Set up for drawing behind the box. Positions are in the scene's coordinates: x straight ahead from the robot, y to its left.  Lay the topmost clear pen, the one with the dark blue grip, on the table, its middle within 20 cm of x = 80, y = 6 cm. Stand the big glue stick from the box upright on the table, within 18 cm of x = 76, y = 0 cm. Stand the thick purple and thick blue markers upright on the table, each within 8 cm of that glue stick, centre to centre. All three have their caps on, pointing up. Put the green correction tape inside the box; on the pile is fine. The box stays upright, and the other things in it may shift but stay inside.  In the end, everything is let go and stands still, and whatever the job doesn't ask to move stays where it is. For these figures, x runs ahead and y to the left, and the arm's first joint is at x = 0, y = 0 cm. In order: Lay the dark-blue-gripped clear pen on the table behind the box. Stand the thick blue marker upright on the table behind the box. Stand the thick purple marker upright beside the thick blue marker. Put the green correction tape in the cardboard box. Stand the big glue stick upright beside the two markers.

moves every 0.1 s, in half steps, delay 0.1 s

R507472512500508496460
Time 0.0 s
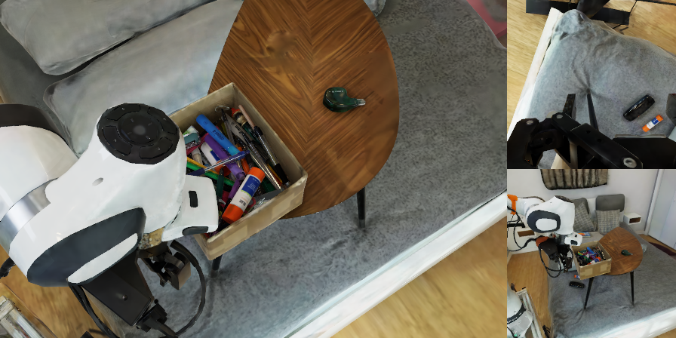C563 R461672300481598494419488558082e386585223

R513444521502516492460
R529416548503528488460
R538396568503536484460
R543410580501536486465
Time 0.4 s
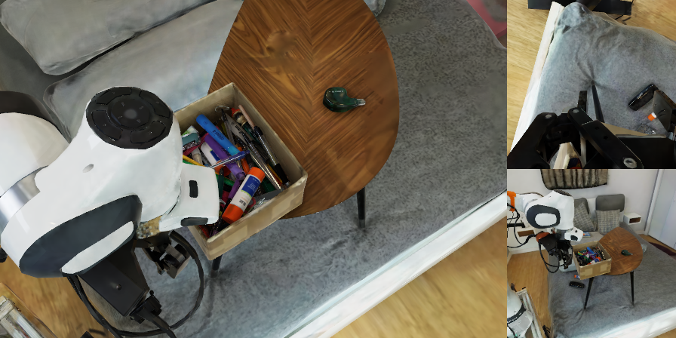C563 R464666304486599497423491563057e386584224

R545434585499534488475
R547458581500532492483
R553476587500530494492
R560486591502530494500
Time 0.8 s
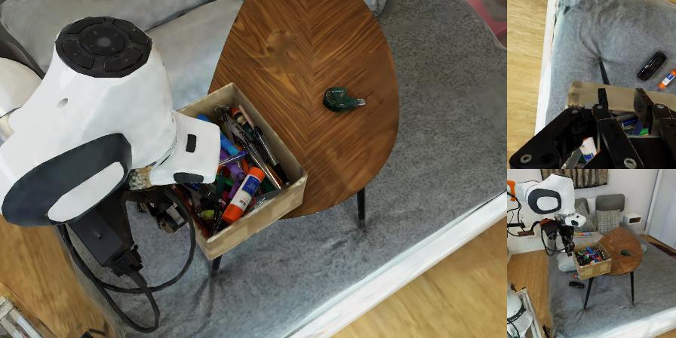C563 R469656315494600500433496575027e388582229

R560488593502528492500
R560490595502528492500
R560488595502528492500
R557488589502526492500
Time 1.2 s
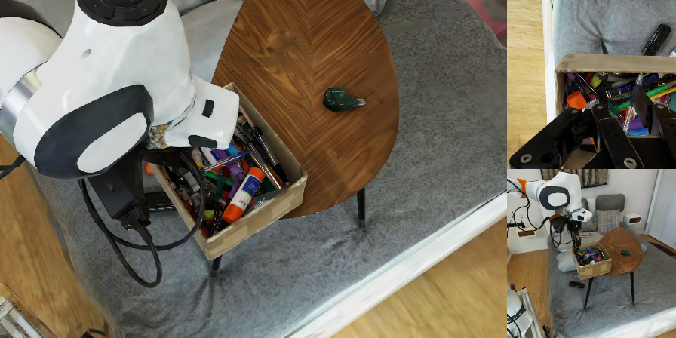C563 R475655325498600501442498581027e393580237

R546490567502520494500
R542492558502518494500
R539490550502516494500
R537490546502514494500
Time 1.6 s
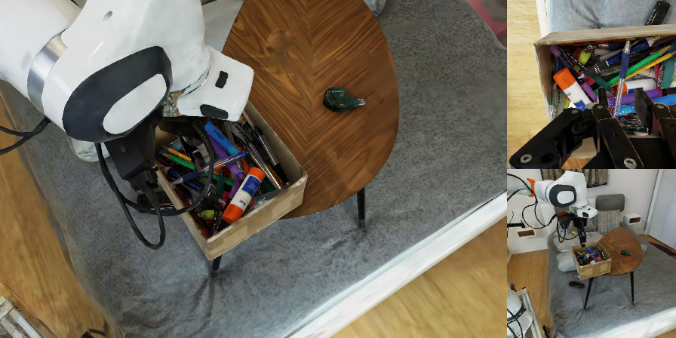C563 R481654336502600502450499587027e398578244

R534490540500514494500
R532492534500512496500
R530492528500510494500
R530494526498508494500
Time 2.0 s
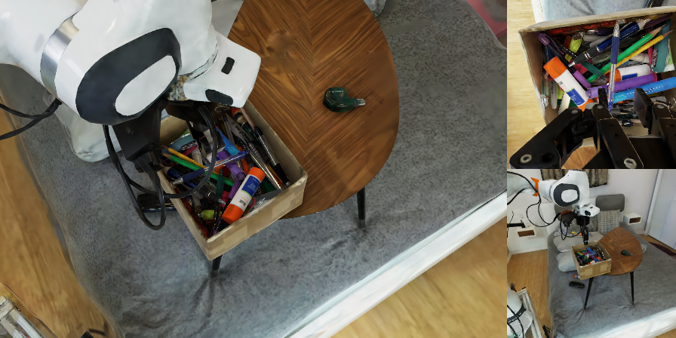C563 R484653342504600503456499590027e402577248

R528494524498508494500
R527494522498508494500
R525494520500508494500
R523494515500506496500
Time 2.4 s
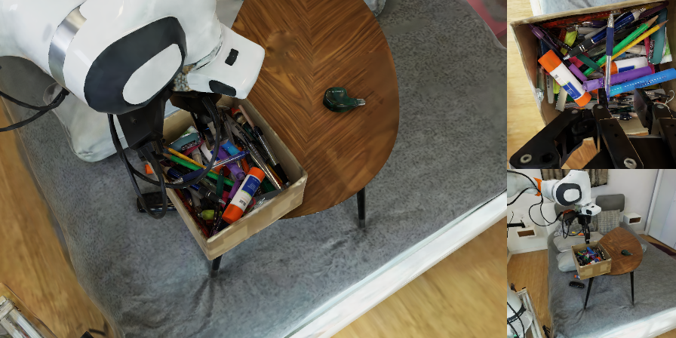C563 R486653344505600503458500591027e403577251

R521494511500506496500
R518494507
R516494507
R514494505
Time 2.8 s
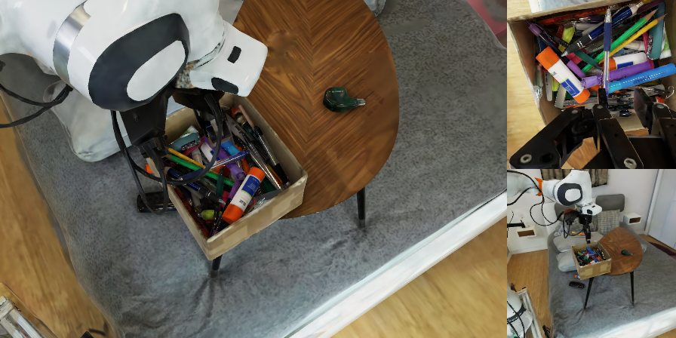C563 R487653345505600503459499591027e404577252

R514494505
R512496505
R510498503
R506500502
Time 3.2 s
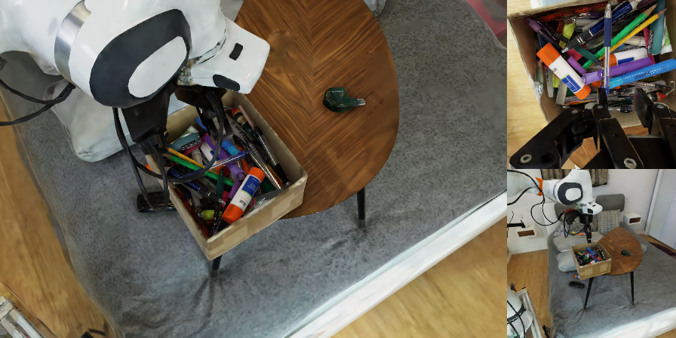C563 R488653346506600503461500592027e404577252

hold
hold
hold
hold
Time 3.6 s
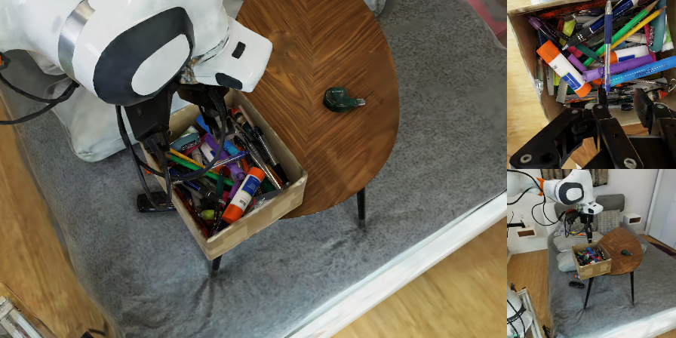C563 R489653346507600502461500592027e405577253

R492528494
R483556491500498500500
R483558491
R479574485
R477576483
R477572483
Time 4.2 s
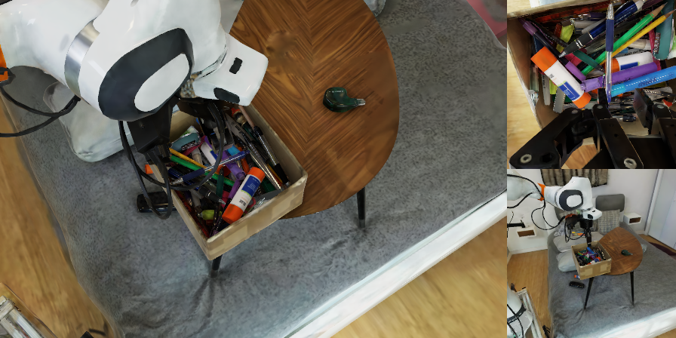C563 R488659346507600502460501592027e405577253

R477568485
R481558487
R483550489500498500500
R487538491
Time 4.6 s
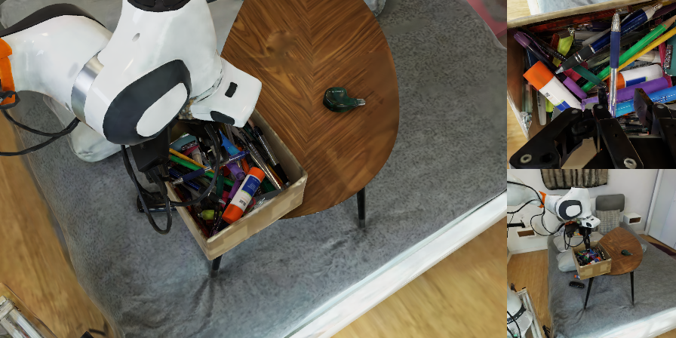C563 R486670345507600502460501592027e405577253

R490532493
R492528494
R492528494
R492528496
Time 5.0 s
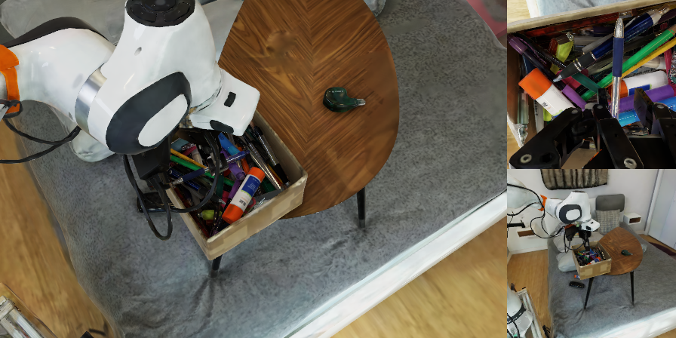C563 R485674344507600502460501592027e405577254

R494528496
R494528494
R494522494
R492516494
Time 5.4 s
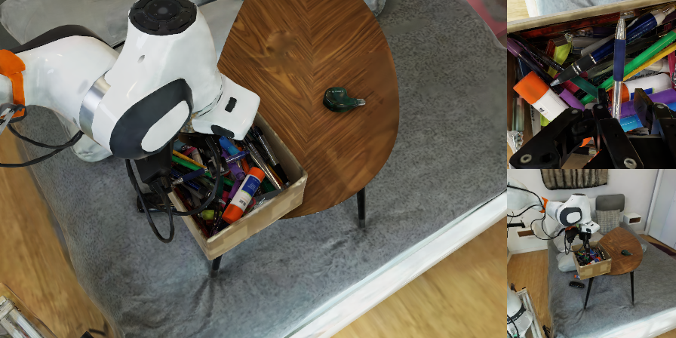C563 R485677344507600502460501591027e406577254

R492512494
R492508494
R492508494
R492508494
R492506494
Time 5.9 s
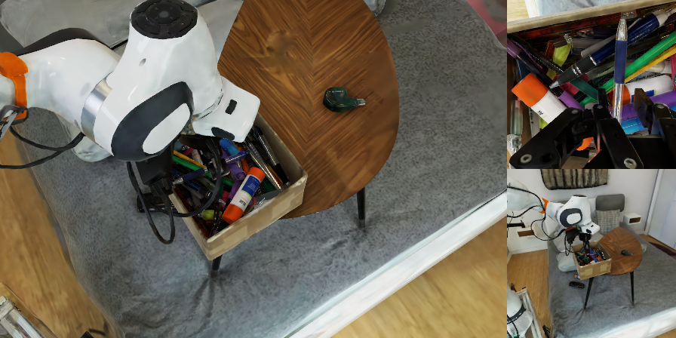C563 R485678344507600502460501591027e406577255

R494504496
R496500496
R498496496
R498496496
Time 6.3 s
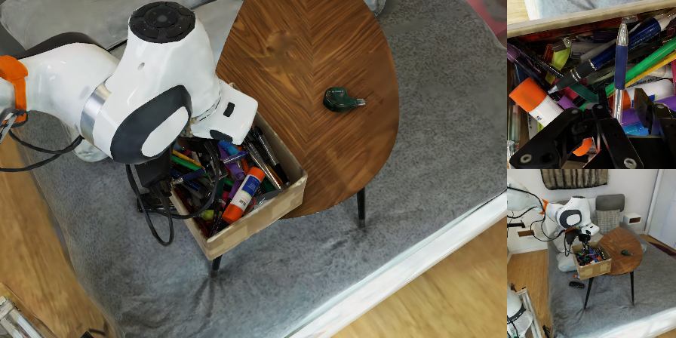C563 R485679344507600502459501591027e406577255

R500496496
R500496498
hold
hold
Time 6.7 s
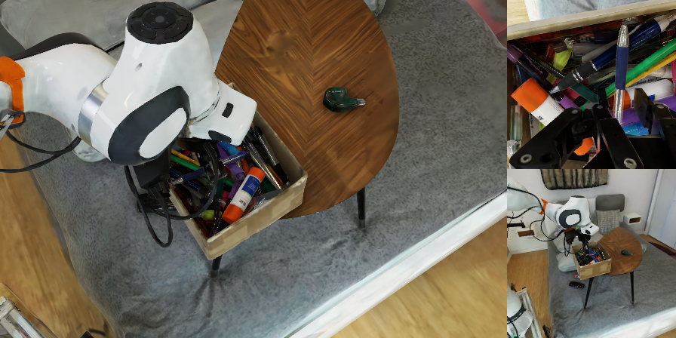C563 R484679344507600502459501591027e405577254

hold
hold
R500502500500500500473
R500502500500500500473
R500502500500500500475
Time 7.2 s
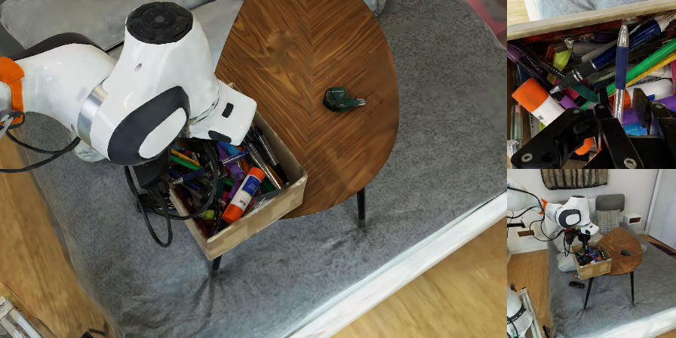C563 R484679344507600502459501591024e405577254

R500500500500500500485
R500500500500500500489
R500500500500500500489
R500500500500500500489
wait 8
R502466502
R504430504
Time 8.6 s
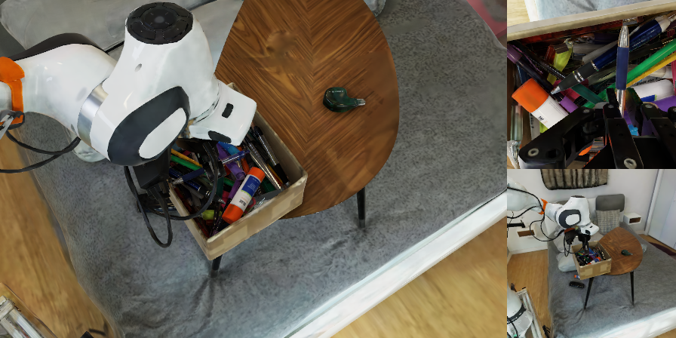C563 R484679344507600502459501591010e405577254

R521410513500490500490
R533402522498480502490
R550426533494464504490
R561456542492452506490
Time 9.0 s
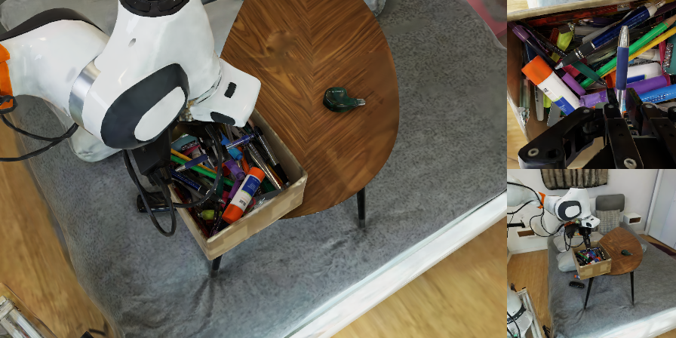C563 R487667346509600504455500589010e405577253

R573484552491444509490
R582502561491442509490
R586510565491440509490
R588510569491440509490
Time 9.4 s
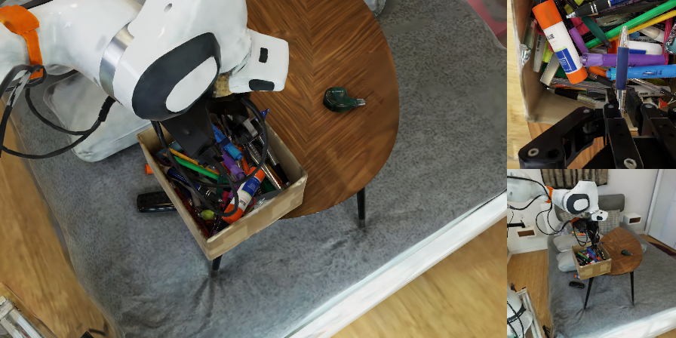C563 R495663350508600504437502578010e410577257

R586506571491440509490
R586504571491440511490
R584504569493440510490
R584508569493440510490
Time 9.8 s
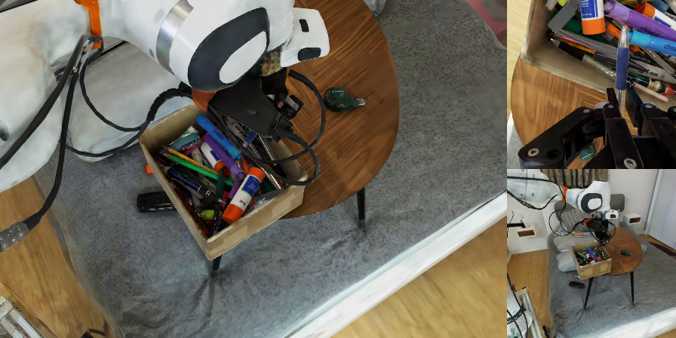C563 R507664358506600502418504557010e421580268

R580518563495440510490
R574526560495440510490
R565548552497456510490
R557566547498472508490
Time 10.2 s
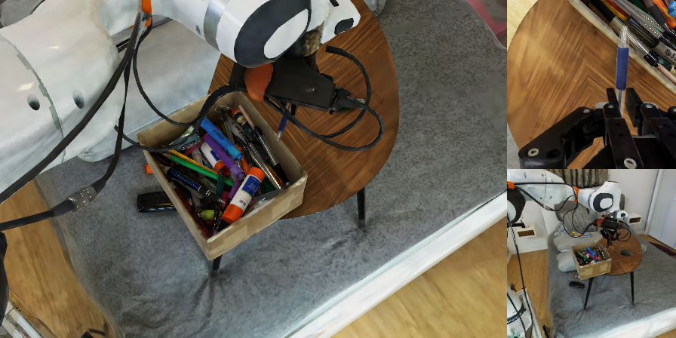C563 R518667367504600500404504529010e432587279

R551580543498482508490
R538558534500488506490
R534564530502492506490
R530566526504494504490
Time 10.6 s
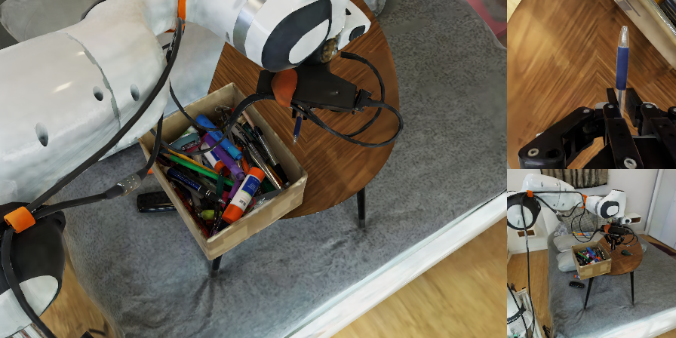C563 R523677370502600497402503521010e439592286

R528570524504494504490
R525568522504494504490
R519562519504496504490
R517552515504496504490
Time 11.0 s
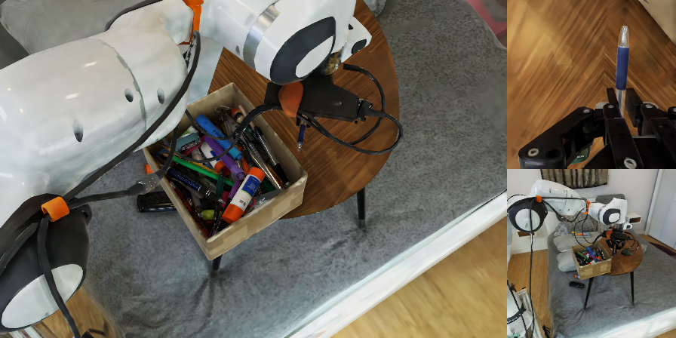C563 R526687372502600497402502521010e442596289

R513542511504496504490
R511534509504496502490
R509530509506496502490
R508528507504496502490
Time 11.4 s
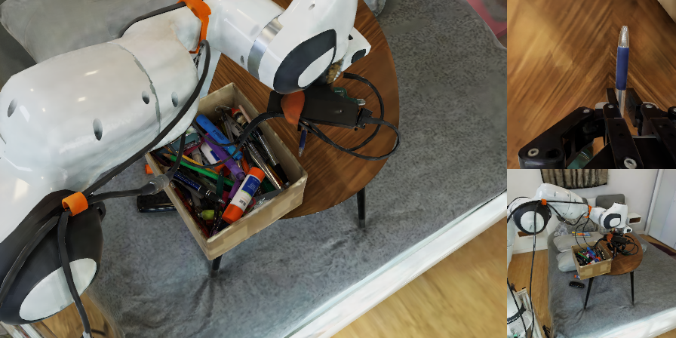C563 R527693373502600497402502521010e444598291

R506526506504496504490
R506526506504496504490
R506526506504496504490
R506522506504496504490
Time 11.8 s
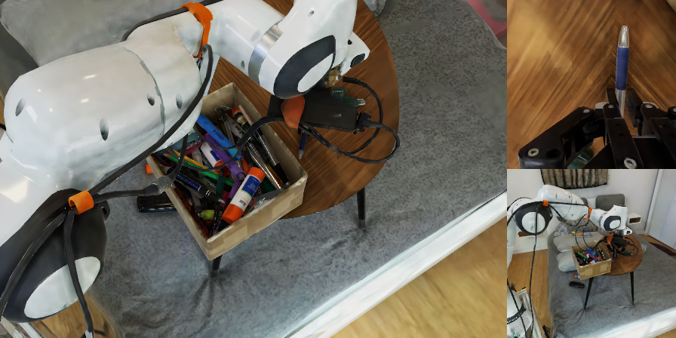C563 R527695373502600497402503521010e445598291

R504516506504496504490
R504512506504496504490
R504508506504496504490
R504508506504496504490
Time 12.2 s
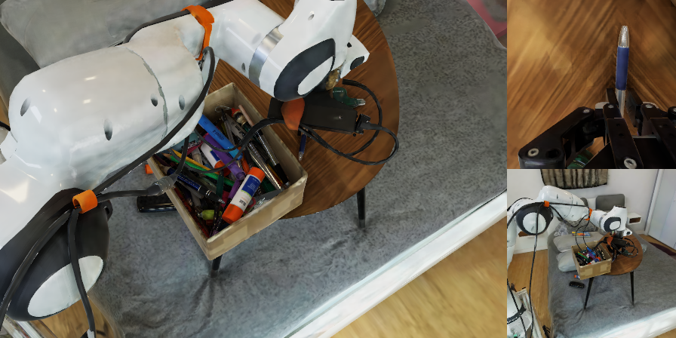C563 R527697373502600497402502521010e445599291

R504508506504496504490
R504508506504496504490
R502506508504498504490
R500502508
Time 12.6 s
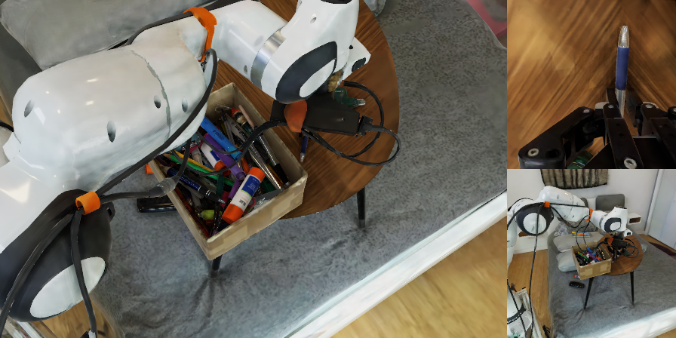C563 R528697373502600497402502519010e445599291

R498500508
R500498506
R500498506
hold
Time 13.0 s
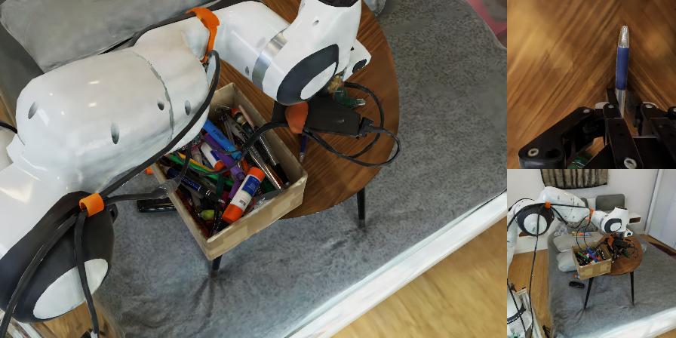C563 R528698374500600499402500519010e446599291

hold
hold
hold
hold
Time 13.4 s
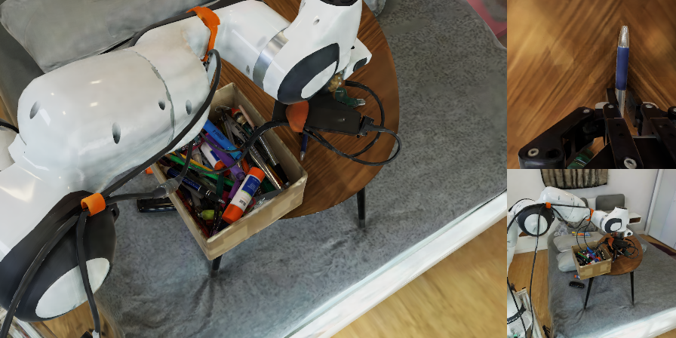C563 R528698374500600499402501519010e446600291

hold
R500498498500500500519
R498500498500500500519
R498500498500500500519
R498500496500500500510
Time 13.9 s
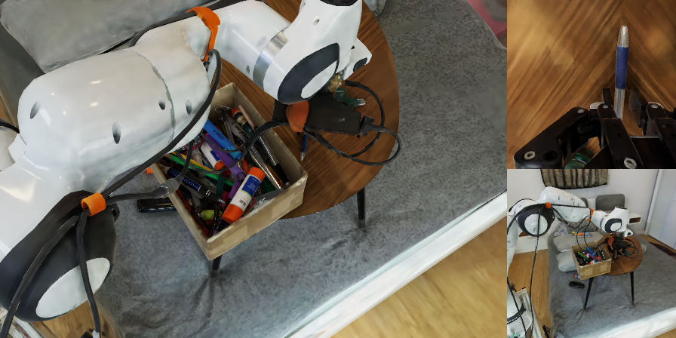C563 R528698374500600499402501519022e446600292

R498500496
R498500496
R498500496
R498500496
R498500498
R498500498
R498500498
hold
R498466498
R498434498
R498390496
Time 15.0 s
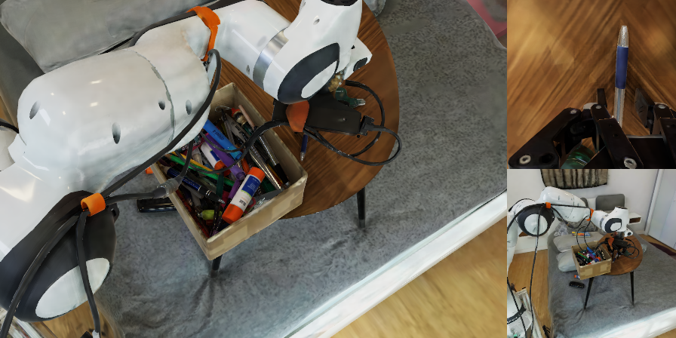C563 R528698374500600499402501519029e446600291

R496356496
R481346489
R465348486
R455388483504486502500
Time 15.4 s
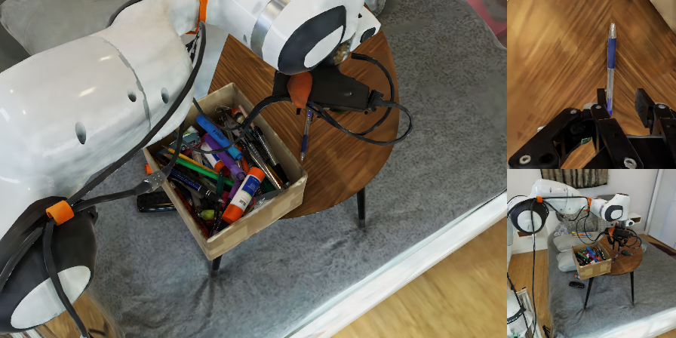C563 R528681374501600500402501519029e443596289

R449426483510472503500
R443460479514460505500
R436482472516456507500
R430492468518454507500
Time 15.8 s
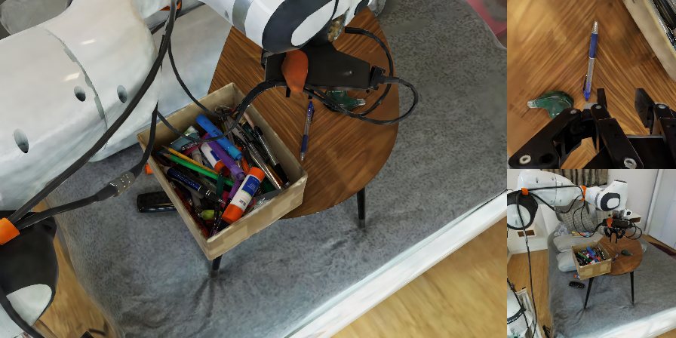C563 R520665373498600506400498505029e438590283

R426496468520452505500
R420500467522452503500
R418502465522452501500
R416504463524454501500
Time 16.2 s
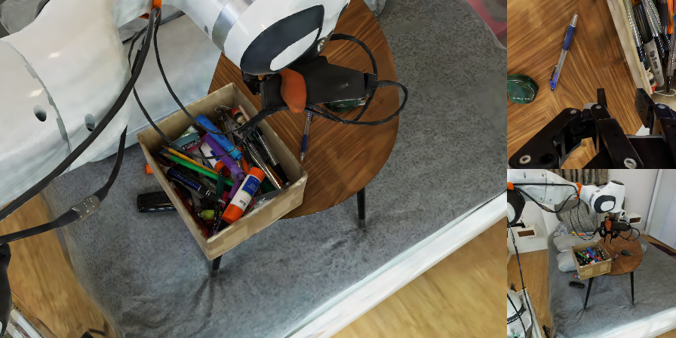C563 R512665371492599514402494483029e433586277

R416504463524454501500
R438504470516468499500
R444504471514470499500
R448502475514472499500
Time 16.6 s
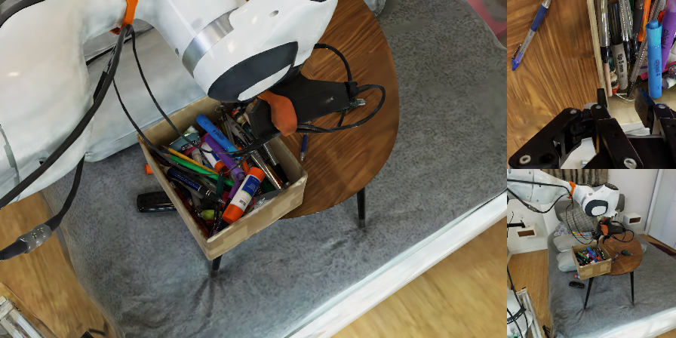C563 R500665367485596522409495460029e425581270

R453504479514472499500
R467502482512482497500
R471500484510484497500
R473500486510486497500
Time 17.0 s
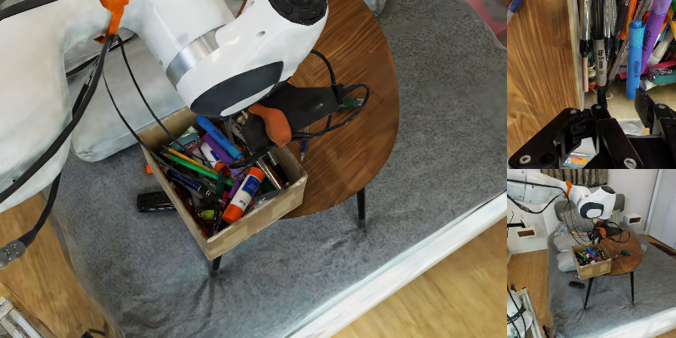C563 R493666364480595525416496446029e421580267

R475500487508486498500
R477500487508488500500
R479500489508488500500
R481500489508490500500
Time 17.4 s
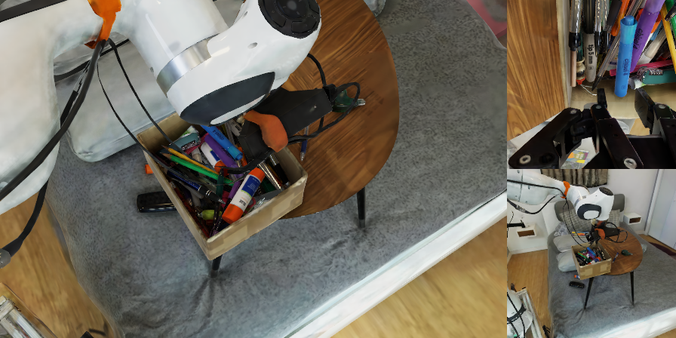C563 R489666363477594527420498440029e419579265

R481498487506490500500
R485498487504492498500
R489496489504496498500
R493496490
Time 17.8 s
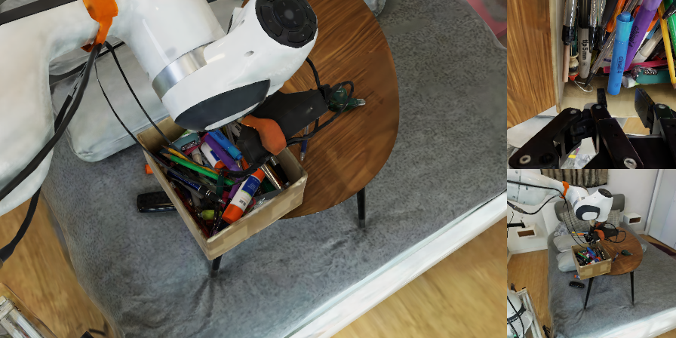C563 R487666362476593528423499436029e418579264

R496496492
R498498494
R500498494
R500498494
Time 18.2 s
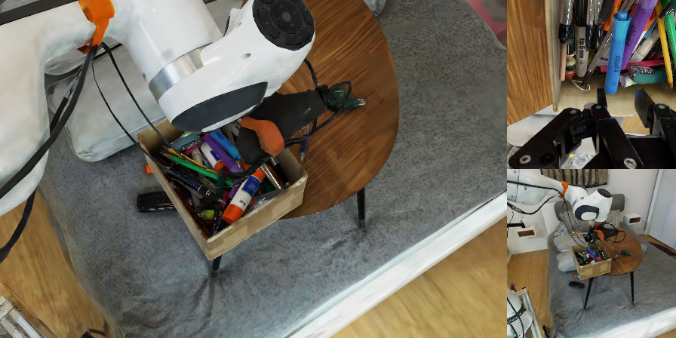C563 R486666362476593529424500436029e417579263

R502498496
hold
hold
hold
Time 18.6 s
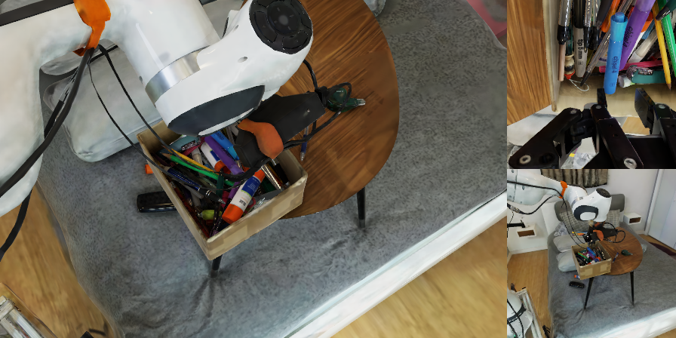C563 R486666361476593529423501436029e416578262

hold
hold
R491520513
R479538523
R472554532
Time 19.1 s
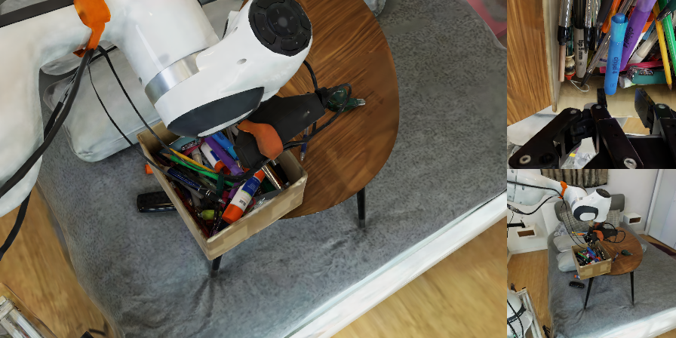C563 R486666361477593530423501436029e416578263

R468560536498496500500
R474552532
R482544529
R487538525
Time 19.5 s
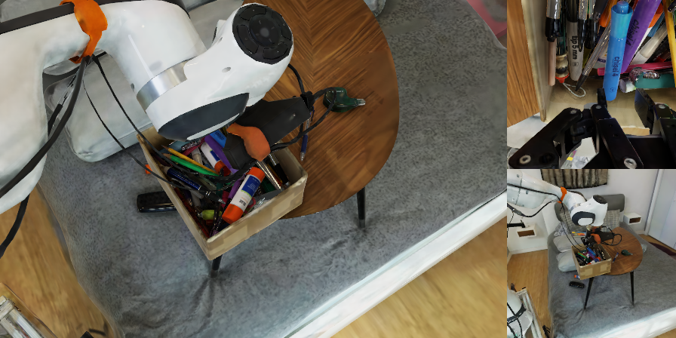C563 R482674364477593529424501435029e417579264

R489532523
R493524518
R493522518
R493522518
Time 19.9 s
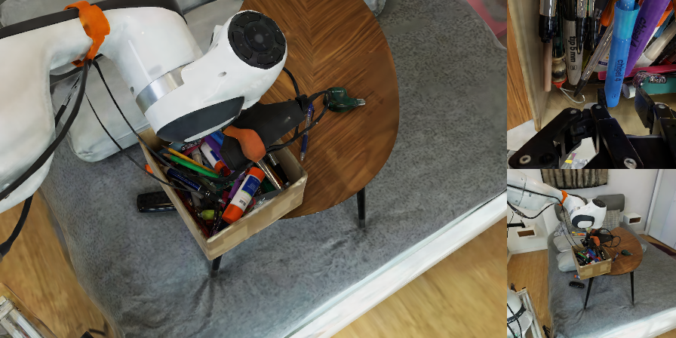C563 R481678366477593529424501435029e417579265

R493522518
R491524519
R491526519
R493520516
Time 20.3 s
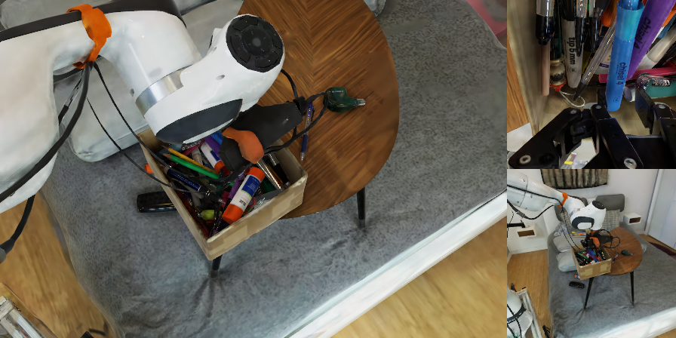C563 R480680367477593529424501435029e418579266

R495516516
R497510514
R495508514
R495506512
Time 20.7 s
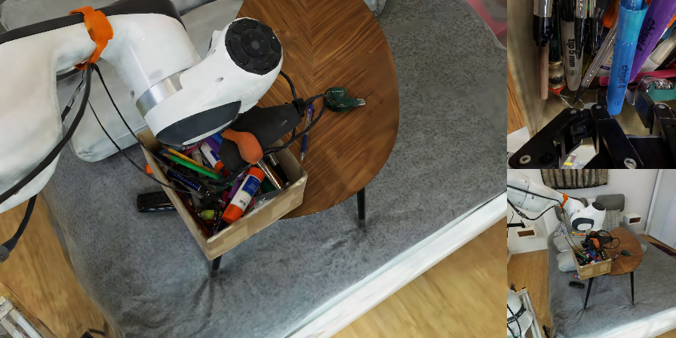C563 R480681367477593529424501435029e418579267

R495506512
R497506512
R497506510
R498504506
R498502504
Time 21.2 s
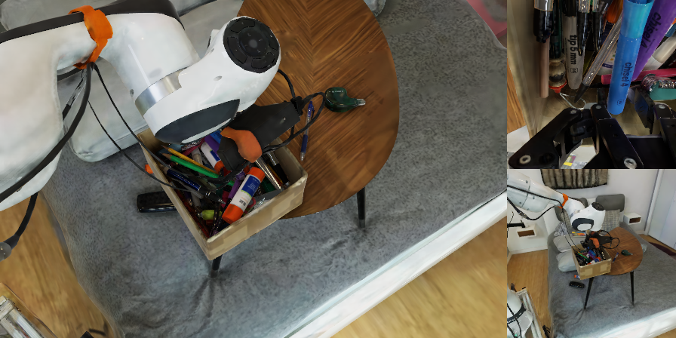C563 R480682368477593529424501435029e419580267

hold
hold
R502496500
R502496498
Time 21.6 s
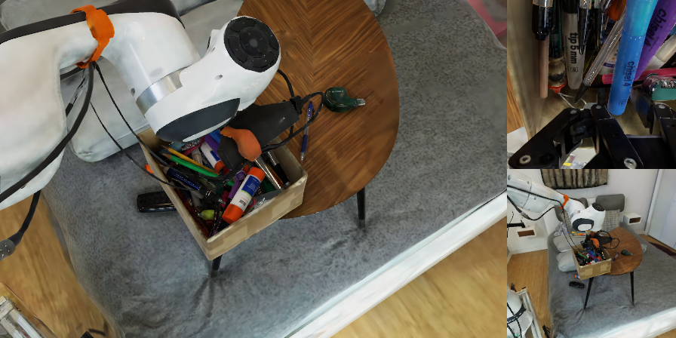C563 R479683369476593529424501435029e419580268

R502496498
R502496498
R502496498
R502498498
R502498496
R500498496
R500500496
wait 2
R502500498500502500471
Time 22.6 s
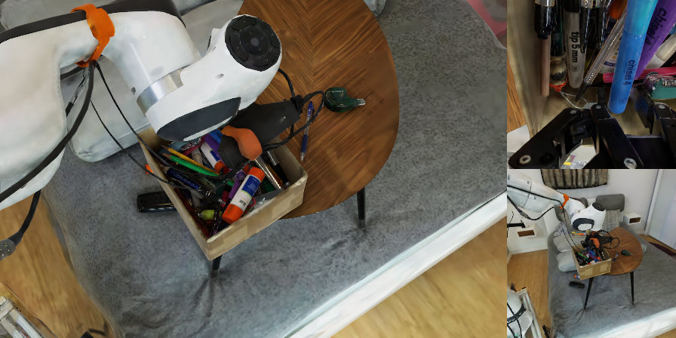C563 R479682369476593529424501435029e419580268

R500500498500502500471
R500500498500500500473
R500500500500500500482
R500500500500500500483
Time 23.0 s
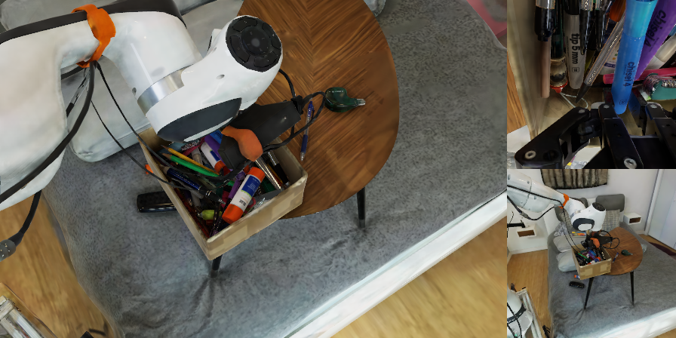C563 R480682369476593529424501435017e419580268

R498500500500500500483
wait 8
R504470496
R507440490
R513408489
R519390485
R526400498493498490490
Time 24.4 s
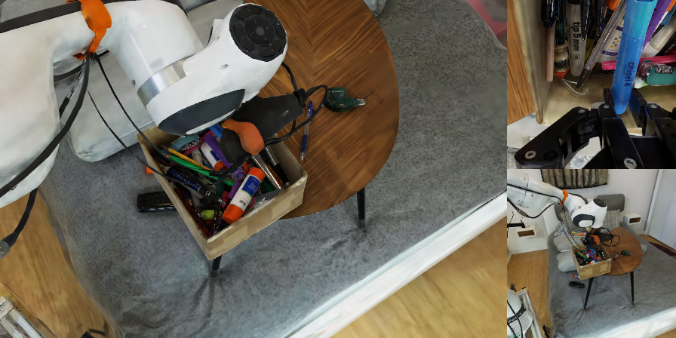C563 R480675369475592530424500435017e418579266

R531418512489494481490
R536448536480490469490
R540470558476486461490
R541486578473482458490
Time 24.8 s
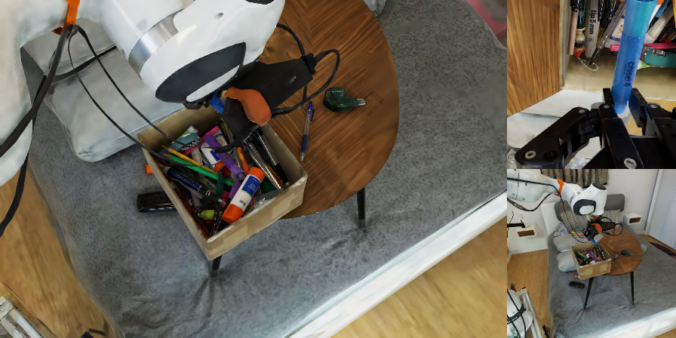C563 R484662370483595525426504433017e417579266

R546496589471482458490
R552506595471482458490
R556510597471482456490
R556516597473482456490
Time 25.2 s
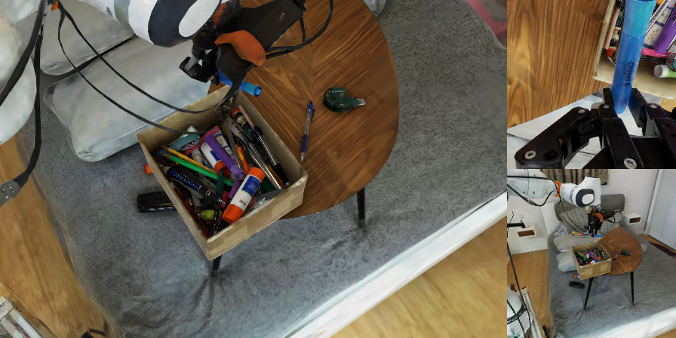C563 R488661380504599510434510425017e421582273

R554520597473482456490
R552526595473482456490
R552532595473482456490
R550536595473482456490
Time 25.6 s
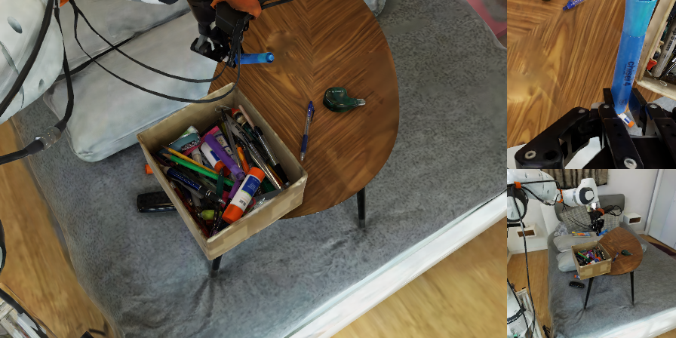C563 R494664391526597497444513418017e426587285

R548538595473482456490
R548538597473482456490
R548538597475482453490
R548538599475482453490
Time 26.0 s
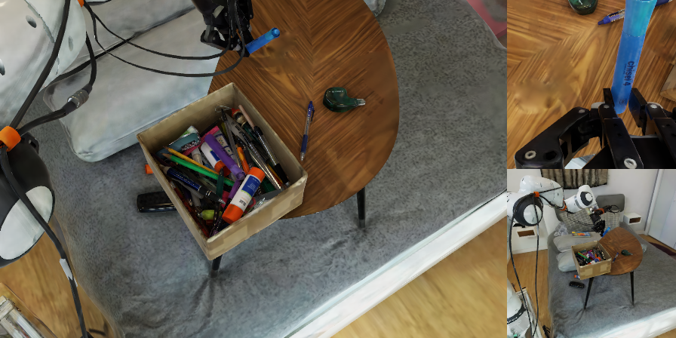C563 R500670402547587488455512411017e429596298

R546538599475482453490
R546542591475482451490
R545546583475482451490
R544554563475482451490
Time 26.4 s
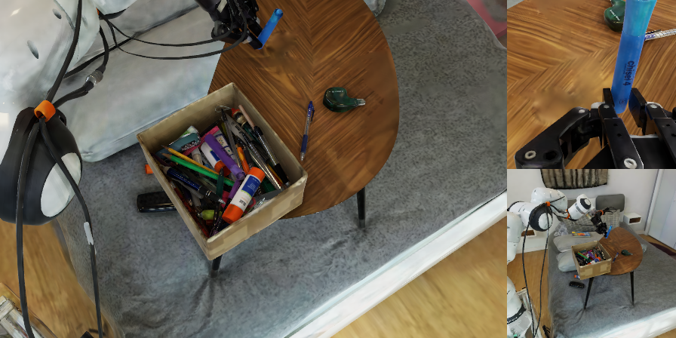C563 R506677413566573482466508406017e429608311

R541558546475482453490
R530542532482486465490
R524536525486486471490
R519526523488488475490
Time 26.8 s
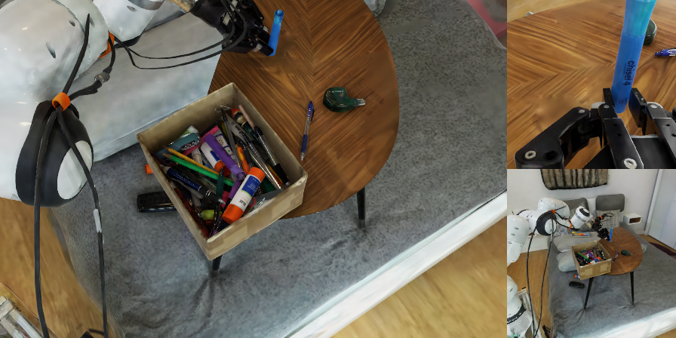C563 R511686416579557479473503404017e428618318

R515518521493488478490
R507522522495490486490
R501524522497492490490
R499522522500492494490
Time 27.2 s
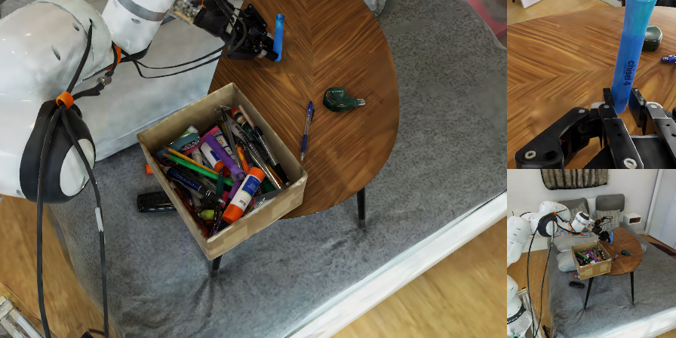C563 R514690416585548478475500403017e427622321

R499520524502492494490
R499518524502492494490
R499520524502492496490
R500522526502490496490
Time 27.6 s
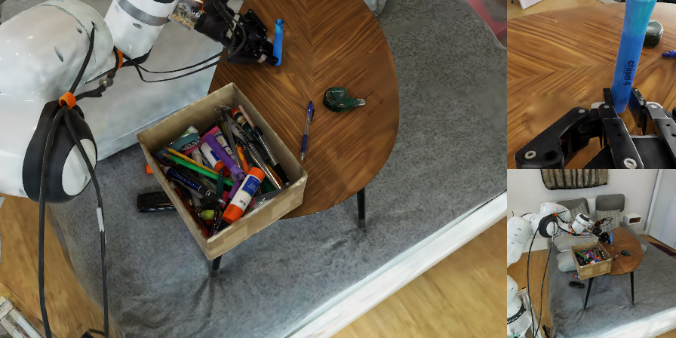C563 R514693416585548478475499403017e427623321

R500520526502490496490
R500514526502490496490
R500510526502492496490
R498506526502492496490
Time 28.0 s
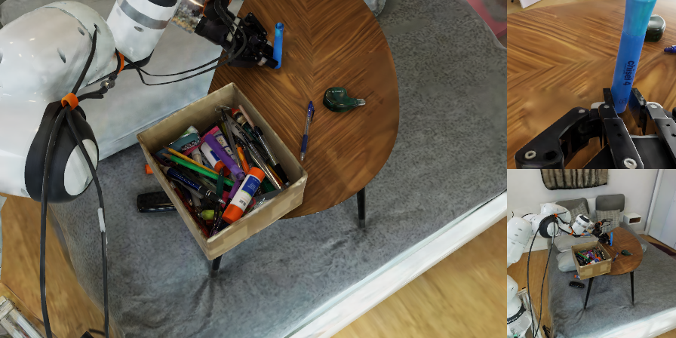C563 R514695416585548478475499403017e427624322

R498506526502492496490
R498506526502492496490
R499506522502492496490
R499506516500494498490
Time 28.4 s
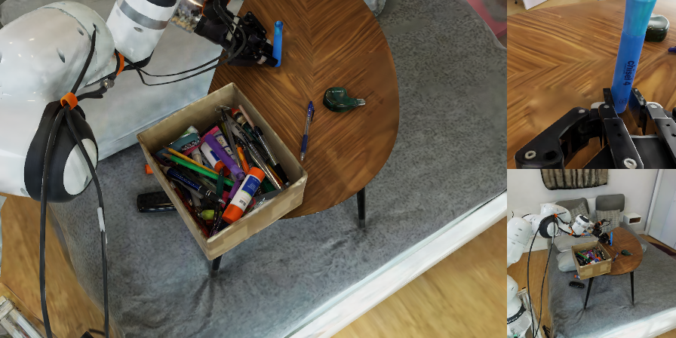C563 R514695417586547479477500403017e427624322

R501506510
R500506504
R500506502
R500506500
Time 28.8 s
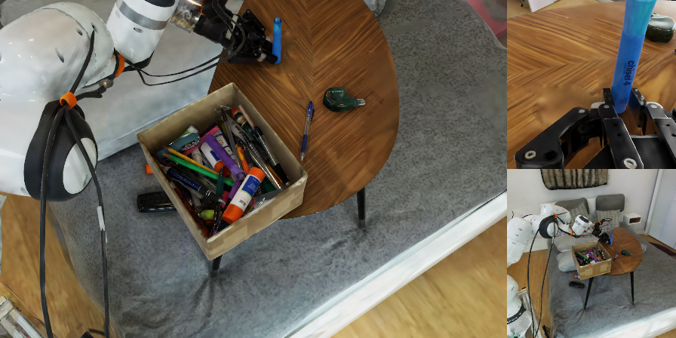C563 R514695419587546481479501402017e426625323

R500506500
R500506498
R500506498
R500506498
R500506498500500502514
R500506498500500502512
R500506498500500502512
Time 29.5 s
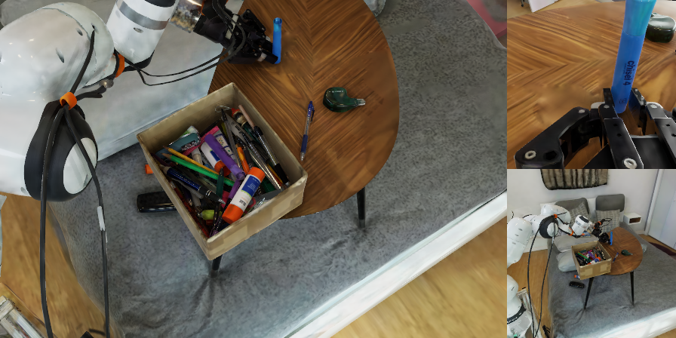C563 R514696419587546482479501402020e426625323

R500500496500502500505
R502490494
R502490494
R502490494
R500490494
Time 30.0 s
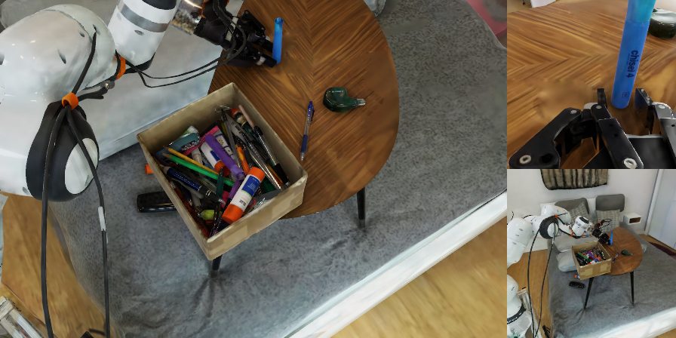C563 R513697420587546482480500402028e426626323

R500490496
R498492496
R498492496
R470474500
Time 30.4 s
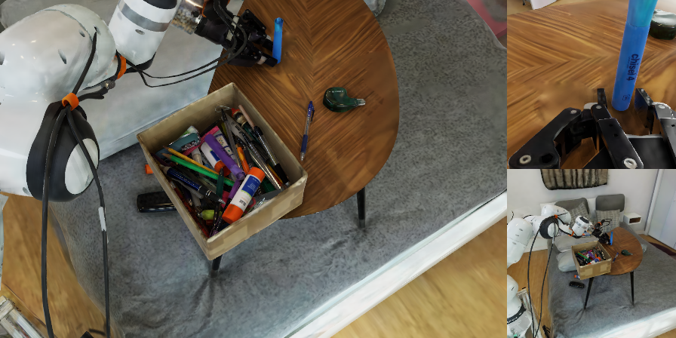C563 R514697420587546482479501402028e427626323

R444456505
R424436497502504506500
R415424485505506512500
R431424458513512523500
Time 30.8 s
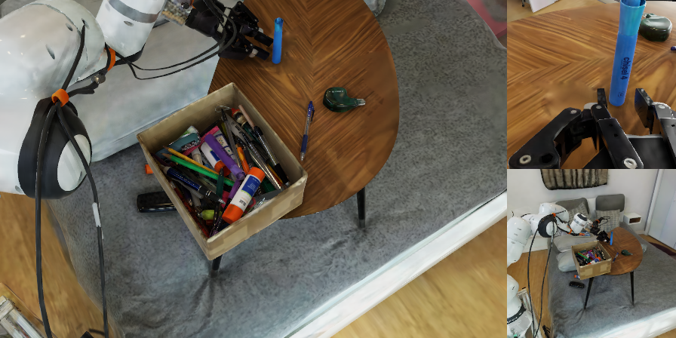C563 R508691421586547481478502403028e424623322

R452430433518516533500
R469434412523520541500
R478438399523520543500
R478442395525520543500
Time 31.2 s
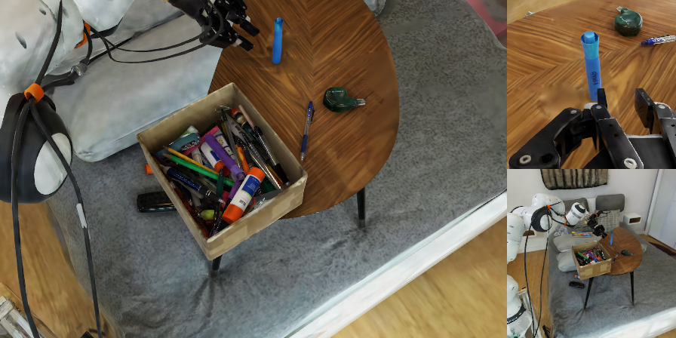C563 R501679415576561479467509406028e423611315

R474444399527518542500
R470450402527516542500
R468452402527514542500
R470460402529514542500
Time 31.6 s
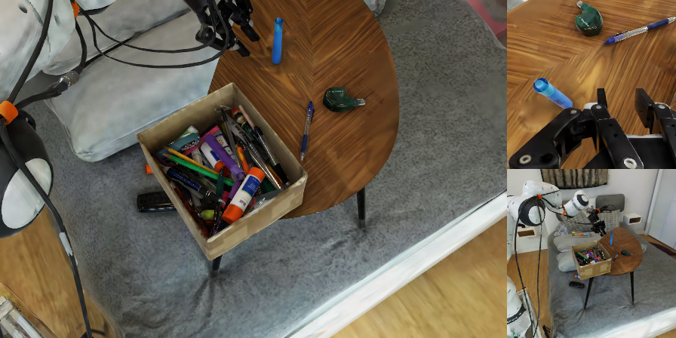C563 R500669401558579480452513413028e426598302

R470466400529514540500
R472476398529514540500
R470484396529514540500
R469494394529516540500
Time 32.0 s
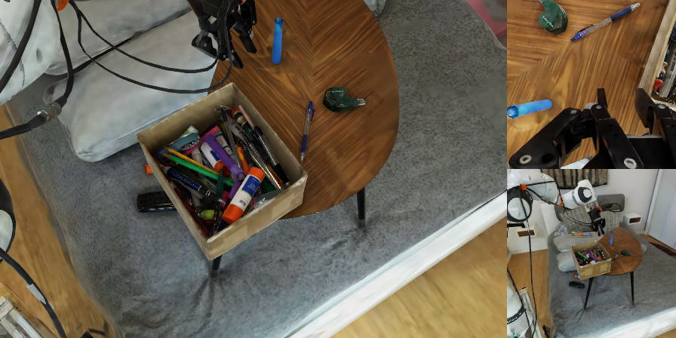C563 R498663390540591487441514421028e425589289

R471500390528516538500
R477506417520510525500
R479512417520510525500
R475520415522510527500
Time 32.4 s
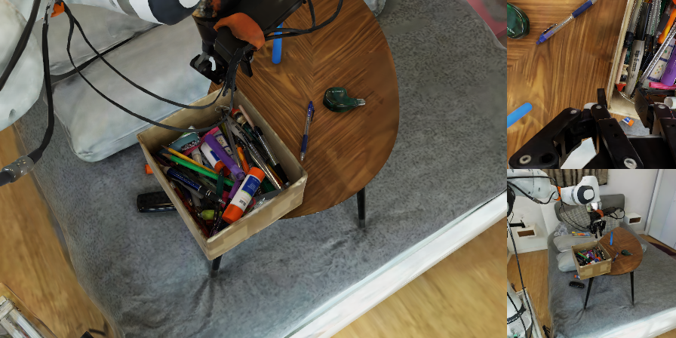C563 R495660375518598497429511430028e421582275

R480520431519508523500
R483518425519508521500
R482516427519508521500
R480516429519508521500
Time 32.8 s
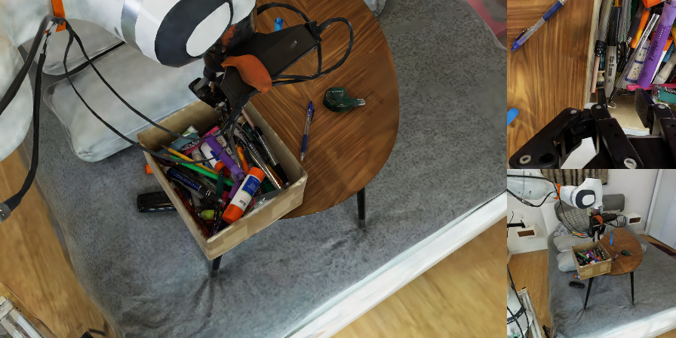C563 R493662366504600506423507437028e418580268

R487514445515504513500
R487512453513504511500
R488512461513504509500
R488512463513502509500
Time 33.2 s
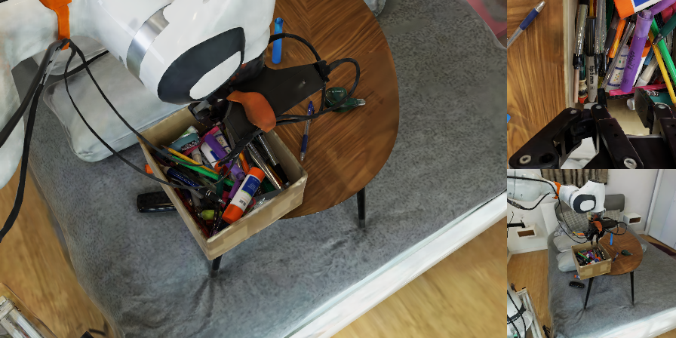C563 R492663358495599513419503441028e416578262

R492512464510502507500
R492512466508502507500
R492510470508500506500
R492510472508500506500
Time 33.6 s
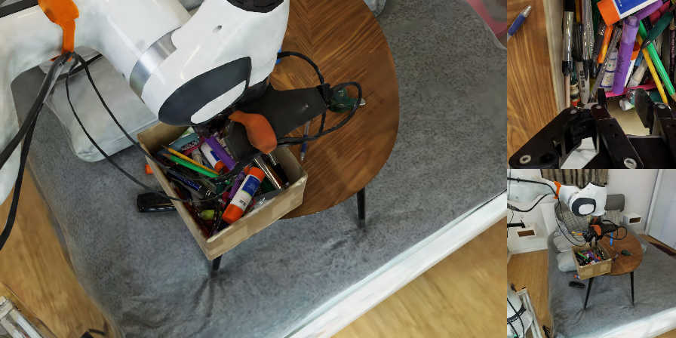C563 R491664354490598517417501444028e414578260

R492510472508500506500
R492508474506500504500
R493508478
R493508484
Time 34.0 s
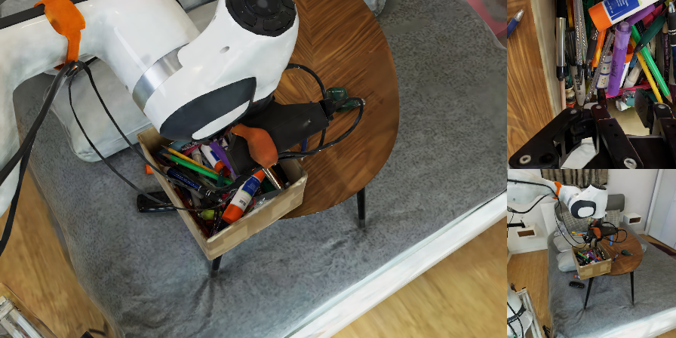C563 R491664352487597520416500446028e414578258

R493508488
R495506490
R495506490
R497506490
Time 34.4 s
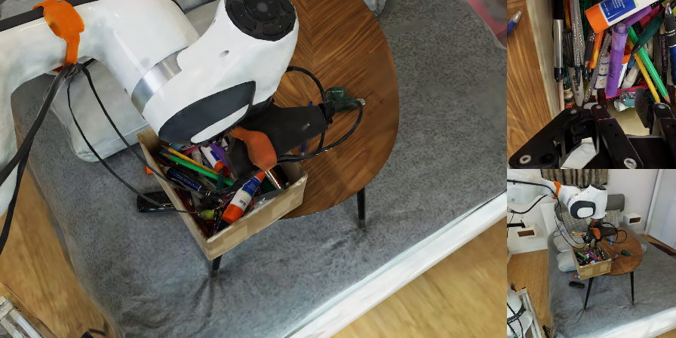C563 R490664351487597520416500446028e413578257

R498506492
R500504494
hold
hold
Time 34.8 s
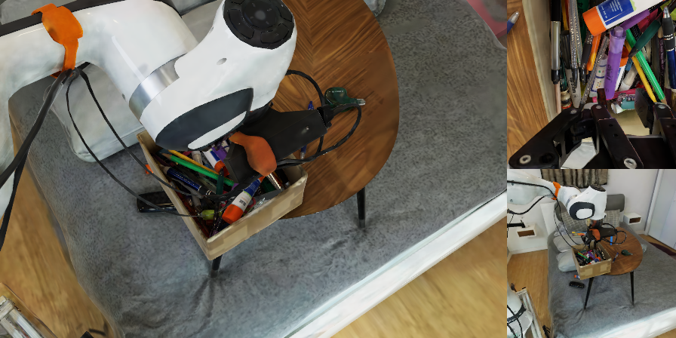C563 R490665350487597521417500445028e412577256

hold
hold
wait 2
R496528506502500502500
R494550508
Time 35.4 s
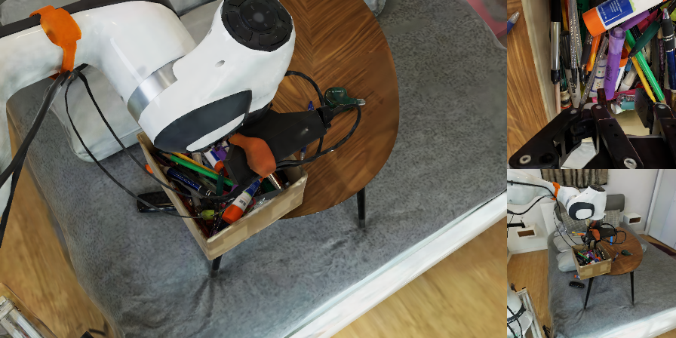C563 R490665350487597521417501445028e412577256

R493556508
R493560510
R493554514
R493546516
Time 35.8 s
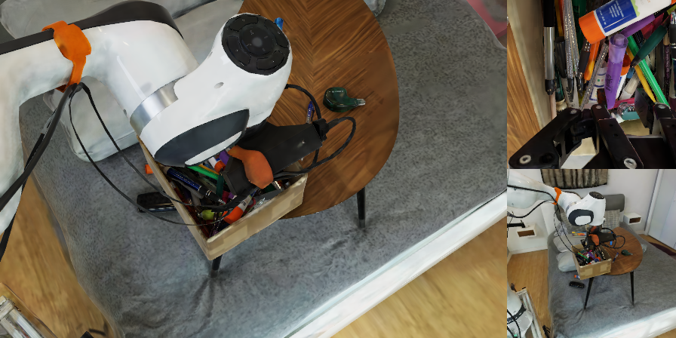C563 R489671350487597522416501445028e413577257

R493536516500498502500
R495530516
R495526514
R495524514
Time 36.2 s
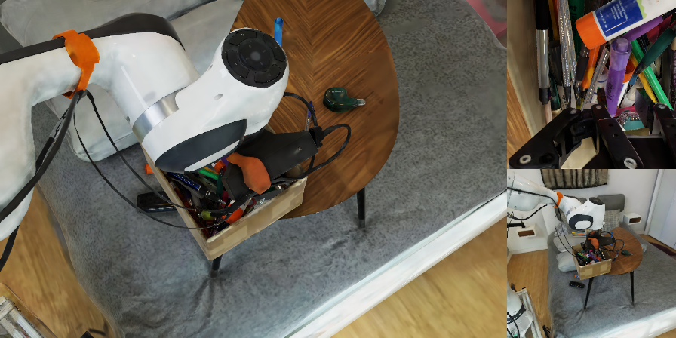C563 R488677351486596523416501445028e414578258

R495524514
R495526516
R495526516
R495522514
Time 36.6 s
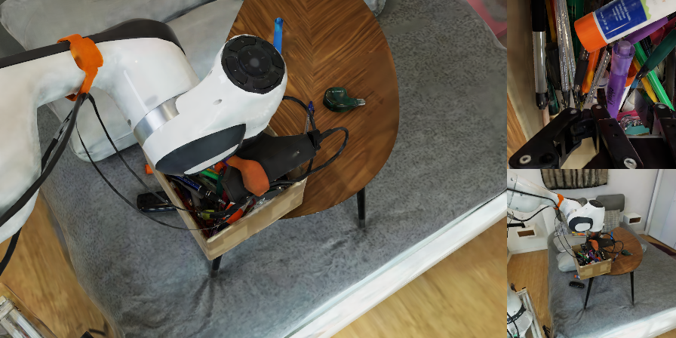C563 R488680351486596523416501445028e414578259

R497516514
R497510512
R499506512
R499506512
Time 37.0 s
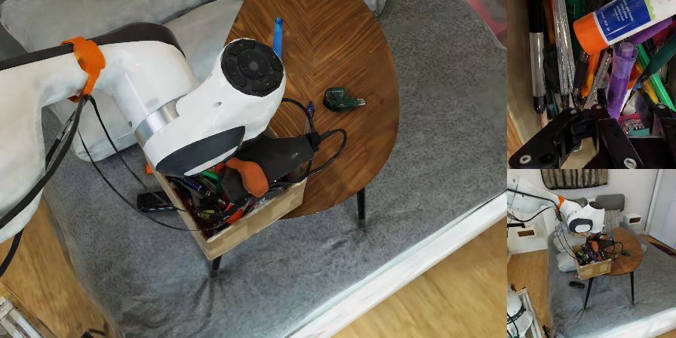C563 R488681351486596523416501445028e415578260

R499506512
R499506510
R500504508
R502500506
R504498504
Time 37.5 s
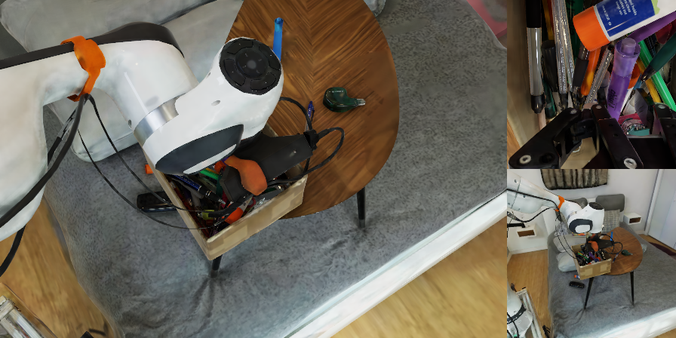C563 R487682352486596522417501445028e415578260

R504496504
R502496502
hold
hold
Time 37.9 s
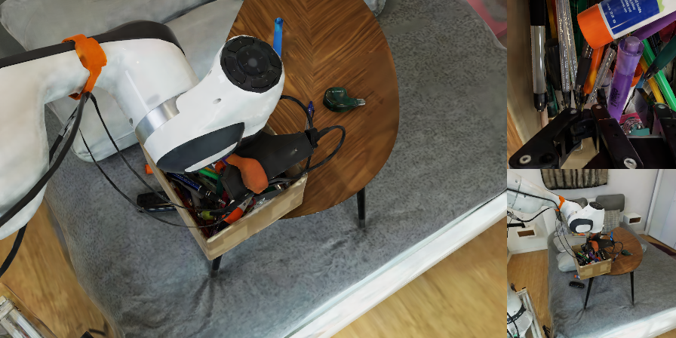C563 R488682353486596523417501445028e416578261

hold
hold
R500500498500500500471
R500500498500500500471
R500500498500500500474
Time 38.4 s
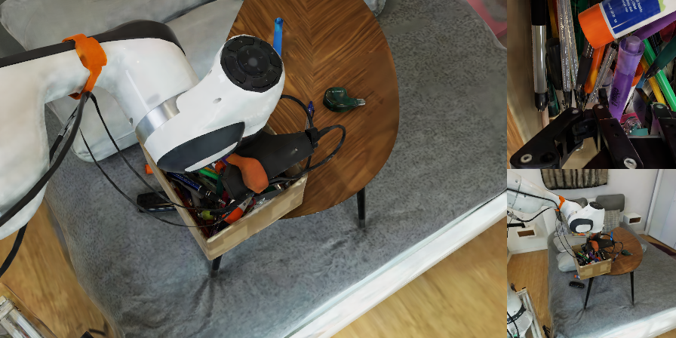C563 R488682353486596523417501445021e416578261

R498500498500500500483
R498500498500500500484
R498500498500500500484
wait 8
R500472496
R502442494
R504412494
R508390494
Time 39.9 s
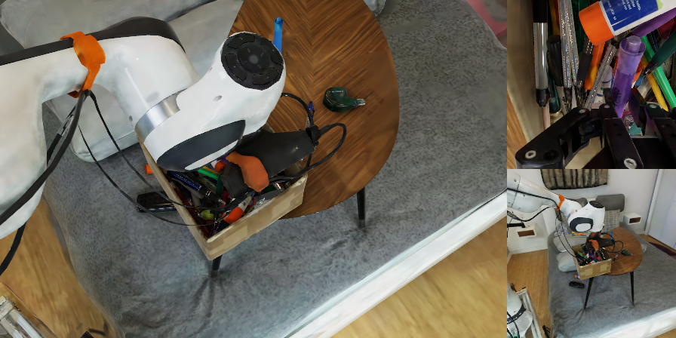C563 R488679353486596523417501444016e415578260

R512394505494498492490
R517408515487494485490
R522430537478488475490
R523448557472484468490
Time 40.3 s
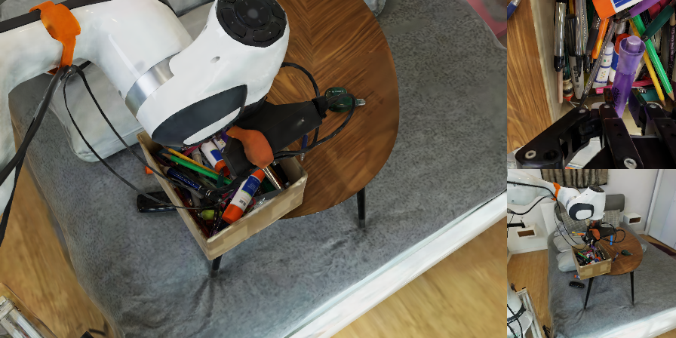C563 R489664355489597522419504442016e413578258

R527462575470482464490
R533470586468482462490
R540474592468482460490
R544474594468482460490
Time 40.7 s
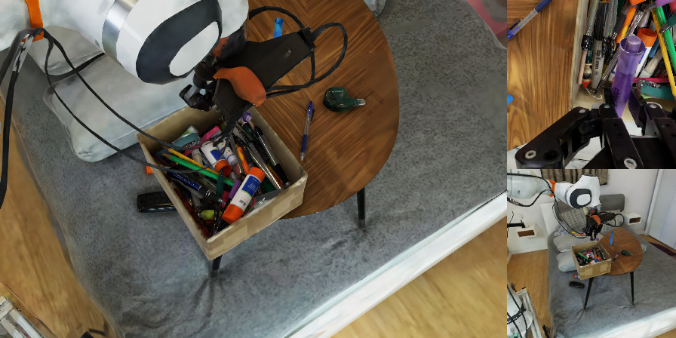C563 R490658364505599510427510432016e415578263

R546478593469482460490
R546480593469484460490
R546490593471484460490
R546496593471484460490
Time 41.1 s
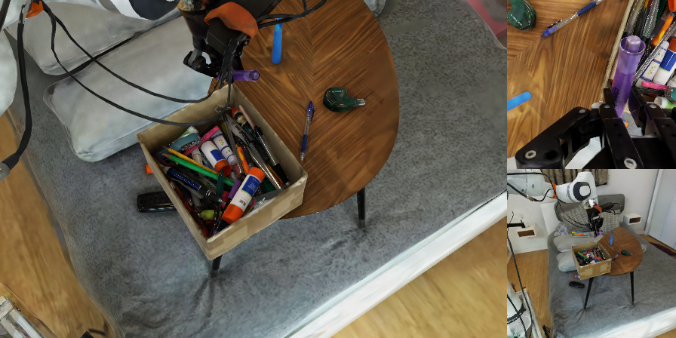C563 R494655377525597497438513423016e419582274

R544508594471484458490
R544516594471484458490
R542524596473482458490
R542530596473482458490
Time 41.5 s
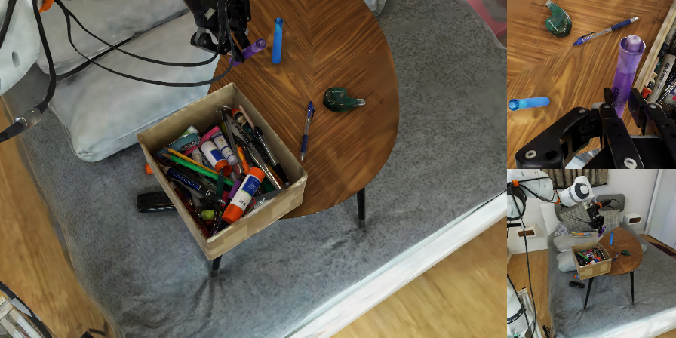C563 R498657389545588487450513414016e423587286

R541538586473482458490
R541542578475484457490
R542550560475484457490
R543556545475482457490
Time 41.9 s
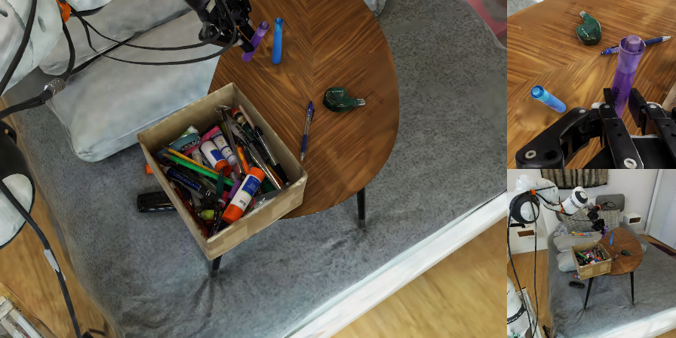C563 R501665400563576482463509407016e425595298

R544562527475482457490
R539560518479482459490
R531546512486486469490
R523540509493488476490
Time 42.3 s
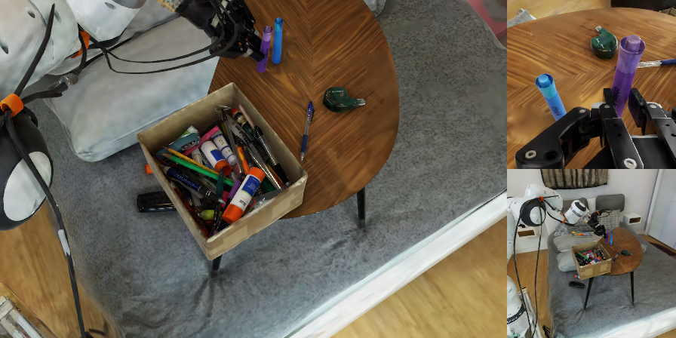C563 R506674403577561479472502404016e425601306

R521532509495488480490
R517520509499490484490
R513522509501494490490
R509520509504496492490
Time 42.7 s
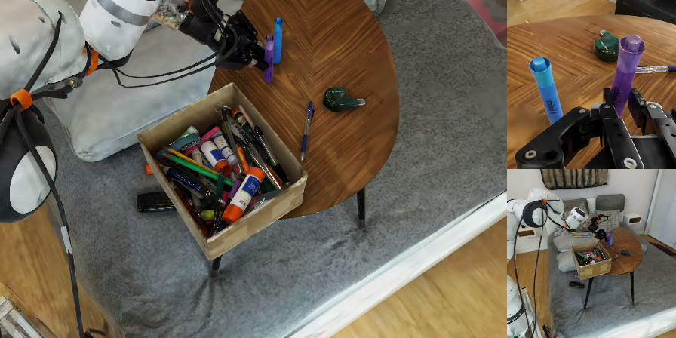C563 R508681402583552479477498403016e424603308

R507520512504496494490
R507518512506496494490
R507518514506496496490
R507518512506496496490
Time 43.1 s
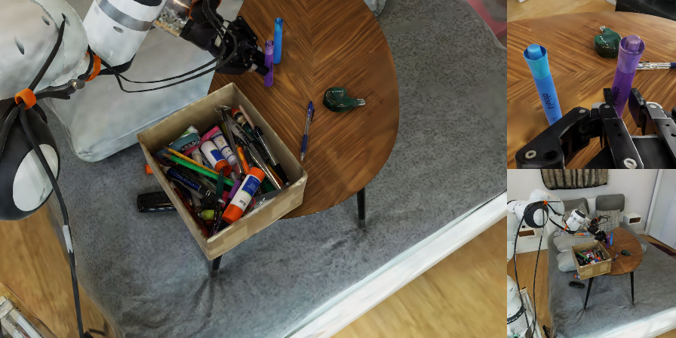C563 R508684402583551479477498403016e424604309

R507518512506496496490
R507516512504496496490
R507510512504496496490
R507504514506496496490
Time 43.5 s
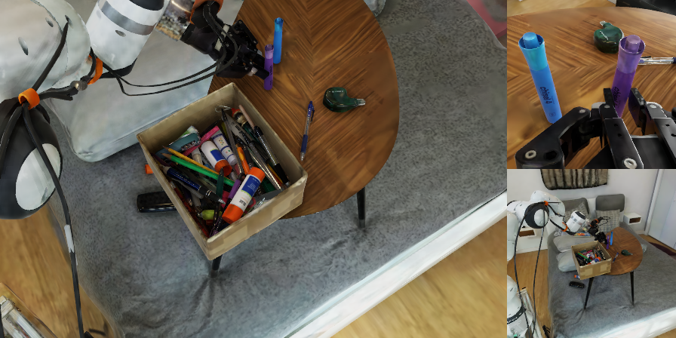C563 R508687402583551479477498403016e425605310

R507502514506496496490
R507502514506496496490
R507502510504496496490
R504502506
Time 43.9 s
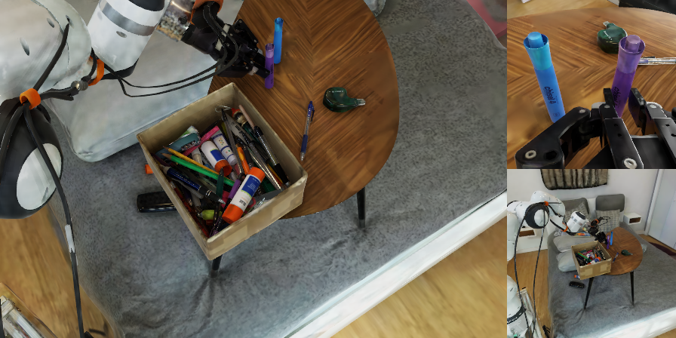C563 R509687403584550481478500403016e425605310

hold
hold
hold
hold
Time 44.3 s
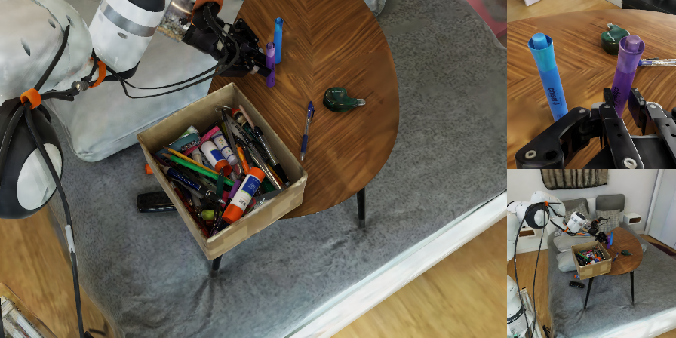C563 R509687404585549482479501402016e425605310

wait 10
R498502498500500500526
R498502498500500500526
R498502498500500500526
R500496498500500500518
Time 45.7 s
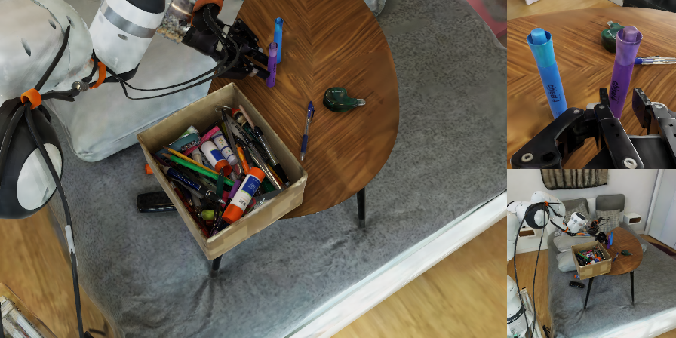C563 R509688403585550482479500402028e425605310

R502490502500500500510
R502488502
R502488502
R502488502
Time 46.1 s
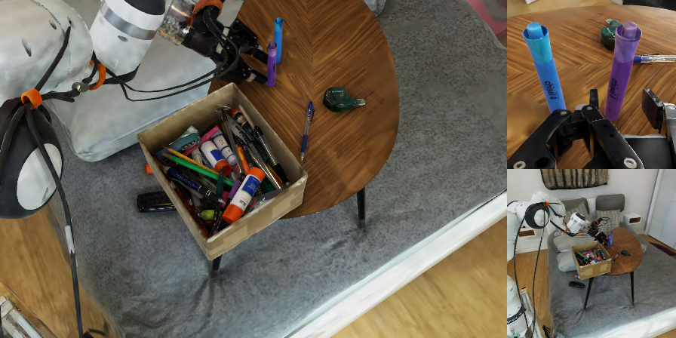C563 R509689403585550482479500402042e425605310

R502490502
R502494502
hold
hold
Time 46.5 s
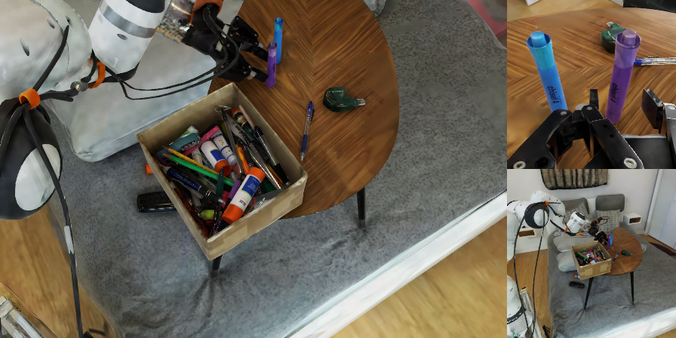C563 R509687404585550482479501402042e425605310

hold
R476480505
R451460511
R438430510498500506500
R434408506499498512500
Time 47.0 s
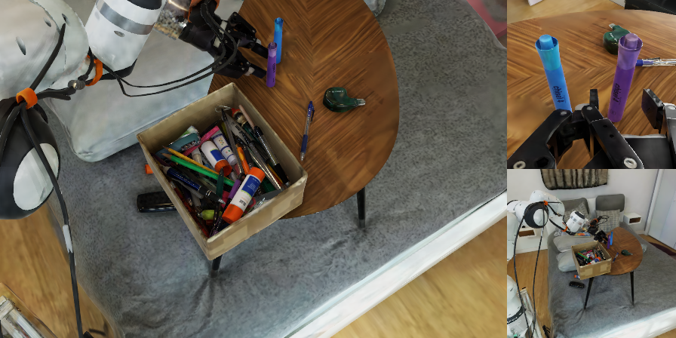C563 R507684405585550483480501402042e424604309

R465394492500496528500
R501386478501492542500
R540400464501490550500
R564416462503486554500
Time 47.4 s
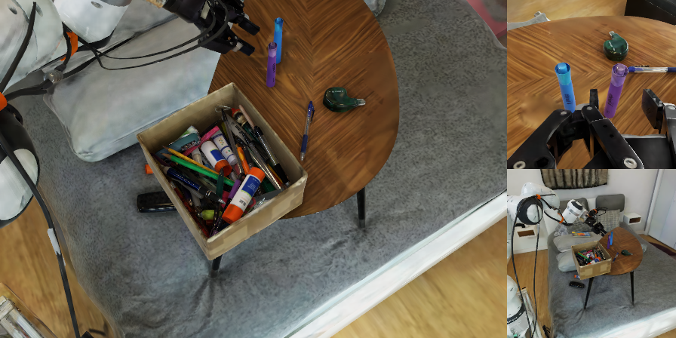C563 R502671406581557485483499402042e422599304

R574450463505486552500
R574478467505486548500
R563498476505486542500
R561508482504486540500
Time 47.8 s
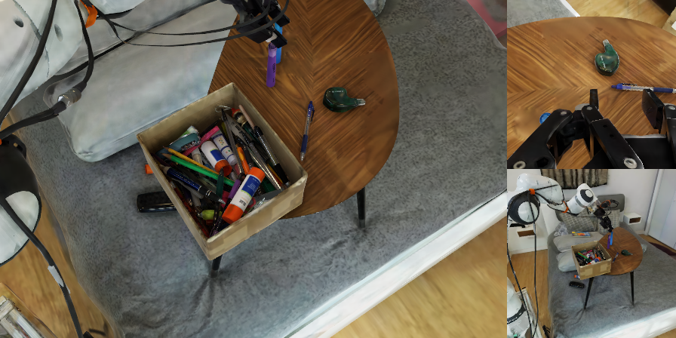C563 R517657398563577491489497401042e428593295

R561510484504486540500
R561510488504488538500
R564524492506488540500
R558536496505488542500
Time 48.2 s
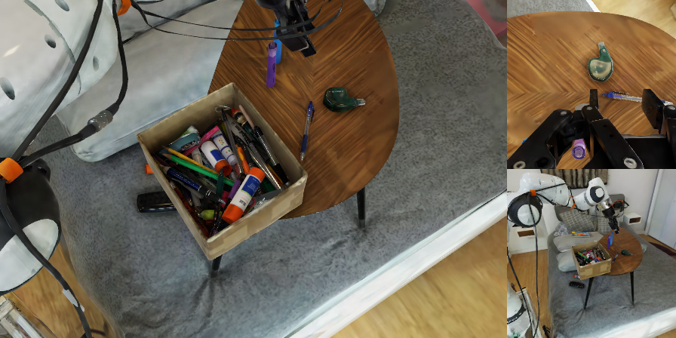C563 R528656392549587496496498400042e435594292

R548542499502488540500
R531548508502490536500
R515550515502492530500
R503548518502494526500
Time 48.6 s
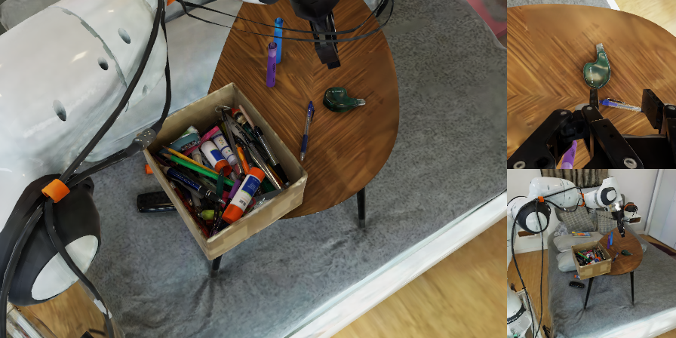C563 R536659388535593499501499400042e442598293

R497542518501494524500
R495534516501496520500
R495530514503496518500
R495528512503496518500
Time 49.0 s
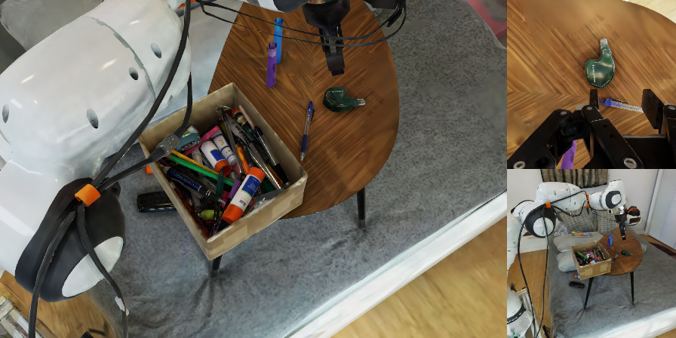C563 R538665389527596500504499400042e446603295

R495528510501496518500
R494528508501498518500
R493524510501498516500
R489518513501498512500
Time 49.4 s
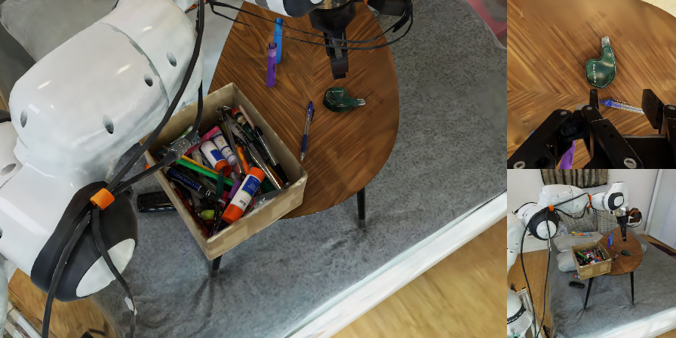C563 R539668389523597501505500400042e449605296

R487514513501498510500
R485510511503500510500
R485510509501500510500
R487510509501500510500
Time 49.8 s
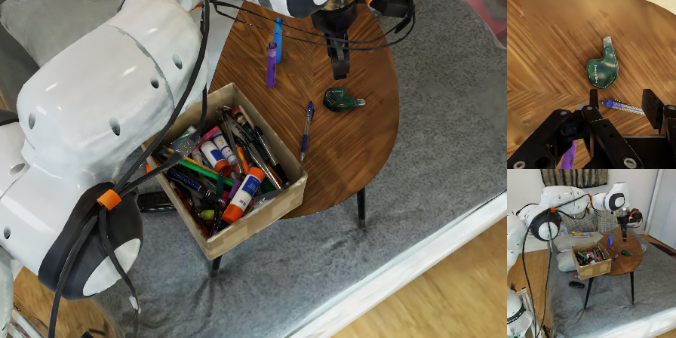C563 R540668389522598501506500400042e450606297

R490510507500500508500
R496508506
R498506504
hold
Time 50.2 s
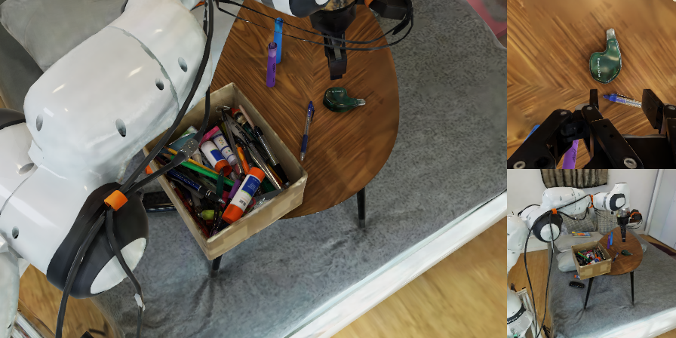C563 R538669390518598501506500400042e451608297

hold
hold
hold
hold
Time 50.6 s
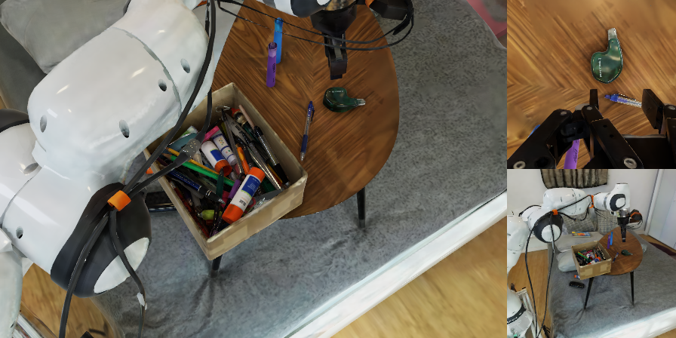C563 R538670391517598502506501400042e451609298

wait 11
R504528500500504500525
R510558501500506500525
R510556503500506498523
R521572509502510498514
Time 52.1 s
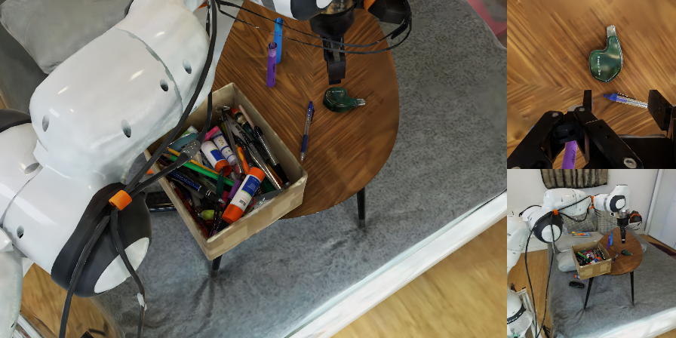C563 R538672390517599501506500400053e451609298

R527580510504512496506
R527568510504512496500
R527568510504510496500
R525560511504508496500
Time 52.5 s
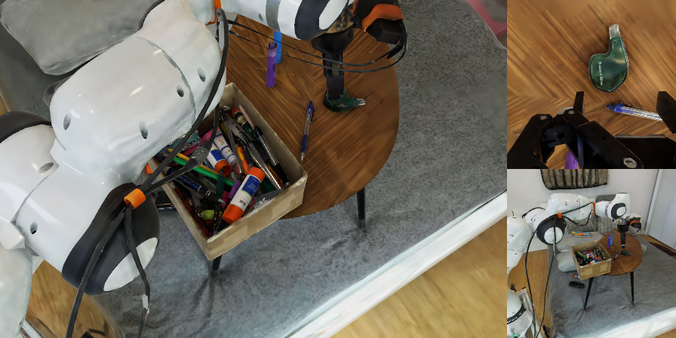C563 R539683391515599500503499400068e453611299

R523554511504508494500
R521542509504508494500
R518536507504506494500
R518530507504506494500
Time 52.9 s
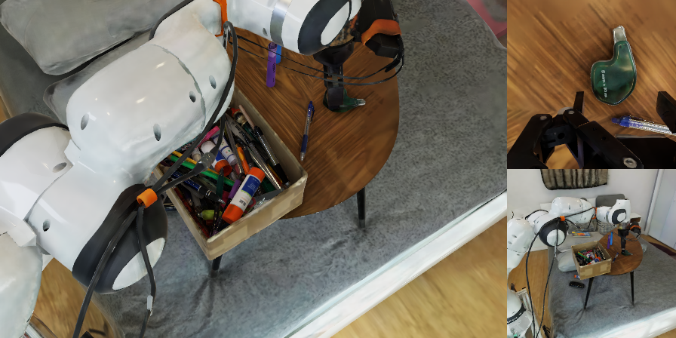C563 R540690391515599500501500400068e454614300

R518528507502504494500
R518528505502504494500
R518528507502504494500
R518526507504504494500
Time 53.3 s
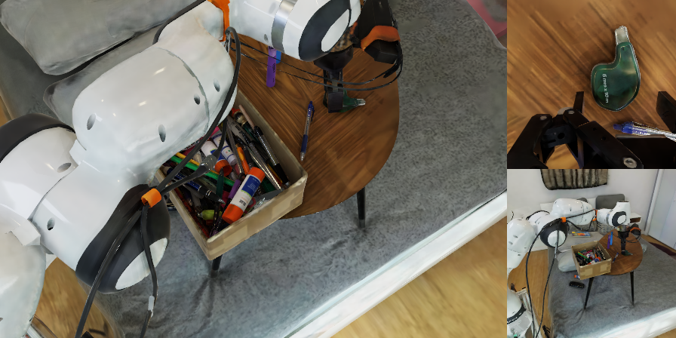C563 R541693391515599500501500400068e455615300

R518526507504504494500
R518522505502504494500
R516516505502504494500
R516512505502504494500
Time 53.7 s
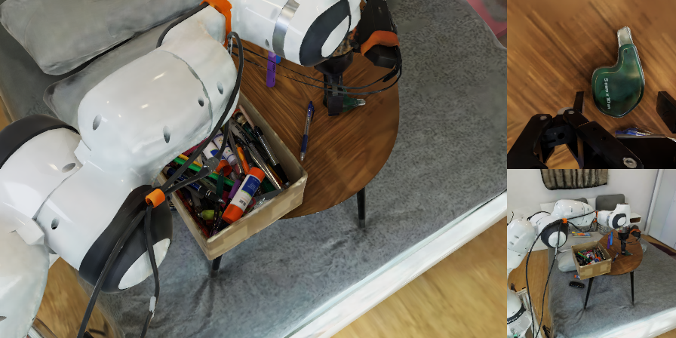C563 R541697391515599500501500400068e455616301

R516508507504504494500
R516506507504504494500
R516506505502504494500
R514508503502504494500
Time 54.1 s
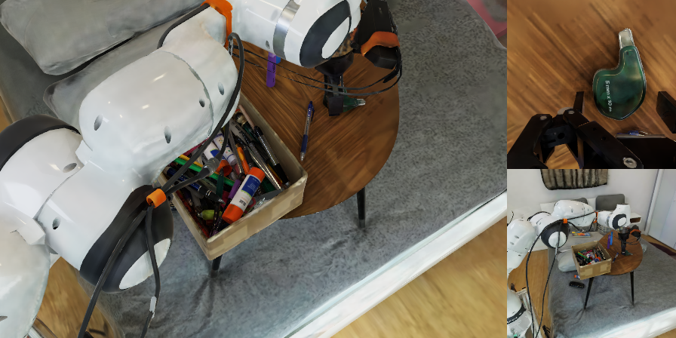C563 R541697391515599500500500400068e455616301

R510506501
R506504502
hold
hold
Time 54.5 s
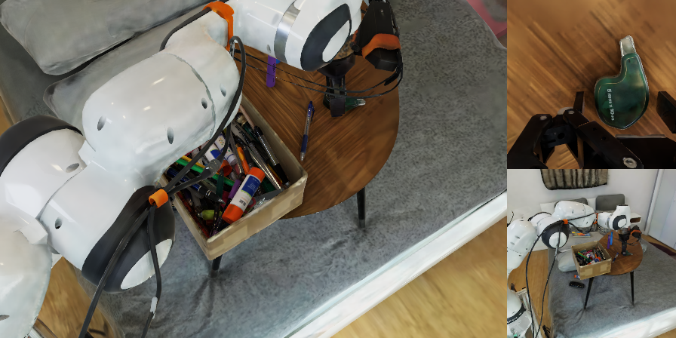C563 R543698392517598501499501400068e456617301

hold
hold
hold
hold
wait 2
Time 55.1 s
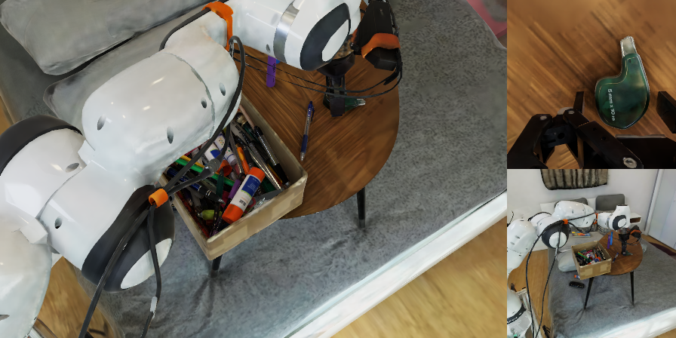C563 R543698392518598501499501400068e456617301

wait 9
R498498498500500500460
R498498498500500500460
R498498498500500500460
R498500498500500500460
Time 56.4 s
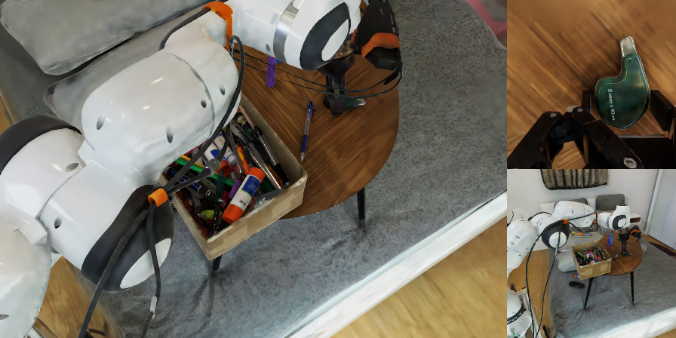C563 R543698392518598501499501400051e456617301

R498500498500500502460
R500502498500500502460
R500500500500500500460
hold
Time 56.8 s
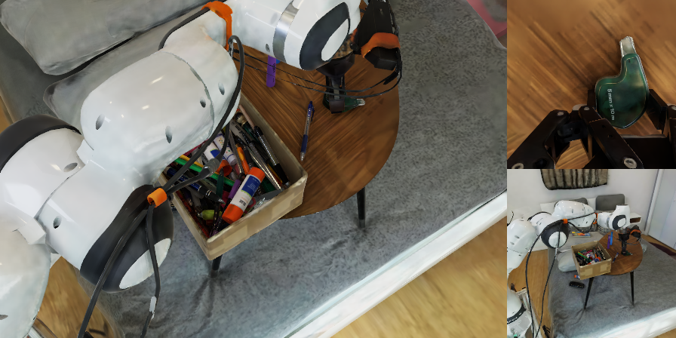C563 R543698392518598501499501400046e455616301

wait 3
R494468500
R488436501
R480394499
R472364498
R462350496
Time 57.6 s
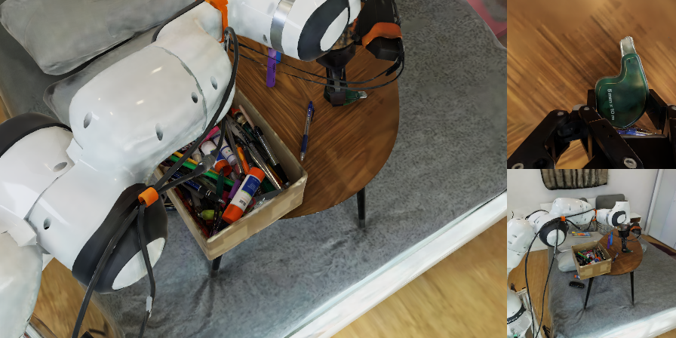C563 R542689392520598501499501400046e454613300

R456350495
R441384484500510506490
R430418472500522506490
R434456472500524508490
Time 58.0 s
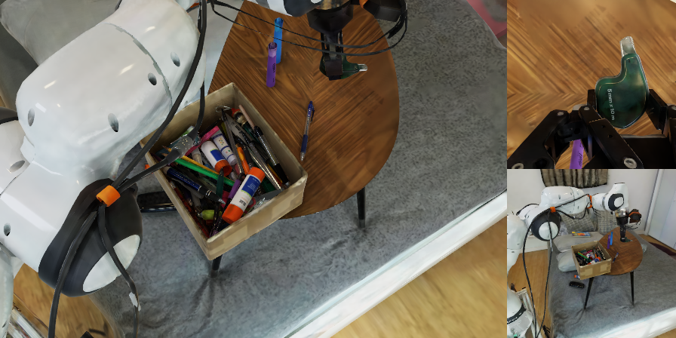C563 R537667390521598500496501400046e449606297

R423482461500528508490
R415498451500532508490
R411502445500532506490
R406500442500534504490
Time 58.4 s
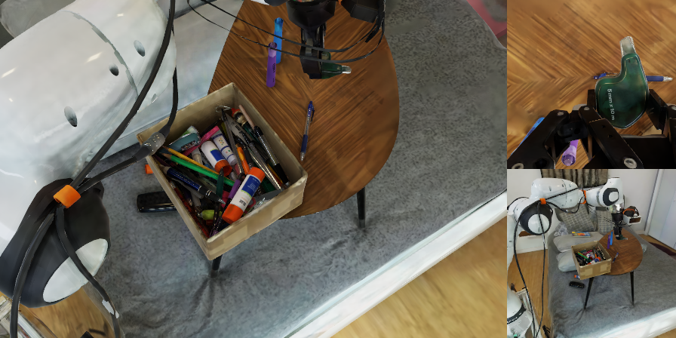C563 R529663386520598497483501401046e444599293

R406498442502536504490
R410498441504534502490
R410498441504536502490
R408498441504536502490
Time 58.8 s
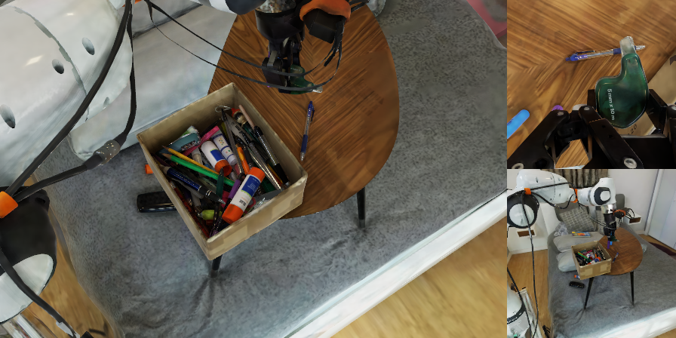C563 R516663377518598492464499407046e434590285

R411498445506534502490
R411498447506534502490
R411498447506536502490
R415498449506536502490
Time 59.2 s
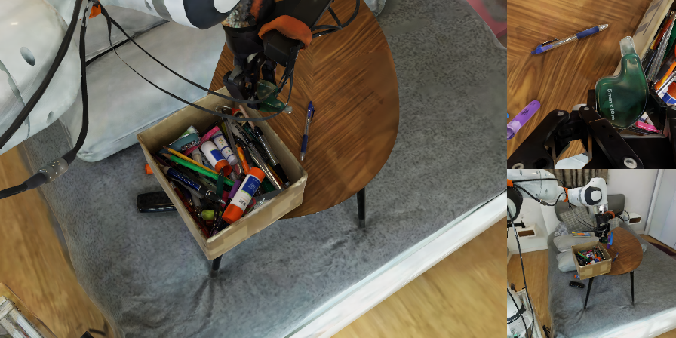C563 R504663368516598489447499415046e426584278

R415508451506538500490
R415520451506542500490
R434520466506534500490
R449536477506534502490
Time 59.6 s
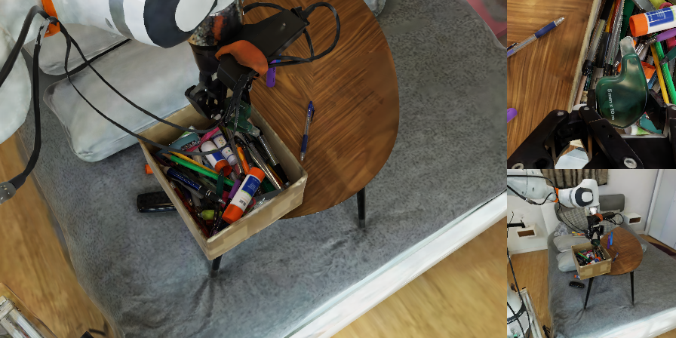C563 R492664360514598486431500427046e419580271

R463546488506532502490
R472552494504530502490
R480538503504520502490
R487532509504516502490
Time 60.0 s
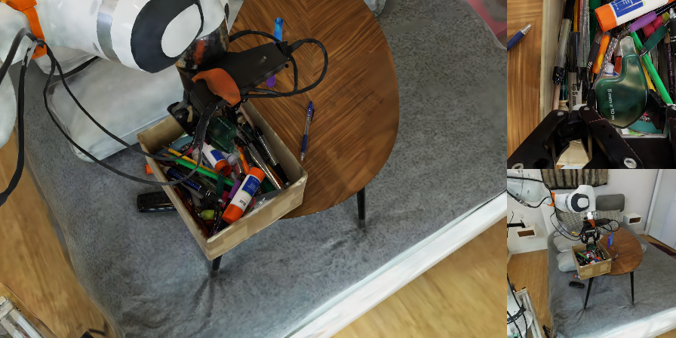C563 R487671356512598484421500439046e416579268

R491526515506514502490
R493526518506514502490
R495524518504512502490
R497522520504510502490
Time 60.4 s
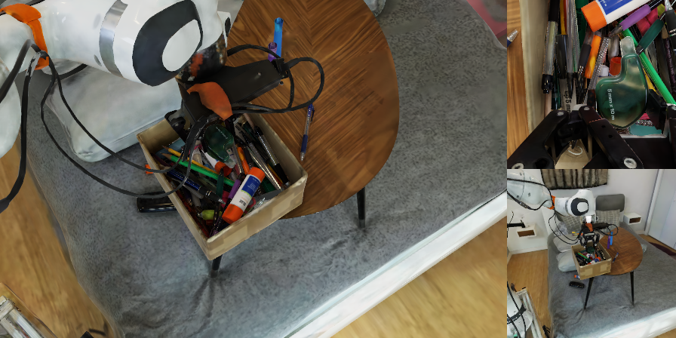C563 R486675355512598484417501445046e416579268

R497522522504508502490
R499522522504508502490
R499522522504508502490
R499518522504506504490
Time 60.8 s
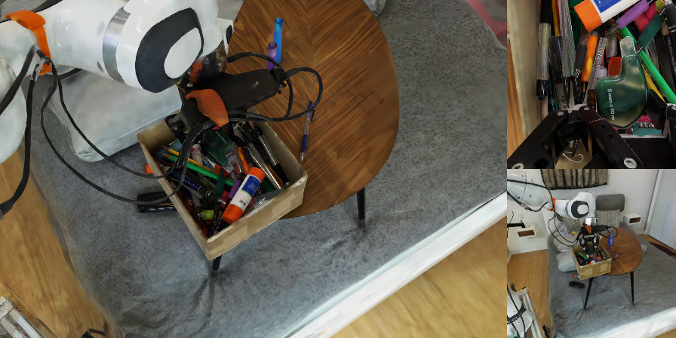C563 R486679355511598483414501449046e417580268

R499512522
R499508522
R499506520
R501504520
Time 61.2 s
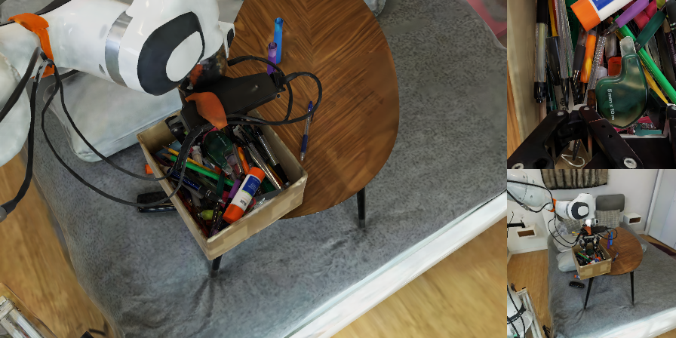C563 R486680355511598483413501451046e417580269

R501504520
R501504520
R501504520
R503504516
R503500512
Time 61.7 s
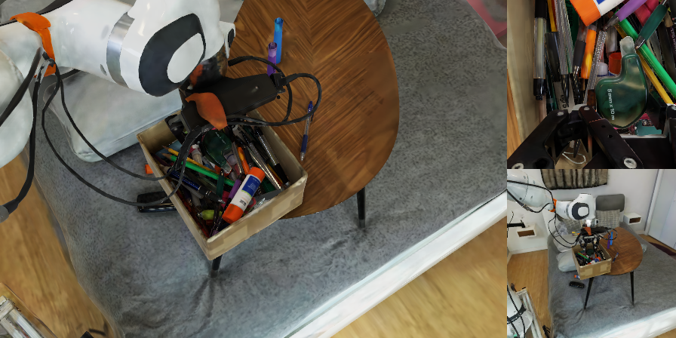C563 R485681356509598485413501452046e417580269

R503496510
R502496506
R500496502
R498496498
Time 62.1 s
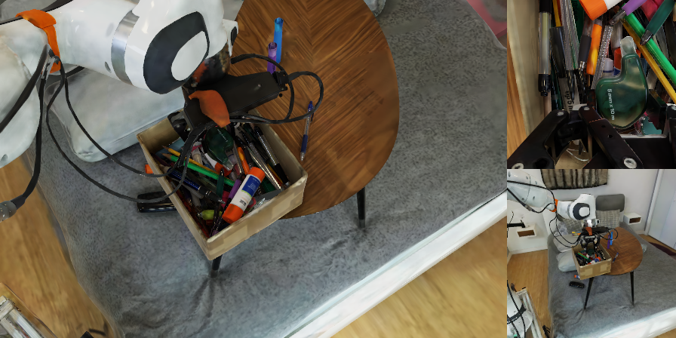C563 R486681358509599485412501452046e418580270

R498496496
R498498496
R498498494
R498498494
R498498494
R498498494
R500498494
R500498494
R500498496
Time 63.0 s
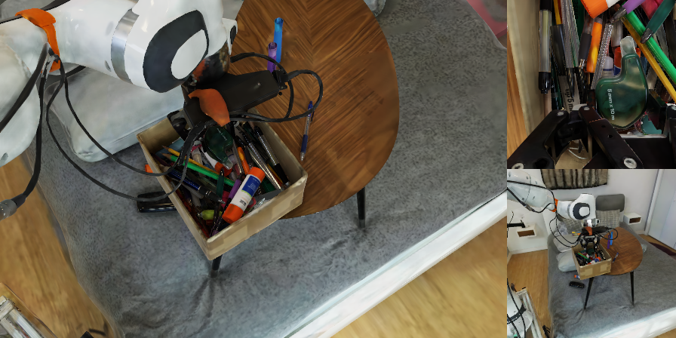C563 R486681358509598485413501451046e418580270

R500498496
R500498496
R500496498
R500498498500500498514
R500498498500500498512
R500500498500500498512
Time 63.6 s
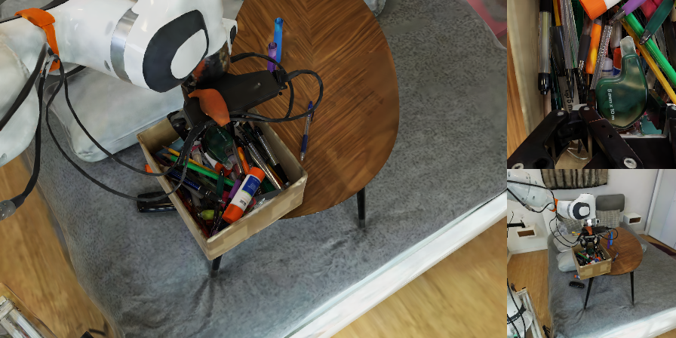C563 R486681358509598485413500451049e418580270

R500502498500500498507
hold
R502502496
R502502496
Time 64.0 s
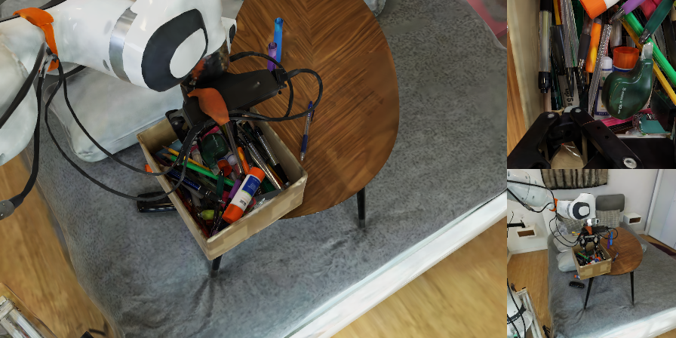C563 R486680358509598485413501451058e418580270

hold
hold
hold
hold
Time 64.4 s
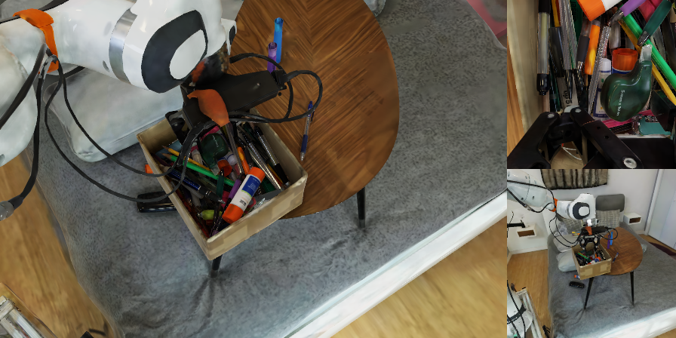C563 R486680357509598485413501451058e418580270

R500470504
R498438508
R504418498504506500500
R507406486506512500500
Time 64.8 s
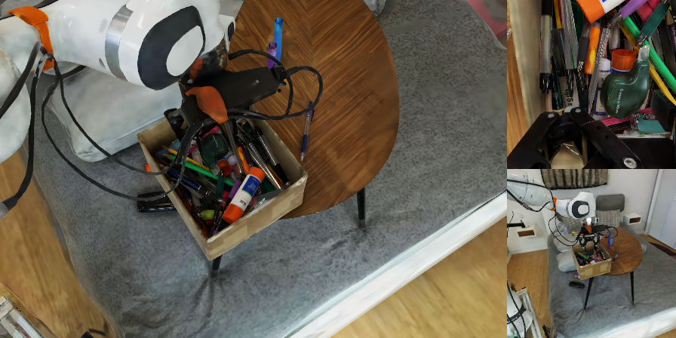C563 R486677357510598485413502451058e417580268

R511426479514524501500
R509450479520536503500
R507474480526542504500
R505490478528544504500
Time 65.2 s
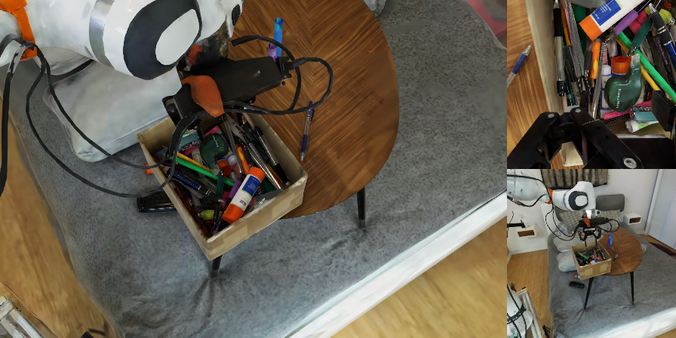C563 R488665354511599490408507461058e413578263

R507496478532546502500
R507498476532546500500
R506498474534546500500
R508500469534546500500
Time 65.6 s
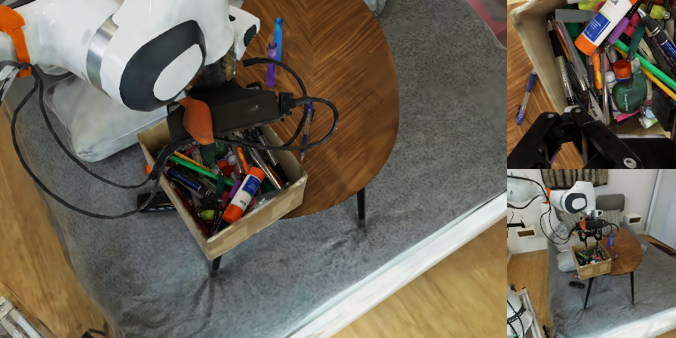C563 R491664350511599499403510480058e409577258

R510500467534546500500
R512502465534546500500
R512502465534546500500
R512502465534546500500
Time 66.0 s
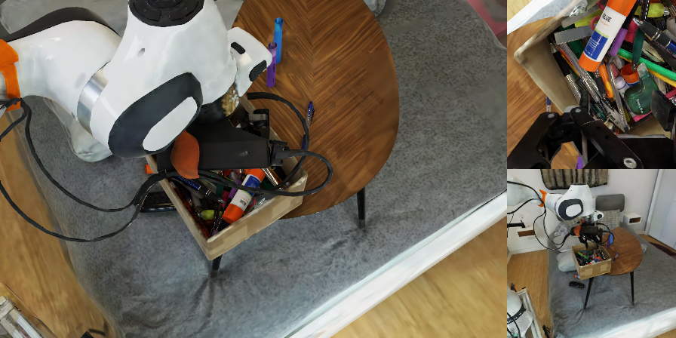C563 R494664344514598512401514506058e403577250

R512502467532544500500
R510500471530540500500
R509500475526534500500
R503498488520524503500
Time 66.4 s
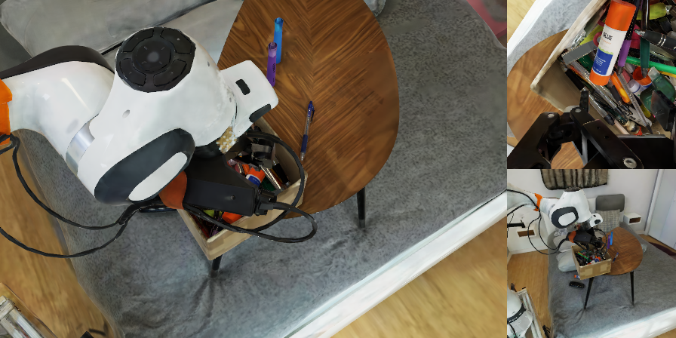C563 R496664338519596522405513527058e397578245

R504498492518520503500
R506498494516520503500
R509498491518522501500
R511498489518522501500
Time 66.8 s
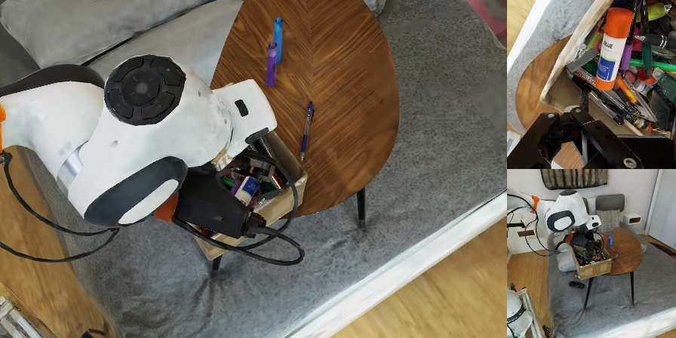C563 R497664336522594526408512537058e394578242

R509498489518520501500
R506498496514514503500
R502496500510510503500
R502496506508506504500
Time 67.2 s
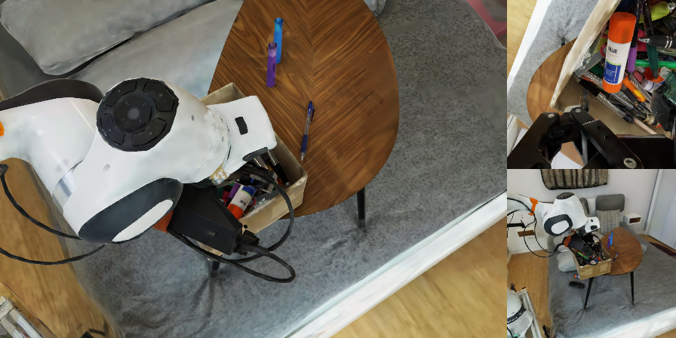C563 R498665333525593528411510544058e392579241

R502496508508506502500
R504498508506504502500
R502498508506504504500
R502498506506504504500
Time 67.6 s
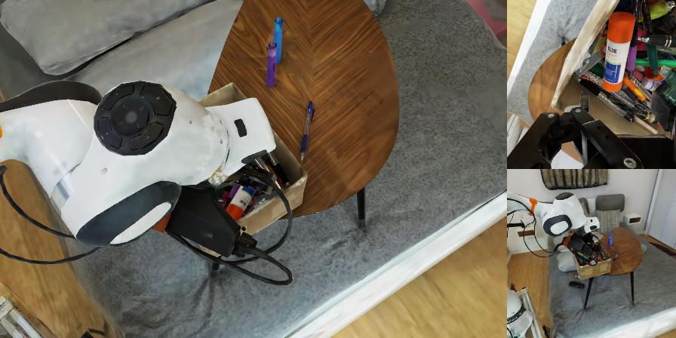C563 R498664333525592529412510546058e392579240

R502498506
R502500506
R500500506
R500502506
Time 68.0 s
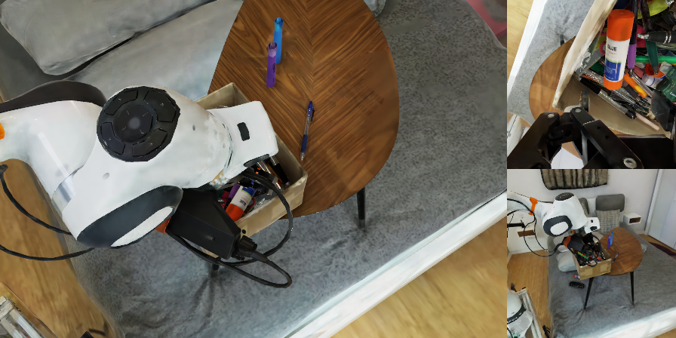C563 R499664334525592531412508548058e392579240

R500502504
R500502504
hold
hold
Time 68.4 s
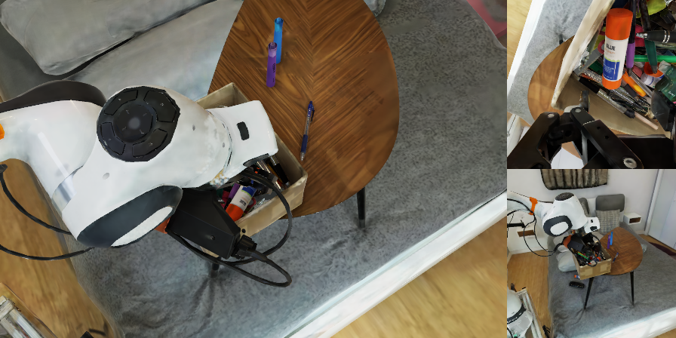C563 R498664334524592531412507547058e392579240

hold
hold
hold
hold
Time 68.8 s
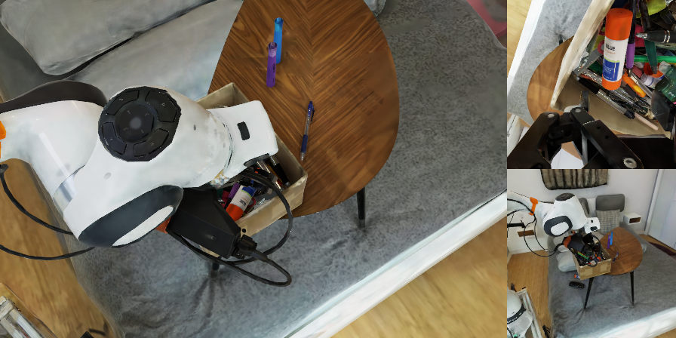C563 R498664334524592531412507547058e393579240

hold
R507524510498498500476
R513546517498498500476
R513554519498498500479
R513558517498498500488
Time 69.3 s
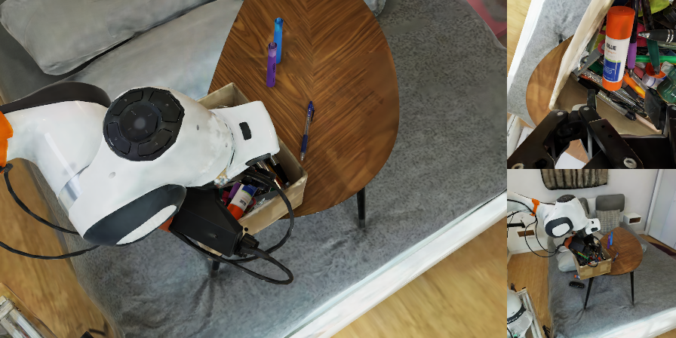C563 R499667335524592531412507547042e395579242

R513554515
R509546511
R506534508
R504526506
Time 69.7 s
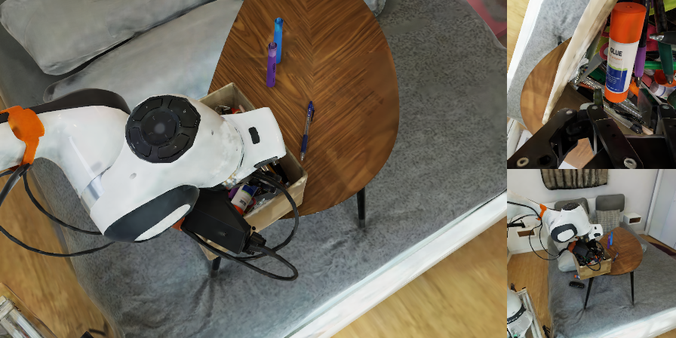C563 R501675338524592530412507547034e400577247

R502522504
R502520504
R502520502
R502520502
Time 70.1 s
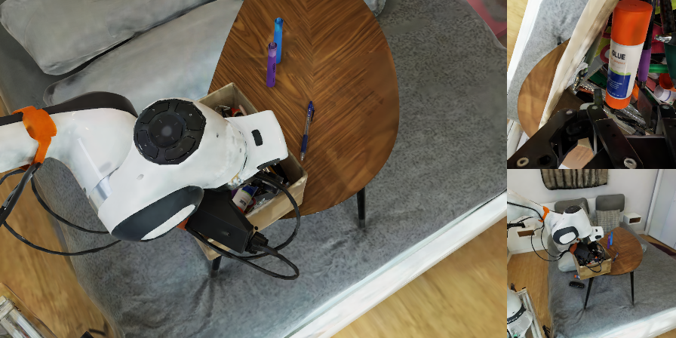C563 R502678339524592530412507548034e403577249

R502522502
R500516500
R500512498
R498506498
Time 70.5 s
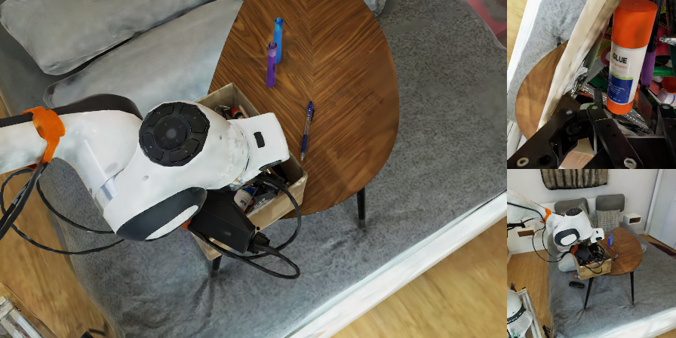C563 R503680340524592530413507548034e404577250

R498504496
R496504496
R496504496
R496504496
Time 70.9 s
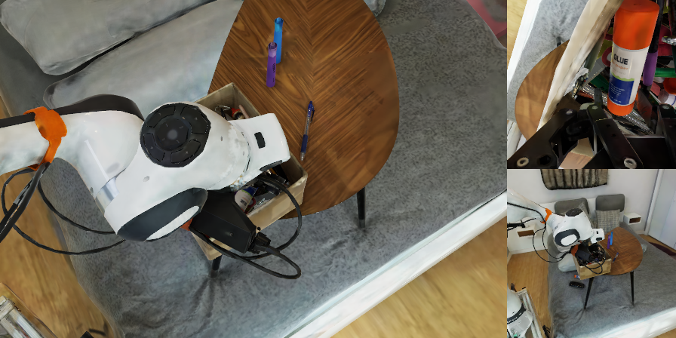C563 R503680340524592530412507548034e405577250

R496502496
R498502496
R498500498
hold
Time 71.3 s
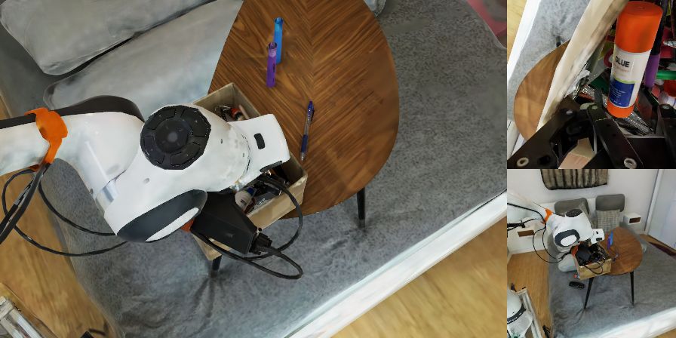C563 R503681340524592531412508546034e405577250

hold
hold
R498498498500500500465
R498498498500500500465
R498498498500500500468
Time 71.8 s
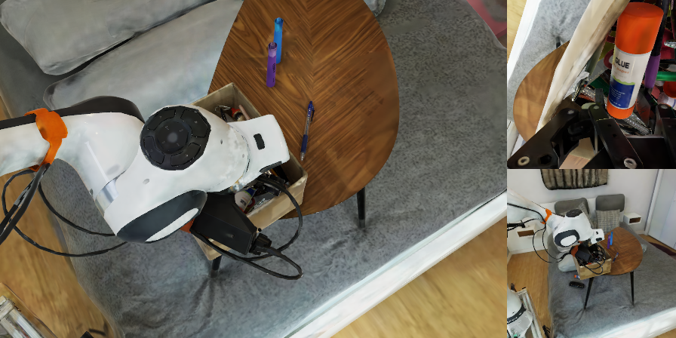C563 R503681340524592531412508546032e405577250

R500498498500500500472
R500498498500500500472
R500498498500500500472
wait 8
R500468504
R502438506
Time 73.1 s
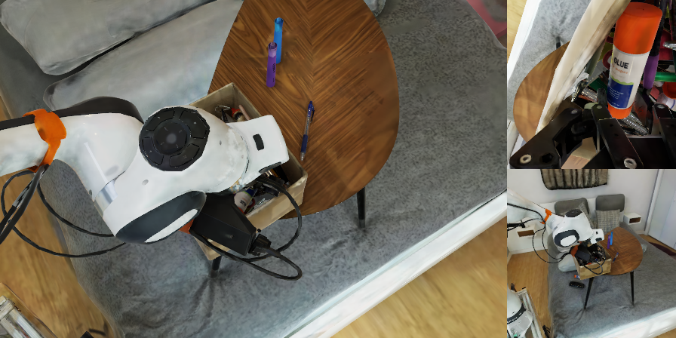C563 R503681340524592531412508546027e404577250

R503408514
R503392518
R504408528488494497490
R502432536477488491490
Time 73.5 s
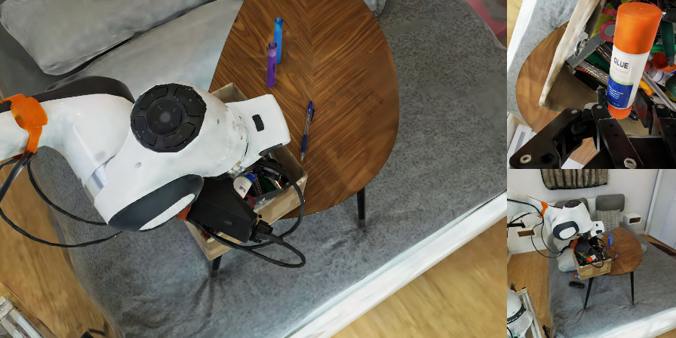C563 R502671342524591533411507545027e401577247

R501462552465482488490
R504482564459478486490
R508494574457476485490
R515500579455474485490
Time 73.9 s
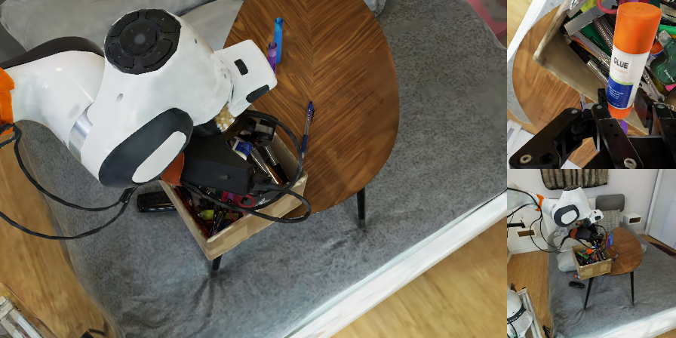C563 R499661348526593525407517533027e400577248

R519504583455474483490
R521502585455474483490
R521500589457474483490
R520500591457474483490
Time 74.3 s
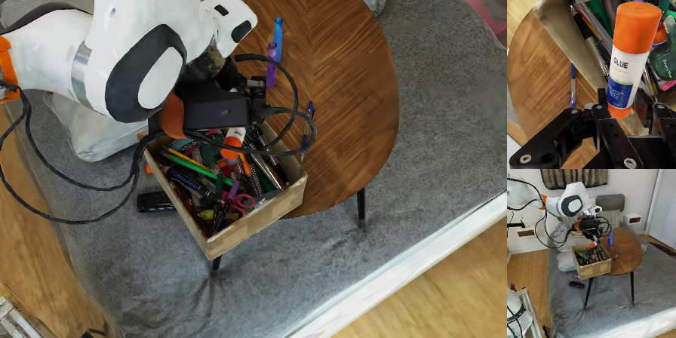C563 R498661358532594510405530511027e406577257

R518500591457474483490
R516502593459474480490
R516506593459474480490
R516510593459474480490
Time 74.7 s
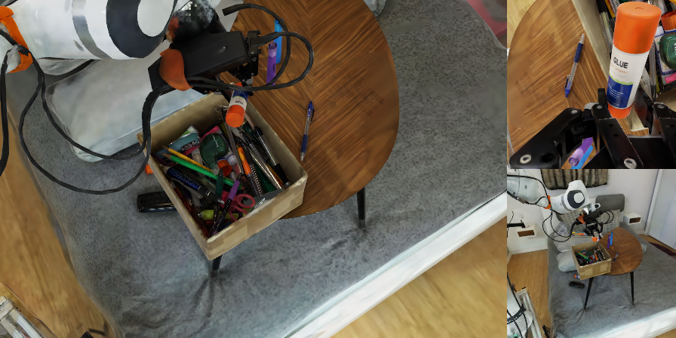C563 R496661371541591495409540485027e415580269

R518514593459472480490
R518516593459470482490
R518520593459470482490
R518522593459470480490
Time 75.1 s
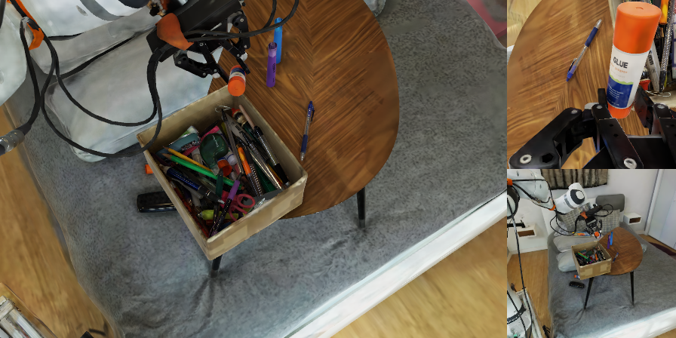C563 R495663382551585484418542462027e421584280

R516528591459470480490
R516532591459470480490
R516536591459470480490
R516536591461470480490
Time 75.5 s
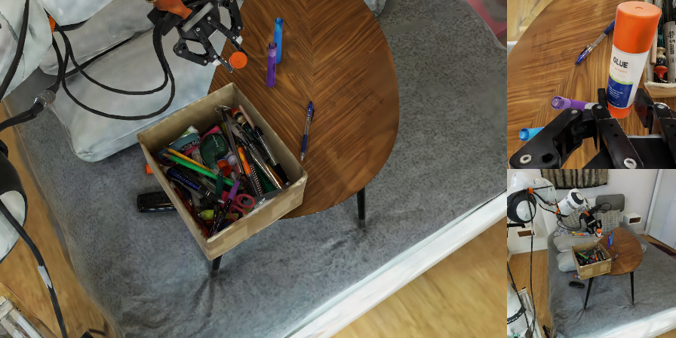C563 R494666391560577478429539442027e425590291

R513538589461470480490
R513538589461470480490
R513540587461472478490
R515540585461472478490
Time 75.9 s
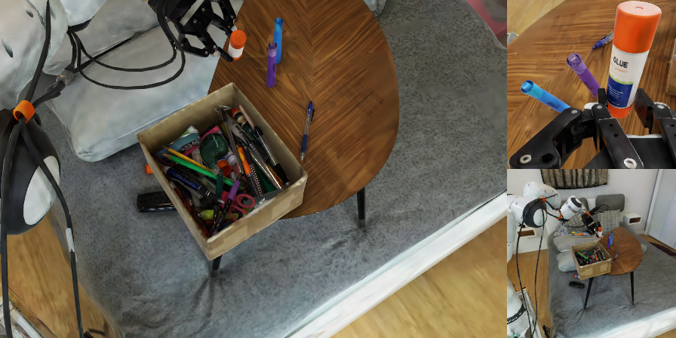C563 R493672401570566475444530423027e427599303

R521546575463470478490
R526550565463470478490
R535554544463470478490
R540556528463472478490
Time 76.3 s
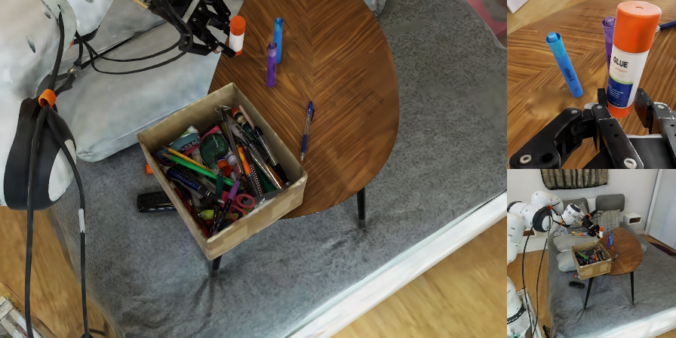C563 R494680411581553476463515408027e426609313

R535542520475480483490
R531538516481482485490
R525534515485482487490
R521526515489484491490
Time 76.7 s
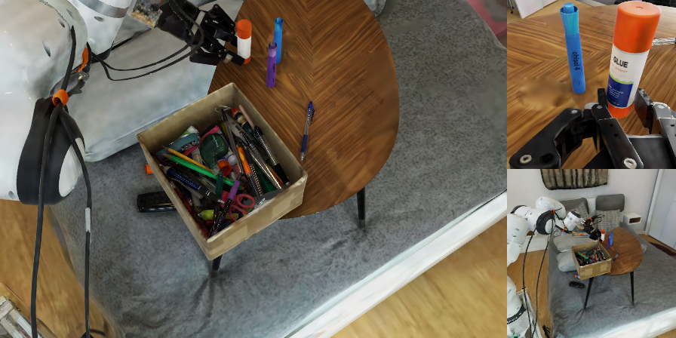C563 R498687412587544477473503404027e426614317

R515530515496488492490
R511528515500492494490
R509528517502494494490
R509526517504496494490
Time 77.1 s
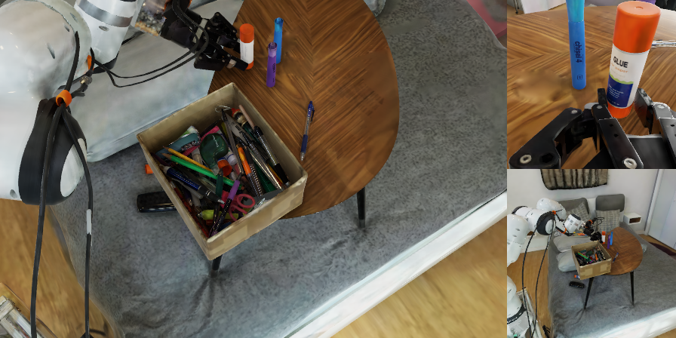C563 R499691412588542478477498403027e426615317

R509526517504496494490
R509526517506496496490
R509528519506496496490
R509526519506496494490
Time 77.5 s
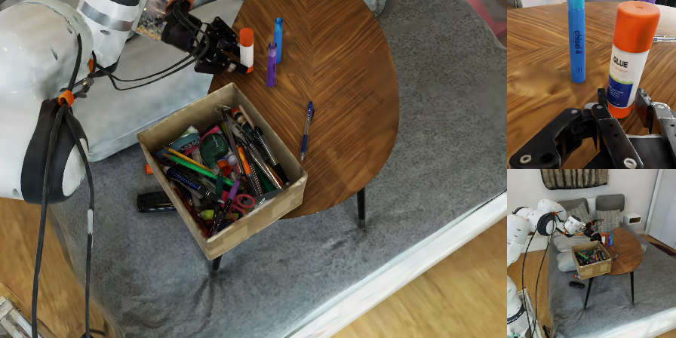C563 R499694411588542478477497403027e426616318

R509520517506498494490
R509516519508498494490
R509512519508498494490
R509508519510498493490
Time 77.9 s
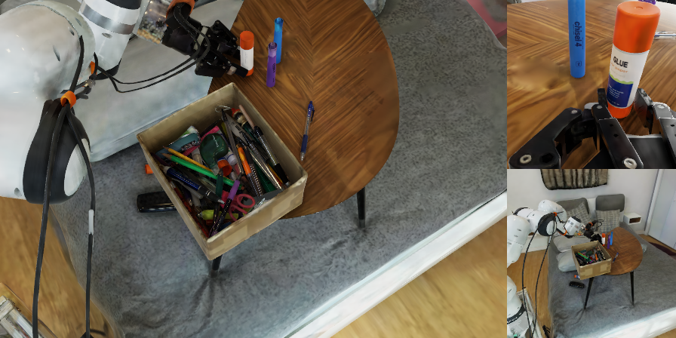C563 R499695411588541478478496403027e426617318

R509508519510498493490
R509508519510498493490
R507508518506498496490
R505508514
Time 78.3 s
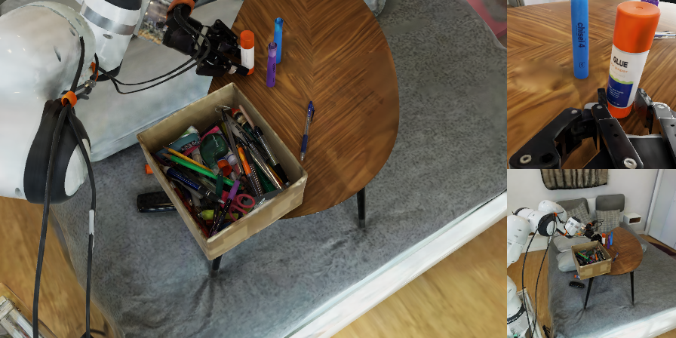C563 R499696412589540480478499402027e426617319

R503504510
R502502506
hold
hold
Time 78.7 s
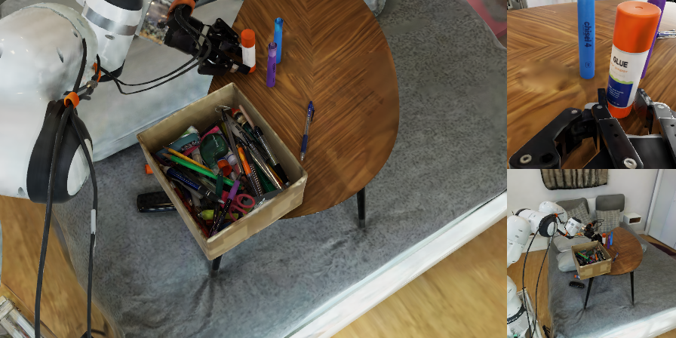C563 R500696414590540481479500402027e427619319

hold
R498502498
R498502498
R498502498
R498502498
R498502498
R498502498
R498502498
R498502498
R498502498
R498502498
R498502498
R498502498
R498502498500500500519
R498502498500500500519
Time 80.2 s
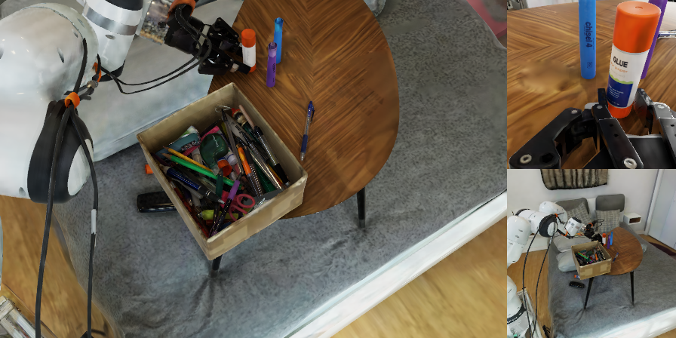C563 R500696414590540481479501402027e427619319

R500502498500500500519
R500500498500500500513
R502496498500500500505
R502492498
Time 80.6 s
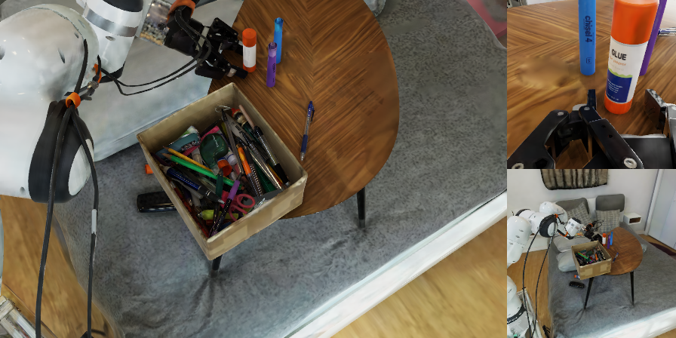C563 R500697414590540481479500402046e427619320

R502492498
R502494498
R502494498
R502494498
R502494498
R502494498
R474478504
R448464509
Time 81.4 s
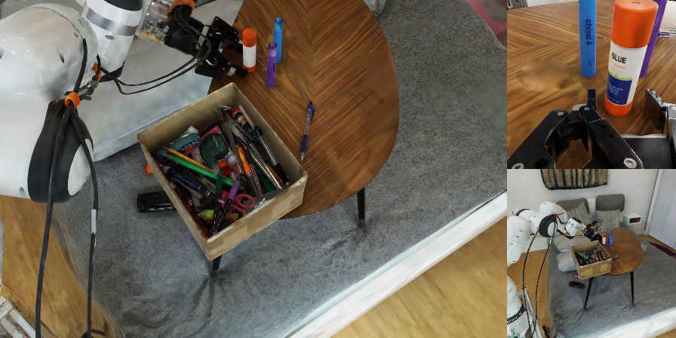C563 R500697414590540481479500402046e427619319

R423440513
R407420514
R409394512
R420378509
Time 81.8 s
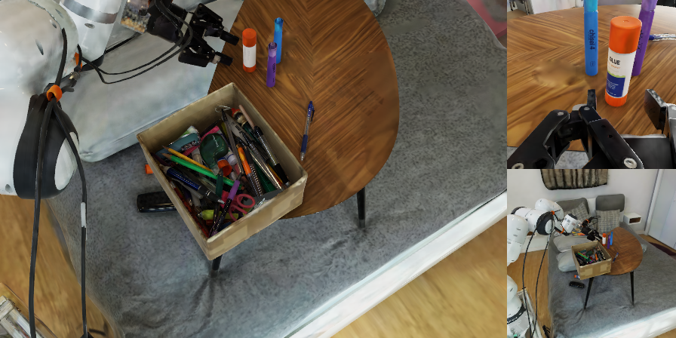C563 R492690417590540482480502402046e423616319

R450410503
R474450498
R492486494
R500506492496504502500
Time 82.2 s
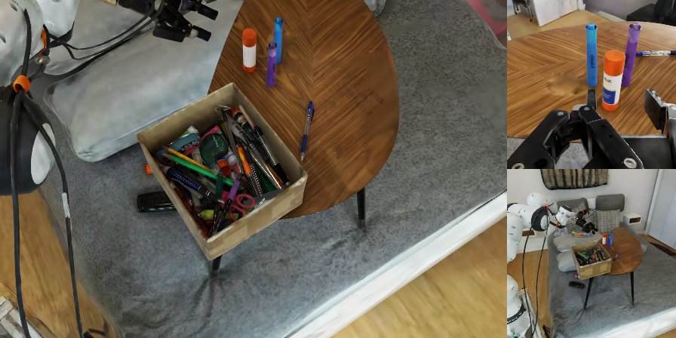C563 R482674419590540483481502402046e418611316

R500510494
R498508496
R498506500
R498504502
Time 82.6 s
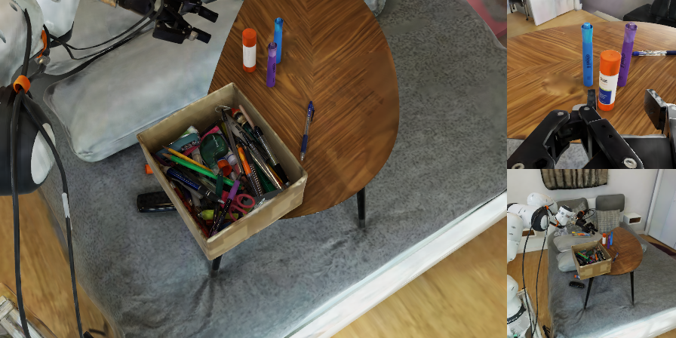C563 R482674417590540481479500402046e418611316

R498500504
R498500504
R500498504
hold
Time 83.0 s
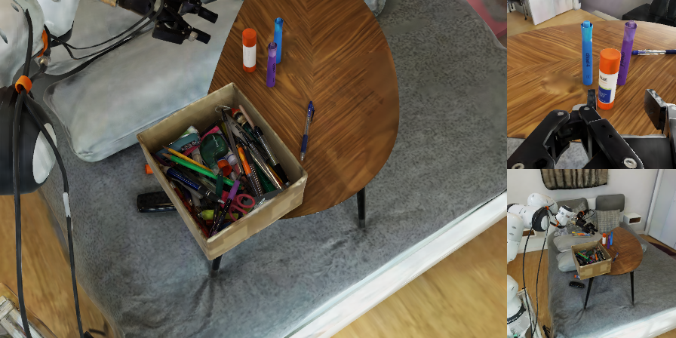C563 R482675418590540481479500402046e418612317

hold
hold
hold
hold
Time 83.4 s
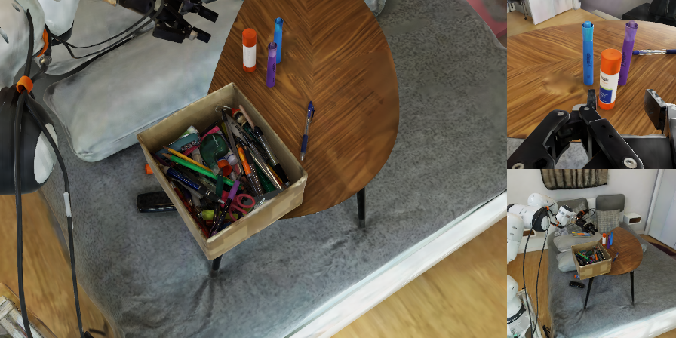C563 R482675418589540481479500402046e418612317

hold
hold
hold
hold
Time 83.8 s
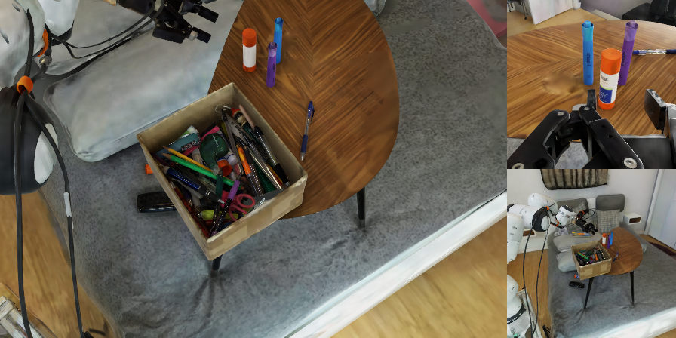C563 R482675418589540481479500402046e418612317

hold
hold
hold
hold
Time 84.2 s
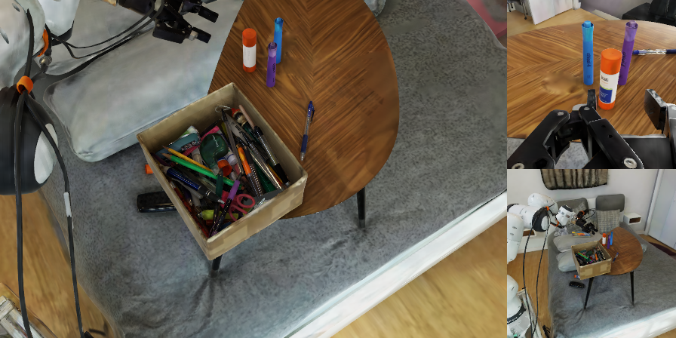C563 R482675418589540481479500402046e418612317

hold
hold
hold
hold
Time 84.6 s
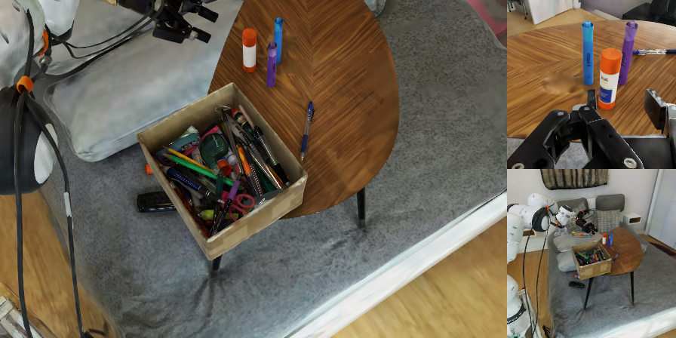C563 R482675418589540481479500402046e418612317

done
